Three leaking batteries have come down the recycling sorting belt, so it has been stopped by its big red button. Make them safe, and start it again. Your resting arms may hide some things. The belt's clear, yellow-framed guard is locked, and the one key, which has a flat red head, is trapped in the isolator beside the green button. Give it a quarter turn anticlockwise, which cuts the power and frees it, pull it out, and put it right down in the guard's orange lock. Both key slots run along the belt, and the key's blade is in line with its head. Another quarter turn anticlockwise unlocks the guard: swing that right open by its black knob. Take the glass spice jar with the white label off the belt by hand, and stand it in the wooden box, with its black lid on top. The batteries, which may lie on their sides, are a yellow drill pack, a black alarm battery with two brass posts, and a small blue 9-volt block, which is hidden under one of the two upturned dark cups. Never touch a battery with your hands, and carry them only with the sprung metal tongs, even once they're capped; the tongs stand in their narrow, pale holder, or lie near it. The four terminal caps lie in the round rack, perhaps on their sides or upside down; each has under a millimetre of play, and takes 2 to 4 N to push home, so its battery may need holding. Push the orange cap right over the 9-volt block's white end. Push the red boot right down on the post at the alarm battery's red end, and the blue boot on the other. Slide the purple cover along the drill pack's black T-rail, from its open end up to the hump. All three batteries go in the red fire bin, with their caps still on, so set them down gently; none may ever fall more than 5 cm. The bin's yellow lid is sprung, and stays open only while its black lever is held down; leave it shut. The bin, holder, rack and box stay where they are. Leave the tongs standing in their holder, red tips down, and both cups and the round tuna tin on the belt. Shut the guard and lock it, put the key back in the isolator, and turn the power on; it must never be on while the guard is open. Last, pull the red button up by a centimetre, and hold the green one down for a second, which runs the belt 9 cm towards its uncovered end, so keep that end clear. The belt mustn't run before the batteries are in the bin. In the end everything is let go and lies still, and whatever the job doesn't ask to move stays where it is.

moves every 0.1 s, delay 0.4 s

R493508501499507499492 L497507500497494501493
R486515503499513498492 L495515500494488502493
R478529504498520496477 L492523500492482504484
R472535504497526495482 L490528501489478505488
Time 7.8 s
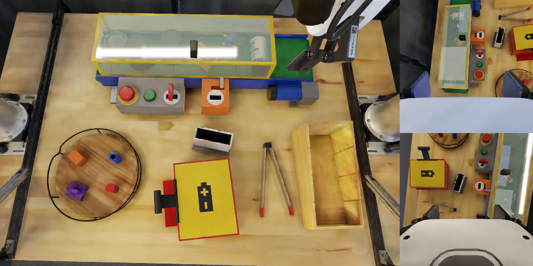C572 R530583314473596496511499401089e653534311 L438547330552584515496485599089e317550336

R469542505496528494469 L490533501488476506479
R465543505496530494478 L489535501488474506485
R465545505496531493480 L488535500488474506478
R465545503496531494490 L488535500487474506485
R465544504496530494495 L488535501487473506489
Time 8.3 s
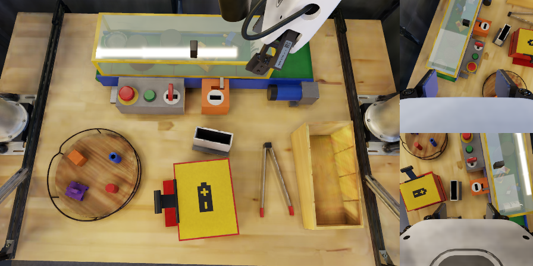C572 R518595318477597502468494405061e639532312 L434559330540590516461501592068e315549330

R465544505495530494500 L488535501487473506500
R464544506495531494500 L488535501487474506500
R464544506496531494500 L488535501487474506500
R465542506496530495500 L488535501486473506500
R467539506496528495500 L488535501486473506500
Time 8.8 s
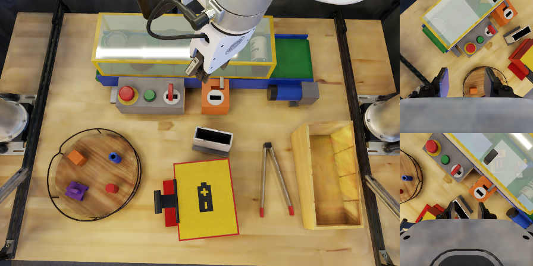C572 R500617321489599505418493443041e613535318 L427577330523597509420514559045e313549321

R474531506497522496500 L488536501487473506500
R480524504498516497500 L487536501487474506500
R490512502499508499500 L487534500487475506500
R496505501 L489531500487476506500
L491525500490481504500
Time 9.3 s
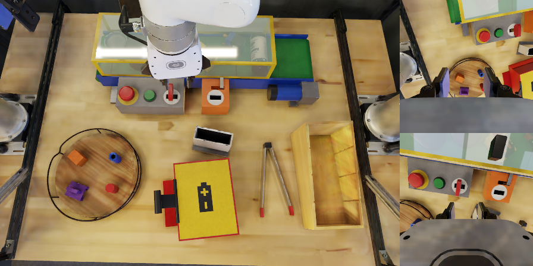C572 R485634325498600501401498489041e591544323 L422593330513599494402513513045e313549314

L492521501492485503500
R501502500 L496511500496492502500
R501502500 L498504500
hold
hold
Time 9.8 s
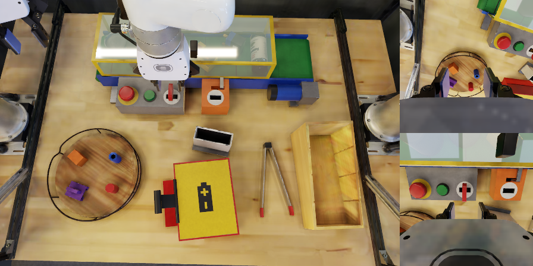C572 R481638325499600500400499500041e585549324 L417608330509597477405502470045e313550307

hold
R499511502
R497522505
R499532508501501498500
R498535509
R499530505
R501524502500501500500
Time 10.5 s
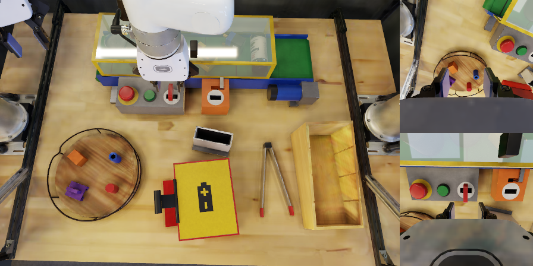C572 R480641326499600500400499500041e584550324 L416609330509597476406500465045e313550306

R501512500
R502504500
hold
hold
R500500500500500500460
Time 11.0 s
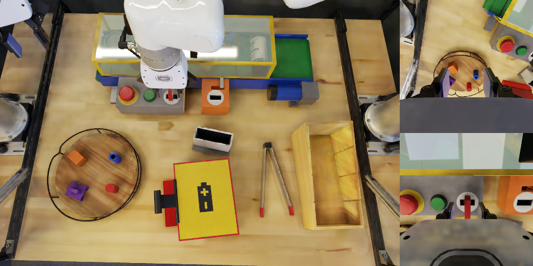C572 R480655329499600500400499502041e580554325 L416609330509597476406500465045e313550306

R500500500500500500460
R500499500500500500471
R500500500500500500491
R499500500500500500492
R500500500500500500492
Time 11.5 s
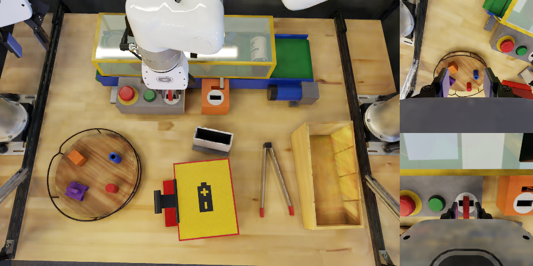C572 R480656329500600500400500502010e580554325 L416609330509597476406500465045e313550306

R500500500
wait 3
R500500500500492500492
R500500500500484500492
R500500499500477500492
R500500499500471500492
R499500499499467500492
R499500499499466500492
R499500498500466500492
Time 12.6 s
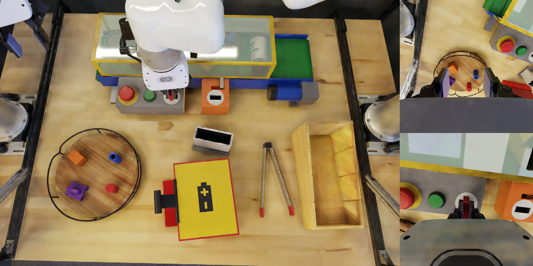C572 R480655329500600501402500478010e580554326 L416609330509597476406500465045e313550306

R499500499500465500492
R499500499500465500492
R499500498500466500492
R499500498499467500492
R499500498499469500492
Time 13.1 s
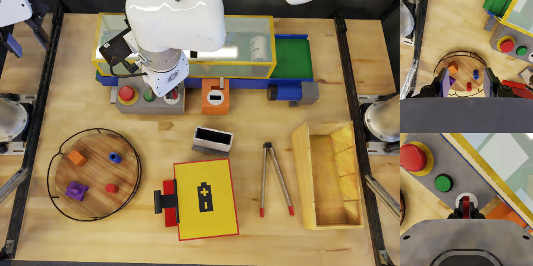C572 R480655329500600500432500427010e580555329 L416609330509597476406500465045e313550306

R499500498500476500492
R499500498500481500492
R499500498499490500492
R498500498
R498500498
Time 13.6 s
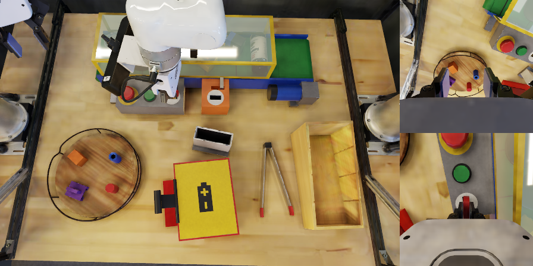C572 R480655329501600501491501400010e581555332 L416609330509597476406500465045e313550306

R499500498
R499500498
R499500498
R499500498
R499500498
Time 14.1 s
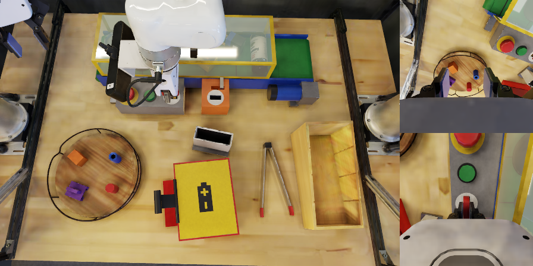C572 R480655329501600500500500400010e581555333 L416609330509597476406500465045e313550306

R499500498
R499500498
R499500498
R499500498
R499500498
R499490498
R499480499500501501492
R507475499
R514475500
R535485502
R552493501
R560498501
R557499500
R539505500
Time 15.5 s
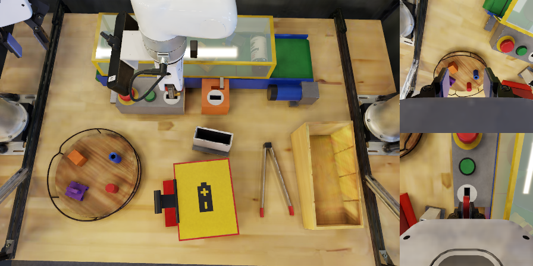C572 R485648329500600500499500400010e587550332 L416609330509597476406500465045e313550306

R523510500
R510512500
R503509501
R500508501
R501509499
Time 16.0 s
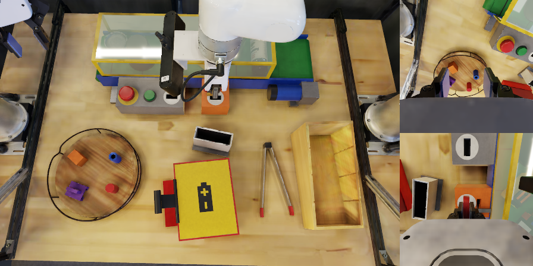C572 R509649328500600500499500400010e604538327 L416609330509597476406500465045e313550306

R501506500
R501502500
hold
hold
hold
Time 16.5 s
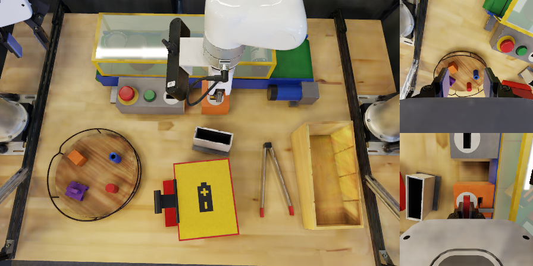C572 R510653329500600500499500400010e604538327 L416609330509597476406500465045e313550306

R500505500
R500510500
R500508500
R499503499
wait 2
R499501499500493500492
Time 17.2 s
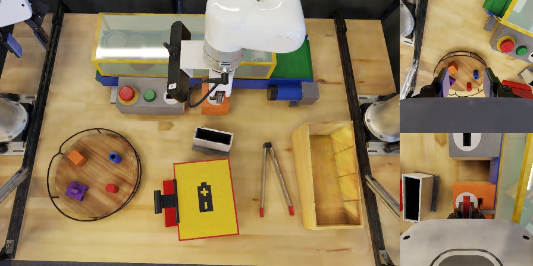C572 R510655329500600500499500400010e603538328 L416609330509597476406500465045e313550306

R499501499500484500491
R499500499499476500491
R499500499499470500492
R499501498500468500492
R500501498500466500492
R500500498499465500492
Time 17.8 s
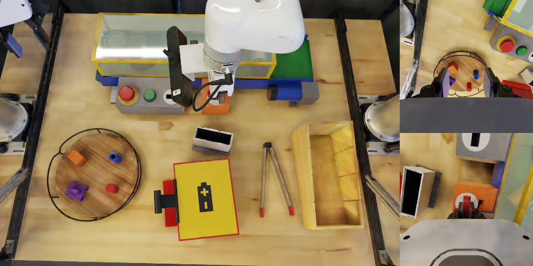C572 R510655329500600500522500403010e603539328 L416609330509597476406500465045e313550306

R500500498500464500492
R500501498500465500492
R500501497499465500492
R500501497500467500492
R500501497500469499492
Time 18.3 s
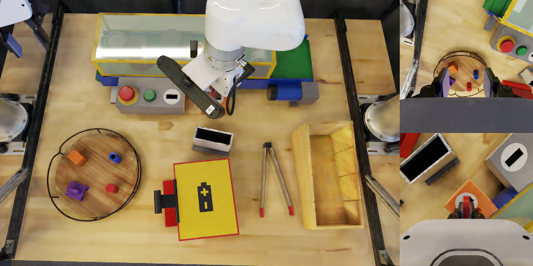C572 R510655329500600500574500432010e603539330 L416609330509597476406500465045e313550306

R500501497500475499492
R500501497499481500492
R501501497499490500492
R501501497
R501501498
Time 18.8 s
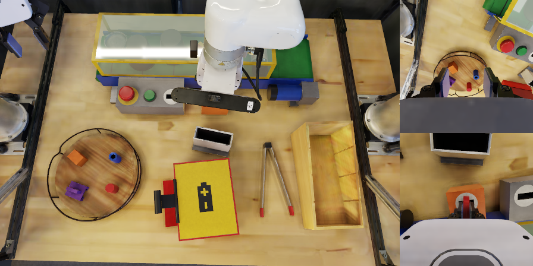C572 R510655329500600501600500493010e603539332 L416609330509597476406500465045e313550306

R501501497
R501501497
R501501498
R501501498
R501501498
R501501498
R501501498
R501501498
R501501498
R501501498
R501501498500500500528
R501501498500500500527
R500500499500499500522
R499499502500500500507
hold
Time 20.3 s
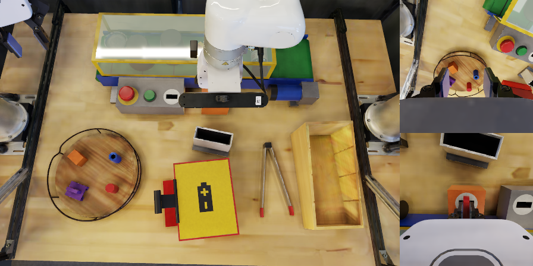C572 R510655329500600500600500501012e603539333 L416609330509597476406500465045e313550306

hold
hold
hold
hold
hold
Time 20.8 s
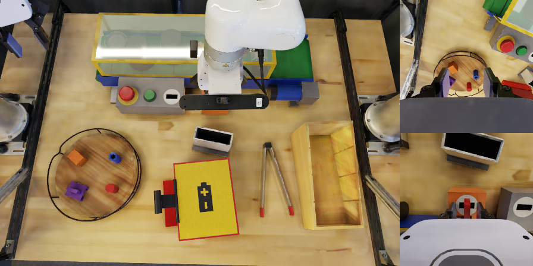C572 R510656328500600500600500502036e604539332 L416609330509597476406500465045e314549306

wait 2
R500489500 L511502502503502500500
R500478500 L521505505507503501500
R505463499501491502500 L535510507511505503500
R514456498502481503500 L547513509515506504500
R523461497503473504500 L554516510517507506500
R530469495503467504500 L559517511518509506500
R534474496503467504500 L560518511518509506500
R533473498504468504500 L561518510519508505500
R533472500504468504500 L562518509519509505500
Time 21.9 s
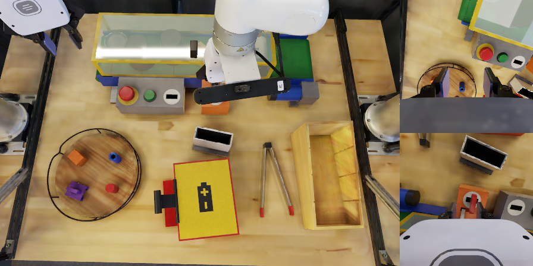C572 R516640327498600499596502529036e616535322 L437614335506600498404505473045e331539310

R533472499503468505500 L562519509518509506500
R533472500502468505500 L563519510517508505500
R533472500502468504500 L564519509517508505500
R532473499502468505500 L555519509515507504500
R532472498502467505500 L548520508513507503500
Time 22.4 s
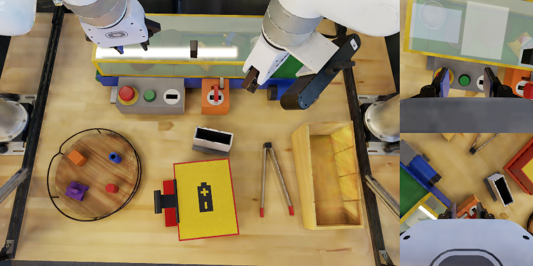C572 R532629323493600499562505578036e636533303 L465620341501595531401505488045e361531313

R532472498502468505500 L527521512507504503500
R531472497501468505500 L512524512502501502500
R531474497501469504500 L503521516
R529474498501470505500 L500521514
R523479498501476504500 L498512509
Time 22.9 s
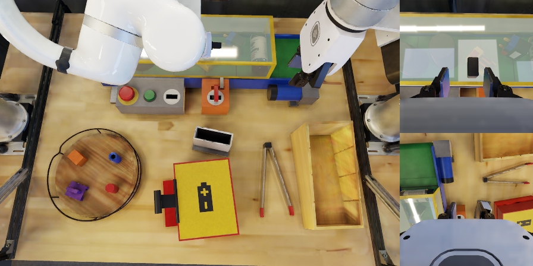C572 R549616321489599496500504600036e659539296 L493629346502583556400501502045e392536317

R518482498501482503500 L498505504
R509490499500491502500
R501495500
hold
hold
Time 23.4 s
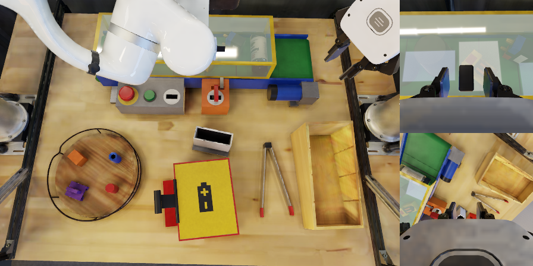C572 R564605318487599491448501585036e675546300 L495637352501582557400500502045e398538318

hold
L500500500500500500495
L500500500500500500495
L500500500500500500490
L500500500500500500490
L500500500500500500490
L500500500500500500490
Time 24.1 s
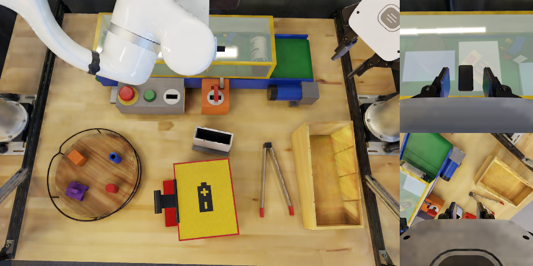C572 R565603318486599490444500583036e677548301 L495637352501582557400500502042e398538318

L500500500500500500490
L500500500500500500490
L500500500500500500490
L500500500500500500490
L500500500500500499491
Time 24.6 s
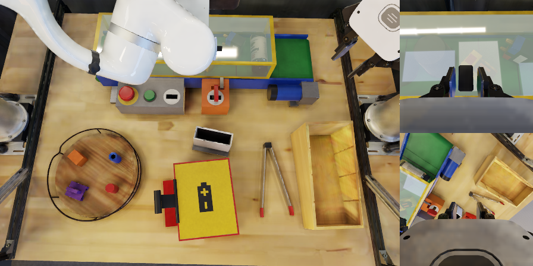C572 R565603318486599490444500583036e677548301 L495637352501582557400500502026e398538318

L500500500500500499495
L500500500500500500495
L500500500500500500495
L500500500500500500505
hold
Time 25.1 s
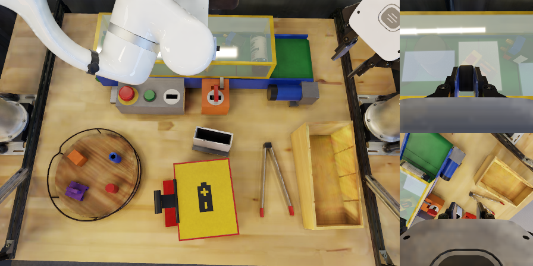C572 R565603318486599490444500583036e677548301 L495637352501582557400500502018e397538318

hold
L500498503499500500500
L500496505498500500500
L500491509496500500500
L500487513495500499500
L500484519494499499500
L499482522493499499500
L499480527492498499500
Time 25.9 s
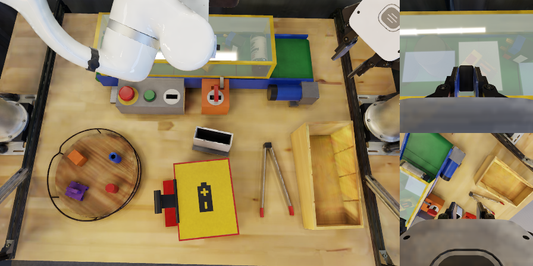C572 R565603318486599490444500583036e677548301 L495637352501583555400499503018e397538319

L499481530491498499500
L500483533492498499500
L500486533492499499500
L500490531491499499500
L500492531491498499500
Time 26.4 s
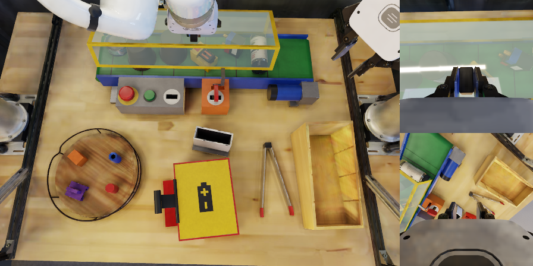C572 R565603318486599490444500583036e677548301 L495629362501591540400499503018e394537322

L500494530492499499500
L500496530493499499500
L500499528493499500500
L500501527492499500500
L500503526493499499500
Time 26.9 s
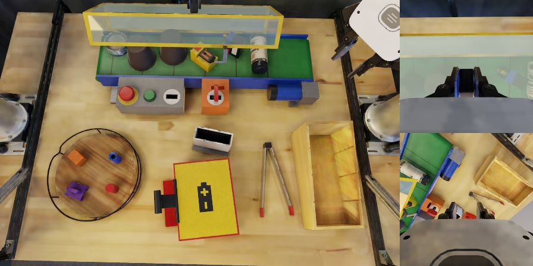C572 R565603318486599490444500583036e677548301 L495624376501597526400500503018e395538327

L500504526493499499500
L500506524493499500500
L500507525493499500500
L500509522493500500500
L500510522493500500500
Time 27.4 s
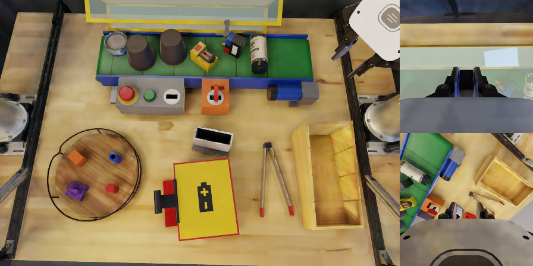C572 R565603318486599490444500583036e677548301 L495625389501599512400500503018e400543335

L500512520493499500500
L500513520494499500500
L500513517494500500500
L500514516493500500500
L500515515494499500500
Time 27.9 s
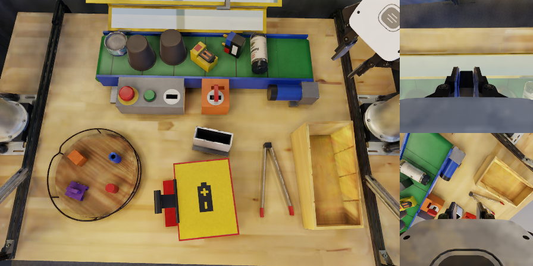C572 R565603318486599490444500583036e677548301 L496628400500600498400500502018e406551345

L501515514494499500500
L500512508495500500500
L501510506
L500506502498500500500
L500506502
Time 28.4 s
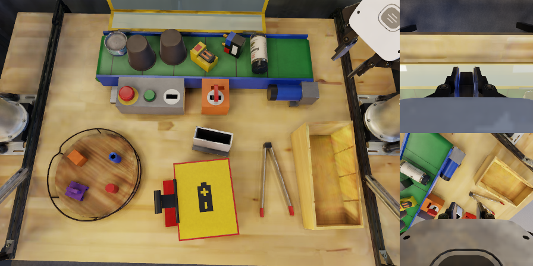C572 R565603318486599490444500583036e677548301 L496634409500599487400501502018e411561354

L500504500
L500504500
L500504500e502505502
L500503500
L500503500
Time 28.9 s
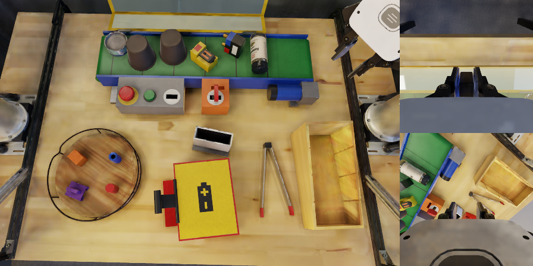C572 R565603318486599490444500583036e677548301 L496637411500599483400501502018e412567357

L500504500
L500504500
L500503500
L500503500
L500504500
L500504500
L500503500
L500503500
L500504500499500500524
L500504500499500500524
L500502499499500501518
L501499499500500500505
L501500500
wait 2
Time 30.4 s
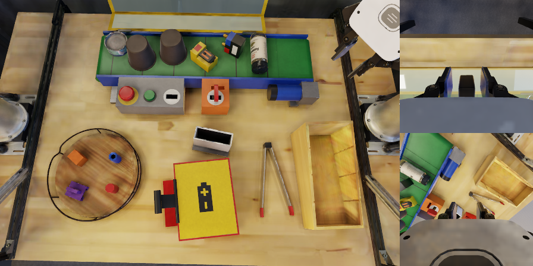C572 R565603318486599490444500583036e677548301 L496638411500598482400500502041e413568358

hold
hold
hold
hold
R497506504505497498505 L499489502502500498500
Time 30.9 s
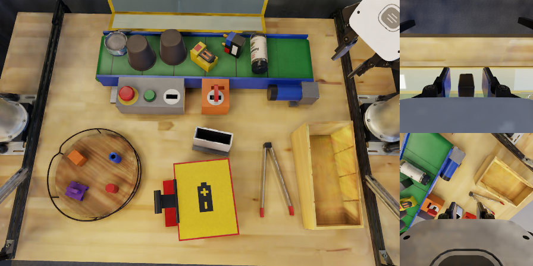C572 R565603318486599490444500583036e676547301 L496638411500598482400500502041e412566357

R494512507509494496505 L498479503505499495500
R490521509513490492512 L490462501509499493500
R488525512517488490509 L481453497511499493500
R486529512519487489515 L467454484509498494500
R485530513519486489511 L457462472506498496500
R486531513519486488514 L452478460500496500500
R486531513520486488509 L453490453496495502500
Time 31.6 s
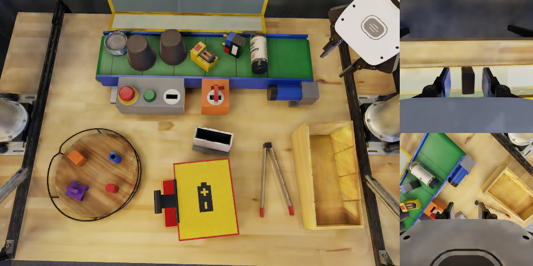C572 R562609323495599509434490574047e669543302 L493626412510599493401510501041e403554350

R486531513520486488505 L454496452495495502500
R486532512519486487500 L455495452496494501500
R485531512519486488500 L455495452496494502500
R485532511519485488500 L454496451495495502500
R486533511519485487500 L455496452495495501500
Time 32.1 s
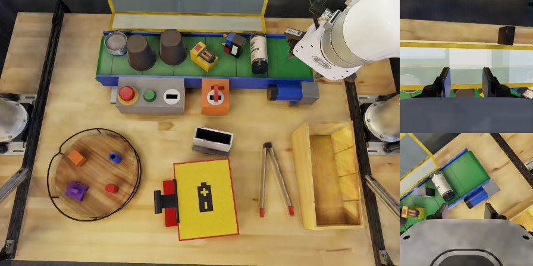C572 R554622331506590542416482552064e652535305 L473616396512599495401512495041e383535332

R486533511519486487500 L455496453496494501500
R487532509517487488500 L456496453496494501500
R488532508516488489500 L456496452496495501500
R491527507513490491500 L457496453496495501500
R494523505509492492500 L457496453496494501500e451521464
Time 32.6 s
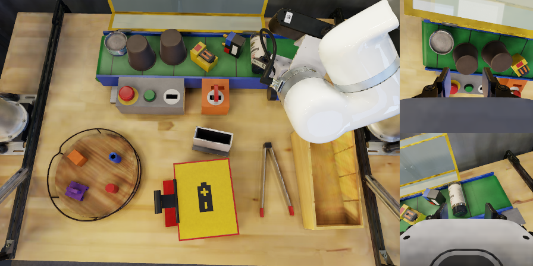C572 R545636342507562578403488519064e624533312 L447614369510599486402507482041e360531310

R497513503505497495500 L460496456496494501500e453525468
R501507501 L463496461496495500500
R500502500 L473497471498497500500
L480497479499498500500
L490499489
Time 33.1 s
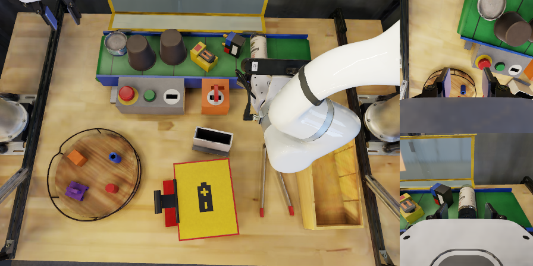C572 R541646345501544590400499502064e603538318 L426613347508597479404502472041e341537293

L498499498
hold
hold
hold
hold
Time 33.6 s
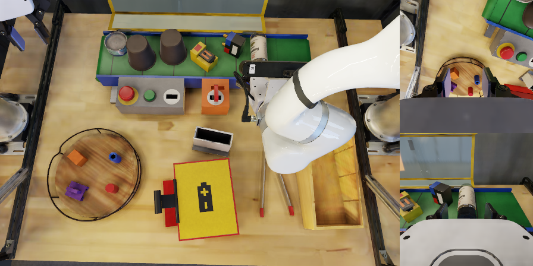C572 R541647345502543590400500502064e600539318 L415612336508597476405500468041e328546284

R500509506
R500517512
R502523516
R501524517
R502521516
R502516514
R501508507500500500460
R501503502500500500460
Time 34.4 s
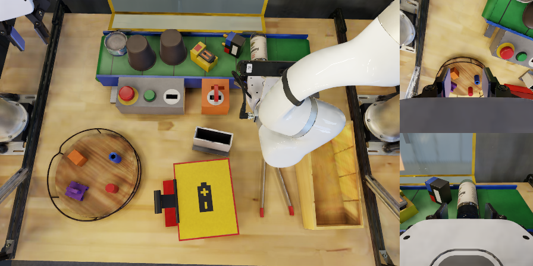C572 R540654350501543590400499502064e596541321 L415612336508597476405500468041e328546284

R500500499500499500460
R500500500500499500460
R500500500500500500460
R500500499499500500460
hold
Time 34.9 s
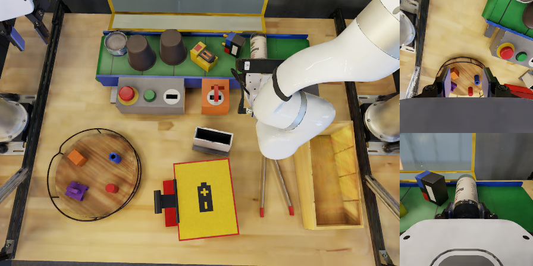C572 R541659354502543590400500502044e593543323 L415612336508597476405500468041e328546284

hold
hold
hold
R500490500
R500480500
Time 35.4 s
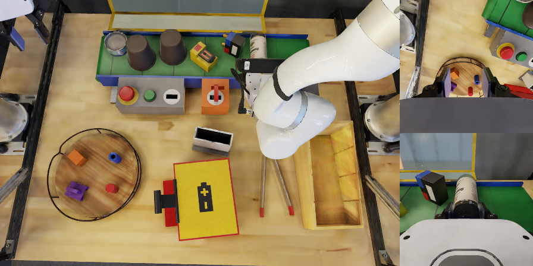C572 R541659354502544590400500502044e594542323 L415612336508597476405500468041e328546284

R498465499
R498456498500499501490
R505457483494495497490
R514462468489491493490
R519468458485488492490
R523473454483487490490
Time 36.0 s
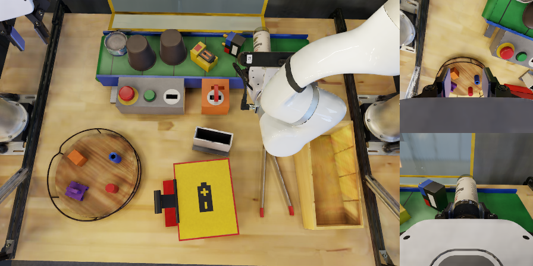C572 R542651354502545589400502502044e602539320 L415612336508597476405500468041e328546284

R523474454483486490490
R522476454482487490490
R522477455482488490490
R522478455481488489490
R520479455481488489490
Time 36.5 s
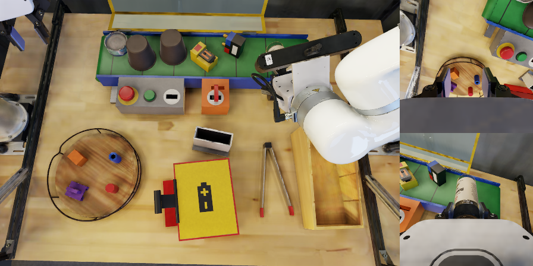C572 R552636329498572570406521475044e638532308 L415612336508597476405500468041e328546284

R519479454481487489490
R519480454480487488490
R518481454480487488490
R517483455481488488490
R518485455480488487490
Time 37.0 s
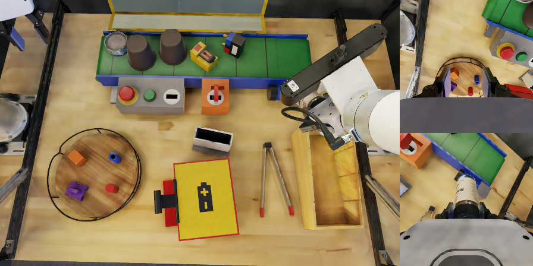C572 R564628306503591542420528447044e656535311 L415612336508597476405500468041e328546284

R518493455480487486490
R517499455481487487490
R516506460483488487490
R515510464484489488490
R511510473489492491490
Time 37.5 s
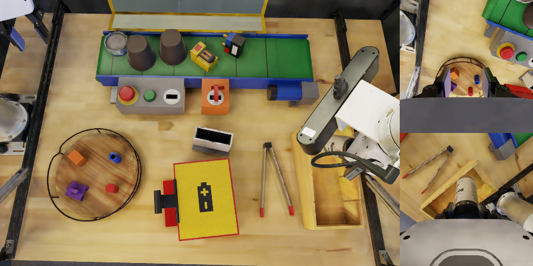C572 R574620280520598508443518420044e655535317 L415612336508597476405500468041e328546284

R508508480492494493490
R504504490496497496490
hold
hold
hold
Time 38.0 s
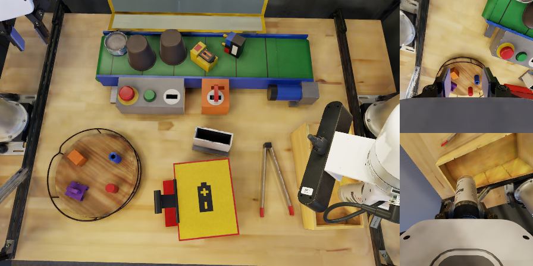C572 R581623261539591486463501407044e645532318 L415612336508597476405500468041e328546284

R499509500
R500518500
R502529501
R502535501
R504538501
R504539501
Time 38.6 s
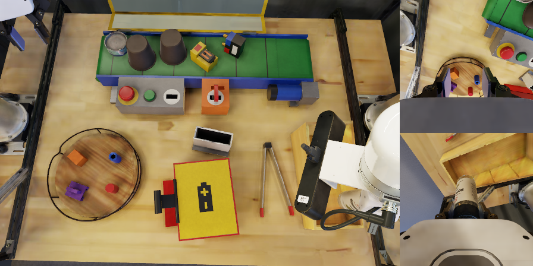C572 R581628259541590484464500407044e641532317 L415612336508597476405500468041e328546284

R504537501
R504535501
R503526501
R503517501
R502512500
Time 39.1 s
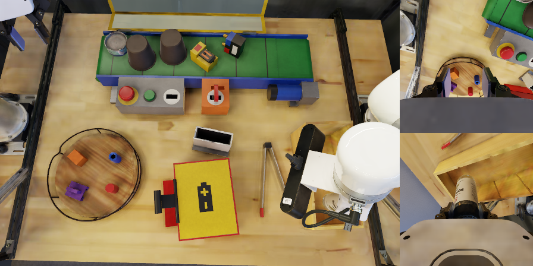C572 R581646259540590484464500407044e634531314 L415612336508597476405500468041e328546284

R502511500
R502507501
R501503500
hold
hold
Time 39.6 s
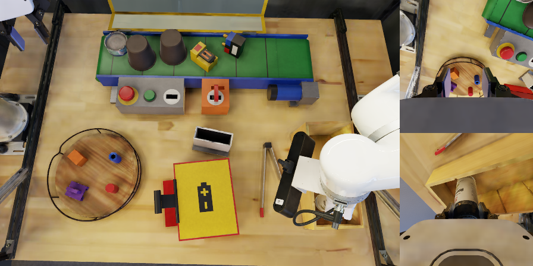C572 R581655259541590484464500407044e628531312 L415612336508597476405500468041e328546284

R501499500500500500518
R501500500500500500518
R500500500499500501516
R500499500499500501505
hold
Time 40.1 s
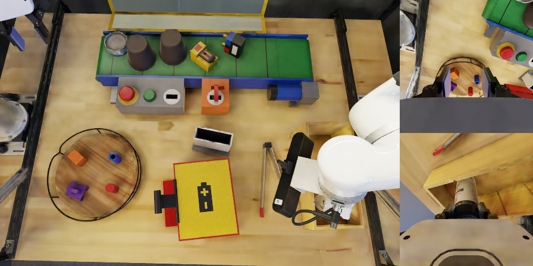C572 R582656259541590485464500407044e627532312 L415612336508597476405500468041e328546284

hold
hold
hold
hold
hold
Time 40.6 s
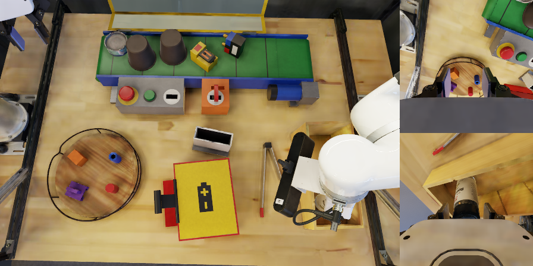C572 R582656259541590484464500407060e628531312 L415612336508597476405500468041e328546284

hold
R498491500
R496482501
R489470503500502500500
R485462505501504500500
R474466512502516501493
R466474519503526500493
R465485524503529499488
R467492523503530499492
R468507524504530498495
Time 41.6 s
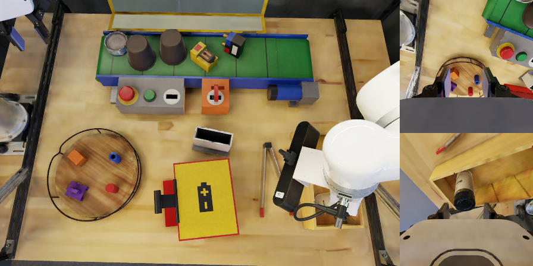C572 R578643262541590483458502409060e633531314 L415612336508597476405500468041e328546284

R468518524504529499500
R473535523503528497500
R475545522503527497500
R481546520504523496500
R484540517503520496500
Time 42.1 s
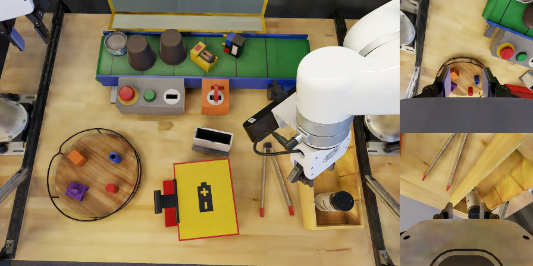C572 R560639274529591469417508445048e633531316 L415612336508597476405500468041e328546284

R488531513502515497500
R492524511502511498500
R496513505501505499500
R501506502
R501502500
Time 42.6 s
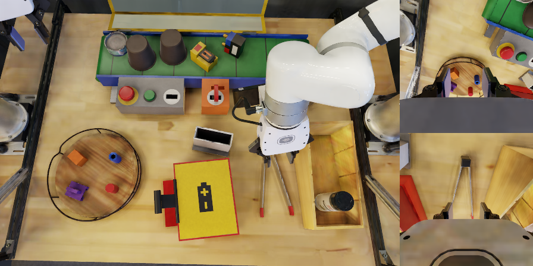C572 R547658284516592464402512487048e620532315 L415612336508597476405500468041e328546284

R501502500
R501502500
R501502500
hold
hold
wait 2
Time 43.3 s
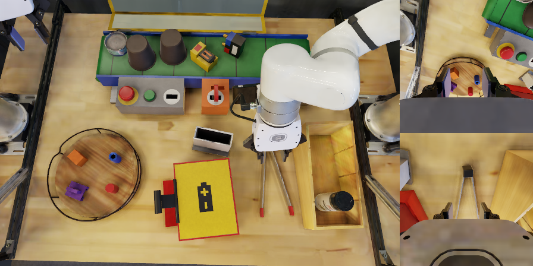C572 R546663286515592464401513494048e615533315 L415612336508597476405500468041e328546284

R502510500
R503519501
R507526501
R507527501
R507524500
R505519500
R503510500500500499460
R502503500500500499460
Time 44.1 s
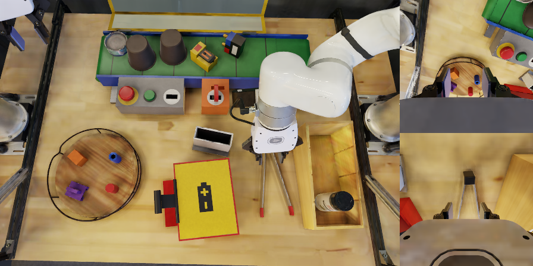C572 R546672287514592464401512494048e610535314 L415612336508597476405500468041e328546284

R500500500500500500465
R500500500500500500482
R501500500500500500485
R501500501500500500485
R501500501500500500485
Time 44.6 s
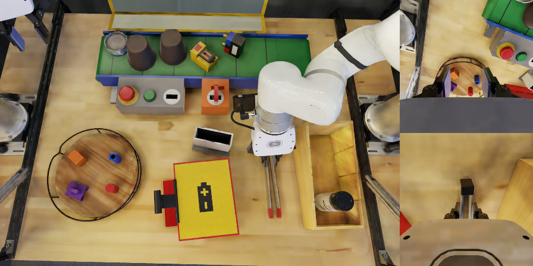C572 R548676287515592464401514494018e605537313 L415612336508597476405500468042e328546284

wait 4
R499491500
R498481500
R491469502502500501490
R488462504504500501490
R482457510510501503490
R478454517517501503490
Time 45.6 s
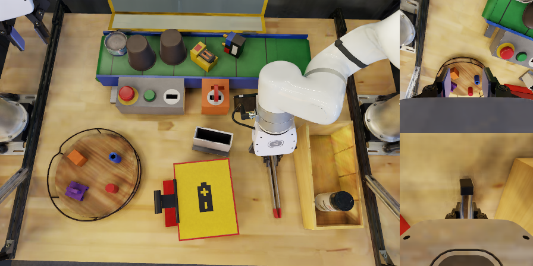C572 R548674286516592464401515494017e608536314 L415612336508597476405500468042e328546284

R474452517521500503490
R472453516523500504490
R472455512523500504490
R473455510523501503490
R473459506524500502490
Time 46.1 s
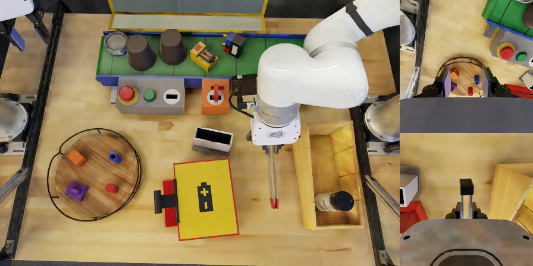C572 R543656293518597484402518499017e618533314 L415612336508597476405500468042e328546284

R473462504524500502490
R474465500523500502490
R474467499523501502490
R474470497524501501490
R474474495523501501490
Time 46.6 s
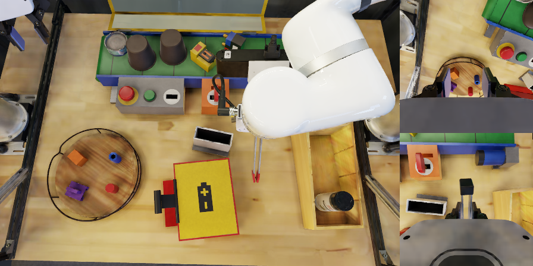C572 R531634302516594529401514509017e615534311 L415612336508597476405500468042e328546284

R474483493523501501490
R475489493524501501490
R477501493523501500490
R477509494521501501490
R482513496517501500490
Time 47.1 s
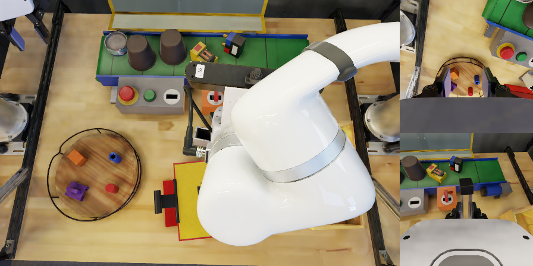C572 R518616303518568571402507518017e596544300 L415612336508597476405500468042e328546284

R486512497513501500490
R492506498507501501490
R497503499
R499498500
hold
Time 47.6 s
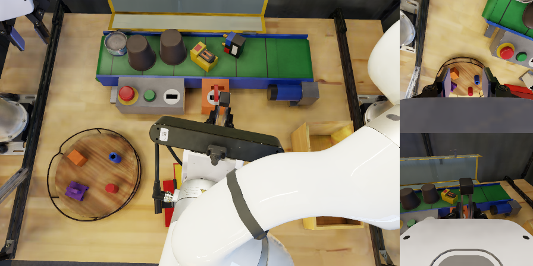C572 R509618301519539590402501520017e582560287 L415612336508597476405500468042e328546284

hold
R500505500
R500512500
R501514500
R501512500
R500511500
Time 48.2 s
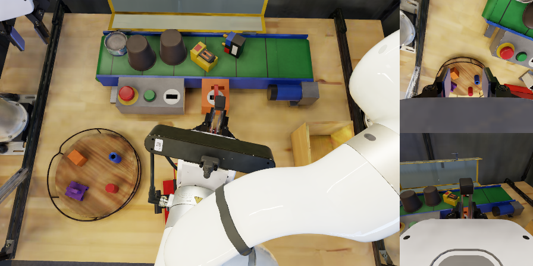C572 R508619301519537591402500521017e580564285 L415612336508597476405500468042e328546284

R500512500
R501515500
R501517500
R501521500
R501524500
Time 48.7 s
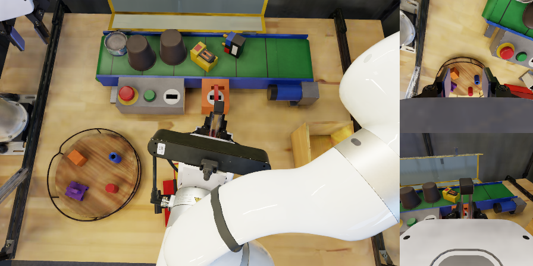C572 R508625301519537591402500521017e579565285 L415612336508597476405500468042e328546284

R501524500
R501522500
R500512500
R500504500
hold
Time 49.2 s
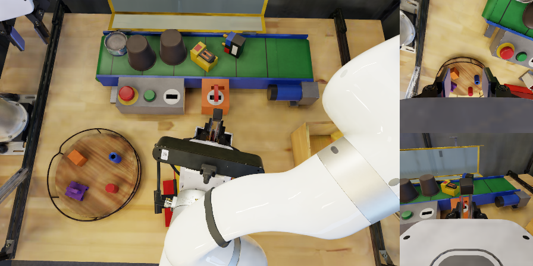C572 R508636301519537591402499521017e577569284 L415612336508597476405500468042e328546284

hold
hold
R501500500500500500539
R501500500500500500539
R500500500500500500532
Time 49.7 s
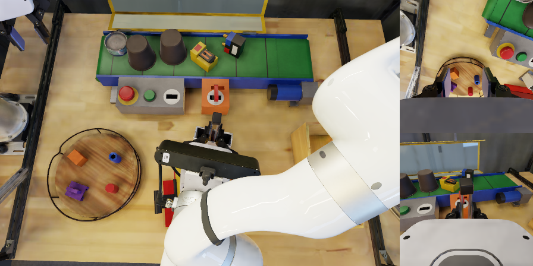C572 R508640301519537591402500521017e576571284 L415612336508597476405500468042e328546284

R499499500500500500511
hold
hold
hold
hold
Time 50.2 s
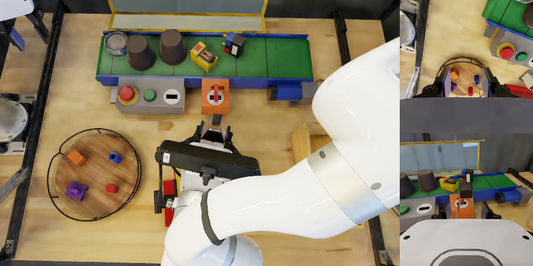C572 R508640301519537591402500521053e576570284 L415612336508597476405500468042e328546284

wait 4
R500501500494500501500
R500501501488500502500
R500496501484500503500
R501496499481500504500
R502496500479500504500
R502495501477500505500
R502496500477500505500
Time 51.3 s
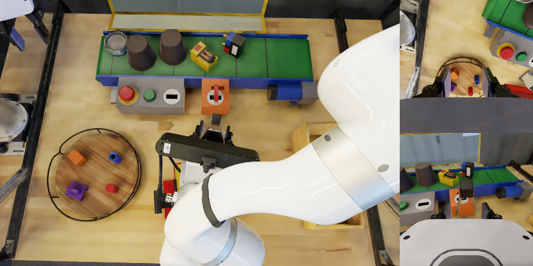C572 R508641301519548586402501521054e577565288 L415612336508597476405500468042e328546284

R502495501478500504500
R502496500477500504500
R502496501477500505500
R502496501478500505500
R503497502478500505500
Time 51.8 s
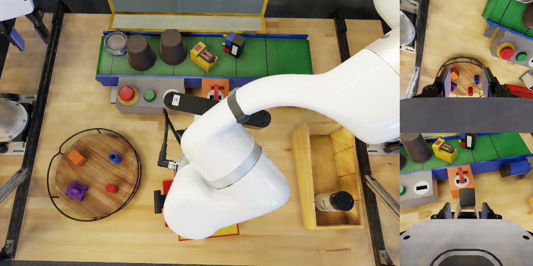C572 R508643301513582556402501521054e588548304 L415612336508597476405500468042e328546284

R503497502478501505500
R503497502478501504500
R502502501486500503500
R502508501493500502500
R502506498496500501479
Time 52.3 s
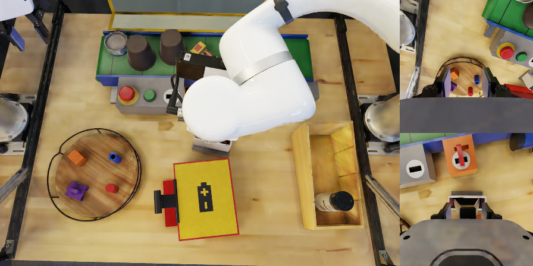C572 R507643301504599515402501521054e599539314 L415612336508597476405500468042e328546284

R501500501499501500479
R499497499500500500485
R499497499500500501495
R499498499
R500498500
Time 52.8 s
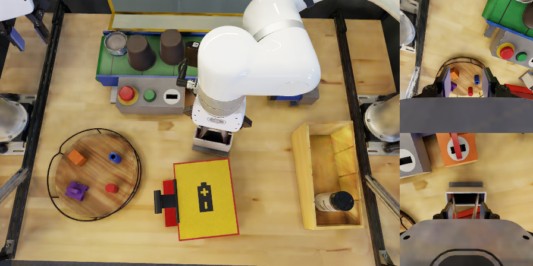C572 R508645301501600500402501521043e604537317 L415612336508597476405500468042e328546284

R499498500
R499498500500500500507
hold
hold
hold
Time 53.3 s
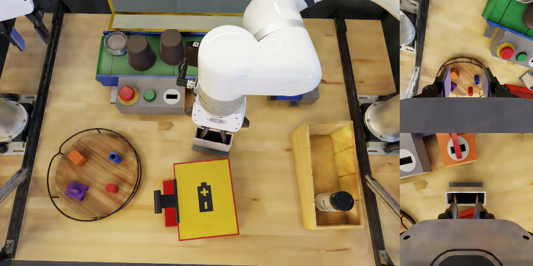C572 R508645301500600500402500521036e604537317 L415612336508597476405500468042e328546284

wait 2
R500491500
R500481500
R498469500
R498463500
R497460500
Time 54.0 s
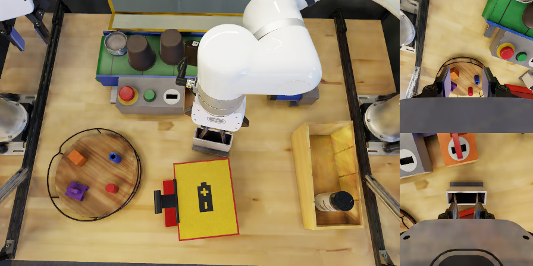C572 R509644301501600500402501521036e605537317 L415612336508597476405500468042e328546284

R496460500
R499465518499491501505
R502468536498483501500
R505471550497482500490
R506471551496480499504
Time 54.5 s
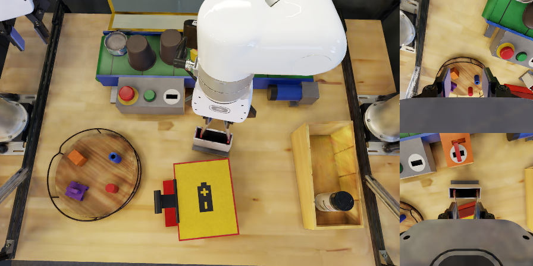C572 R509628301502600500402502521036e609535317 L415612336508597476405500468042e328546284

R505474554497480499504
R504476555497479500500
R505484556496477500500
R505491558496477499500
R506501559496476498500
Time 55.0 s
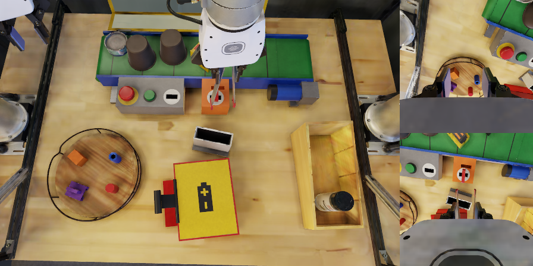C572 R512614321504600495401503485031e614534319 L415612336508597476405500468042e328546284

R504507559496476498500
R505510552497479498500
R504511547497481498500
R503509535498486498500
R502508526498491499500
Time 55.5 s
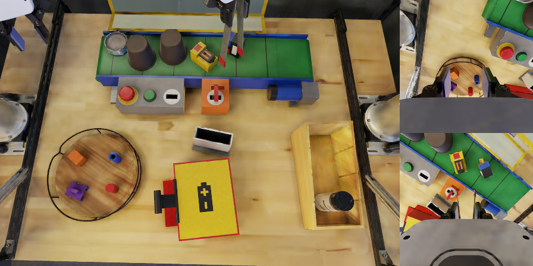C572 R517608354509599491423501436031e611535325 L415612336508597476405500468042e328546284

R500504512499495499500
R500502505
hold
R500502500
R500502500
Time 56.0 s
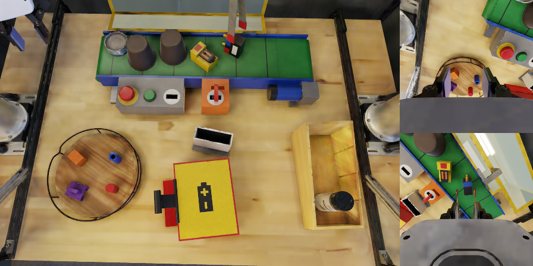C572 R519611370513599490440500420030e606538331 L415612336508597476405500468042e328546284

hold
hold
hold
hold
R501509500499500499500
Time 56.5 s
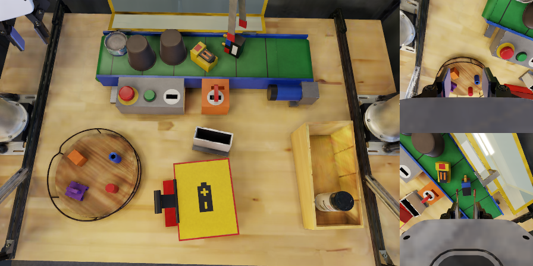C572 R519612370514598490440500420030e605539332 L415612336508597476405500468042e328546284

R501518500
R501525500498500498500
R501526499498500497500
R501523499
R501519499
R501510500500500500490
R501504500
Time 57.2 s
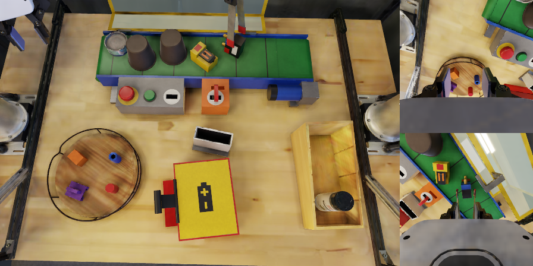C572 R519619370516598488440500420030e604539333 L415612336508597476405500468042e328546284

R500500500500500500472
R500499500500500500476
R500499500500500500477
R500500500500500500477
R500500500500500500477
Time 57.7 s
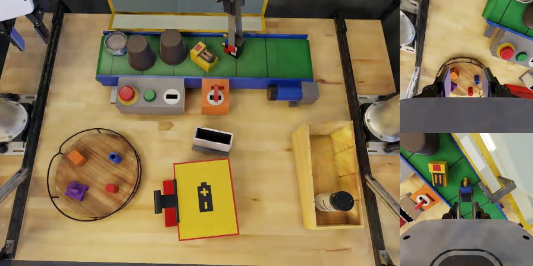C572 R519625370517598488440500420025e602540334 L415612336508597476405500468042e328546284

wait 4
R501491500
R501482499501500501490
R505482492508504506490
R510485484515507511490
R517492475517506511490
R520499473518506511490
R519504473518507511490
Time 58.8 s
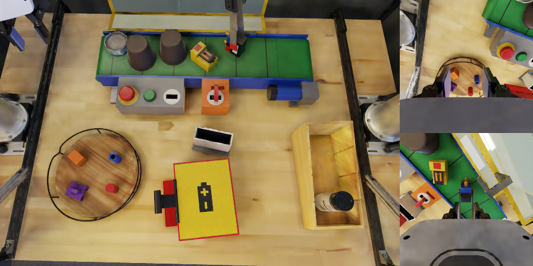C572 R520621370513599492437503422025e607538330 L415612336508597476405500468042e328546284

R518505473518507511490
R516509473518506511490
R514510474518506511490
R513513474518506511490
R511514475518506511490
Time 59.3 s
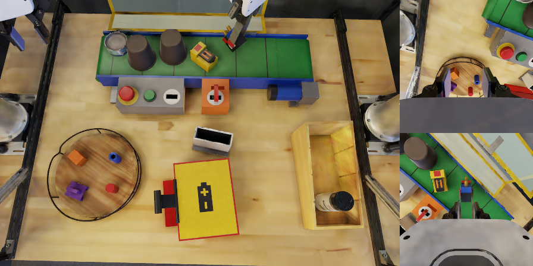C572 R526620358494596527424513436024e628532316 L415612336508597476405500468042e328546284

R510516476518506510490
R507517477519506511490
R505520477519506511490
R504524477518506509490
R501525477517505509490
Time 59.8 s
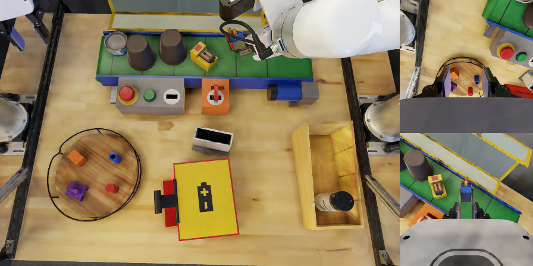C572 R531626346482578560412515455024e636532308 L415612336508597476405500468042e328546284

R499527477517505509490
R498530479517506509490
R497534480516506508490
R497532486513506506490
R498527492511506505490
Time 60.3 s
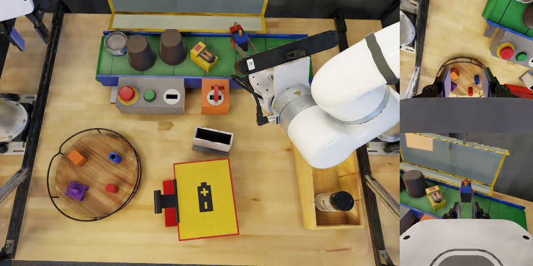C572 R532635338480545587404507474024e616535312 L415612336508597476405500468042e328546284

R499514498506504502490
R500507499
hold
hold
hold
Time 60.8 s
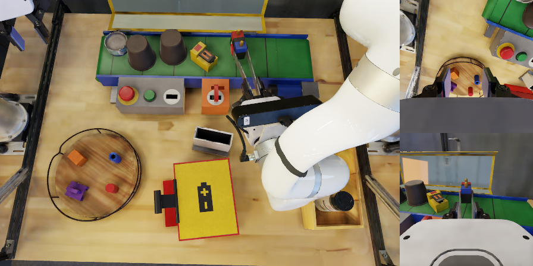C572 R531645332484522596401500484024e584549316 L415612336508597476405500468042e328546284

R500506500
R500511500
R501512501
R500510501
R500505500
hold
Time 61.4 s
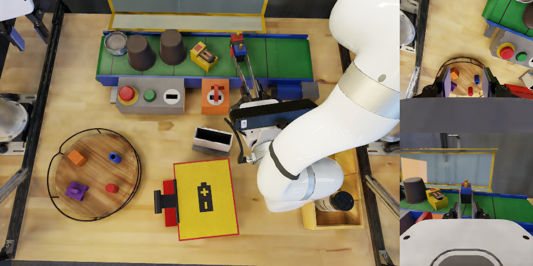C572 R530648332485521597401500485024e582551316 L415612336508597476405500468042e328546284

hold
hold
R500500500500500500514
R500500500500500500505
hold
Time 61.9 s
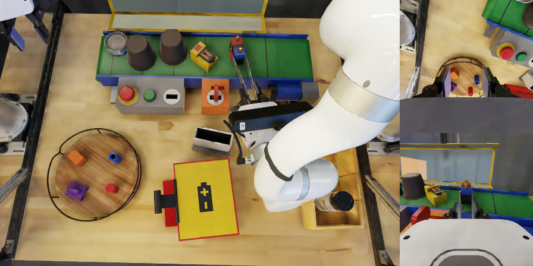C572 R531651332485521597401500485024e580553316 L415612336508597476405500468042e328546284

hold
hold
hold
R500500500500500500507
hold
hold
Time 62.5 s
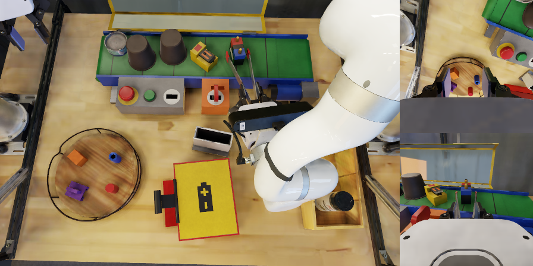C572 R531651332485521597401500485032e581552315 L415612336508597476405500468042e329546283

hold
R501491496 L503505495501495503500
R501481492 L507510490502490506500
R501466487499500502500 L510517483504486510500
R503458485497501503500 L512521480504481512500
R509460487488506507500 L514526476505479515500
R515467492480511510500 L515528474505477517500
R516469496479513511500 L516529471505476518500
R516473496479513512500 L517528471505477517500
R516475498479513512500 L517528471505478517500
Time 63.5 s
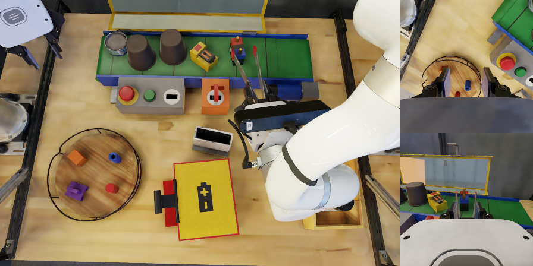C572 R534638326490530595401498490032e594544314 L420620327498598483423488437042e334545282

R516473499480514512500 L517528471505477518500
R516473501480514512500 L518528470504476518500
R516474502479515512500 L518528468504477517500
R517474503480515511500 L517527469503479516500
R517476503479515511500 L516525469502480515500
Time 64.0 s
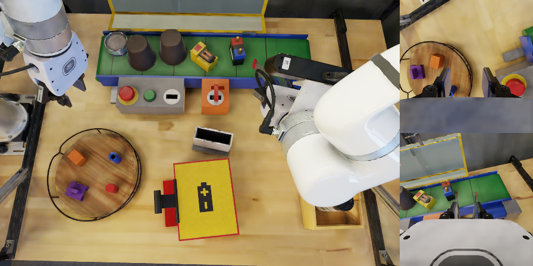C572 R544627322504567574404482521032e626533309 L429634313475596487470479407042e352538288

R518477502478515511500 L512519472500485512500
R518477502478515511500 L509514475498489509500
R518478501478515511500 L505508485498494504500
R518478501478515510500 L501502492497500501500
R517479500479515510500
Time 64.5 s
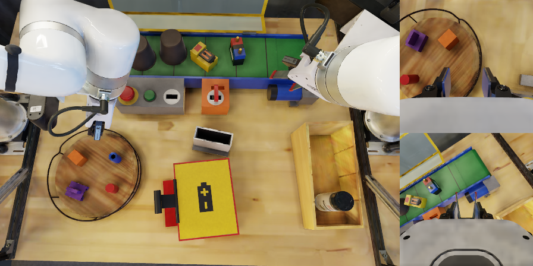C572 R554617320504592540417481553032e654536301 L437647300456588482517488402042e374531308

R516480500479514510500
R514484500483511508500
R511487501487509506500
R506493500493504503500
R501497501
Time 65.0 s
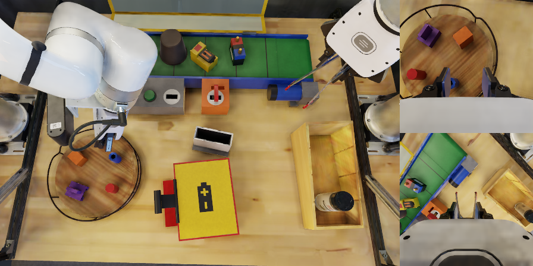C572 R562608318494600505436492576032e670543301 L438649297454586478522487403042e380532321

hold
hold
hold
L505507493502496504500
L510513486503493508500
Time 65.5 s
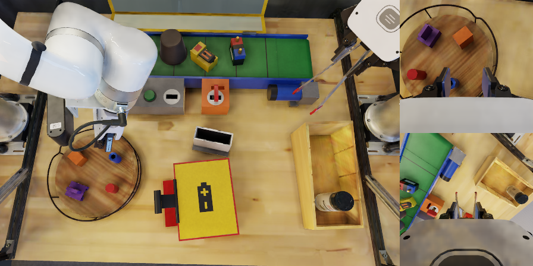C572 R565604318486599490444500583032e677548301 L438649296454586478522487403042e382533323

L514523478501491511500
L516531477503488513500
L510533486500492509500
L504533497499497503500
L500527501
L497521501
L498512502500500501460
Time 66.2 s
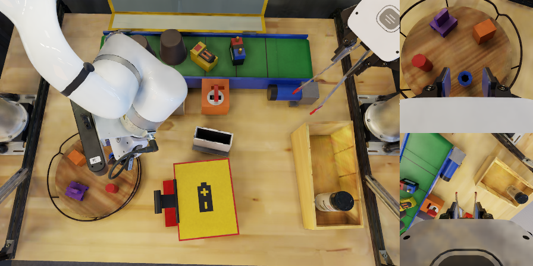C572 R565604318486599490444500583032e677548301 L444659288444580478536500407042e400543337

L498504501500500501460
L500500500500500500470
L500500500500500500478
L500500500500500500477
L500500501500499500477
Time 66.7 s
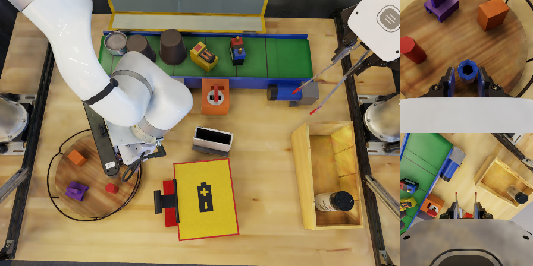C572 R565604318486599490444500583032e677548301 L444669288443579477538500407027e407549340

hold
hold
hold
hold
L500491500
L500482500
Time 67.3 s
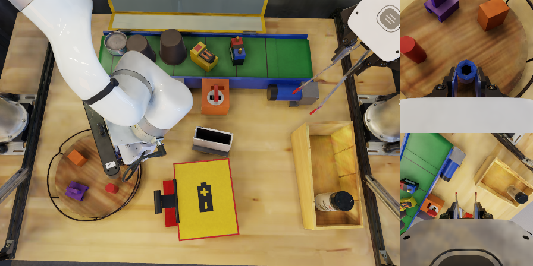C572 R565604318486599490444500583032e677548301 L444669288443579477538500407023e405548339

L503483500500504490490
L504488500501508480490
L497492499503510477490
L495496499503510477490
L494499500503510477490
L494500501504510476490
L494501504506510476490
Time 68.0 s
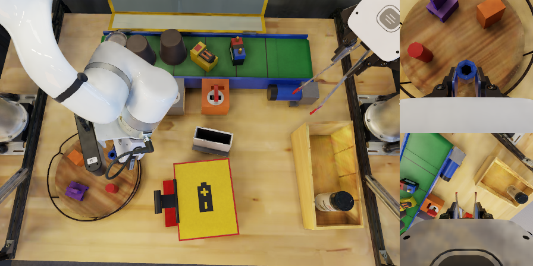C572 R565604318486599490444500583032e677548301 L446663288458588478532492405023e394540332

L499500509507509474490
L499498512505507475490
L497498508502508476490
L496499506502508477490
L497500504501506479490
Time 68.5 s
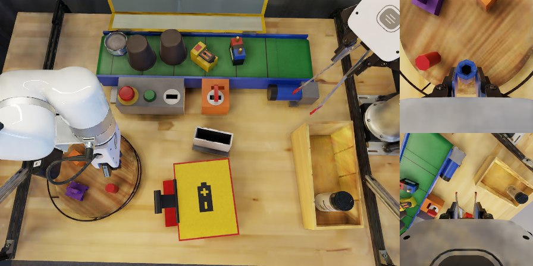C572 R565604318486599490444500583032e677548301 L446662285502598482504482402023e364532298

L495503503500504488490
L495503501500503491490
L499500500501504490490
L499499497501506484490
L500498498501509477490
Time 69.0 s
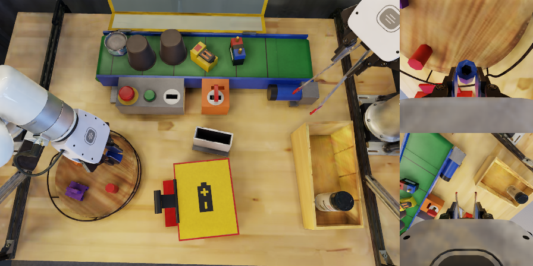C572 R565604318486599490444500583032e677548301 L446660287537591481485486402023e349534296

L500497502503510474490
L498501508505508477490
L497505507504508479490
L496515505503505489490
L495525506503501499490
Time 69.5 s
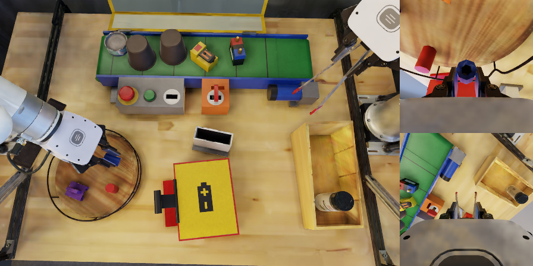C572 R565604318486599490444500583032e677548301 L445660285563573472469491406023e341541284

L497521499e531494490
L497516497e523495495
L498508497
L498503498
hold
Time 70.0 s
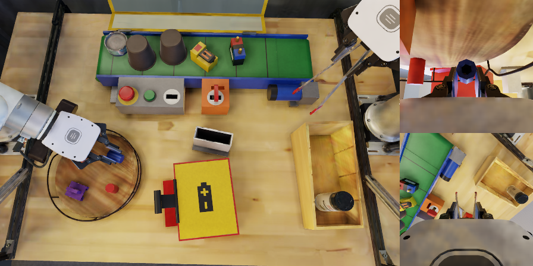C572 R565604318486599490444500583032e677548301 L445665287574560470462501407023e336551271

hold
L500500499500500500514
L500500499500500500513
L500500499500500500511
hold
hold
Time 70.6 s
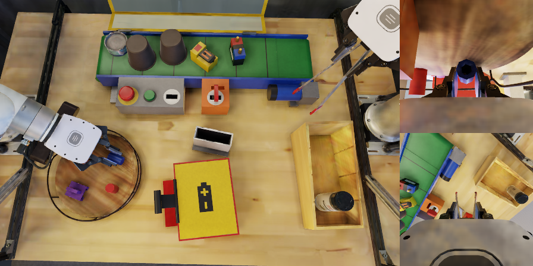C572 R565604318486599490444500583032e677548301 L444668287573561470462500408023e341550270

hold
hold
hold
hold
hold
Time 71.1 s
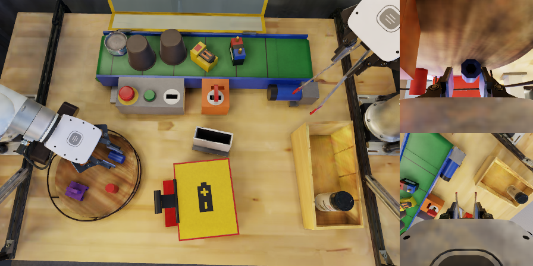C572 R565604318486599490444500583032e677548301 L444668287573561470462500408034e342549270

hold
Le510491507
Le519482516
Le523479521
Le523479523
Le525479527
Le527478531
Le527479535
Le527480537
Le527482540
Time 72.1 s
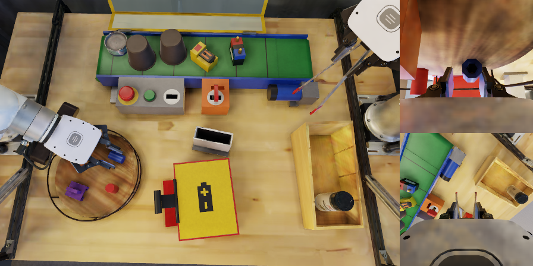C572 R565604318486599490444500583032e677548301 L444668286573561470461500408034e350542278

L499502502e526484542
L499502502e525486543
L499502502e524488544
L499503504e524491545
L498505505
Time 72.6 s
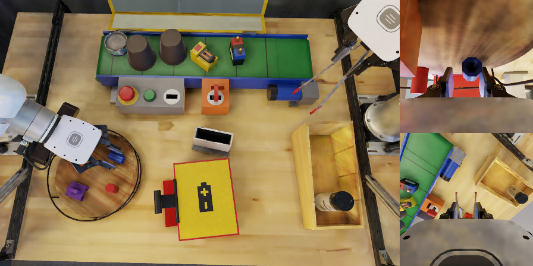C572 R565604318486599490444500583032e677548301 L445668286574560469461500408034e359535291

L497506504
L496504501
L498503500
L499502502e507498512
L500501503
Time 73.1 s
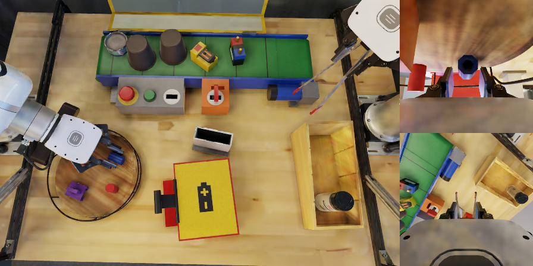C572 R565604318486599490444500583032e677548301 L445667286574560470463499407034e365531301

L501500504
hold
hold
hold
hold
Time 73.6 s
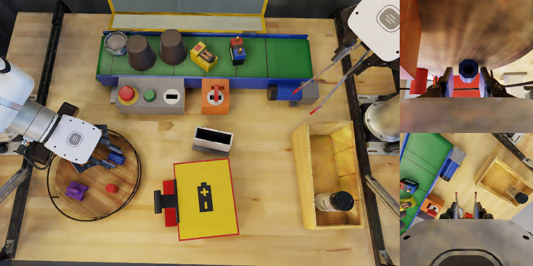C572 R565604318486599490444500583032e677548301 L444668287573561470462500407034e367531305

hold
hold
L496493502
L493485503
L492476505504508498500
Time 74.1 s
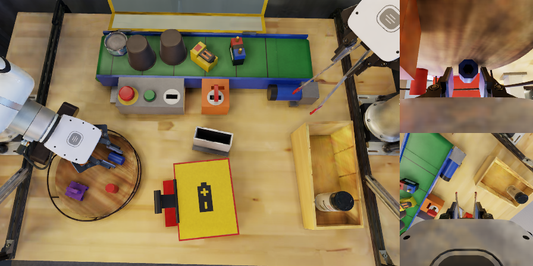C572 R565604318486599490444500583032e677548301 L444668287573561470462500408034e364531304

L492470506505513497500
L497476507507519495500
L501485505509525494500
L502495505508525496500
L504498503508525496500
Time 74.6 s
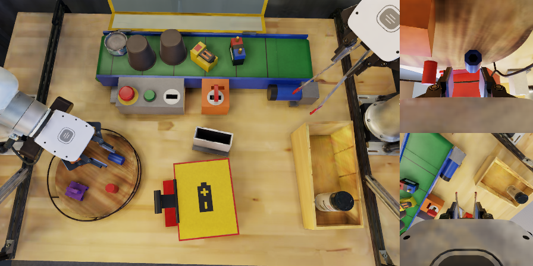C572 R565604318486599490444500583032e677548301 L439661287569563463452501412034e349533298

L504499501508524497505
L504499499508525497505
L504499499507526497505
L505499499507526498500
L505499499507525498500
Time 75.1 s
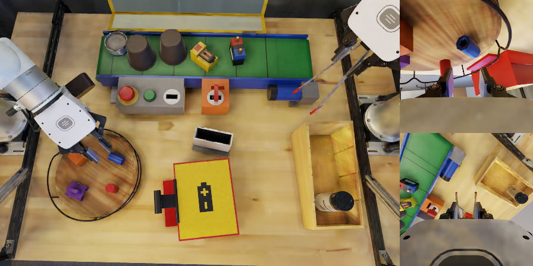C572 R565604318486599490444500583032e677548301 L439658287552565445419519445035e346535296

L505498498507525497500
L504499498506519497500
L504499498504514498500
L501500499502507500500
hold
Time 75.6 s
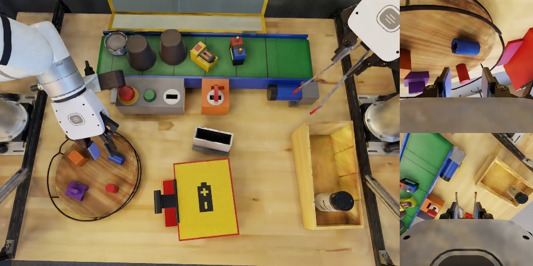C572 R565604318486599490444500583032e677548301 L440658287525572436404528495040e359531302

hold
hold
L500500500502507499500
L500500500504514498500
L503499499506521497500
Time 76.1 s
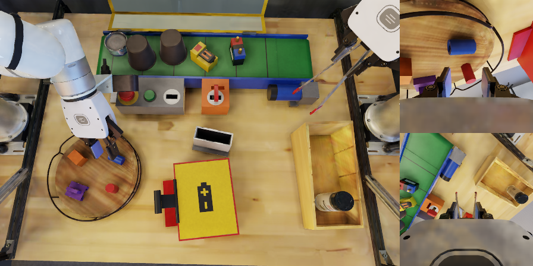C572 R565604318486599490444500583032e677548301 L441658287516575436405530512040e364531305

L503500499508525497500
L504499498509528497500
L504499497509529497500
L505499497508529496500
L504499497508530496500
L504499497509530497500
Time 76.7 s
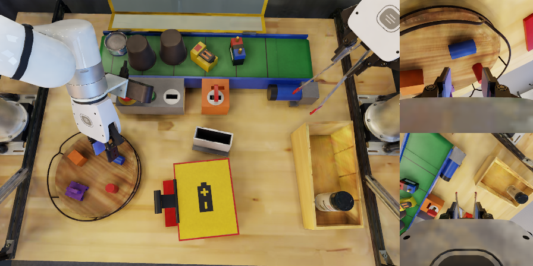C572 R565604318486599490444500583032e677548301 L440658288495583445420530553040e369530309

L504499496509530497500
L504500496509529497500
L504500497509529497500
L503500497508530497500
L503499497508530496500
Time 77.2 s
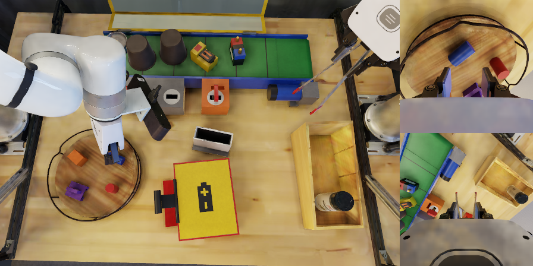C572 R565604318486599490444500583032e677548301 L442658288476592469464521591040e375531312

L503504497509528497500
L503509497509527497500
L501520496504516499500
L499527497500505500500
L496527500
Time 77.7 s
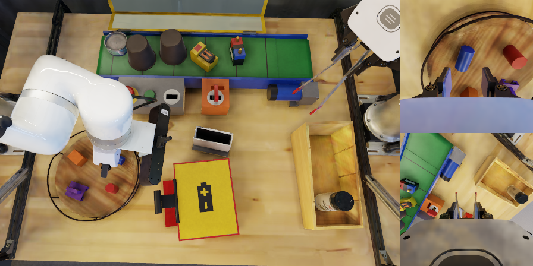C572 R565604318486599490444500583032e677548301 L444659288474597502519504598040e381532314

L496522500
L497512500500499501460
L498504500500499501460
L500500500500500500472
L500500500500500500479
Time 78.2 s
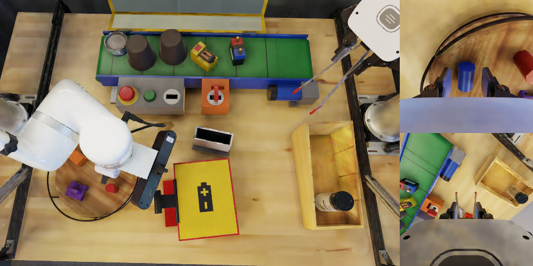C572 R565604318486599490444500583032e677548301 L445669287477597508533500594040e389534318

L500500500500500500479
L500500500500500500479
hold
hold
hold
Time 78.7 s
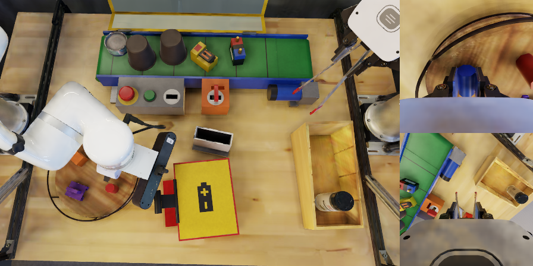C572 R565604318486599490444500583032e677548301 L444671287476597508533500594022e389535318

hold
L500491500
L500482501
L509471506503497496490
L515464511505495493490
L528468522509490487490
L537475532513484483490
L539482537513482482490
L540486537513482481490
L537489537514482482490
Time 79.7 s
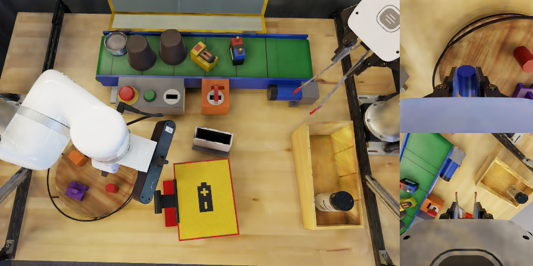C572 R565604318486599490444500583032e677548301 L448659290481598511526494596022e381532314

L537489536513482483490
L537490534512482483490
L537490535513482482490
L536491533513483482490
L536491533512483483490
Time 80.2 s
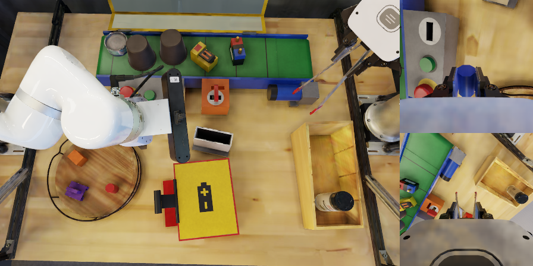C572 R565604318486599490444500583032e677548301 L469650309509593535485467593022e379532313

L536491533512482483490
L537492534513481482490
L537493533513482482490
L536494533512482483490
L535495532512482483490
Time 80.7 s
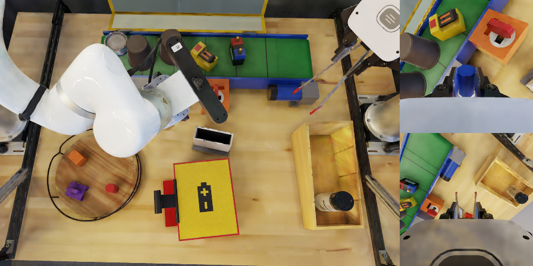C572 R565604318486599490444500583032e677548301 L491643329523573564438460568022e394537320

L534496532512482483490
L527498525509486487490
L520499519507490491490
L510499510504495496490
L503502503
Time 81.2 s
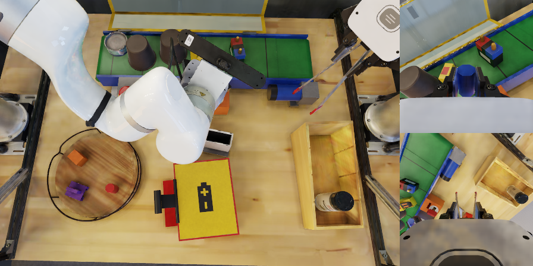C572 R565604318486599490444500583032e677548301 L510637345519547586409476533022e411548321

hold
hold
hold
hold
L507499506502496496490
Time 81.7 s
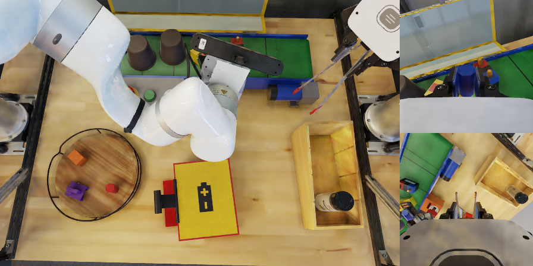C572 R565604318486599490444500583032e677548301 L515637350515540590405481524022e420557319

L513497512505492492490
L522497521509488489490
L529497527511485486490
L520512520507489490490
L509524511503495495490
L503521503
L501515501
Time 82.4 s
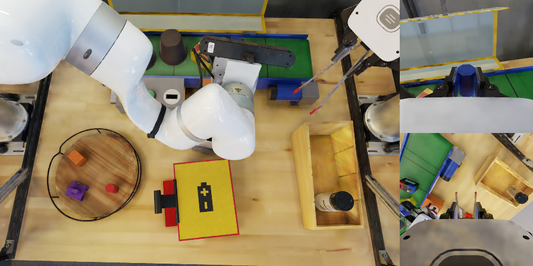C572 R565604318486599490444500583032e677548301 L523634356505528596400496506022e426565317

L500510501
L500509500
L500505500
hold
hold
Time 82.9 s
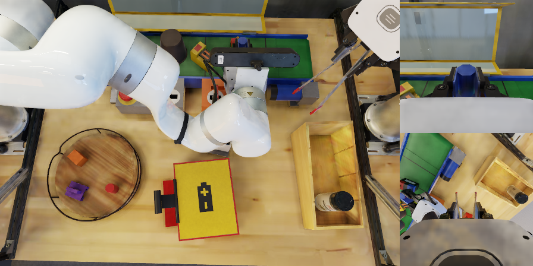C572 R565604318486599490444500583032e677548301 L526643359502525597400501502022e433577314

hold
L500503500
L500506500
L500508500
L500508500
L500505500
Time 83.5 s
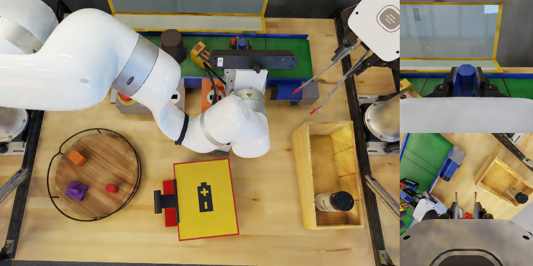C572 R565604318486599490444500583032e677548301 L526644359502525597400501502022e433578314

L500504499
L500504499
L499504499
L499504499
L499504499
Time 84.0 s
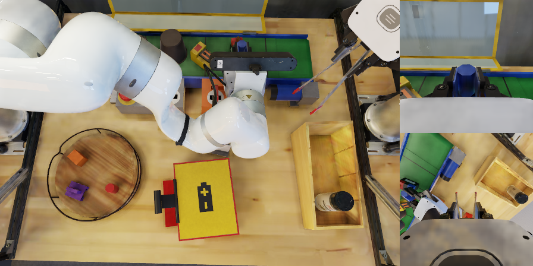C572 R565604318486599490444500583032e677548301 L526646359502525597400501502022e433579314

L499504499
L499504499
L499504499
L499504499
L499504499
L499504499
L499504499
L499504499500500501514
L499504499500500501512
L499504499500500501510
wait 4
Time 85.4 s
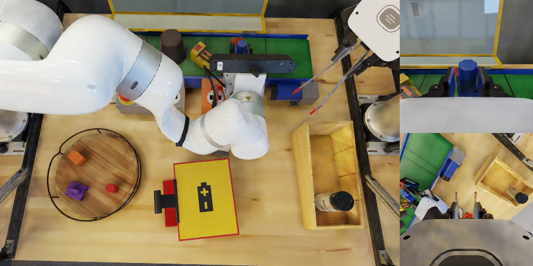C572 R565604318486599490444500583032e677548301 L526647359502525597400500502032e434579313

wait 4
L500492494
L500483487
L493480473496499498500
L484481464493497497500
L472491456488494495505
L461504453484492494505
L458507454484492494507
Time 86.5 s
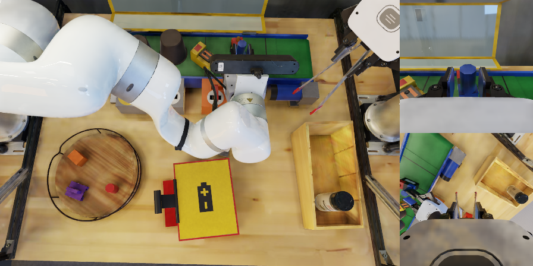C572 R565604318486599490444500583032e677548301 L524642354500527596400501500032e432575312

L458506453484492494505
L458506452484492494506
L458506453484492494500
L457506453484492494500
L456506454485492494500
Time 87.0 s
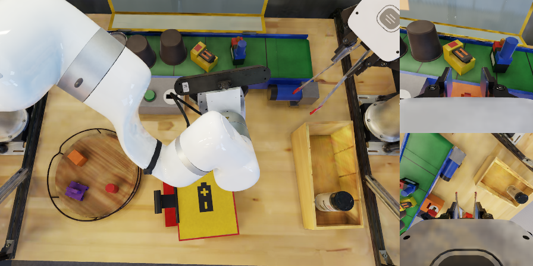C572 R565604318486599490444500583032e677548301 L503644330490553584402509483039e423561311

L456506453485492494500
L456506454485492494500
L456506455484492494500
L455506456485493494500
L455507456485492494500
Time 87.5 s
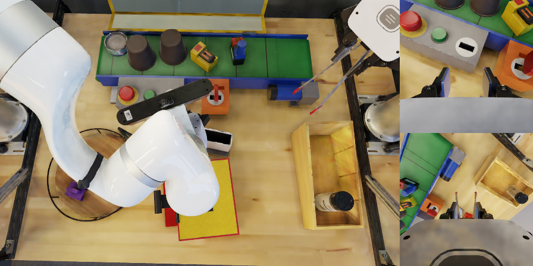C572 R565604318486599490444500583032e677548301 L482649308484576564407511464043e412548313

L454508455485492494500
L457507461487493494500
L459506464488493495500
L469505474491495496500
L478504483494497497500
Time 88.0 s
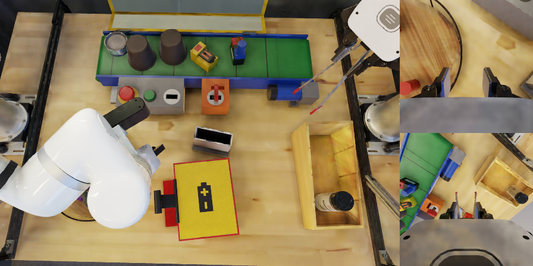C572 R565604318486599490444500583032e677548301 L459653283485593533416506446043e394537313

L489502493498498499500
L496501500
hold
hold
hold
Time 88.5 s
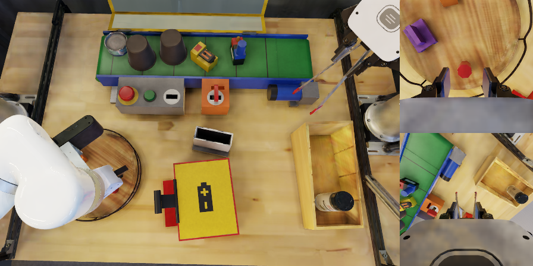C572 R565604318486599490444500583032e677548301 L443656268489598514422500437043e377531309

L500499507
L499498514
L500496522
L500495526
L500495524
L500496520
L500497511
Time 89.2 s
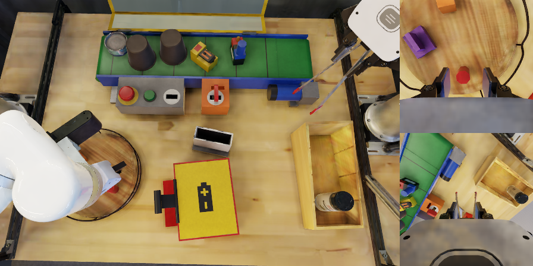C572 R565604318486599490444500583032e677548301 L442655271489598514422500438043e374531308

L500499504
hold
hold
hold
L500502494
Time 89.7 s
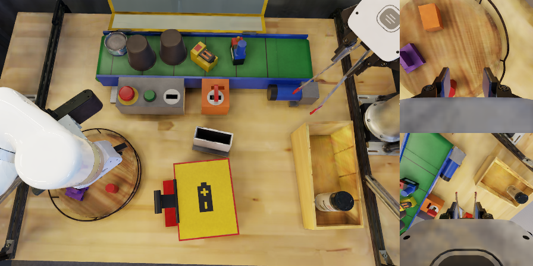C572 R565604318486599490444500583032e677548301 L443653280489598514422500437043e369530307

L500503486
L500504478
L501505474
L501505476
L500504479
L500502488
L499500495
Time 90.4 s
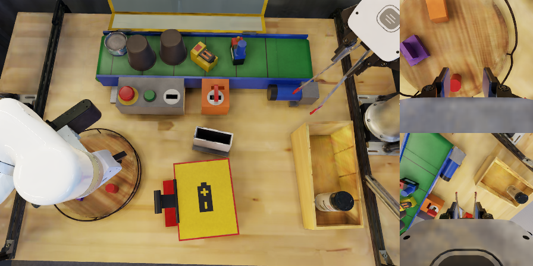C572 R565604318486599490444500583032e677548301 L443655274489598514423501436043e371531308

hold
hold
hold
hold
L500499507
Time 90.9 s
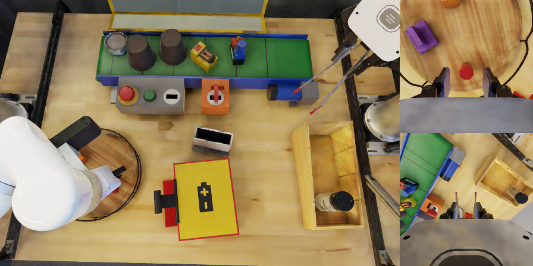C572 R565604318486599490444500583032e677548301 L443656268489598514423500437043e376531309

L500497514
L501496522
L500495526
L500495524
L501496520
L501498512
L500499505
hold
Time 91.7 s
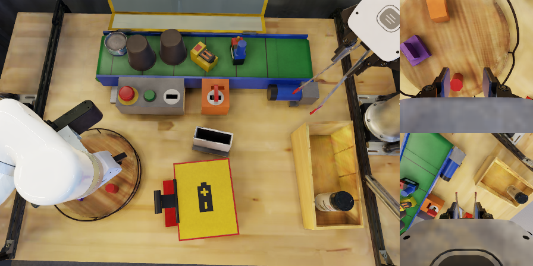C572 R565604318486599490444500583032e677548301 L443654277489598514422500437043e370531307

hold
hold
hold
L500502493
L500503486
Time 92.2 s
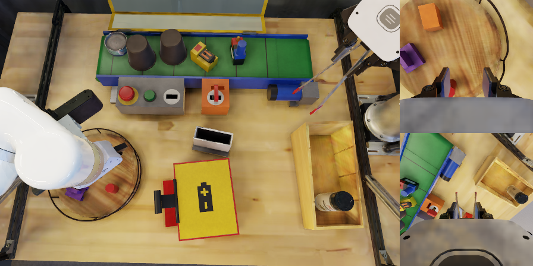C572 R565604318486599490444500583032e677548301 L443653280489598514422500437043e369531307

L500504478
L500505474
L500505475
L500504479
L500502488
L500500495
hold
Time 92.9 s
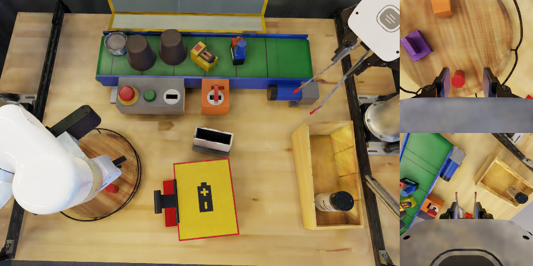C572 R565604318486599490444500583032e677548301 L443655271489598514423501436043e373531308

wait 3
L500499507
L500498514
L500496523
L500495526
L500495524
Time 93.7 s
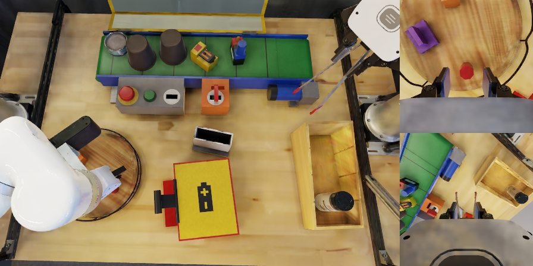C572 R565604318486599490444500583032e677548301 L442656268489598514422500437043e376531308

L500496520
L501498512
L501499505
hold
hold
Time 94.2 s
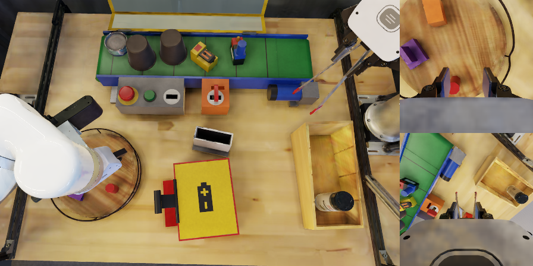C572 R565604318486599490444500583032e677548301 L443654279489598514422500438043e369531307

L500501494
L500503487
L500504478499501500500
L500505474
L500505476
L499504479
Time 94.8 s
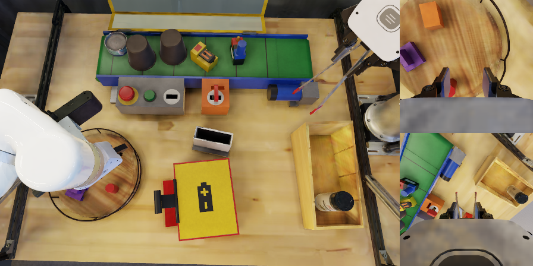C572 R565604318486599490444500583032e677548301 L443654279489598514423500436043e369531307

L500502489
L500501496
hold
hold
hold
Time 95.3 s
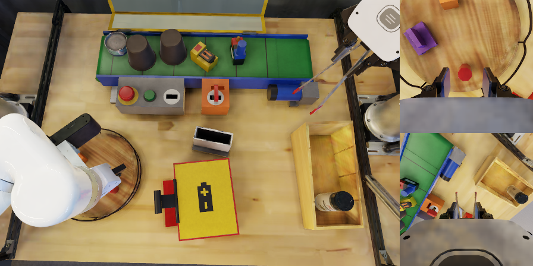C572 R565604318486599490444500583032e677548301 L443656268489598513422500437043e375531308

L500498507
L500497514
L500496523
L499495526
L500495524
L500496520
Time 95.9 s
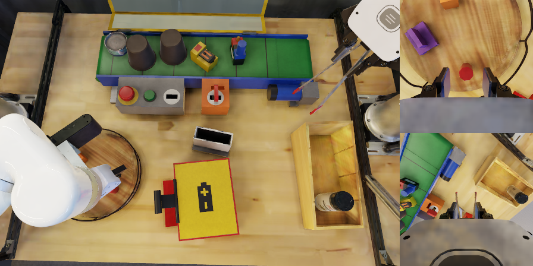C572 R565604318486599490444500583032e677548301 L443655270489599513422499438043e374531308

L500498511
L500499505
hold
hold
hold
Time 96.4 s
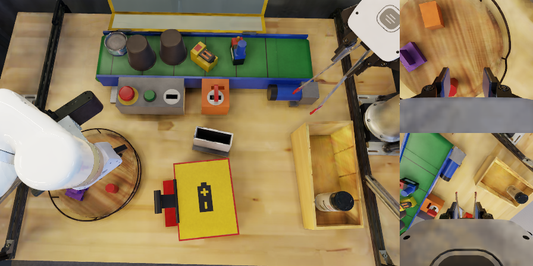C572 R565604318486599490444500583032e677548301 L443653280489599513422500437043e368531307

hold
L500503490
L500505479
L500511469
L500517465
L498524477
L497528490
L497526498
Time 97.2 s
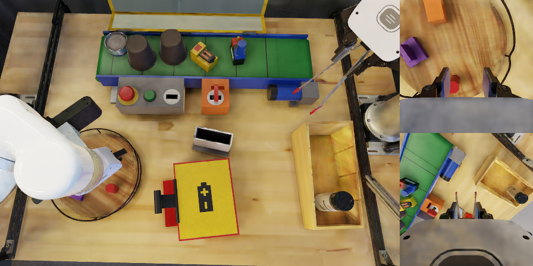C572 R565604318486599490444500583032e677548301 L443655274490598514423501436043e373531308

L497523500
L498513500500500500460
L497504500500500501460
L499500499500500500468
L501500499500500500478
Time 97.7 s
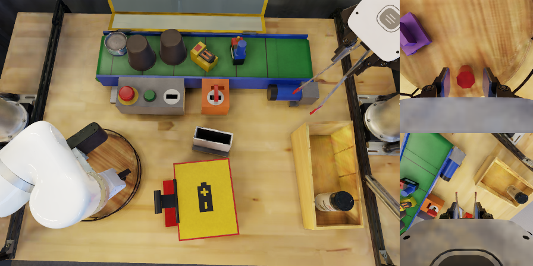C572 R565604318486599490444500583032e677548301 L443667268490599513422501437043e386534312

L500500500500500500478
L500500499500500500478
hold
hold
hold
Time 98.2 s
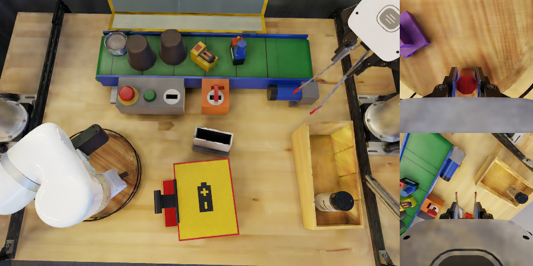C572 R565604318486599490444500583032e677548301 L442669268489598514422500437022e388534312

hold
L500490500
L500481500
L506467506500501498490
L509459513500502499490
L520468531501504498490
L528481546500506497490
L527490555500505499490
L527491555501505500490
L527491555500505500490
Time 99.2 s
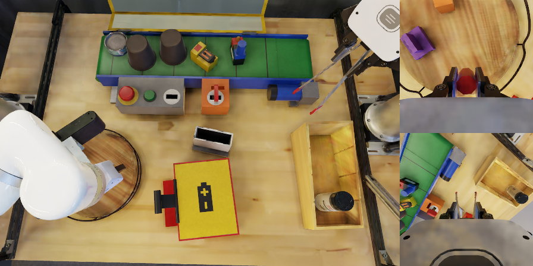C572 R565604318486599490444500583032e677548301 L444656272489598514420499440022e377531309

L527491553499505499490
L529492553500505499490
L530492552500505500490
L532492550499505500490
L535491549499506500490
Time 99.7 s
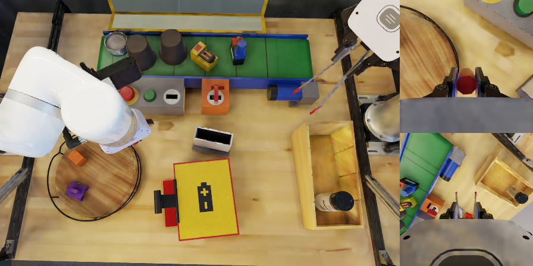C572 R565604318486599490444500583032e677548301 L461649302492599515412500452022e376531312

L537491548500506500490
L539492546500505499490
L541493544499506499490
L543493544499506500490
L545492542499505500490
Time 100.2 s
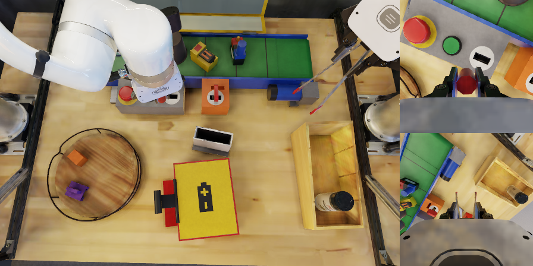C572 R565604318486599490444500583032e677548301 L476645325494598516407500463022e385534320

L547492541499506499490
L547492541500506499490
L546493541500505499490
L544494537499505499490
L540494535499504499490
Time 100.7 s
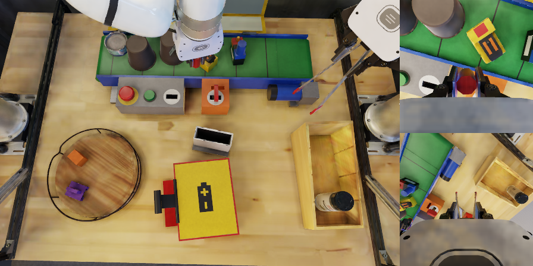C572 R565604318486599490444500583032e677548301 L501640349496598517403500477022e402544333

L530496526500503499490
L522497520500502499490
L512499510
L505500504
hold
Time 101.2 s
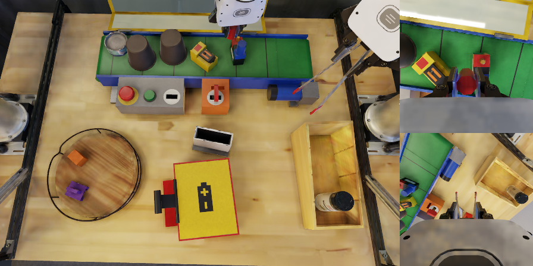C572 R565604318486599490444500583032e677548301 L520637365498599517401500487022e416557339

hold
hold
hold
L501509500
L503518500
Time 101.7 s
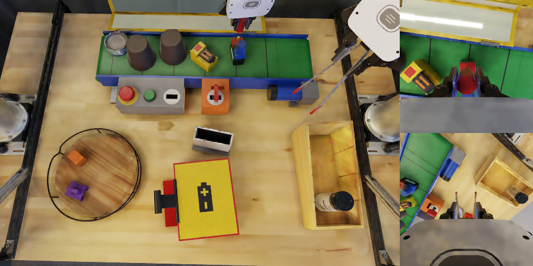C572 R565604318486599490444500583032e677548301 L524636368498599517401500488022e421563340

L500522500
L499519500
L499513500
L499511500
L499506500
L499503500
hold
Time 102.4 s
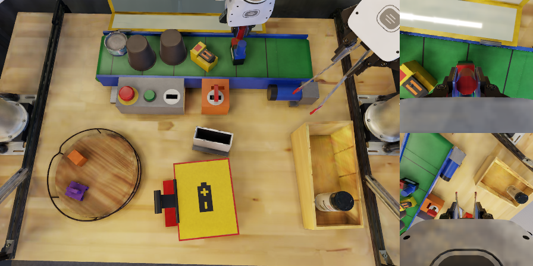C572 R565604318486599490444500583032e677548301 L525643368499599517401501488022e421565340

hold
L500503500
L500506500
L499508500
L499509500
L499506500
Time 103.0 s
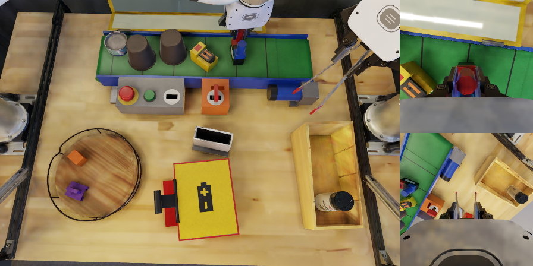C572 R565604318486599490444500583032e677548301 L525646368499599517401501488022e422565340

L499503500
L499502500
L499502500
hold
hold
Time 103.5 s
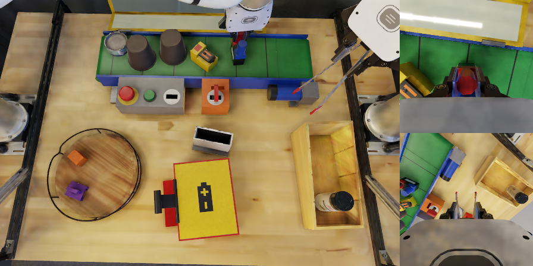C572 R565604318486599490444500583032e677548301 L525648368499599517401501488022e422566341

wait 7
L499502500500500500514
L499502500500500500511
L499501500500500500510
hold
hold
hold
hold
hold
hold
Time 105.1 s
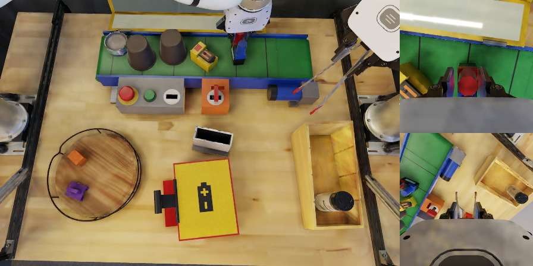C572 R565604318486599490444500583032e677547300 L525648368499599517401501488032e421565340

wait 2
R499497506499508499500 L500490499
R498494512498516498500 L500479498
R495492518497523496500 L492469491
R493491523495529495500 L481465484499501499500
R492490525495531494500 L463473474498503500500
R492489526495533494500 L452482467497503500500
R490489525495533494500 L444488461497504501507
R488490524495533494500 L444488463498504501507
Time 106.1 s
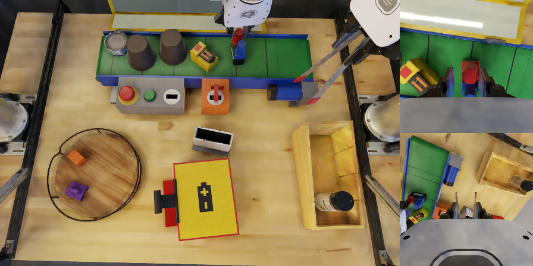C572 R564601324487599490470505595032e673546298 L522640366499599516401501488032e417560339

R486492522496533494500 L444488463498504501505
R486493520496532494500 L445487464497503500500
R484495518497532493500 L445487465498503500500
R482496517497533493500 L444488466498503500500
R480498514497532493500 L445488466498503500500
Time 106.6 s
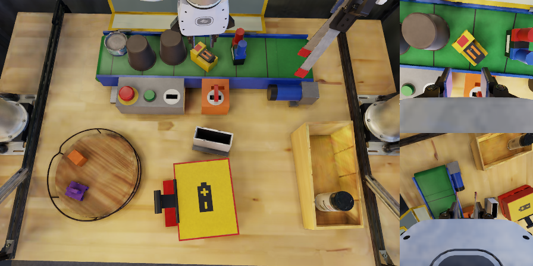C572 R560595339491599488540515590032e659538297 L494631348500600509400500494039e392538328

R478499513497532493500 L446487468499502500500
R477501512498532493500 L450488469499502499500
R477501511498532493500 L454489473499502499500
R476501511499532493500 L464492481499501499500
R476501512499532493500 L475493487499501499500
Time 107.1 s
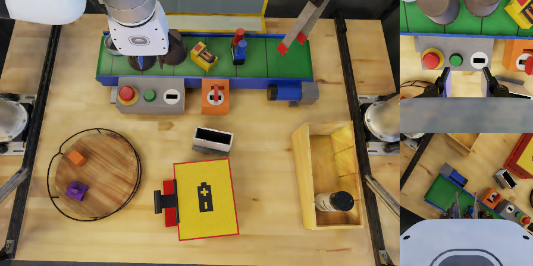C572 R551592347495599487588511546032e645534302 L465625330500600502400500499039e366531309

R476501512499532494500 L487496494
R477502513499532494500 L497498499
R476502512500532493500
R476502513500532493500
R475502512500531494500
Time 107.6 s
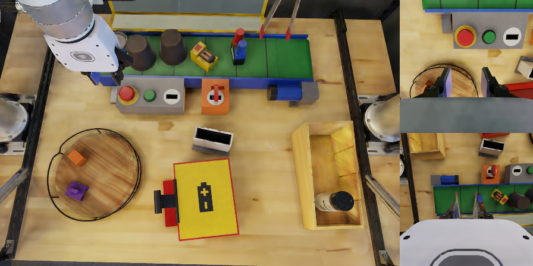C572 R541592353498599486599501489032e634532310 L450622321500600500400500502039e348534297

R476504513501532494500
R475507510501532494500
R474509509501532494500
R473513508502532494500
R472516506502532494500
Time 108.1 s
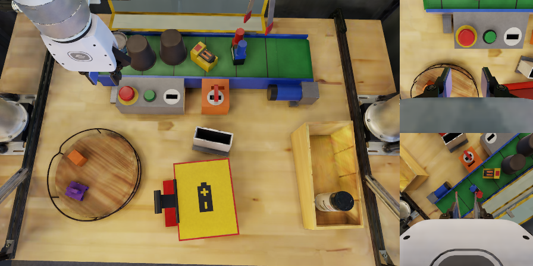C572 R528593361502599488567489427032e621533322 L449622321501600500400501502039e347534296

R471521503502532494500
R471524502502533495500
R470527499503533495500
R470529500504533494500
R471529499503531495500
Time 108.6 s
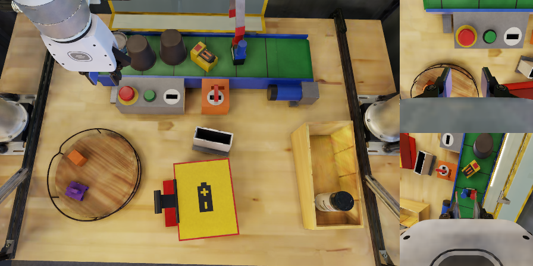C572 R514599365505599489508489401032e608538332 L449622321501600500400501502039e347534296

R473528500503529495500
R478522501502524496500
R482519500502518497500
R491510502501509498500
R497504500
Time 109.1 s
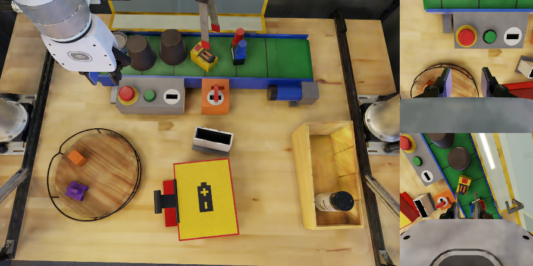C572 R500610365508599491452496412032e596545336 L449622321501600500400501502039e347534296

hold
hold
R500502500
R500502500
hold
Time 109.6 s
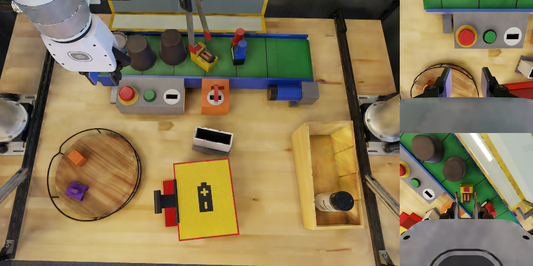C572 R495616365510599491435500424032e588550338 L449622321501600500400501502039e347534296

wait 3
R500509500
R500517500499500499500
R502522500498500497500
R501524501498500498500
R501522500
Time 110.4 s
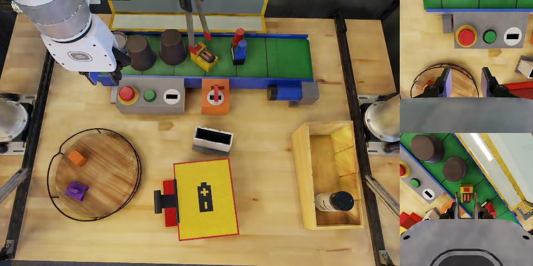C572 R494617365510599491435500424032e588551338 L449622321501600500400501502039e347534296

R502518500
R501509499500500499490
R501503500
R499500500500500500471
R500500500500500500473
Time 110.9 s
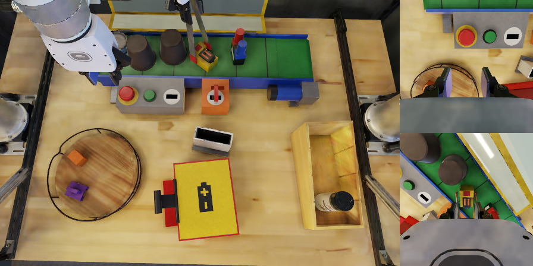C572 R494627365512599489435499424032e586552339 L449622321501600500400501502039e347534296

R500500500501500500473
R500500500501500500473
hold
hold
hold
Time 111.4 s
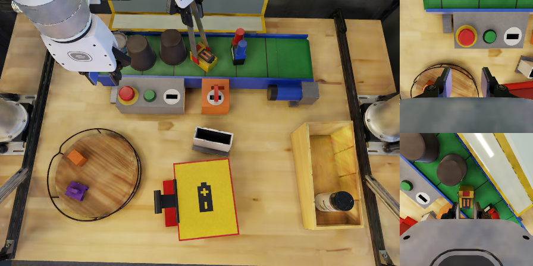C572 R495629365513599489435500424028e586552339 L449622321501600500400501502039e347534296

hold
R501496500500503500490
R501493500500507500490
R501494500500510501490
R502496500500512501490
R503501500500508500490
R501505501500503500490
R499504500
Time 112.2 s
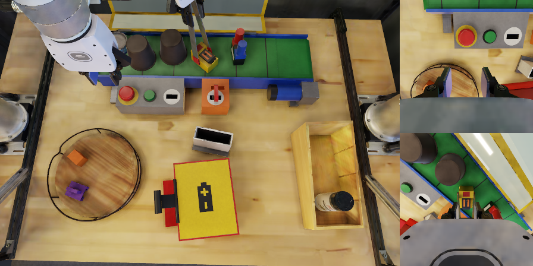C572 R495628365512599488428500431028e587552339 L449622321501600500400501502039e347534296

R499501500
hold
hold
hold
L497504494499506501500
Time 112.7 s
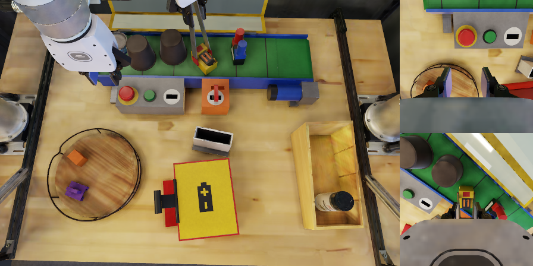C572 R496629365511599487423500436028e588551339 L449622321501600500400501502039e347534296

L494507488499512503500
L490511480498517504500
L488514475496522505500
L484517472496526506494
L483519469495528507494
L482520467495530508493
L482520467495530508500
L482520467496530507500
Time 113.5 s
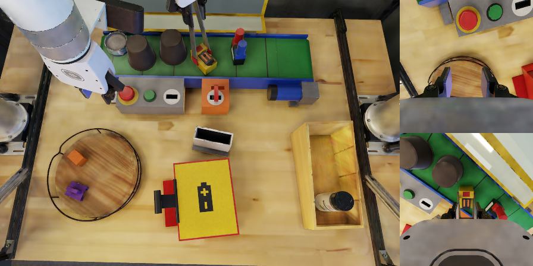C572 R496629365511599487423500437028e588551339 L444627312494600496406495533038e347534298

L482520467495530507500
L482520467495531507500
L482520467496531508500
L482519468496529507500
L484518469495527507500
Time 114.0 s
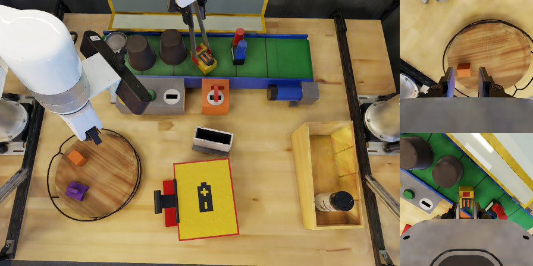C572 R496629365511599487423500437028e588551339 L435636295478598496439490579031e351532303

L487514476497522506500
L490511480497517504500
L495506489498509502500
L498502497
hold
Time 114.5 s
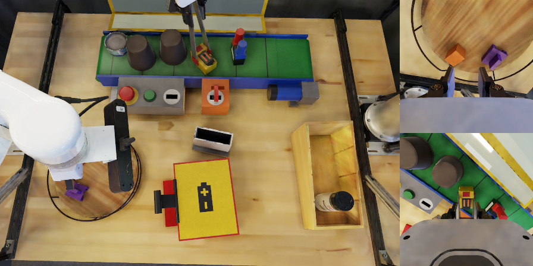C572 R496629365511599487423500437028e588551339 L425646279465594505493492599031e360531306

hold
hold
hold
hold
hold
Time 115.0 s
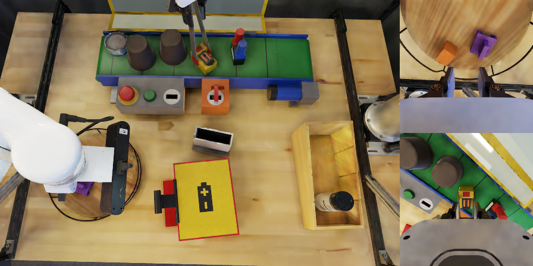C572 R496629365511599487423500437028e588551339 L423648276464593506501494600031e363530307

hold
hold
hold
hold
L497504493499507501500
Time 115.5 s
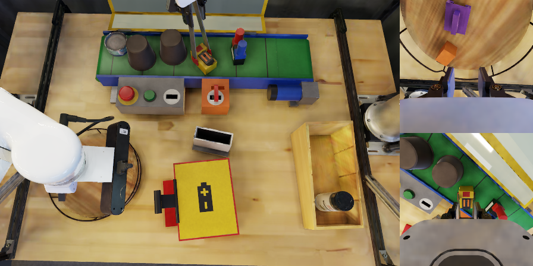C572 R496629365511599487423500437028e588551339 L424648276464593506501494600031e363530307

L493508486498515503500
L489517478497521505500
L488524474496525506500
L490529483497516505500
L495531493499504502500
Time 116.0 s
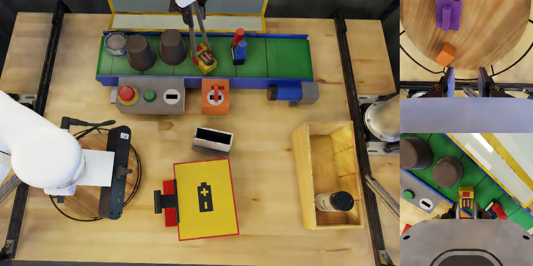C572 R496629365511599487423500437028e588551339 L423649275463593508508495600031e366531307

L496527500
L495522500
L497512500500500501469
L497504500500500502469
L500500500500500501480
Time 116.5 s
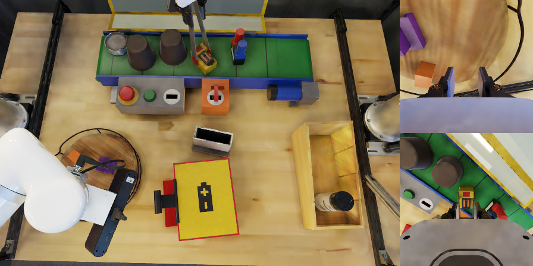C572 R496629365511599487423500437028e588551339 L420662267462591514534499594031e381532309

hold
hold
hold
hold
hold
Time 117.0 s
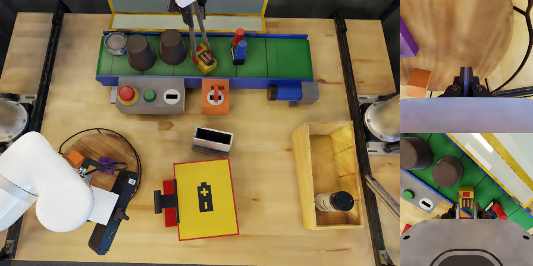C572 R496629365511599487423500437028e588551339 L419666267460591515534500594000e386534309

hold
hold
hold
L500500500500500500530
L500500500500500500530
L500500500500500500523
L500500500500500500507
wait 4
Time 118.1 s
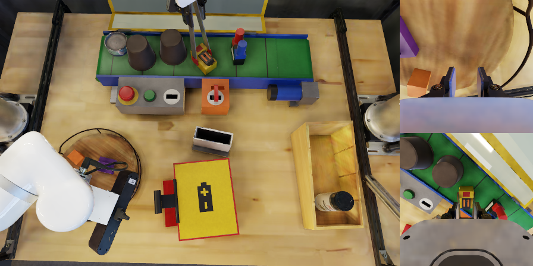C572 R496629365511599487423500437028e588551339 L419666267460591514534500594029e386534309

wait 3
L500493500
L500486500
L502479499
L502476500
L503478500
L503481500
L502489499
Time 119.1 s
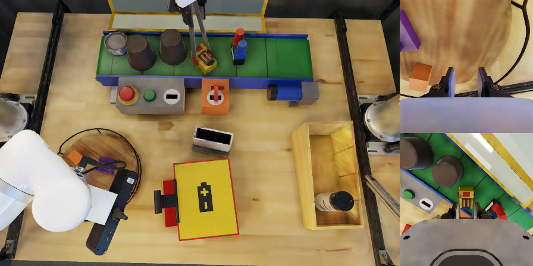C572 R496629365511599487423500437028e588551339 L418662268459590515534500594029e383533309

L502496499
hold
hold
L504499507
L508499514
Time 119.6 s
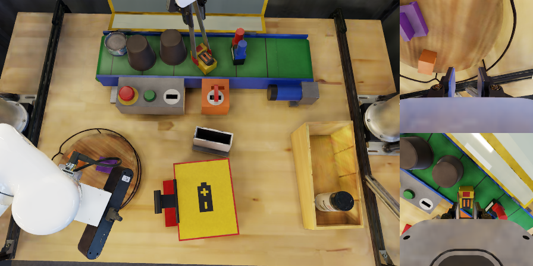C572 R496629365511599487423500437028e588551339 L419653267460591515534500594029e375531308

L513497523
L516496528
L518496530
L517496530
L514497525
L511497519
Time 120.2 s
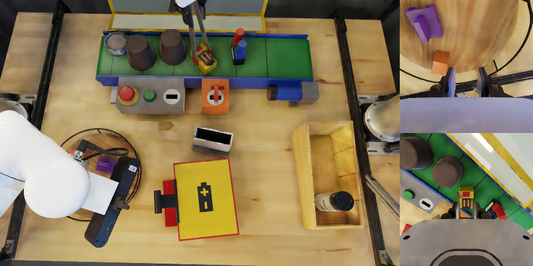C572 R496629365511599487423500437028e588551339 L423653274460590515534500594029e374531308

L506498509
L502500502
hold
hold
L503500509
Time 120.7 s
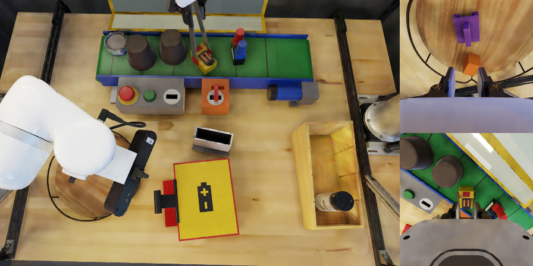C572 R496629365511599487423500437028e588551339 L431651287460591514534500594029e375531310

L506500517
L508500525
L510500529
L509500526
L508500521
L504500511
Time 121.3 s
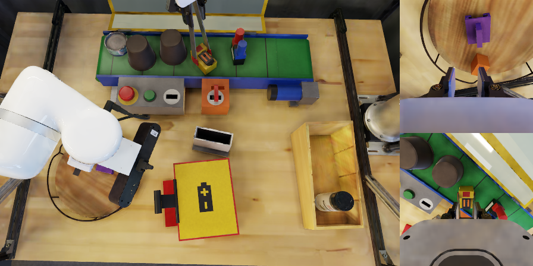C572 R496629365511599487423500437028e588551339 L433651293460591515534500594029e376531311

L501500504
hold
hold
L500501491500498500500
L500503482500496500500
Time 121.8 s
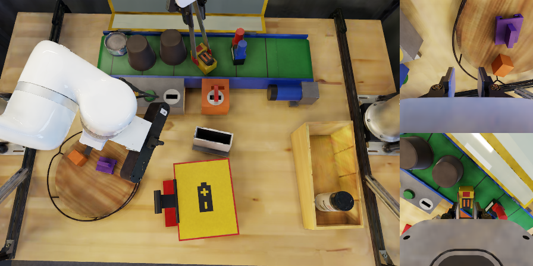C572 R496629365511599487423500437028e588551339 L436651301460591514534500594029e377531312

L501504469499495500500
L500505462499493500500
L500513466499495500500
L500522473499496500500
L498525486
L497523496
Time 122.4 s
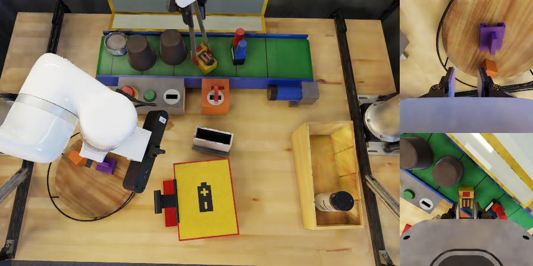C572 R496629365511599487423500437028e588551339 L436652290459591510524500597029e381532313

L498520500
L498518500
L498510500500500501470
L498504500500500501470
L500501500500500500481
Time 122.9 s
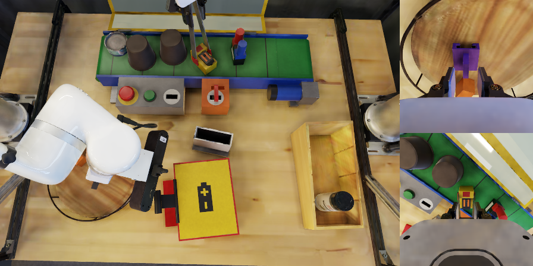C572 R496629365511599487423500437028e588551339 L436663283460591508521500598029e389534314

L500500500500500500493
L500500500500500500493
L500500500500500500493
hold
hold
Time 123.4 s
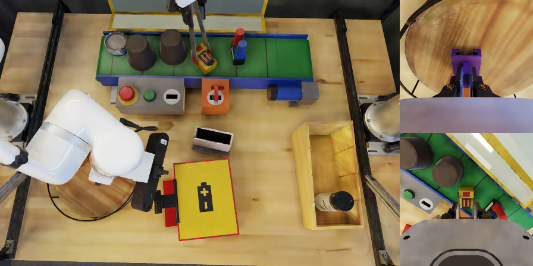C572 R496629365511599487423500437028e588551339 L436666283459591508521500598008e391535315

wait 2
L500491500
L500482500
L505469499
L507460498
L517450493500502498493
L523443490500502498493
L532440488500502497493
L535441489500504498493
L542448497499506498493
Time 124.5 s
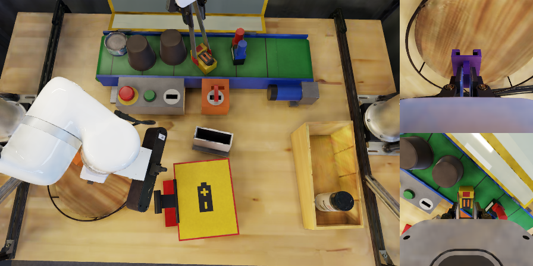C572 R496629365511599487423500437028e588551339 L437649283457590509522500598008e385533313

L548454505499507498493
L548469516499508499493
L547481522498509500493
L534492520499506500493
L525496514499504499493
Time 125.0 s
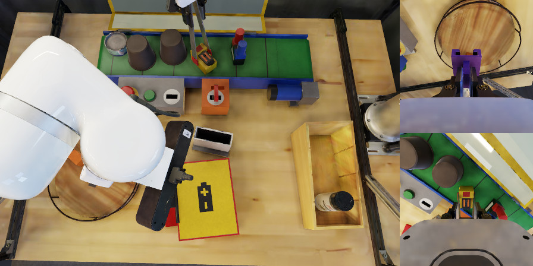C572 R496629365511599487423500437028e588551339 L454621281460590514531499595008e388535314

L511498506
L504500501
hold
hold
hold
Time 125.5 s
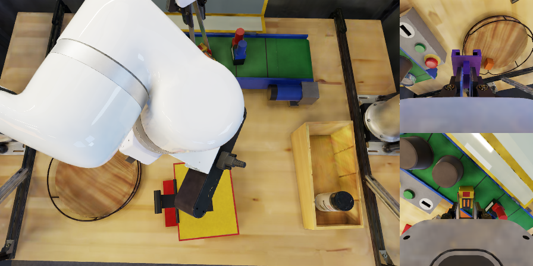C572 R496629365511599487423500437028e588551339 L470616289462591517541500591008e400540316

R502496502500506500490
R503492504500512500490
R506492508501519501490
R507493510501524501490
R510496510500525500490
R509497509500524501490
R506500506500515501490
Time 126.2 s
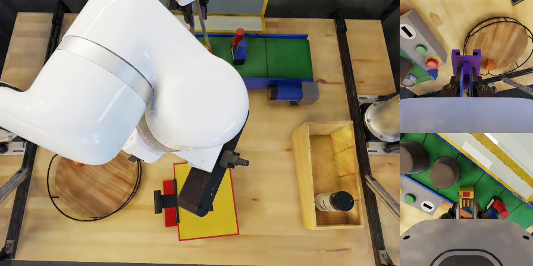C572 R497628366508598485413500452028e589550338 L470616289462591517541500591008e401540317

R504504503501506500490
R501503501
hold
hold
hold
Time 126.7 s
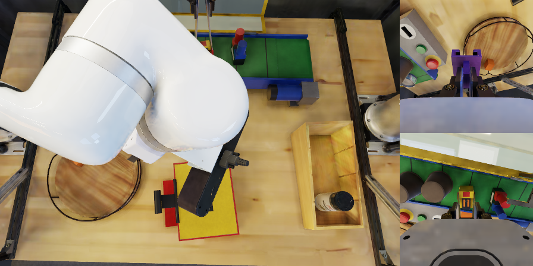C572 R500629369503598483401500483028e594546337 L470616289462591517541500591008e401540317

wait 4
L500490500
L500480500
L507474509499505500493
L513473519499509500493
L522497533500514499493
L527521543500520499493
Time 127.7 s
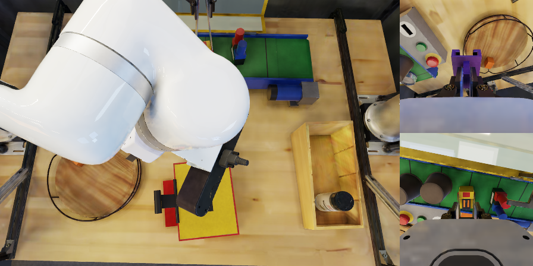C572 R500629369503599483401500483028e594546337 L470612289461591518541500591008e401540317

L524533548500521501493
L523533547500521501493
L523532547501521501493
L523532546501521501493
L523533547500521501493
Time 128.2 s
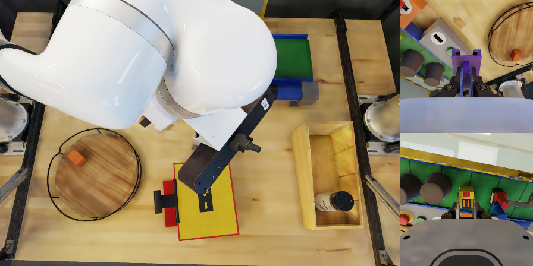C572 R501629369503599483401500483028e594546337 L481611304469591527565500576008e403542319

L522533547500520501493
L520531544500518501493
L518528539500517501493
L514521530500513501493
L509517522500509501493
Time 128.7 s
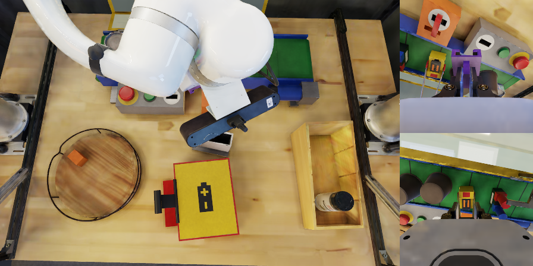C572 R501629369503599483401500483028e594546337 L496627328483591538591499542008e406544325

L504509511500504501493
L499504504
hold
hold
hold
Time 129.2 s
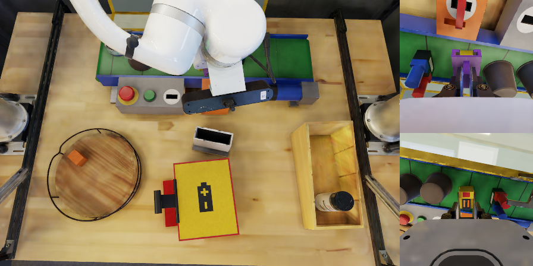C572 R500629369503599483401500483028e594546337 L505639344492591541598501518008e409547330

hold
L499509502
L499519503
L497527505
L497528505
L497518506
L496508508
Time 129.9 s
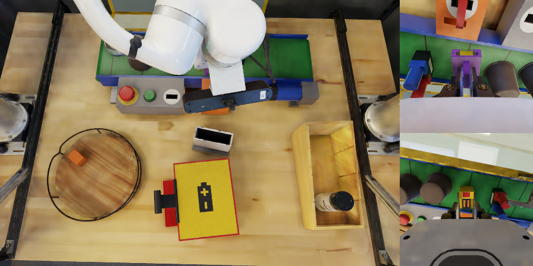C572 R500629369503599483401500483028e594546337 L505642345493591541598500518008e410548331

L498502510
L497501511
L498500507
L498500505
hold
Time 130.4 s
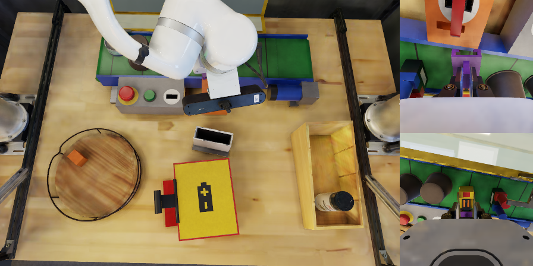C572 R501629369503599483401500484028e594546337 L504649347492591541598501518008e411550332

hold
L498500505
L498500510
L497500512
L497501512
L497501512
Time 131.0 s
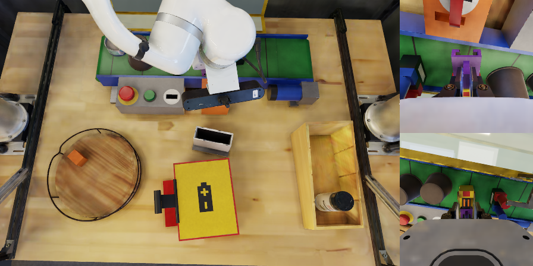C572 R501629369503599484401500484028e594546337 L504649350492591541598501518008e411550333

L497500512
L497500512
L497501512
L498501507
L499501503
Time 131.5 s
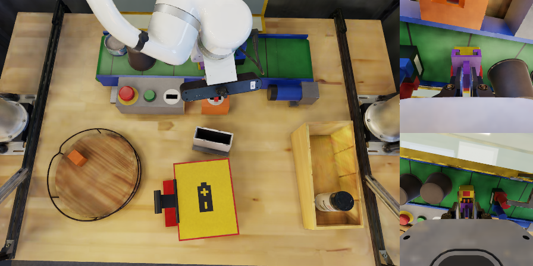C572 R501629369503599484401500483028e594546337 L503649356492591541598501518008e409549334

hold
hold
L499500501500500500517
L499500501500500500517
L500500501500500500514
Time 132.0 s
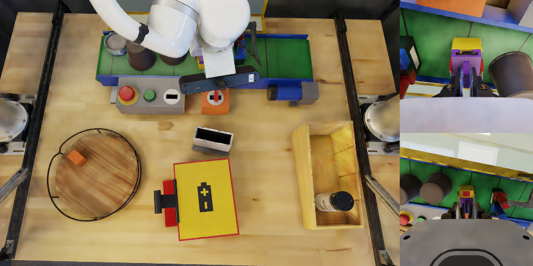C572 R501629369503599484401500483028e594546337 L502649359492591541598501518008e409549335

L501500499
hold
hold
hold
hold
hold
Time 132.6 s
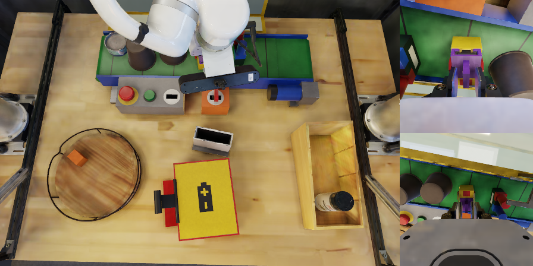C572 R501629369503599483401500483028e594546337 L502650359492591541598501518023e408548335

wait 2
L501490496
L502481491
L502473477499506500500
L499471466498511501500
L492480451496520502489
L487491441494527503489
L482496438495528504487
L483496439495528504493
L482496439494528504489
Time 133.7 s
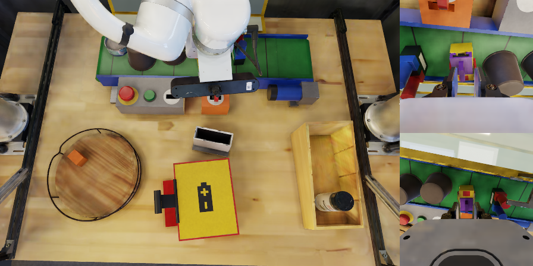C572 R501629369503599483401500483028e594546337 L501639345497592538600503500020e403543330

L483496440494528504493
L483496440495528504500
L483497439495528504500
L483497439494528504500
L483496439494528504500
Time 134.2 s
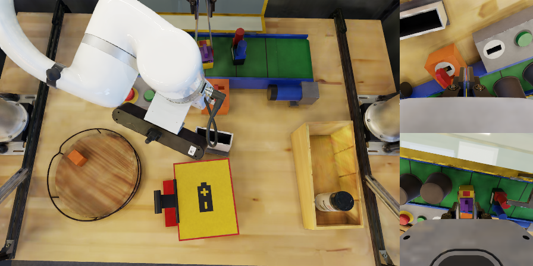C572 R501629369503599483401500483028e594546337 L491637313507596526585508448000e391536322

L484496440495528503500
L484496438494528503500
L484498442494526504500
L486498444494526504500
L491509462496517503500
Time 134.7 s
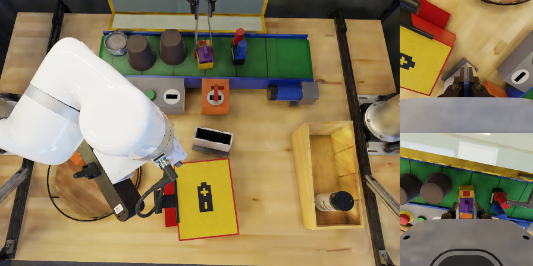C572 R501629369503599483401500483028e594546337 L482636281509599511546506411000e386534317

L495519479498508501500
L495527494499503500500
L494529499
L491529501501500497500
L490528501501500493500
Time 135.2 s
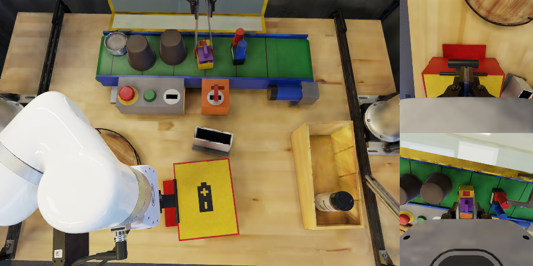C572 R501629369503599483401500483028e594546337 L475638259507600501510500401000e389535316

L491529503502500492500
L495530504502500492500
L501527505502500494500
L505525506502499495500
L505514505500499497500
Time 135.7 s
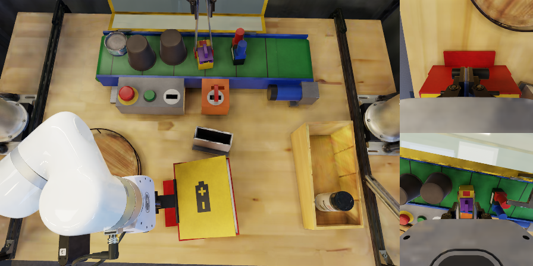C572 R501629369503599483401500483028e594546337 L473652257518598501509499400000e392536316

L500506505
L500501502
hold
hold
R500489500
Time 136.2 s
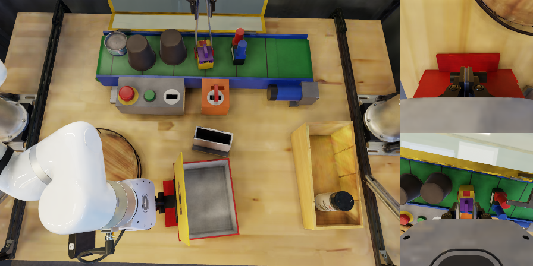C572 R501629369503599483401500483028e594546337 L474661258526597502509500400000e396537315

R500479500
R499466495500503501490
R500459488500506501490
R504468467501514502490
R508482448501522501490
R515491437500523500490
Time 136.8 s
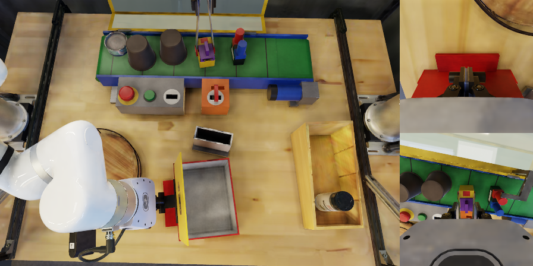C572 R501622368504598483401501486028e596544335 L474661258526597502510500400000e396537315

R514493439500523500490
R515493439500522500490
R513494438500522500490
R513495438500522500490
R512497439500521500490
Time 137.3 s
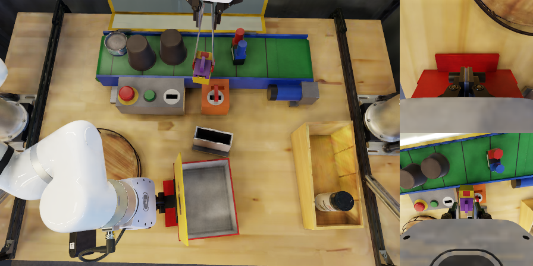C572 R504613343496599484403500525028e608537325 L474661258526597502510500400000e396537315

R512498438500521500490
R511500438500521500490
R510501438500521500490
R510503438500520500490
R509504437501520500490
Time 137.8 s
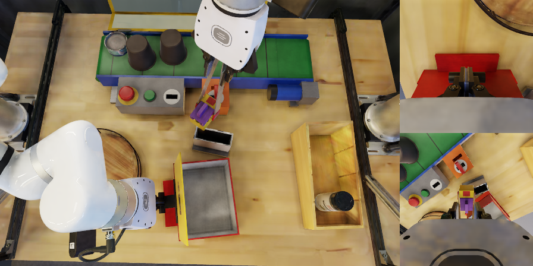C572 R507611314490599486421500562028e619533317 L474661258526597502510500400000e396537315

R508505437501519500490
R506507437500519500490
R506509437500520500490
R503514441500518500490
R501520445499515499490
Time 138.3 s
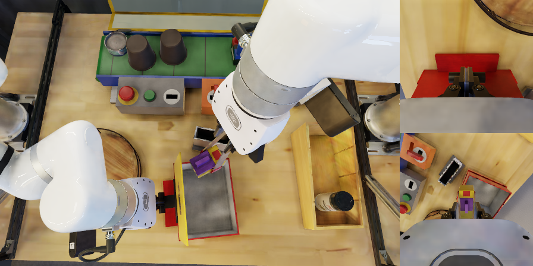C572 R511612281485599493455500590028e622532313 L474661258526597502510500400000e396537315

R494534468499509499490
R489543485
R492547499
R495545500
R498537501
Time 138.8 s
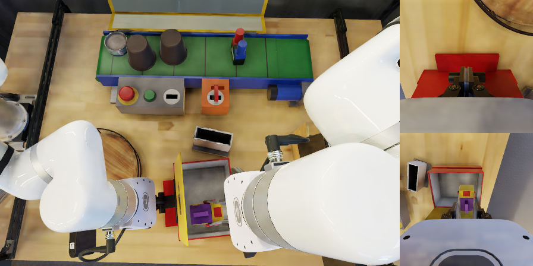C572 R511618252482598498488500599028e612535309 L474661258526597502510500400000e396537315

R501531502
R502521501
R502517501
R500509501
R501505501
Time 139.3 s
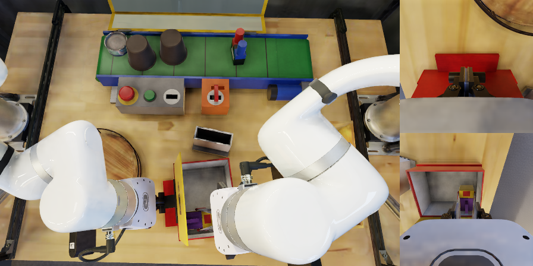C572 R507639250482598498489500599028e602539308 L474661258526597502510500400000e396537315

hold
hold
R500501500500501500514
R500501500500501500505
hold
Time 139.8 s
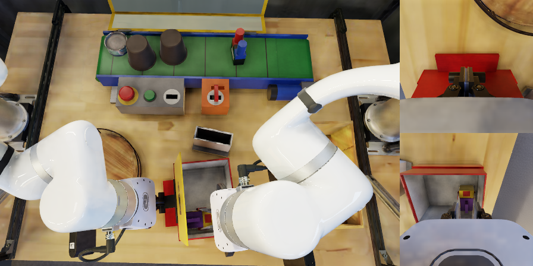C572 R508643250483598498489500599028e600539308 L474661258526597502510500400000e396537315

hold
hold
hold
R500500500500500499507
hold
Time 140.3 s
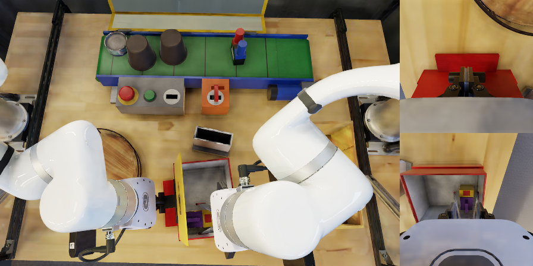C572 R507643250483598498490500599036e600539308 L474661258526597502510500400000e396537315

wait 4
R500490500
R500480500
R498462499
R497451499
R496445498
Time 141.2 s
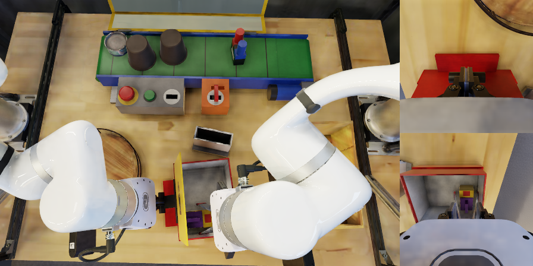C572 R508643250485599498490500599036e601539308 L474661258526597502510500400000e396537315

R497444498
R499455517500493502500
R502466536501485501500
R505481555503482500504
R506488559502479500500
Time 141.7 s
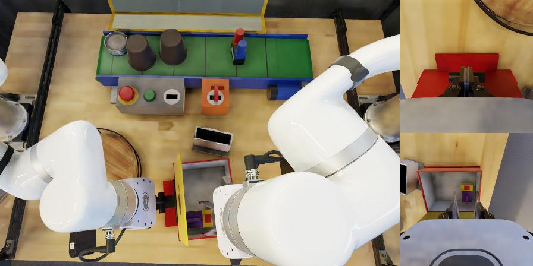C572 R508624251485599499490500599036e606537308 L474661258526597502510500400000e396537315

R508493564503480499490
R508493563503479499495
R508492562502479499495
R507492563502480499500
R507492562503479499500
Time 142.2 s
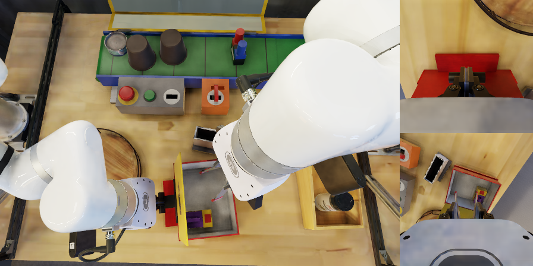C572 R512612276488599497453497588032e619533312 L474661258526597502510500400000e396537315

R507492562503479499500
R507492561502479499507
R507493561502479499500
R507493561502479499500
R507492561503479499500
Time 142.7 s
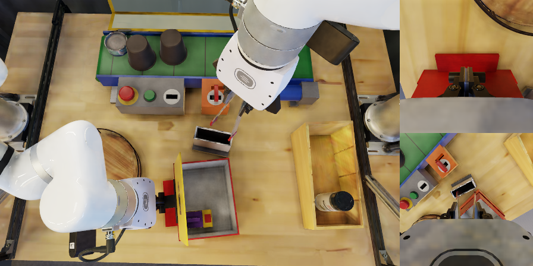C572 R517610308493600497419496558031e627531315 L474661258526597502510500400000e396537315

R507492560503479499500
R507494559502479498500
R507496555502481498500
R506496550502483499500
R505497537502487499500
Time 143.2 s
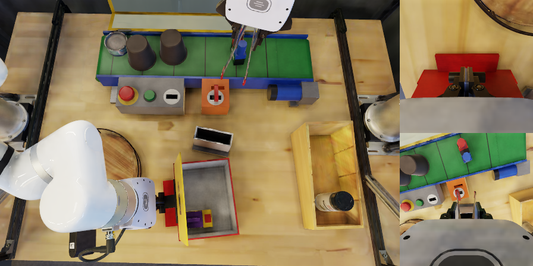C572 R522607339497600499402497518031e627531317 L474661258526597502510500400000e396537315

R504498528501491499500
R501499513500496500500
R500500505
hold
hold
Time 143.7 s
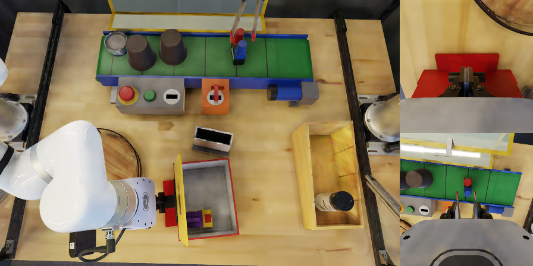C572 R526605362500600502401500486031e624532320 L474661258526597502510500400000e396537315

hold
R500510499
R500520499501500500500
R503531499
R503536499501501499500
R504536499
R503533499
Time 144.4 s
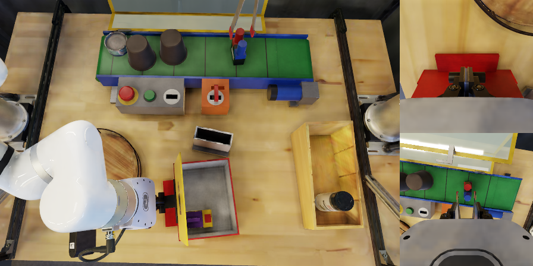C572 R526607363499600502401499487031e624532320 L474661258526597502510500400000e396537315

R502527499
R503522499
R502511500501500500490
R501504500
R500500500500500500472
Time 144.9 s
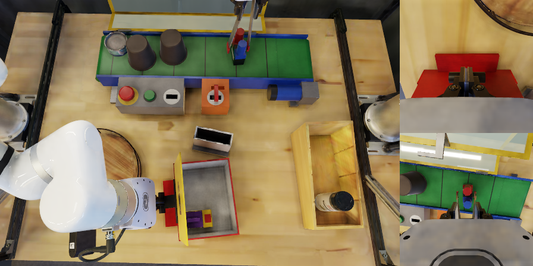C572 R526624363499600504401499488031e622532321 L474661258526597502510500400000e396537315

R500499500500500500476
R500499501500500500477
R500499501500500500477
R499499500500500500477
hold
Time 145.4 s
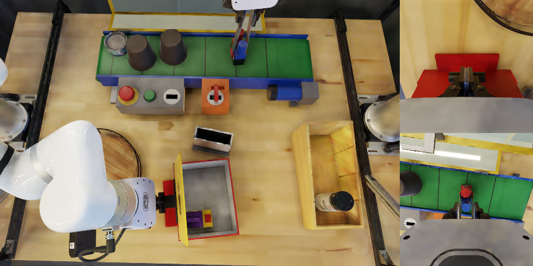C572 R526628363499600504401500488024e621532321 L474661258526597502510500400000e396537315

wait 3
R500490500
R500480500
R497467496500503501490
R495458491500505502490
R489467469501513502490
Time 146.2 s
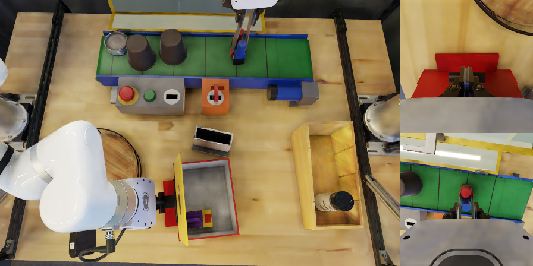C572 R527627363500600504401500488024e621532321 L474661258526597502510500400000e396537315

R486479449501522502490
R487488438501522501490
R487488441501523501490
R487490440500523501490
R487493440500523500490
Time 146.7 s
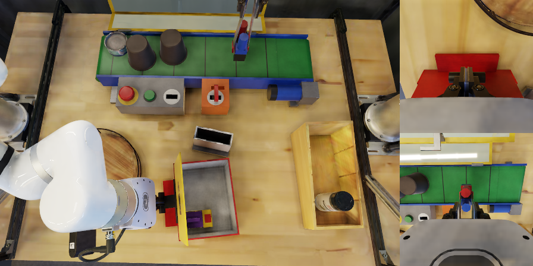C572 R524614354501600504400501507024e624532320 L474661258526597502510500400000e396537315

R488497440500523500490
R487498439500523500490
R488501439500524500490
R486503440500523500490
R487504440500523500490
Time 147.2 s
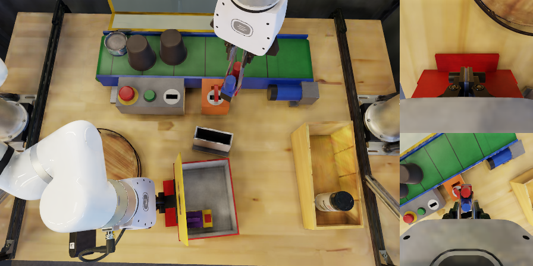C572 R517610323502600504415500553024e621532317 L474661258526597502510500400000e396537315

R487506440500524500490
R488507440499524500490
R487508441499523500490
R488515446500521500490
R490522452500518500490
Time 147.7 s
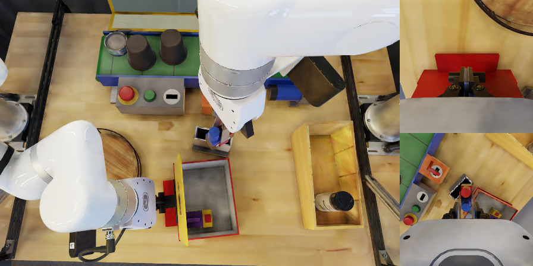C572 R510611292504600503451499587024e610535314 L474661258526597502510500400000e396537315

R494534474500510500490
R497543491
R502545502
R504542501
R503532501
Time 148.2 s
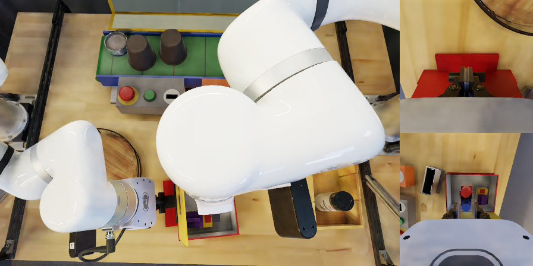C572 R502620263503600500489500599024e597541308 L474661258526597502510500400000e396537315

R502526501
R501518501
R501515501
R501507500
R501503500
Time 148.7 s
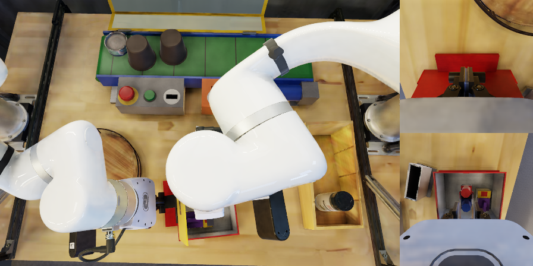C572 R503637263503600500489500599024e594543307 L474661258526597502510500400000e396537315

hold
hold
R500500500500500500514
R500500500500500500505
hold
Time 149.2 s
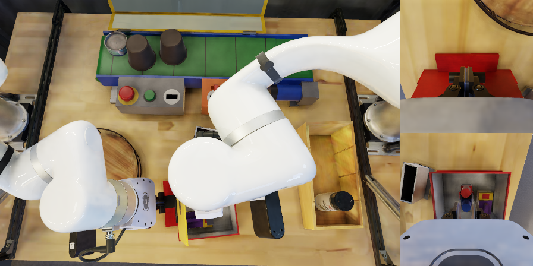C572 R503642264504600501489500599024e592544307 L474661258526597502510500400000e396537315

hold
hold
hold
R500500500500500500507
hold
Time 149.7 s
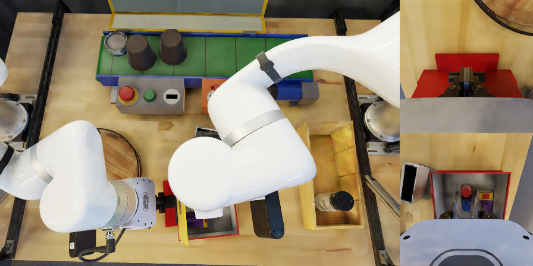C572 R503642264504600501490500599032e592544307 L474661258526597502510500400000e396537315

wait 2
R500490500
R500480500
R498465499
R498455499
R497449499
R497447499
R507455508499498503500
R517463518498496504500
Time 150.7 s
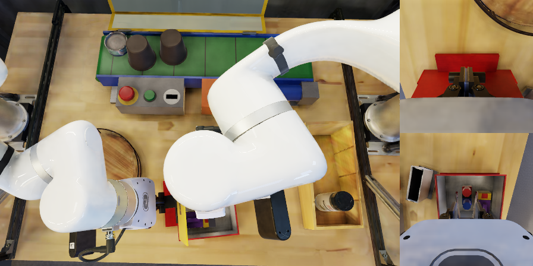C572 R504634264506600501489499599032e594543307 L474661258526597502510500400000e396537315

R532476531499494504500
R541487538499491504500
R547492542499491504500
R546492543499492504500
R546491542499492504500
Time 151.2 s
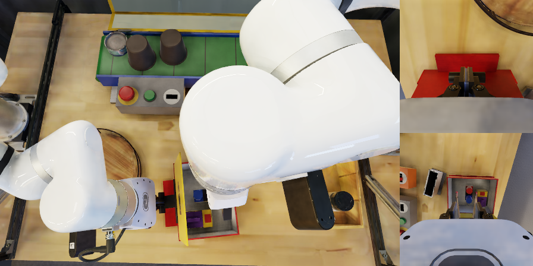C572 R509613269502600500484501599032e606537309 L474661258526597502510500400000e396537315

R545492542499492504500
R545492542498492505500
R545492542498492505500
R544491542498493505500
R543492540498492505500
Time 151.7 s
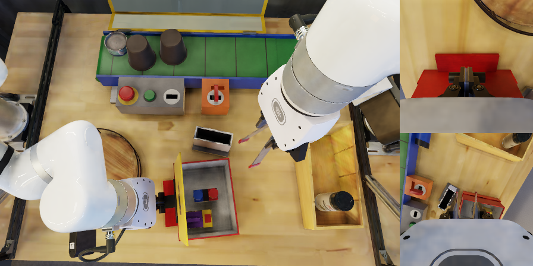C572 R532609289495600497466501594032e638532314 L474661258526597502510500400000e396537315

R539492537498493504500
R535493533498494504500
R526494525498496504500
R519495518499498503500
R510497509
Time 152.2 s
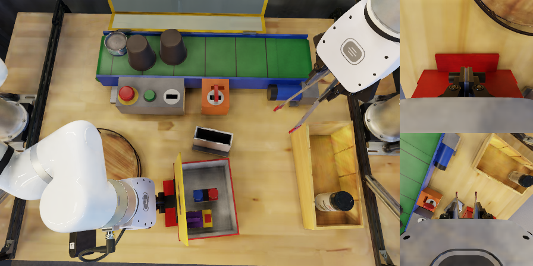C572 R555605309489599493450501586032e667540317 L474661258526597502510500400000e396537315

R503498502
hold
hold
hold
hold
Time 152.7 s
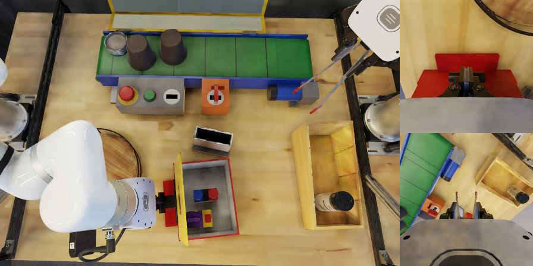C572 R565604318486599491444500583032e680548317 L474661258526597502510500400000e396537315

L497492500500500503500
L493484499500500506500
L496475496499500506500
L499472496498500507500
L505472497498500507500
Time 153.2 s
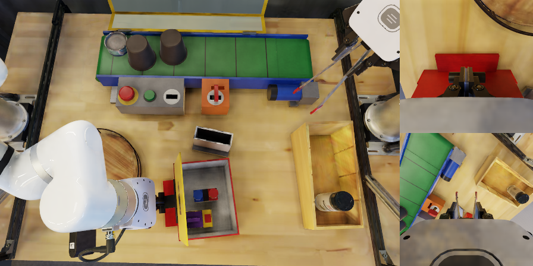C572 R565603318485599491444499583032e680548317 L473661259523597503510500400000e395537315

L510472497499500506500
L509469497499500505500
L506467498498500503500
L498467514499501501516
L491468530500501499516
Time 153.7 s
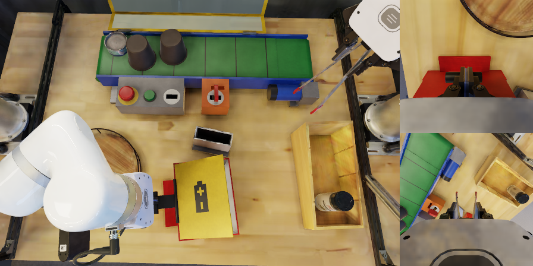C572 R565603318485599491444499583032e680548317 L472648259508600502510501401000e389535315

L489483548501501499540
L489497558502502499530
L489504567502500500540
L489503566502500500531
L489503566502499500534
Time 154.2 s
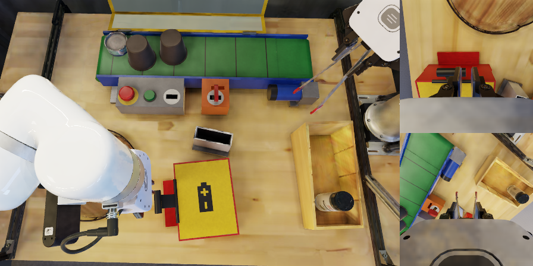C572 R565603318485599491444499583032e680548317 L471635267503600498508498400018e379532312

L489504565501499500520
L488504565500500501511
L488504565
L489504563500500501500
L488504562
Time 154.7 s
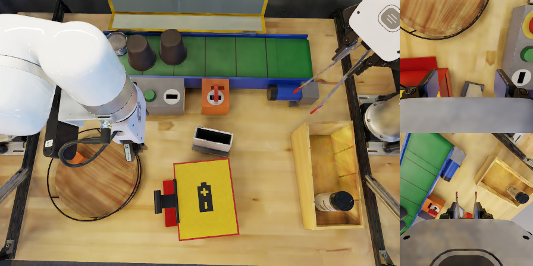C572 R565603318485599491444499583032e680548317 L466637302503600500503500400079e365531304

L488505562500500501500
L488505562
L490504557499500500500
L491504553499501500500
L493503540
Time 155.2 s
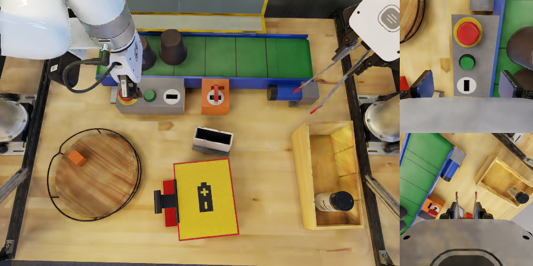C572 R565603318485599491444499583032e680548317 L461639332501600501500501400082e366531306

L495502529
L499500514
L500500505
hold
hold
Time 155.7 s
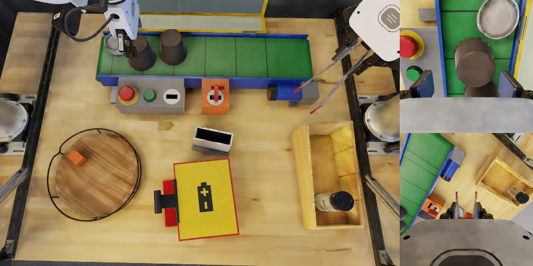C572 R565603318485599491444499583032e680548317 L457641359500600500498500400082e371530314

L501507500
L501515500
L498523498
L499525498
L498522498
L498519499
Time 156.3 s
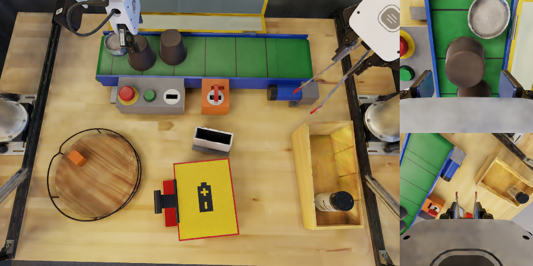C572 R565603318485599491444499583032e680548317 L457643361501600500498500400082e372530316

L499510499500500501493
L499504499500500501493
L501500500500501500487
L501500500500500500487
L501499500500500500487
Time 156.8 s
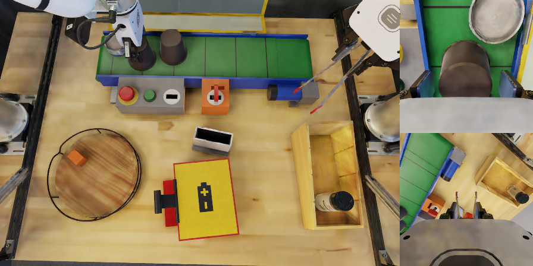C572 R565603318485599491444499583032e680548317 L457654361500600500499500400080e376531321

L500499500500500500487
L500500500500500500487
L501500500500500500493
L500500500500500500493
L500500500500500500493
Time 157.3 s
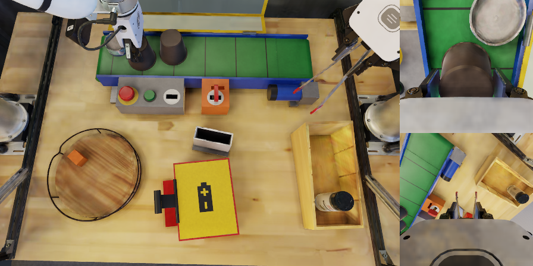C572 R565603318485599491444499583032e680548317 L457654361500600500498500400066e376531321

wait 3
L500490500
L500479500
L503464502
L502457502
L503453504
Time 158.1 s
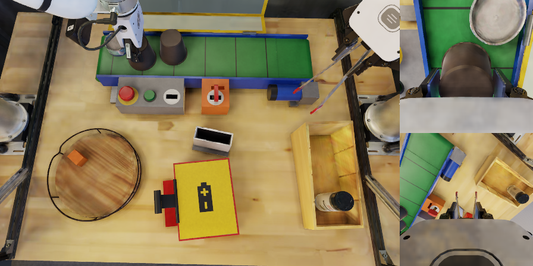C572 R565603318485599491444499583032e680548317 L456653360499600499498499400066e375531320

L503453504
L503461504
L503469503
L501484502
L502494502
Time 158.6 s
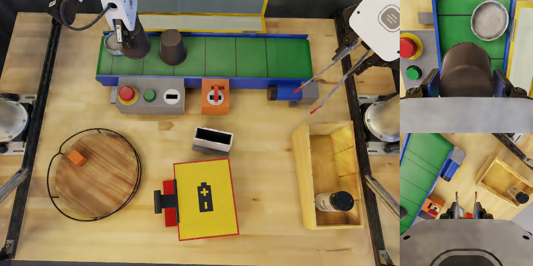C572 R565603318485599491444499583032e680548317 L456633360499600499498499400066e370530312

hold
hold
L500508501
L500517501
L498531499
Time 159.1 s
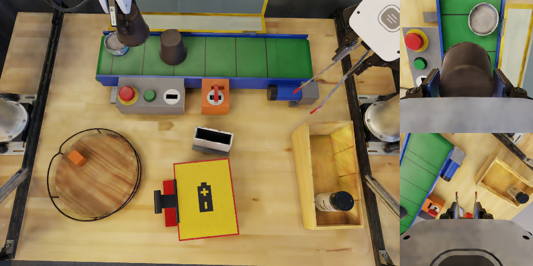C572 R565603318485599491444499583032e680548317 L457625360500600500498500400066e367530310

L498539499
L496544498
L496545497
L497537497
L497528497
L499519499
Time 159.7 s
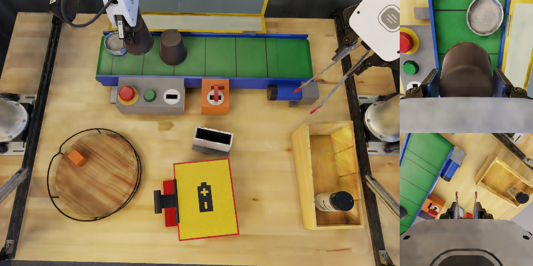C572 R566603318485599491444499583032e680548317 L458639361501600501498501400066e371530314

L498515498
L499508499
L499503499
hold
hold
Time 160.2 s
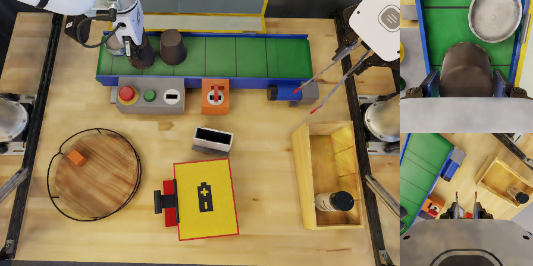C572 R566603318485599491444499583032e680548317 L457652361500600501498501400066e376531320

L500500500500500500514
L500500500500500500514
L500500500500500500511
hold
hold
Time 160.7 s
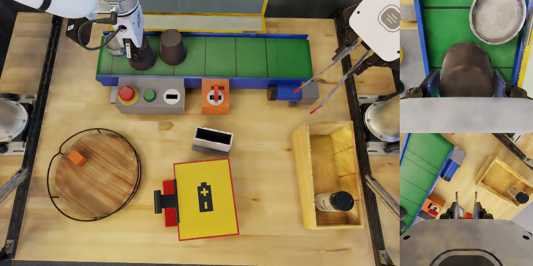C572 R566603318485599491444499583032e680548317 L457653361500600500498500400067e376531321

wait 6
L500490500
L500479500
L511467504501509501500
L520462507502518502500
L532469509503527503500
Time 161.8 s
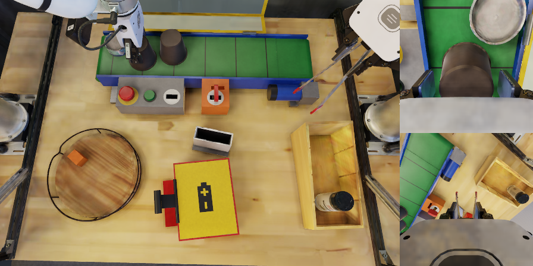C572 R566603318485599491444499583032e680548317 L456653360499600500498499400079e376531321

L537480509503532504500
L539491508501532505500
L539496508501533505500
L531508505500525503500
L521518502500516502500
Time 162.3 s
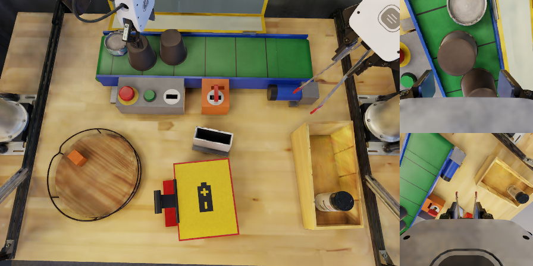C572 R566603318485599491444499583032e680548317 L464639363494600504466502406079e377532322

L508514501500507502500
L503505499
hold
hold
hold
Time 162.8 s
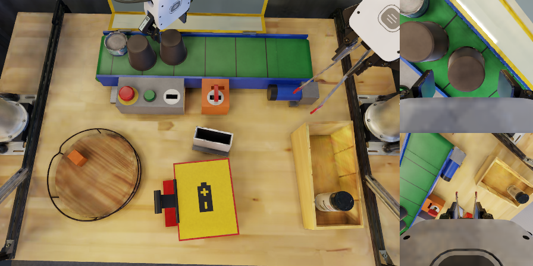C572 R566603318485599491444499583032e680548317 L479641366490599510428500431079e388536333

hold
L500508500
L500516500
L498523498
L498525498
L498523499
L498519500
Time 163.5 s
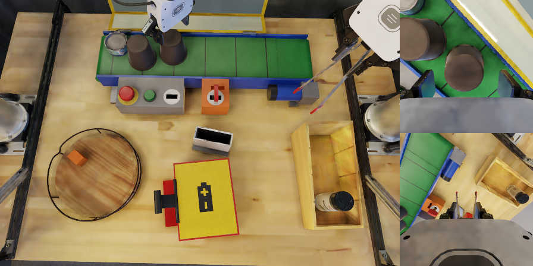C572 R566603318485599491444499583032e680548317 L480644366491599511428501431079e390538335

L499511500500500500493
L499504499500500500493
L499500499500500500487
L500500500500500500487
L500500500500500500487
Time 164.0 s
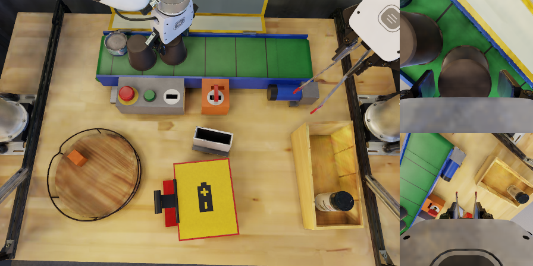C572 R566603318485599491444499583032e680548317 L479653366491599510428500431078e393540338

L500500500500500500487
L500500500500500500493
L500500500500500500493
L500500500500500500493
hold
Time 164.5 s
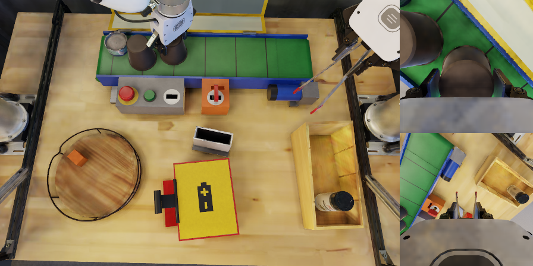C572 R566603318485599491444499583032e680548317 L479653366491599510428501431066e393540338

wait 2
L500490500
L500481500
L503470501
L502466501
L514471500500504499490
L525479499500507499490
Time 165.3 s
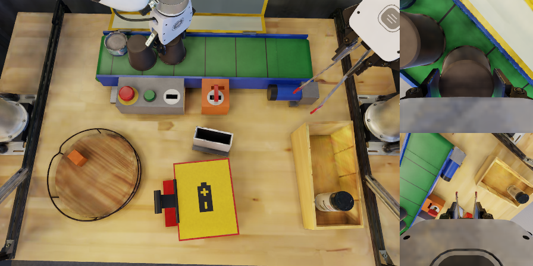C572 R566603318485599491444499583032e680548317 L479650365490599510428500431066e392539337

L544493495500512499490
L557502494500516499490
L562507492499517500490
L562507495499517500490
L563507495499516499490
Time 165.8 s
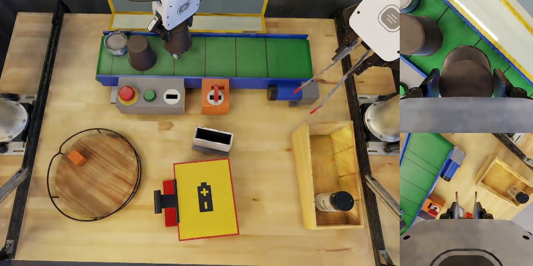C572 R566603318485599491444499583032e680548317 L486639365491599511423500437066e393540336

L561507497499515499490
L550513498499512499490
L539519500499508499490
L519524502500504500490
L506527502
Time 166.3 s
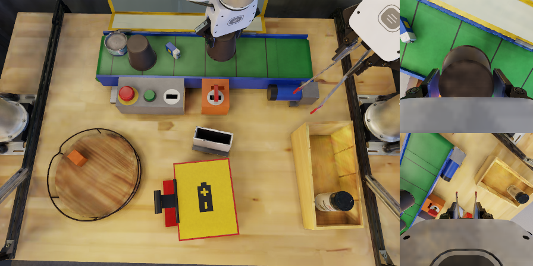C572 R566603318485599491444499583032e680548317 L519641359495599514405500469066e415558341

L498521502
L498515500
L499506501
L499502501
hold
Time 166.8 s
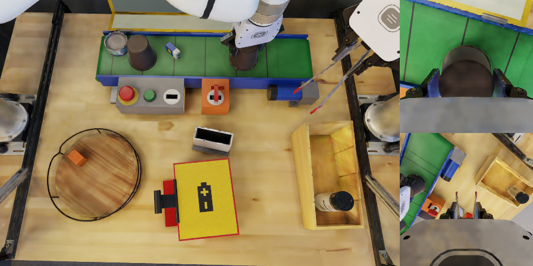C572 R566603318485599491444499583032e680548317 L529652359497599514403500476066e426572340

hold
L500500501500500500515
L500500501500500500515
L500500501500500500511
hold
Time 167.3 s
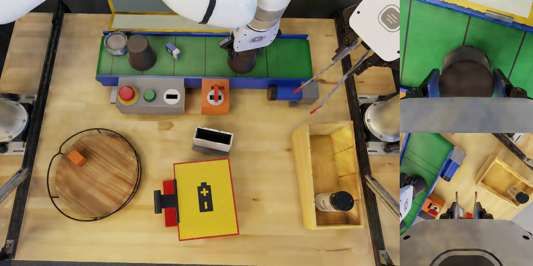C572 R566603318485599491444499583032e680548317 L529653359497599514403500477066e426572340

hold
hold
hold
hold
hold
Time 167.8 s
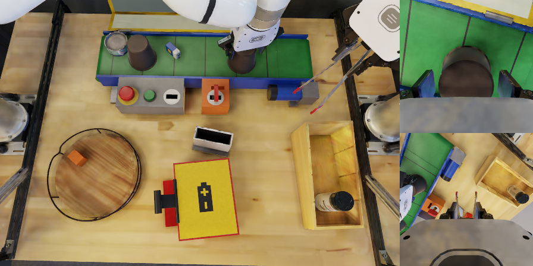C572 R566603318485599491444499583032e680548317 L529653359497599514403500477079e425571340

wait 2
L500490500
L500479500
R490502501504495500500 L492467493500494499500
R481503503508490499500 L481463486500488500500
R470508504514485497505 L463470477501480501493
R461509505518481498500 L452480469501474501493
R459513503519479497490 L443488466501473503487
R459514504520478497504 L443493466501473503491
R459517504520478497504 L443499467501472503488
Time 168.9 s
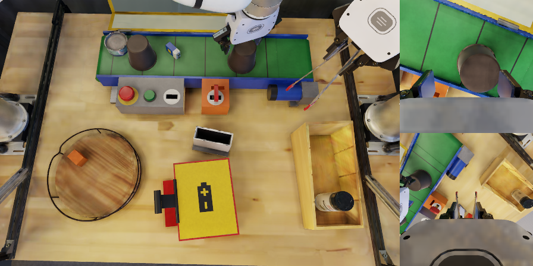C572 R560604320486599498436492576032e675544317 L522642356494599513408499462079e421564338

R461518504520478497500 L443504467501472503492
R463520506521478496500 L442507467501472503492
R464521507520478497500 L442507468501472503500
R466523508520478497500 L442507468501472503500
R469524510520478497500 L442507468502472503500
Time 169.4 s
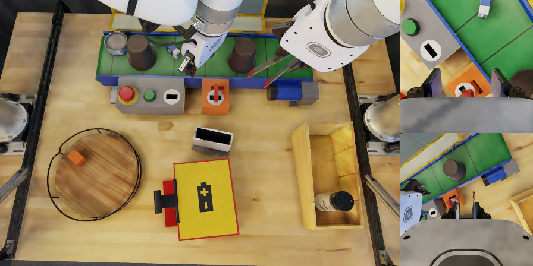C572 R538609324484594530412473538027e654534316 L495638339485599507442497419062e402543331

R470526511520478496500 L442508468502472503500
R471527514520479496500 L443508468501472502500
R472528516520479497500 L443508469501472502500
R472529518520478497500 L442508469502472502500
R475528519519479496500 L443508469502472502500
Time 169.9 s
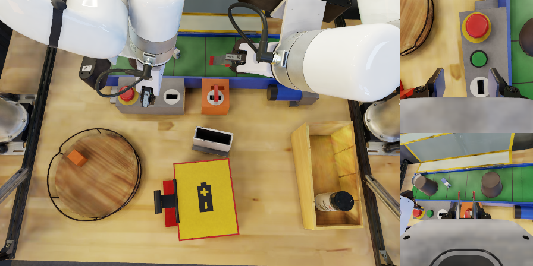C572 R519617331469578555405472487027e637531314 L465642322479598497495496400056e382533319

R476528521518481496500 L443508469502472502500
R481523519514486497500 L448508473502474502500
R487519516510490497500 L452507476502476502500
R493510508505494499500 L464505482501482501500
R499506503 L474504488501488500500
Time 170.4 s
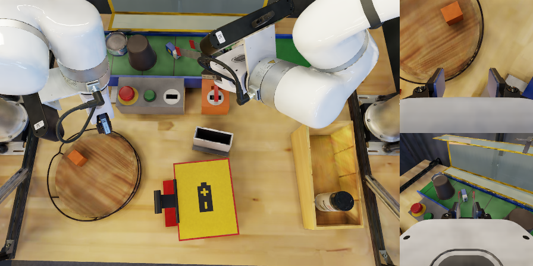C572 R501629341445554564422493438027e621532316 L433647303480597484554498416056e354532302

R500502500 L487502495501494500500
R500502500 L497501500
R500502500
R501502500
hold
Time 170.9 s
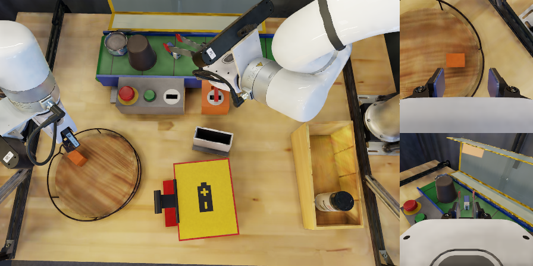C572 R498634346440549563428500431027e614534317 L416649295483596480576500435056e333540294

hold
hold
hold
R500507500
R500514500
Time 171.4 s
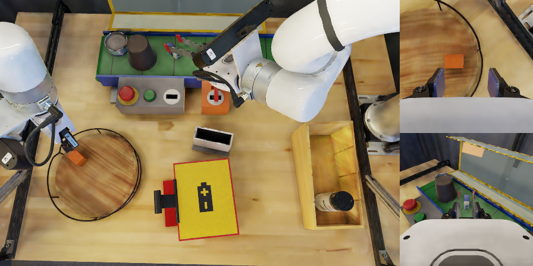C572 R498634346440550563428500431027e613534317 L416649295483596480576500435056e332540293

R500518499
R500517499
R500515499
R500514499
R500508499501500500490
R500503499
R500500499500500500476
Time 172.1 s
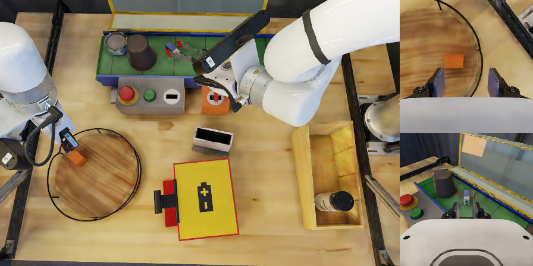C572 R498641346440550563428500431027e609535318 L416649295483597480576500435056e332540293

R500500500500500500479
R500500500500500500481
R500500500500500500481
R500500500500500500481
hold
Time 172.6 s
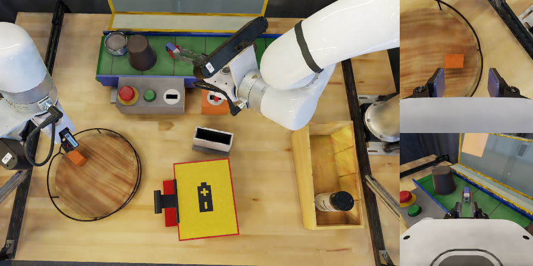C572 R498644345440549563428500431020e607536318 L416649295483597480576500435056e332540293

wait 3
R500490500
R500480500
R495471501492505499490
R492468502484509497490
R487467507481511498490
R487473509479512497490
R487479511479511496490
R487479512479512496490
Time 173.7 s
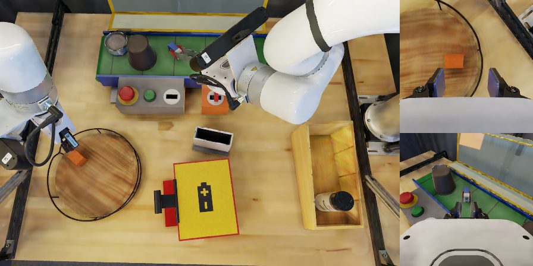C572 R498638345445558561425498434020e611535318 L416649295483597480576500435056e332540293

R489482513479512496490
R489486513479511495490
R489489515479512495490
R488490515478512495490
R490493517479511495490
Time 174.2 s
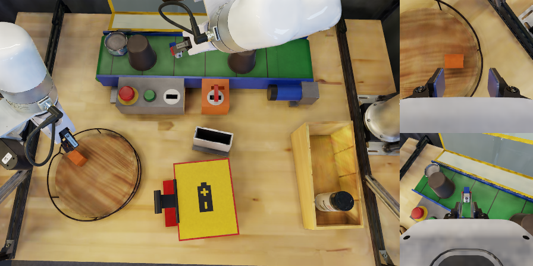C572 R493627349463583542412482457020e613534320 L416649295483597480576500435056e332540293

R490494519479511495490
R491497519479512495490
R491498520479512495490
R493501520479511495490
R494503521479512495490
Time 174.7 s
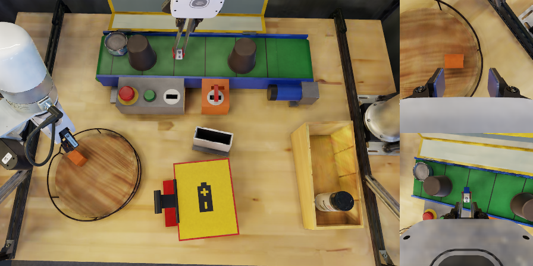C572 R490624357478597510403480485020e605537326 L416649295483597480576500435056e332540293

R496506520479512495490
R497508519480511495490
R498509516483509495490
R498509512486507496490
R498505507493504498490
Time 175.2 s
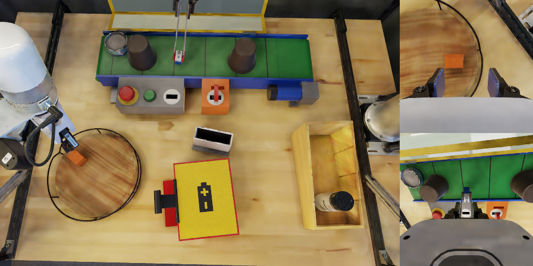C572 R489624366486594469402491516020e593548340 L416649295483597480576500435056e332540293

R498502503
R499498499
hold
hold
hold
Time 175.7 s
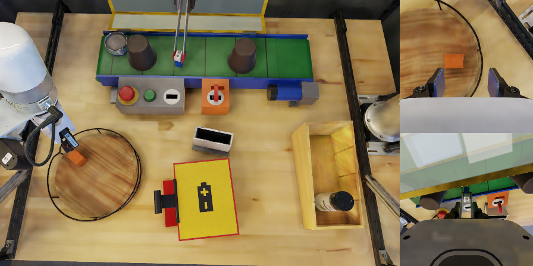C572 R489628372487587453404500528020e588557349 L416649295483597480576500435056e332540293

hold
R500504500
R500508500
R500509500
R500509500
R501507500
R501504499
hold
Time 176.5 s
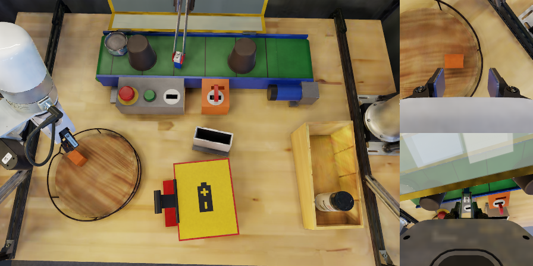C572 R489629372486587453404500528020e588557349 L416649295483597480576500435056e332540293

hold
R501502500
R501502500
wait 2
R500501500500500500514
R500501500500500500505
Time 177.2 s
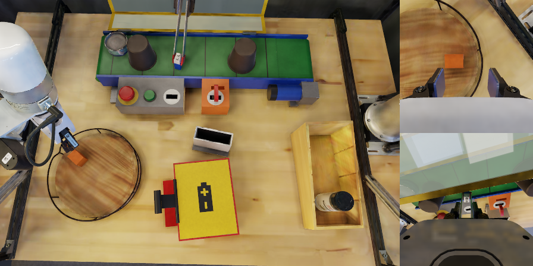C572 R489631371487587453404500528020e587557349 L416649295483597480576500435056e332540293

hold
hold
hold
hold
R500500500500500500507
hold
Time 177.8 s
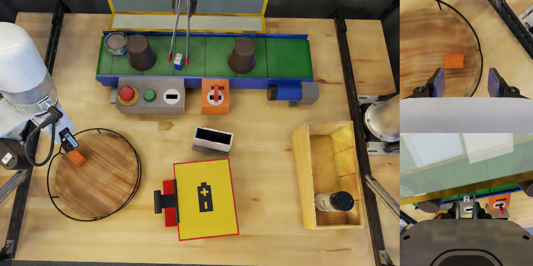C572 R489631371487587453404500528029e587557349 L416649295483597480576500435056e333540294

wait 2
R500490503 L501507495
R501480505 L502514489
R500468507 L500525483
R500461505 L501532479
R510457498504500501500 L496531487
R521457491507500500500 L494528495
R540468482511500499500 L495523499
R552483478514499498500 L495520499
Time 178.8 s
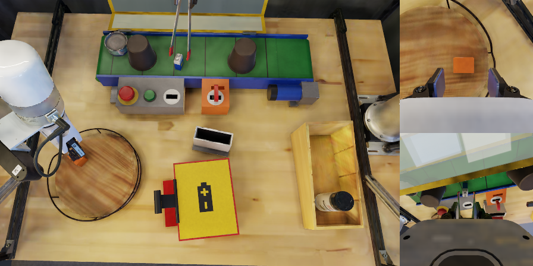C572 R490621372488587452404502528028e590554347 L419658288485597480577499436056e339537296

R562491475514500496500 L497511499500500501460
R560491476514500496500 L496504499500500501460
R561490476514500496500 L499500500500501500460
R558490475514500497500 L499500500500501500466
R554491477513499498500 L500500500500500500466
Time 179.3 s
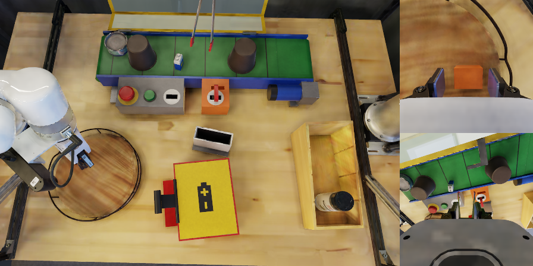C572 R509609364491595471404500528028e607539333 L418668287483597480576500436045e351532300

R549493479512499498500 L500500500500500500466
R537494485509500498500
R526495487506499499500
R513497494504499500500
R504497498
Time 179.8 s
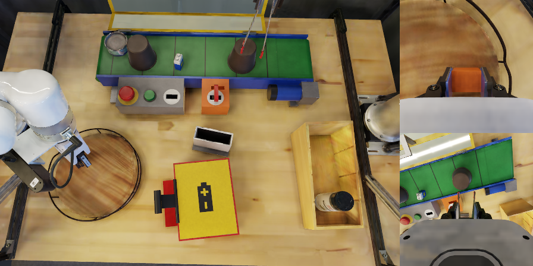C572 R535606353498600492404500528028e631531316 L418668287483597480576500435035e352532300

R501498500
R501498500
R500498500
R500498500
hold
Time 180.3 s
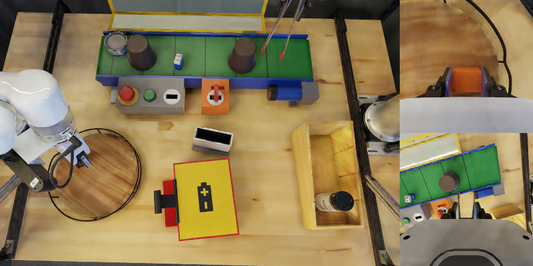C572 R544605349500600500404500527028e642532309 L418668287483597480576500435035e352532300

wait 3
L500490500
L500480500
L509466507501502498490
L514457513500505498490
L532464527500511497490
L543476539500516497490
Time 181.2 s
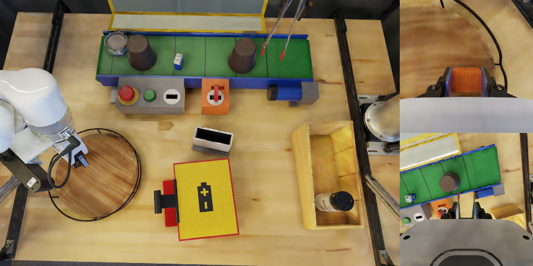C572 R544605349500600500404500527028e642532309 L416665287481596480576501435035e350533299

L542482540498517500490
L542483541499518501490
L543484541499518500490
L544484541498519500490
L543485542499519500490
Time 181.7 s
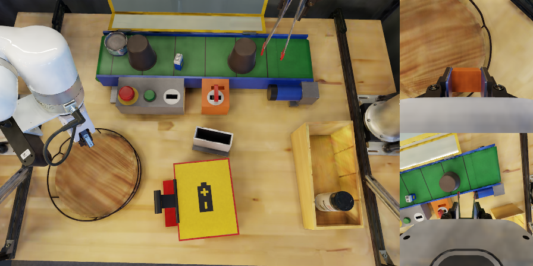C572 R544605349500600500404500527028e642532309 L431649302479597486556501417035e352533300

L544485541499518499490
L543485541499518499490
L544484543499519500490
L544490543499519500490
L546496544499519499490
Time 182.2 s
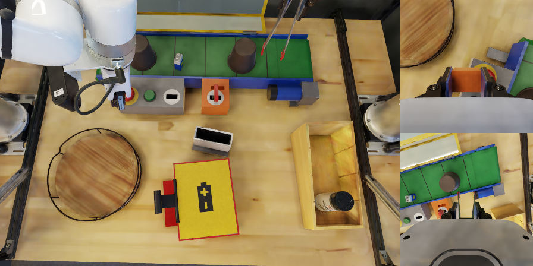C572 R544605349500600500404500527028e642532309 L450642322475597495525501403035e372531313

L540506540499517500490
L537512536499515499490
L527513526499512500490
L520510519499508500490
L511505508499504500490
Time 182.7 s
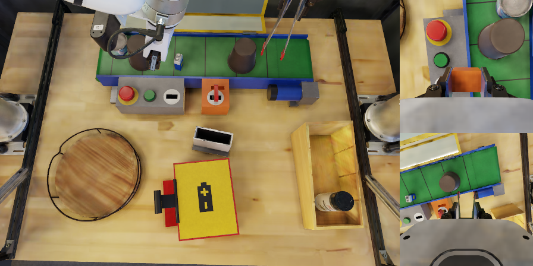C572 R544605349500600500404500527028e642532309 L472637345474596504488501401035e389536328

L503502503
hold
hold
hold
L500507500
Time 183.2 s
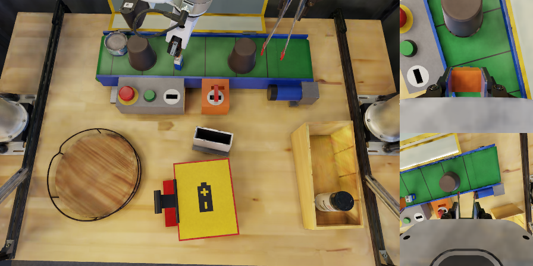C572 R544605349500600500404500527028e642532309 L483641355475597507472500404035e400543336

L501515500
L499517499
L498514499
L499510500
L499508500
L499508500
L499508500
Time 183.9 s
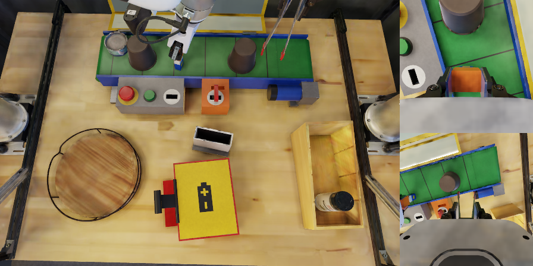C572 R544605349500600500404500527028e642532309 L484646355475597507472500404035e401544337

L499505500
hold
hold
hold
L500503500
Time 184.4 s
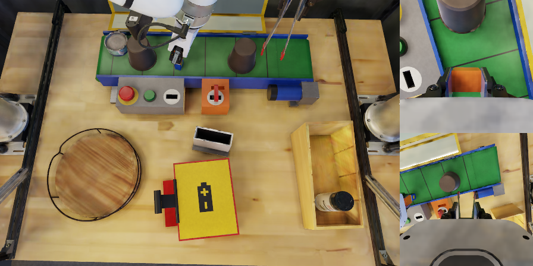C572 R544605349500600500404500527028e642532309 L483650355475597507472500404035e402545338

L500506500
L499507500
L499506500
L500504500
L500502500
L499502500
L499502500
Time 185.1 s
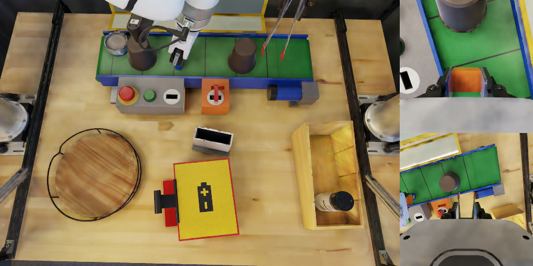C572 R544605349500600500404500527028e642532309 L483652355475597507472500404035e402545338

L499502500
L499502500
L499502500
L499502499
L499502500
L499502500
L499502500
L499502500
L499502500
L499502500500500500514
L499502499500500500513
L498502499500500500511
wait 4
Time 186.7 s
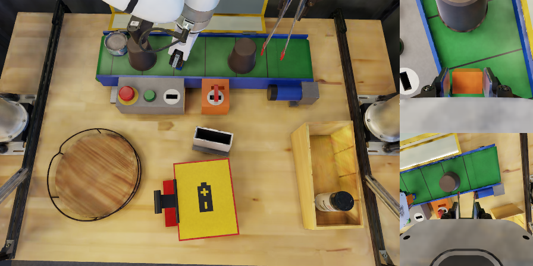C572 R544605349500600500404500527028e642532309 L483653355475597507472500404045e402545338

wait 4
L500490500
L500480500
L502471489501498498494
L501468478500497497494
L500478458500497496479
L498490444501495495483
L495496435500495495473
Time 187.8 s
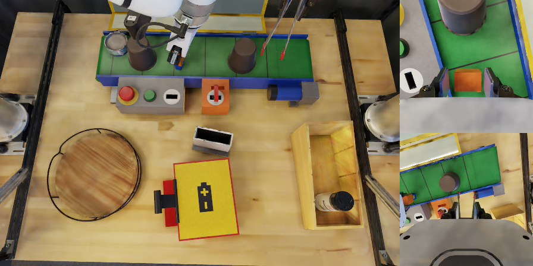C572 R544605349500600500404500527028e642532309 L483646353475597507474500403045e400543335

L495495438500495495482
L494495439500495495480
L495495438500495494489
L495495439500495494500
L494496439500495495500
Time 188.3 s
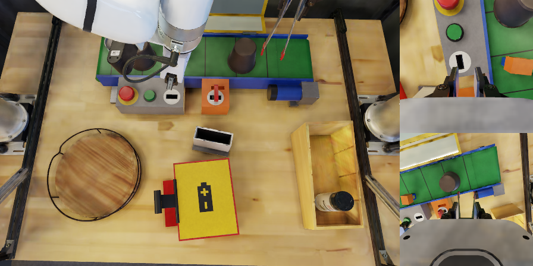C572 R544605349500600500404500527028e642532309 L481640326484599504485502401011e392537326

L495496439500495495500
L495496438500495495500
L495495438500495495500
L495495438500496494500
L496497442500496494500
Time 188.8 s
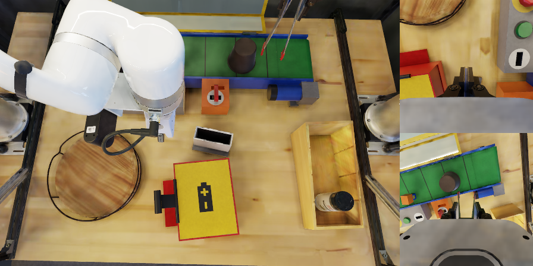C572 R544605349500600500404500527028e642532309 L478637294494600502498502400000e385533317

L496499445499496496500
L497510464499498498500
L499521482500500499500
L496528495500499499500
L494528498500500498500
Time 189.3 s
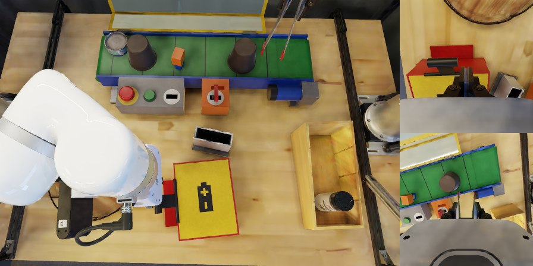C572 R544605349500600500404500527028e642532309 L476635266504600501508501400000e385533313

L490528501501500496500
L488528500501500494500
L491529502502501493500
L496530503502501492500
L501527504502500493500
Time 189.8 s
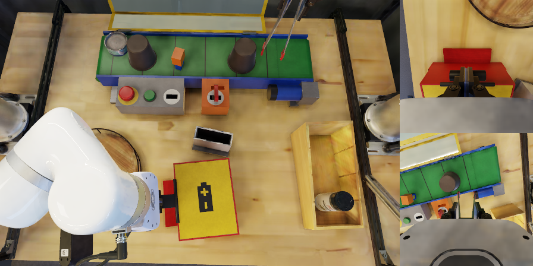C572 R544605349500600500404500527028e642532309 L475646258510600501510500401000e390535313

L503525505502500495500
L503514503
L500506503
hold
hold
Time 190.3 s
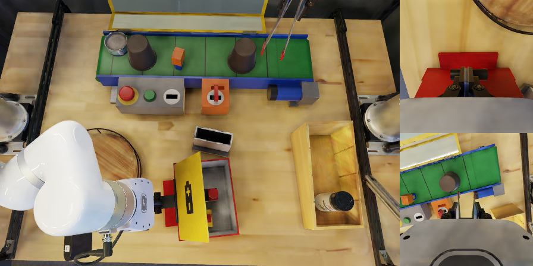C572 R544605349500600500404500527028e642532309 L474659258526596503509500400000e392536312

hold
R489501501
R479502501
R463506502
R450508503500500499500
R441510503
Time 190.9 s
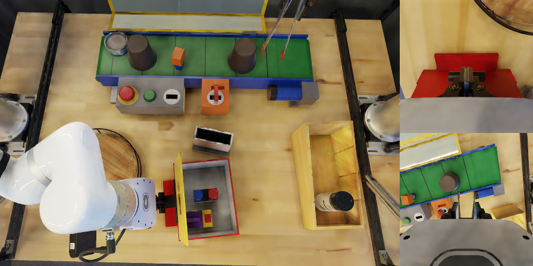C572 R543605349499600501404499527028e640532310 L474661258526597503510501400000e394537311

R437510503501500499500
R434510503
R433510502
R438510504500500499500
R442510504
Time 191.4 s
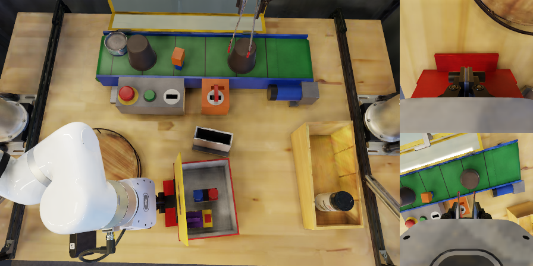C572 R517607352500600503404499529028e619534320 L474661258526597503510501400000e394537311

R455508503
R467507504500500500500
R483503503
R493503501
R499502501
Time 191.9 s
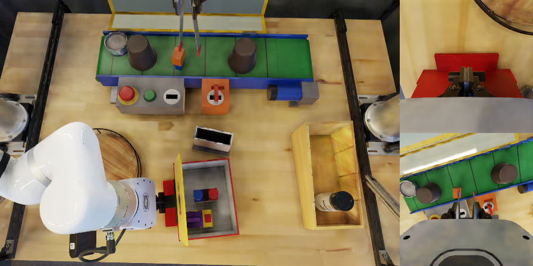C572 R491610354501600503404500528028e594544330 L474661258526597503510501400000e394537311

R500503501
R500503501
R500503501
R500502500
hold
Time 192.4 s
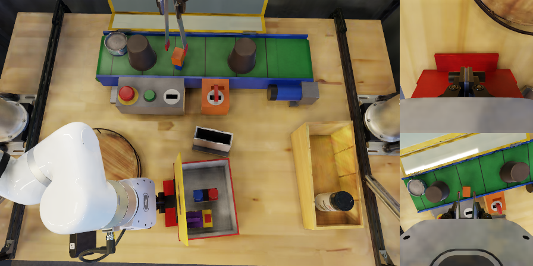C572 R484610355501600503404500528028e587549332 L474661258526597503510501400000e394537311

hold
R500510500
R500520500
R503526500501501500500
R503526501
R503521500
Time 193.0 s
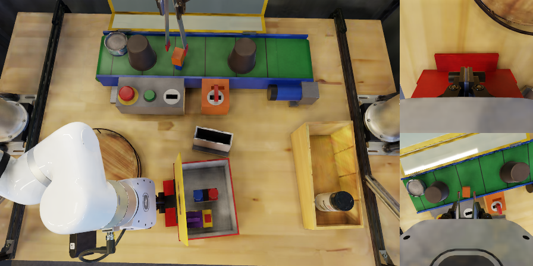C572 R484612355501600503404500528028e587549332 L474661258526597503510501400000e394537311

R502517500
R501508500500500500490
R501502500
R500499500500500500474
R500499500500500500478
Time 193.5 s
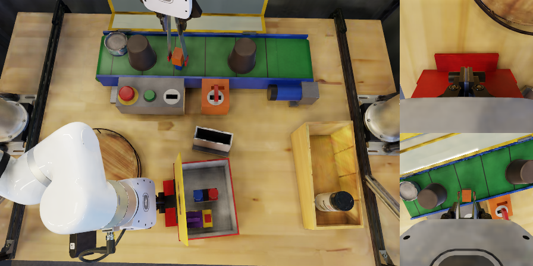C572 R484624355501600504404499529028e587549332 L474661258526597503510501400000e394537311

R499499500500500500480
R499499500500500500480
R500500500500500500480
hold
hold
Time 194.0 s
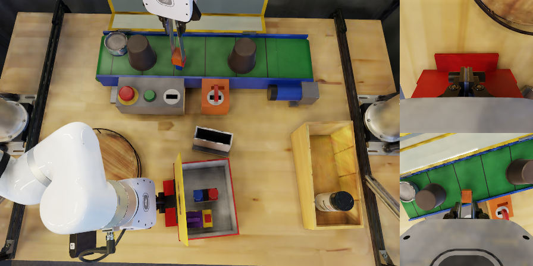C572 R484626355501600504404500529022e587549332 L474661258526597503510501400000e394537311

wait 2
R500491500
R500483500
R498479500
R498478500
R498486500
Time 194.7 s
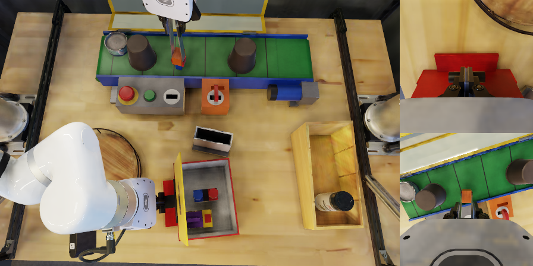C572 R485625355502600504404501529022e587549332 L474661258526597503510501400000e394537311

R498494501
hold
hold
R500489499
R500479499
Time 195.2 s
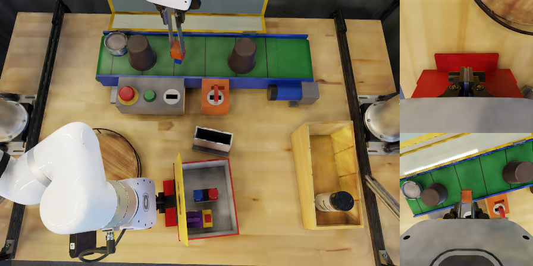C572 R484618355501600504404500529022e587549331 L474661258526597503510501400000e394537311

R505479482500505501490
R511486464500509501490
R518493448500510500490
R521497445500512500490
R523499443500511500490
R522500443500511500490
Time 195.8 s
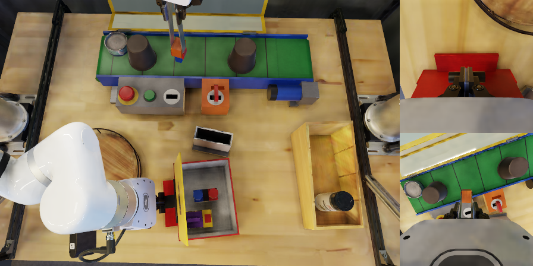C572 R486612347502600504407500536022e590546328 L474661258526597503510501400000e394537311

R522500443500512500490
R522500443500511500490
R522500443500511500490
R522500443500511500490
R521500443500512500490
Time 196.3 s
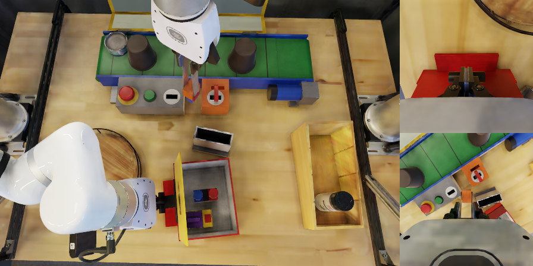C572 R496612317502600503419500558022e599539320 L474661258526597503510501400000e394537311

R521500443500512500490
R519508448500510500490
R517516454500508500490
R511531475500504500490
R505543492
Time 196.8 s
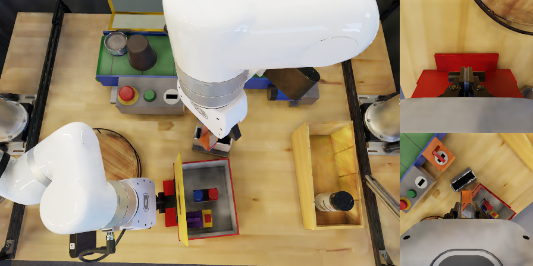C572 R505612290503600503434500575022e605537314 L474661258526597503510501400000e394537311

R504546502
R504543501
R503534501
R503527502
R501519501
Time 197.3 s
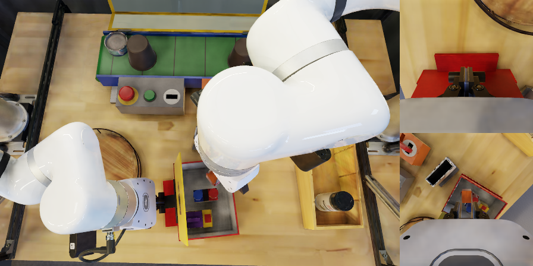C572 R509625274502600502441500581022e605537311 L474661258526597503510501400000e394537311

R501515500
R501509500
R502504501
hold
hold
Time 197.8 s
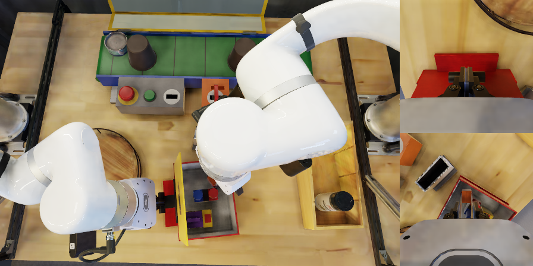C572 R509639274502600502441500581022e601538311 L474661258526597503510501400000e394537311

hold
R500500500500501500514
R500500500500501500505
hold
hold
hold
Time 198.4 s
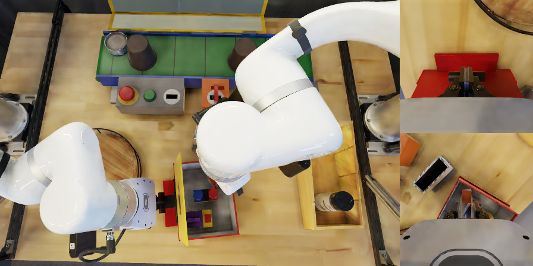C572 R510640274503600502441500581022e601539310 L474661258526597503510501400000e394537311

hold
R500500500500500500507
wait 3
R500491500
R500481500
R498466499
R498457499
R496451498
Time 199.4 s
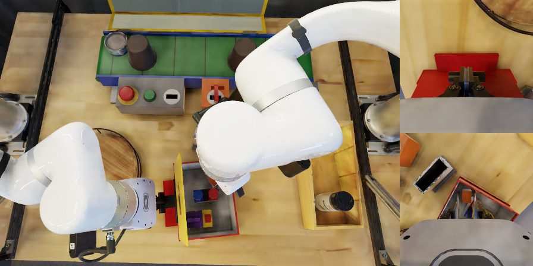C572 R510640275504600502442500581030e602538311 L474661258526597503510501400000e394537311

R497449498
R496462510500491501500
R494477522500481502500
R495500535500476501500
R496514540499471501500
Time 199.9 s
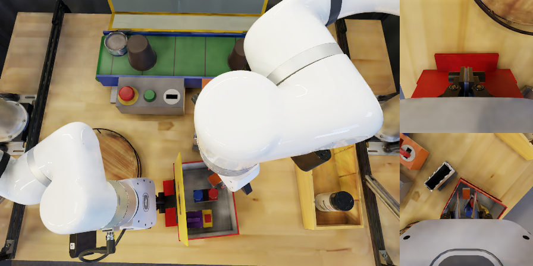C572 R510622275505600503442501581030e605537311 L474661258526597503510501400000e394537311

R499521541500472499500
R500519538501474499500
R499515529500479500500
R499511524500485500500
R500505512500493500500
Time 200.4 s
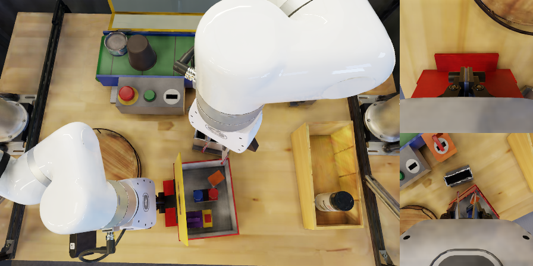C572 R508620291501600503410500543030e609535314 L474661258526597503510501400000e394537311

R500501504
hold
hold
R500504500501500500500 L496492500499500503500
R500509500503501500500 L492484499499500506500
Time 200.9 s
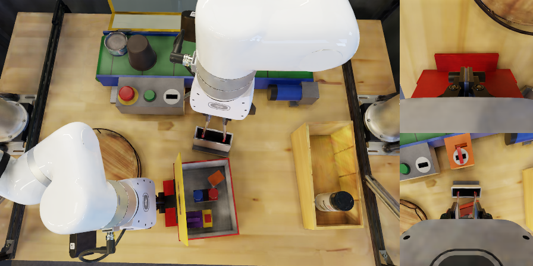C572 R508625301501600503402500521030e610535315 L474661258526597503510501400000e393536311

R501515499 L495476497499500506500
R502518499 L499472496499500507500
R502521501 L505472497498500507500
R502523501 L510473497498500507500
R502526501 L508470499499500505500
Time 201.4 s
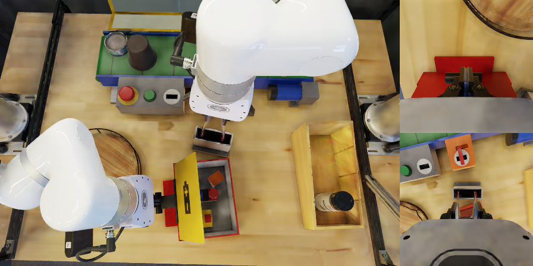C572 R507626301500600505402499522030e609535315 L472657259519598503510501400000e391536312

R502527500 L506466498499500503500
R502527500 L499460513500504500514
R503525500 L495457528500509498508
R503515501 L494465547502513498512
R502506501 L495475556503516498507
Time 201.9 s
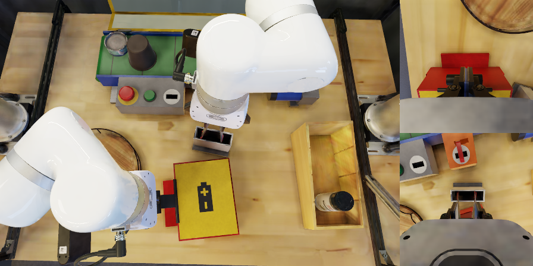C572 R507638301500600506402499522030e606536315 L473642259504600502510501400000e385534312

L495480564503515498515
L494480563502516498511
R501502500 L494480564502515498516
R501502500 L494480564502515498511
L495480563502515499516
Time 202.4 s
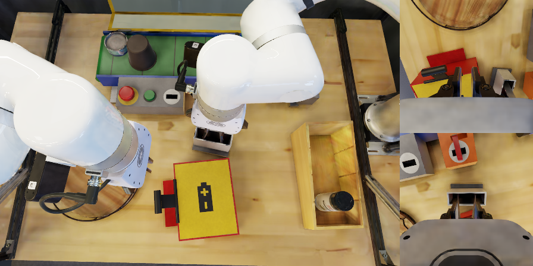C572 R508643301501600506402499522030e604537315 L471627279505600501484502401015e370531308

L496481563502515499511
L498483564502516498510
L499485564502516498505
L502489564501516499500
L504492564501516499500
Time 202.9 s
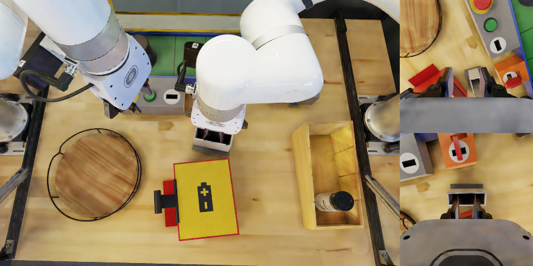C572 R508644301501600506402500522030e604537316 L468618311508600502451506413038e359531306

L506496565501516499500
L508498564502516499500
L511501564502516500500
L513503563501517500500
L514505564501517499500
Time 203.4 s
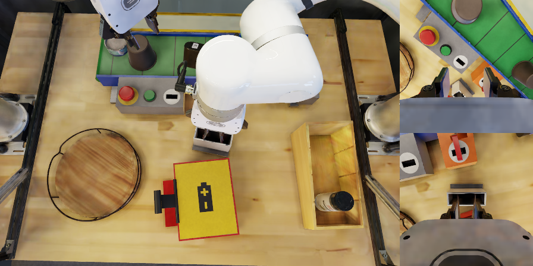C572 R508644301501600506402500522030e604537315 L471612347511599502422510439044e364530312

L514506564501516499500
L514506563501517500500
L514506563502517500500
L514506558502515499500
L513506553501514499500
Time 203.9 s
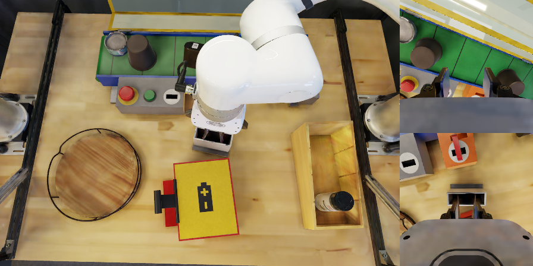C572 R508644301501600506402500522030e604537315 L478613379513599501405513470045e378533324

L511504541501511499500
L509503530501507499500
L505501514500504500500
L502500505
hold
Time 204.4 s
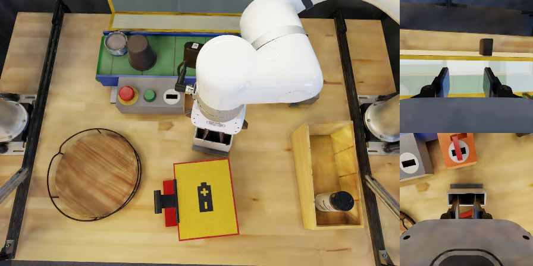C572 R508644301501600506402500522030e604537315 L484615405514599500401514497045e391539339

hold
hold
R500500500500500500525
R500500500500500500525
R500500500500500500517
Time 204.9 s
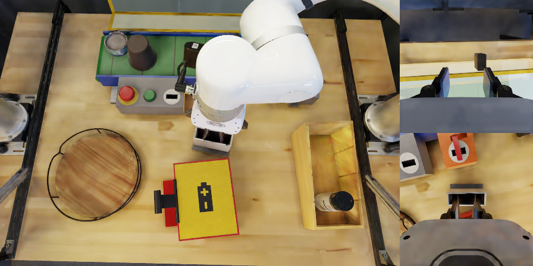C572 R508644301501600506402500522030e604537315 L486616411514599500401514502045e395543343

hold
hold
hold
hold
hold
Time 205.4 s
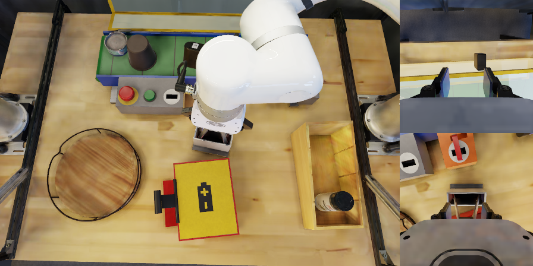C572 R508644301501600506402500522054e604537315 L486616410514599500401514502045e396544344

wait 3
R500490500 L506508502498500501500
R500480500 L513517504497500502500
R498460500 L519529506494500503500
R498447499 L523535506492500504500
R517450498497508504500 L518534504493500505500
R539461496496515505500 L512530500493501505500
R555470500496517504500 L508524497494501505500
R559475500495518504500 L506524497494500505500
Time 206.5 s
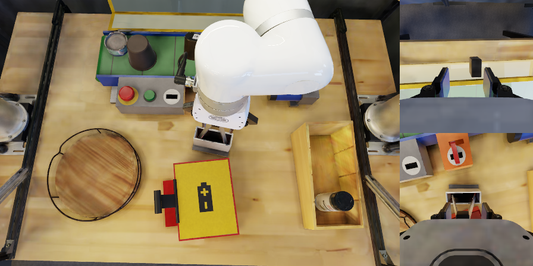C572 R509631301503600506402502522054e611535315 L493625412509599492400509501045e402552350

R559476509496519504500 L504515498497500503500
R558476516496520505500 L502506501
R553476525495520505500
R550476532495520505500
R542478534495519505500
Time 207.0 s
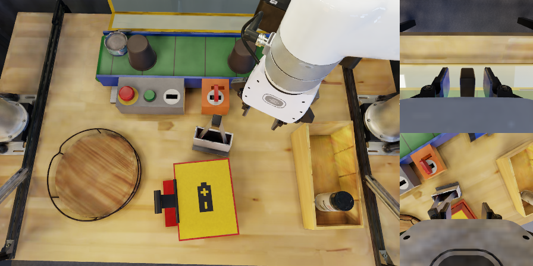C572 R535617299497600497415499552054e640533313 L496638411500598482400500501045e412567358

R537480533496516505500
R528485526497512504500
R520488518498509503500
R510493509499505502500
R502496503
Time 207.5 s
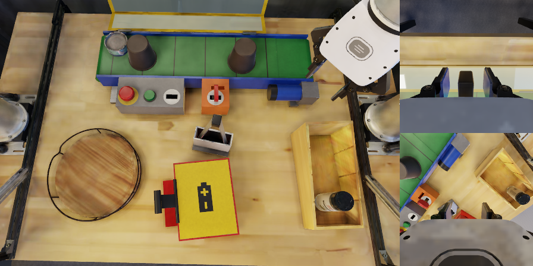C572 R558607312490599492435500576054e670541309 L496637411500598482400500502045e413568358

hold
hold
hold
hold
hold
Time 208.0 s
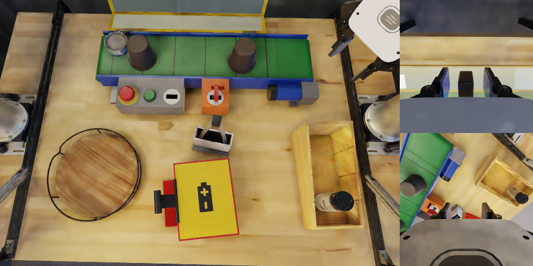C572 R566604318486599491444500583054e679548305 L496637411500598482400500502045e413568358

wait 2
L500500500500500500495
L500500500500500500495
L500500500500500500490
L500500500500500500490
L500500500500500500490
L500500500500500500490
L500500500500500500490
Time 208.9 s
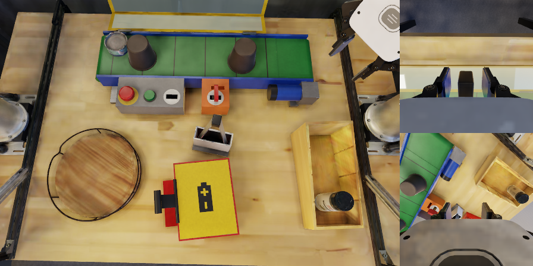C572 R566603318485598491444499583054e679548305 L496637411500598483400500502040e413568358

L500500500500500500490
L500500500500500500490
L500500500500500500490
L501500500500500500491
L501500500500500500495
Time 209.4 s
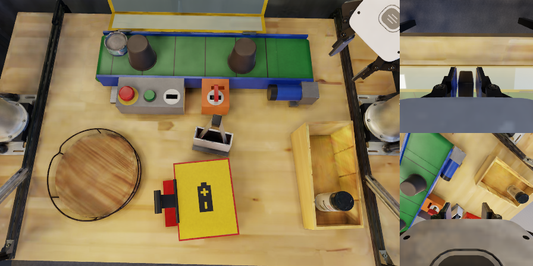C572 R566603318485598491444499583054e679548305 L496637411500598483400500502023e413568358

L501500500500500500495
L501500500500500499495
L501500500500501499505
hold
hold
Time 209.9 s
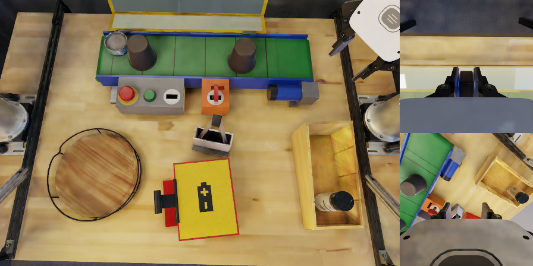C572 R566603318485598491444499583054e679548305 L496637411499598482400500501018e413568358

hold
L501497498501500500500
L501495496
L501491492504500500500
L501487488505500500500
L500484483505501500500
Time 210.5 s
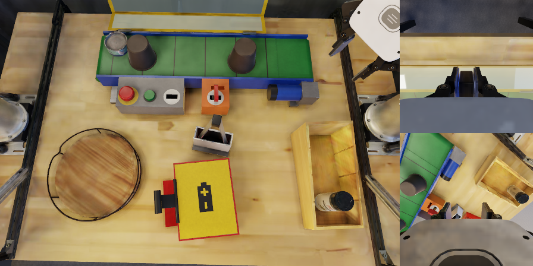C572 R566603318485598491444499583054e679548305 L496637411500598483400500502018e412567357

L501485483506501500500
L501485482506500500500
L501485481506500500500
L501486480507501500500
L501487479507501500500
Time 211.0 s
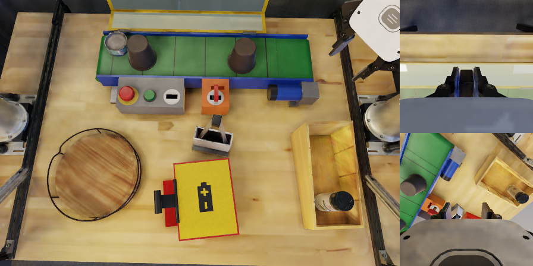C572 R566603318485598491444499583054e679548305 L496632406500600492400500502018e409558351

L501488478506501499500
L501489478506501499500
L501490477507501500500
L501491476507501500500
L501493475507500500500
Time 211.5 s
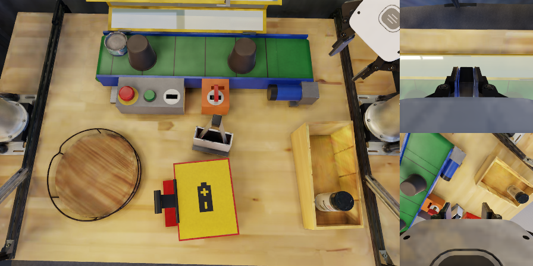C572 R566603318485598491444499583054e679548305 L496627397500600504400500501018e404548341

L501495475507501500500
L501497475507501500500
L501498474508501500500
L501500472508501500500
L501502472507501500500
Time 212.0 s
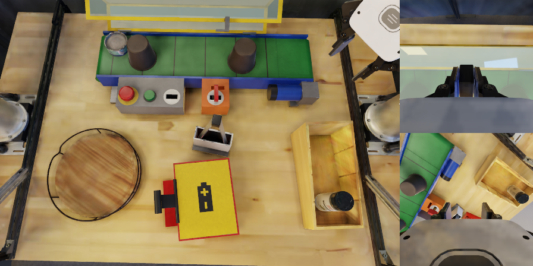C572 R566603318485598491444499583054e679548305 L495624387500599516400500501018e399542333

L501504472508501500500
L501506472508501500500
L501509470508501500500
L501510472509501500500
L501514471509502500500
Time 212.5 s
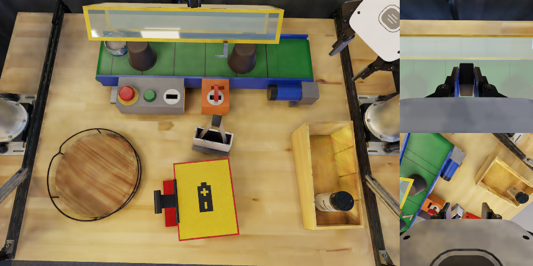C572 R566603318485598491444499583054e679548305 L495625373500594533400500501018e395538326

L501516472509501501500
L500517476508501501500
L501517480507501500500
L500513486505501500500
L500509490503501501500
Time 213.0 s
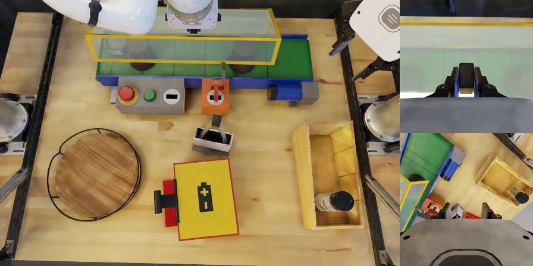C572 R566603318485598491444499583054e679548305 L495631360501587548400500501018e394537321

L500505495
L500504495502500500500
L500504496
L500504496
L500502497
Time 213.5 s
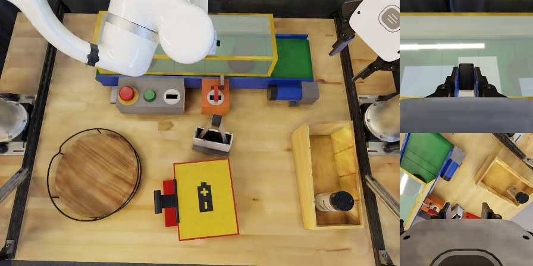C572 R566603318485598491444499583054e679548305 L495637354501583556400500502018e397538319

hold
hold
hold
L500500499501500500524
L500500499501500500524
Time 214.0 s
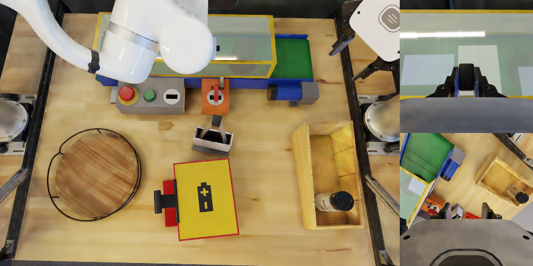C572 R566603318485598491444499583054e679548305 L495638352501582557400501502018e397538318

L500500500500500501518
L500500501500500501505
hold
hold
hold
hold
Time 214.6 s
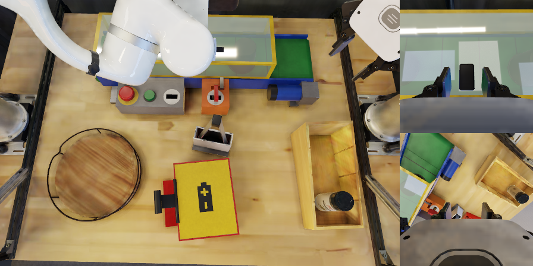C572 R566603318485598491444499583054e679548305 L495638352501582557400500502041e398538318

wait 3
R491507501500496499500 L500492494
R482513502501491499500 L500483488
R471525504502486497492 L488478481497501499500
R461532506503481497492 L472478478493501499500
R455539506504478496489 L453484481490500499510
R452541506504477495493 L443491484487500499510
R451543507504477495495 L436495486487499499511
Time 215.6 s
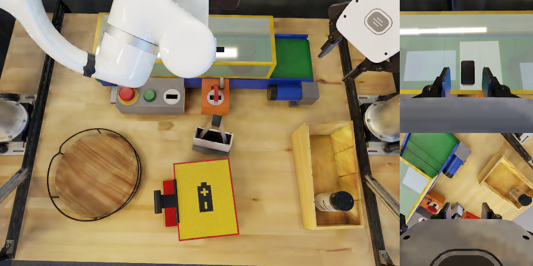C572 R558607320485599491434497575052e670543308 L493633347501583556400499502041e392536317

R450543507504477496500 L437494487488499499506
R450543507504477496500 L436495487487500499500
R450542507504477496500 L437495488487499499500
R453542507504478496500 L438495487487499499500
R455541506503480496500 L439495486487499498500
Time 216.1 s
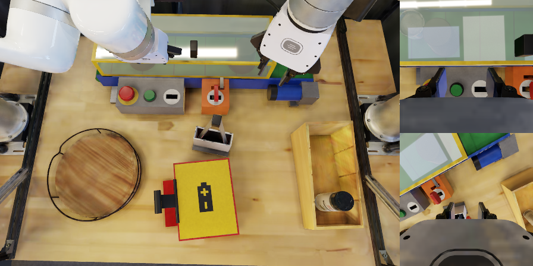C572 R532626324493600495408495538041e638533315 L464629338500594534400499503054e364531313

R474539502502489497500 L444495488488498498500
R490538500501497499500 L448495488488499499500
R500531499 L462496491491499498500
R503526500 L474497494493499498500
R502514500 L486499496496500499500
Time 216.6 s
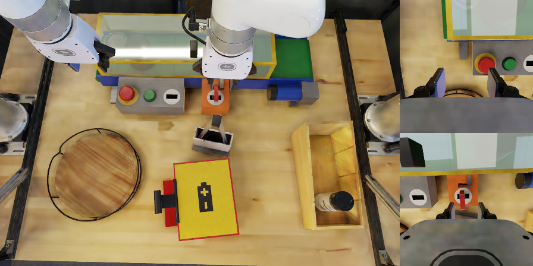C572 R510646329498600500400498503041e609535319 L432628332499599510400499502055e331538310

R502507500 L497499499
R501502500
R501502500
R501502500
R501502500
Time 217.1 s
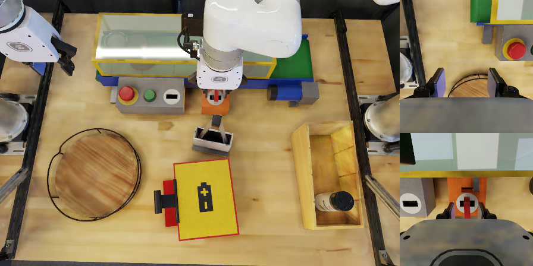C572 R509655329499600500400499502041e602538320 L419626329500600500400500502055e315547309

R501502499
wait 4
R500502500
R501503500
R501502500500499499460
R500500500500499499460
R499499500500500500472
R500500500500500501491
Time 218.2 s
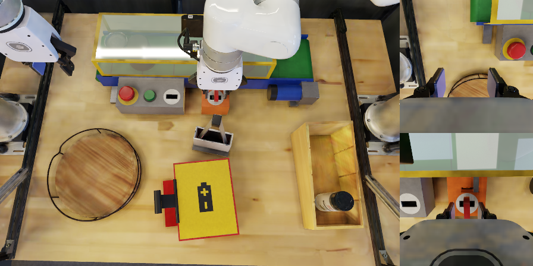C572 R510656328499600500400499502041e602538320 L419626329500600500400500502055e315547309

R500500500500500501492
R500500500500500500492
hold
hold
hold
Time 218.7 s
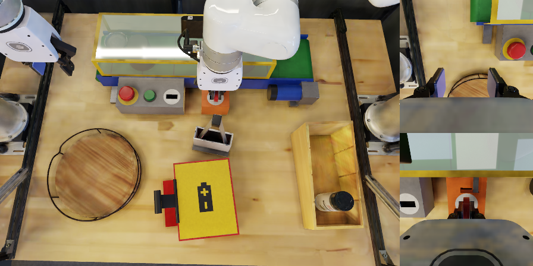C572 R510656329500600500400500502010e601538320 L419626329500600500400500502055e315547309

hold
R500500500500508500492
R500500500500516500492
R500500500500524500492
R500500500500530500492
R500500501500532500492
R500500501500534500492
R500500500499535500492
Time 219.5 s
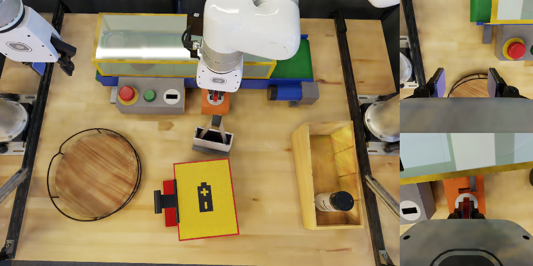C572 R510656329500600500403500525010e601538319 L419626329500600500400500502055e315547309

R500500500499535500492
R501500500500534500492
R501500500500534500492
R501500500500532500492
R501500500500530499492
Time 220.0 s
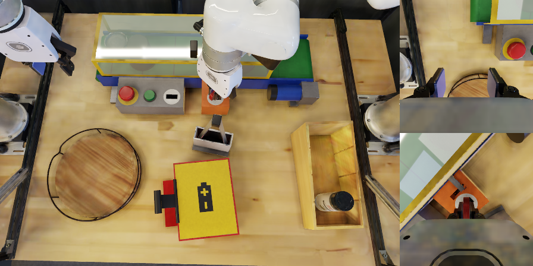C572 R510656329499600500435500576010e601538318 L419626329500600500400500502055e315547309

R501500500500524499492
R500500500500519500492
R500500500500510500492
hold
hold
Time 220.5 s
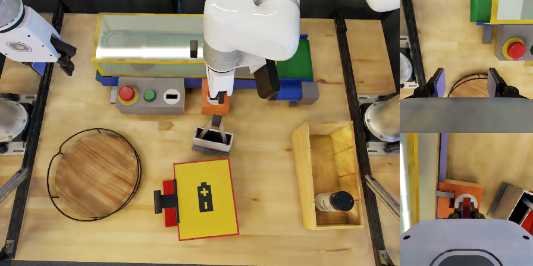C572 R510656329500600500495500600010e601538317 L419626329500600500400500502055e315547309

hold
R500490499
R500481499500499500492
R492475500
R483475500500499501491
R461484500
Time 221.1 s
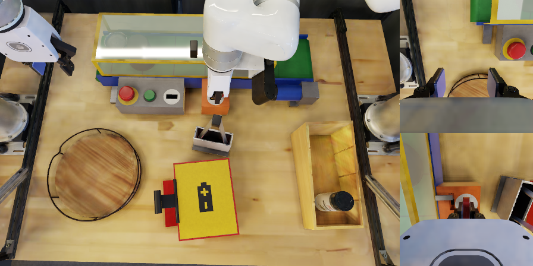C572 R510655329501600500504500600010e601539316 L419626329500600500400500502055e315547309

R445496500
R441501499
R442500500
R459505500
R475512500
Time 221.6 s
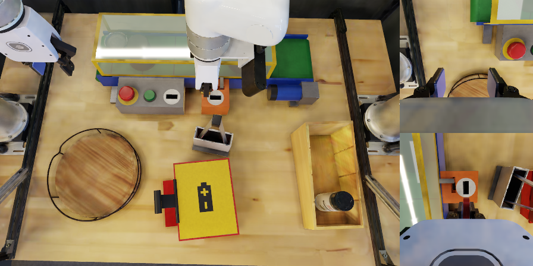C572 R500647329501600500502500600010e598540316 L419626329500600500400500502055e315547309

R491513500
R497511500
R500508500
R500509500
R500505500
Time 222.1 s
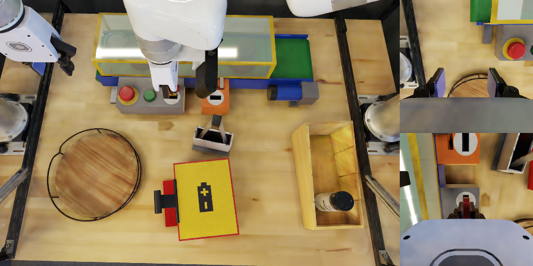C572 R480651329500600500502500600010e581552316 L419626329500600500400500502055e315547309

hold
hold
hold
R500504501
R500509500
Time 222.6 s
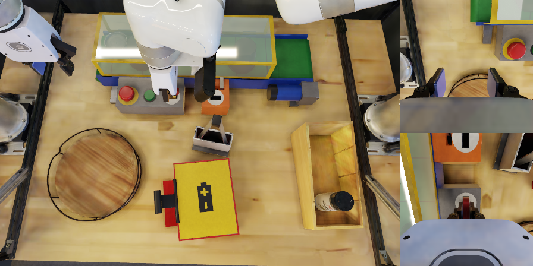C572 R480654329500600500502500600010e579554316 L419626329500600500400500502055e315547309

R500508500
R500504500
hold
hold
R499500500500508501492
R499500500500516501492
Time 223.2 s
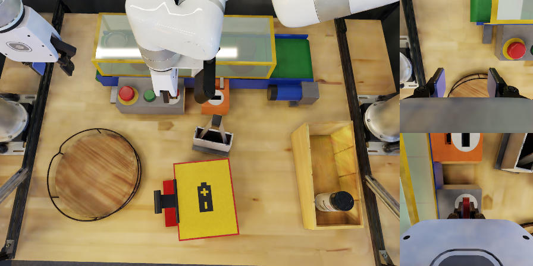C572 R480656329500600500502500600010e579554316 L419626329500600500400500502055e315547309

R500500500500523500491
R500500500500529500491
R500500500500533500492
R500500500500535500492
R500500500500534500492
R500500500500534500492
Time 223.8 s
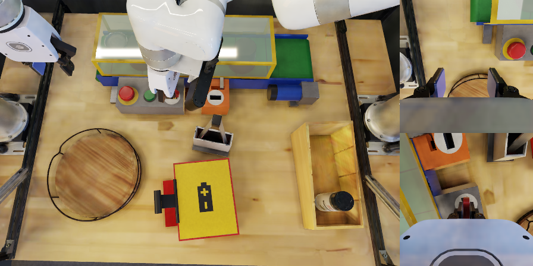C572 R480656329500600500537500593010e579554314 L419626329500600500400500502055e315547309

R500500500500535500492
R500500500500535500492
R500500500500533500492
R500500500500531500492
R500500500500525500492
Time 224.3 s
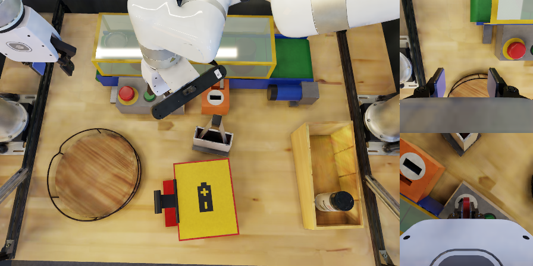C572 R480656329500600500588500548010e579555310 L419626329500600500400500502055e315547309

R499500500501518500492
R499500500501509500492
hold
hold
hold
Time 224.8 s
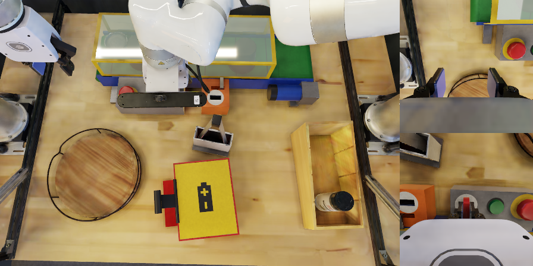C572 R480656329500600500600500496010e579556307 L419626329500600500400500502055e315547309

R499500499500500500528
R499500500500500500528
R500500500500500500522
R501500500500500500506
hold
hold
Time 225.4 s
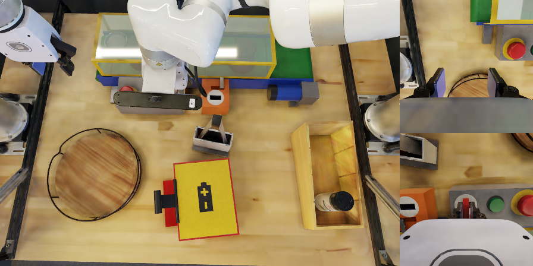C572 R479656329500600500600500495022e578556306 L419626329500600500400500502055e315547309

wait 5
R500489500 L508506501
R500480500 L516512501
R506467499500493501500 L525522501
R516461499500487502500 L534527502
R530465497500478503500 L538534502
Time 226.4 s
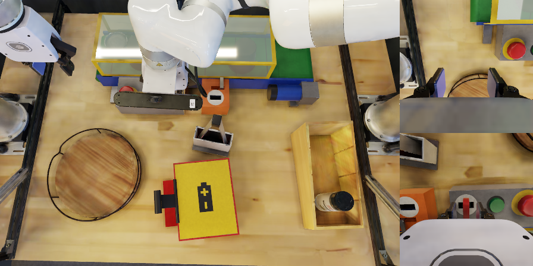C572 R480655329501600500600499495036e580554306 L421627329502600500400502502055e319545309

R543472497501470503500 L543538503
R550477495501469502500 L538538502
R549477495500469502500 L531535501
R549477494500469503500 L518531501
R548477494500469503500 L507528500
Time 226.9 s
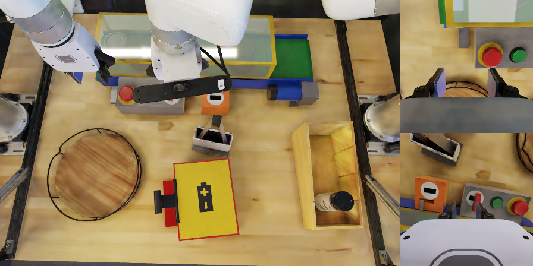C572 R489640328497600502597502523036e592545308 L438639330503600500400503502055e337535313

R549477493500468503500 L501525499
R548476493500468503500 L498524499
R548476492500468503500 L498514499
R547476493500468503500 L498505499
R547476494500468504500
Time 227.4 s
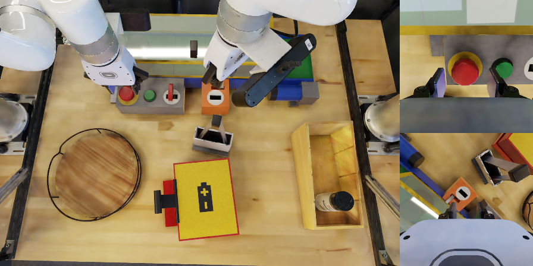C572 R516627325491600501561504579036e624533319 L450655330501600500400501502055e362530316

R545476494500469504500
R546476494500469504500
R545476494501468504500
R543476495501469504500
R540477495500471504500
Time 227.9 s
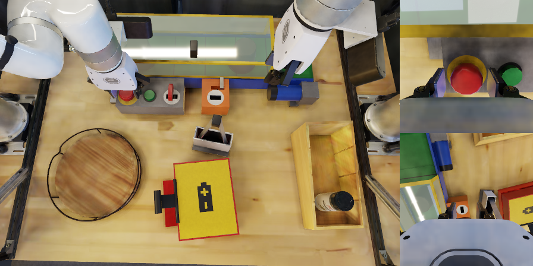C572 R538617322488599497509504600036e651536331 L449659330500600500400500502055e366530316

R531482496500478504500
R523486497500484503500
R512493498500492501500
R502497499
hold
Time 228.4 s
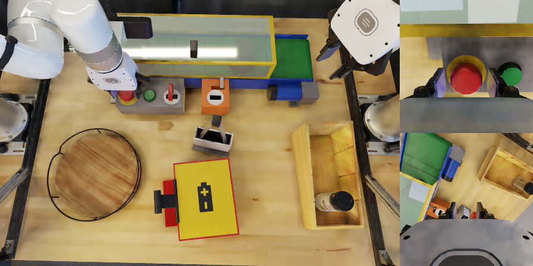C572 R562605319486599491450501587036e674549343 L450659330500600500400500502055e366530316

hold
L500500500501500500495
L500500500501500500495
L500500500500500500495
L500500501500500500495
L499500501500500500495
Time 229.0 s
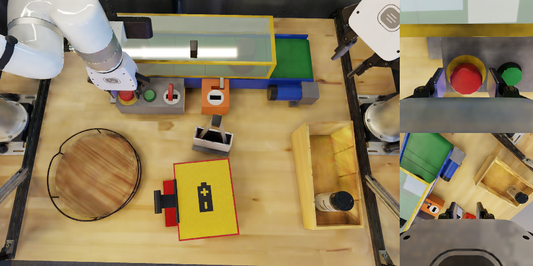C572 R566603318486599490444500583036e678554345 L450659330500600500400500502054e366530316

L499500500500499500495
L500500500500499500495
L500500500500500500495
L500500500500500500495
L500500500500500500495
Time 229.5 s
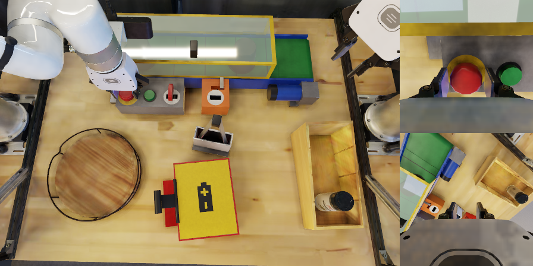C572 R566603318486598490444500583036e678554345 L449659330500600500400500502046e366530316

L500500500500500500495
L500500500500500500495
L500500500500500500495
L500500500500500500495
L500500500500500500507
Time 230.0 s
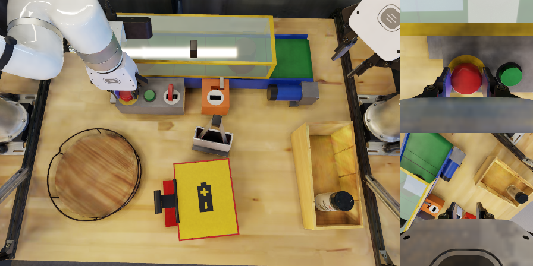C572 R566603318486598490444500583036e678554345 L450659330500600500400500502040e366530316

hold
hold
hold
L500498500
L500496500
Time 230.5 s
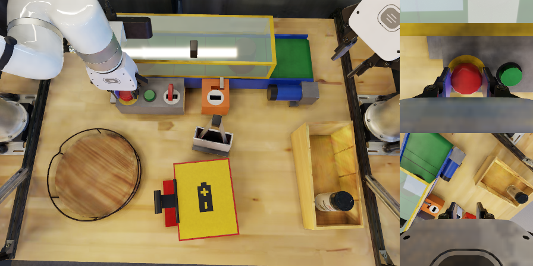C572 R566603318486598490444500583036e678554345 L450659330500600500400500502040e366530316

L500495500
L500495500
L500495500
L500495500
L500497500
hold
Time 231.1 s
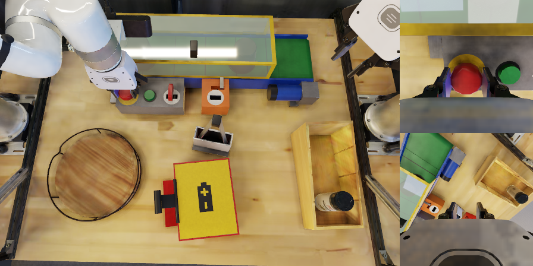C572 R566603318486598490444500583036e678554345 L450657330500600500400500502040e365530316

hold
hold
L500499500500500500514
L500499500500500500514
L500499500500500500511
hold
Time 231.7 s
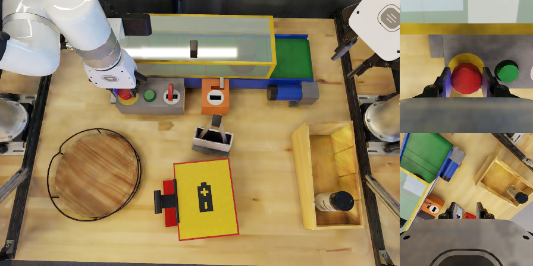C572 R566603318486598490444500583036e678554345 L450656330500600500400500502040e364530316

hold
hold
hold
hold
hold
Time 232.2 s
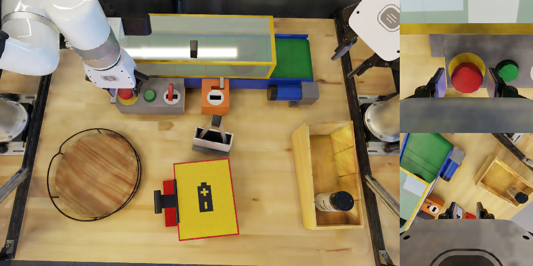C572 R566603318486598490444500583036e678554345 L449656330500600500400500502054e364530316

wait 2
L500490500
L501480500
L520483501500500499478
L536492501500500499478
L532503500500500500470
L523509499500501500482
L514513499500501501480
L510515499500500501488
L506514499500500500485
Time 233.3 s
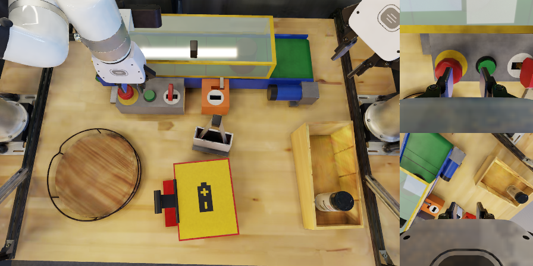C572 R566603318486598490444500583036e678554345 L459650330501600500400501501028e368530316

L504512499500500500491
L501510500
L500509500
L499508500
L499508499
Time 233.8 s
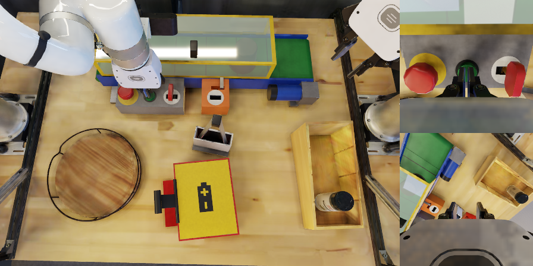C572 R566603318486598490444500583036e678554345 L464656330501600500400501502001e377531317

L499505499
L499503499
L499501500
hold
hold
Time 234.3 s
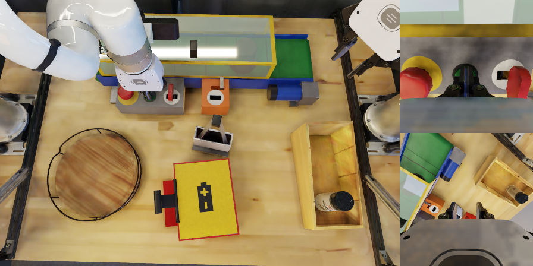C572 R566603318486598490444500583036e678554345 L465660330501600501400501502000e380532317

hold
hold
hold
hold
hold
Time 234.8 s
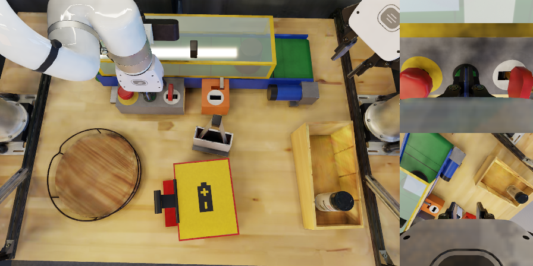C572 R566603318486598490444500583036e678554345 L465660330501600500400501502000e381532317

hold
hold
hold
hold
hold
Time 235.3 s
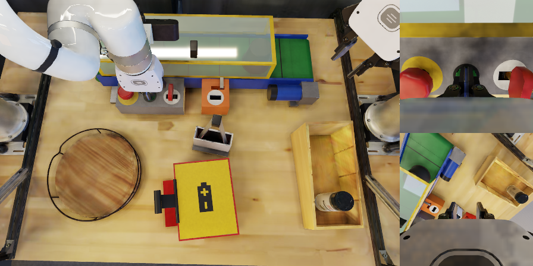C572 R565603318486598490444500583036e678554345 L465660330501600500400500502000e381532317

hold
hold
L500491500
L500483500
L500468500500500499514
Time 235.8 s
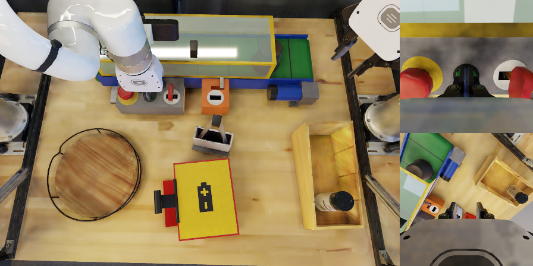C572 R565603318486598490444500583036e678554345 L465660330501600500400500502000e380532317

L497459500499500499506
L484455501498500498513
L469457501496500498508
L460460501495500498522
L458462501495499498516
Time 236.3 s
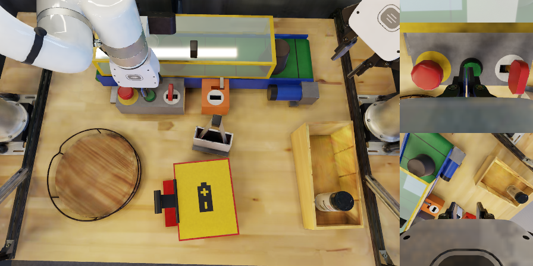C572 R565603318486598490444500583036e678554345 L462652330499600500400499502004e373531316

L457463501495499498525
L458463501495499498517
L463467501495499498522
L467471501496500498514
L475478501497500499514
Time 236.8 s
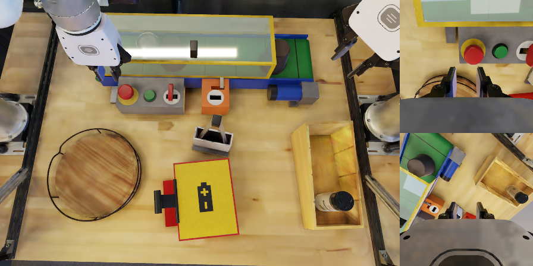C572 R565603318486598490444500583036e678554345 L444632330499600491400499502029e347532313

L483483501498499498507
L492491501
L498496501
hold
hold
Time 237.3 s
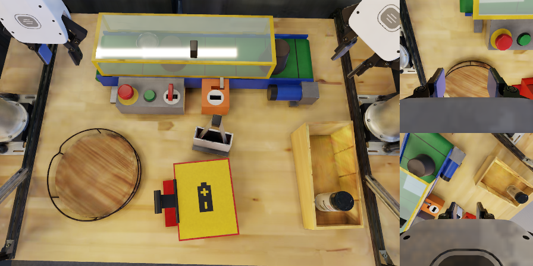C572 R565603318486598490444500583036e678554345 L426618330499599483400499502057e327540309

hold
hold
hold
hold
hold
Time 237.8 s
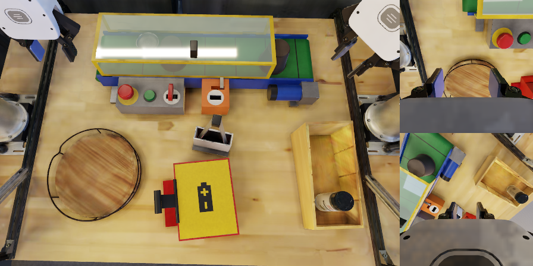C572 R565603318486598490444500583036e678554345 L425617331500599483400501502059e324541308

hold
hold
hold
hold
hold
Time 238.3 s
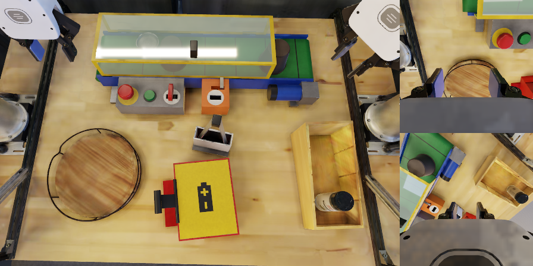C572 R565603318486598490444500583036e678554345 L424617331500599483400501502059e324541308

hold
hold
hold
hold
hold
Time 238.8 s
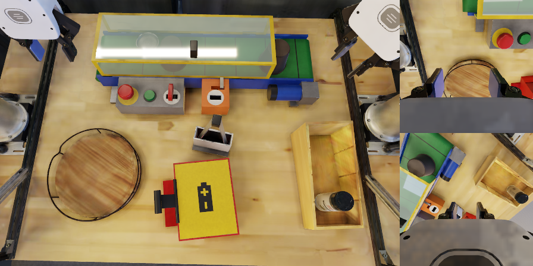C572 R565603318486598490444500583036e678554345 L424617331500599483400501502059e324541308

done
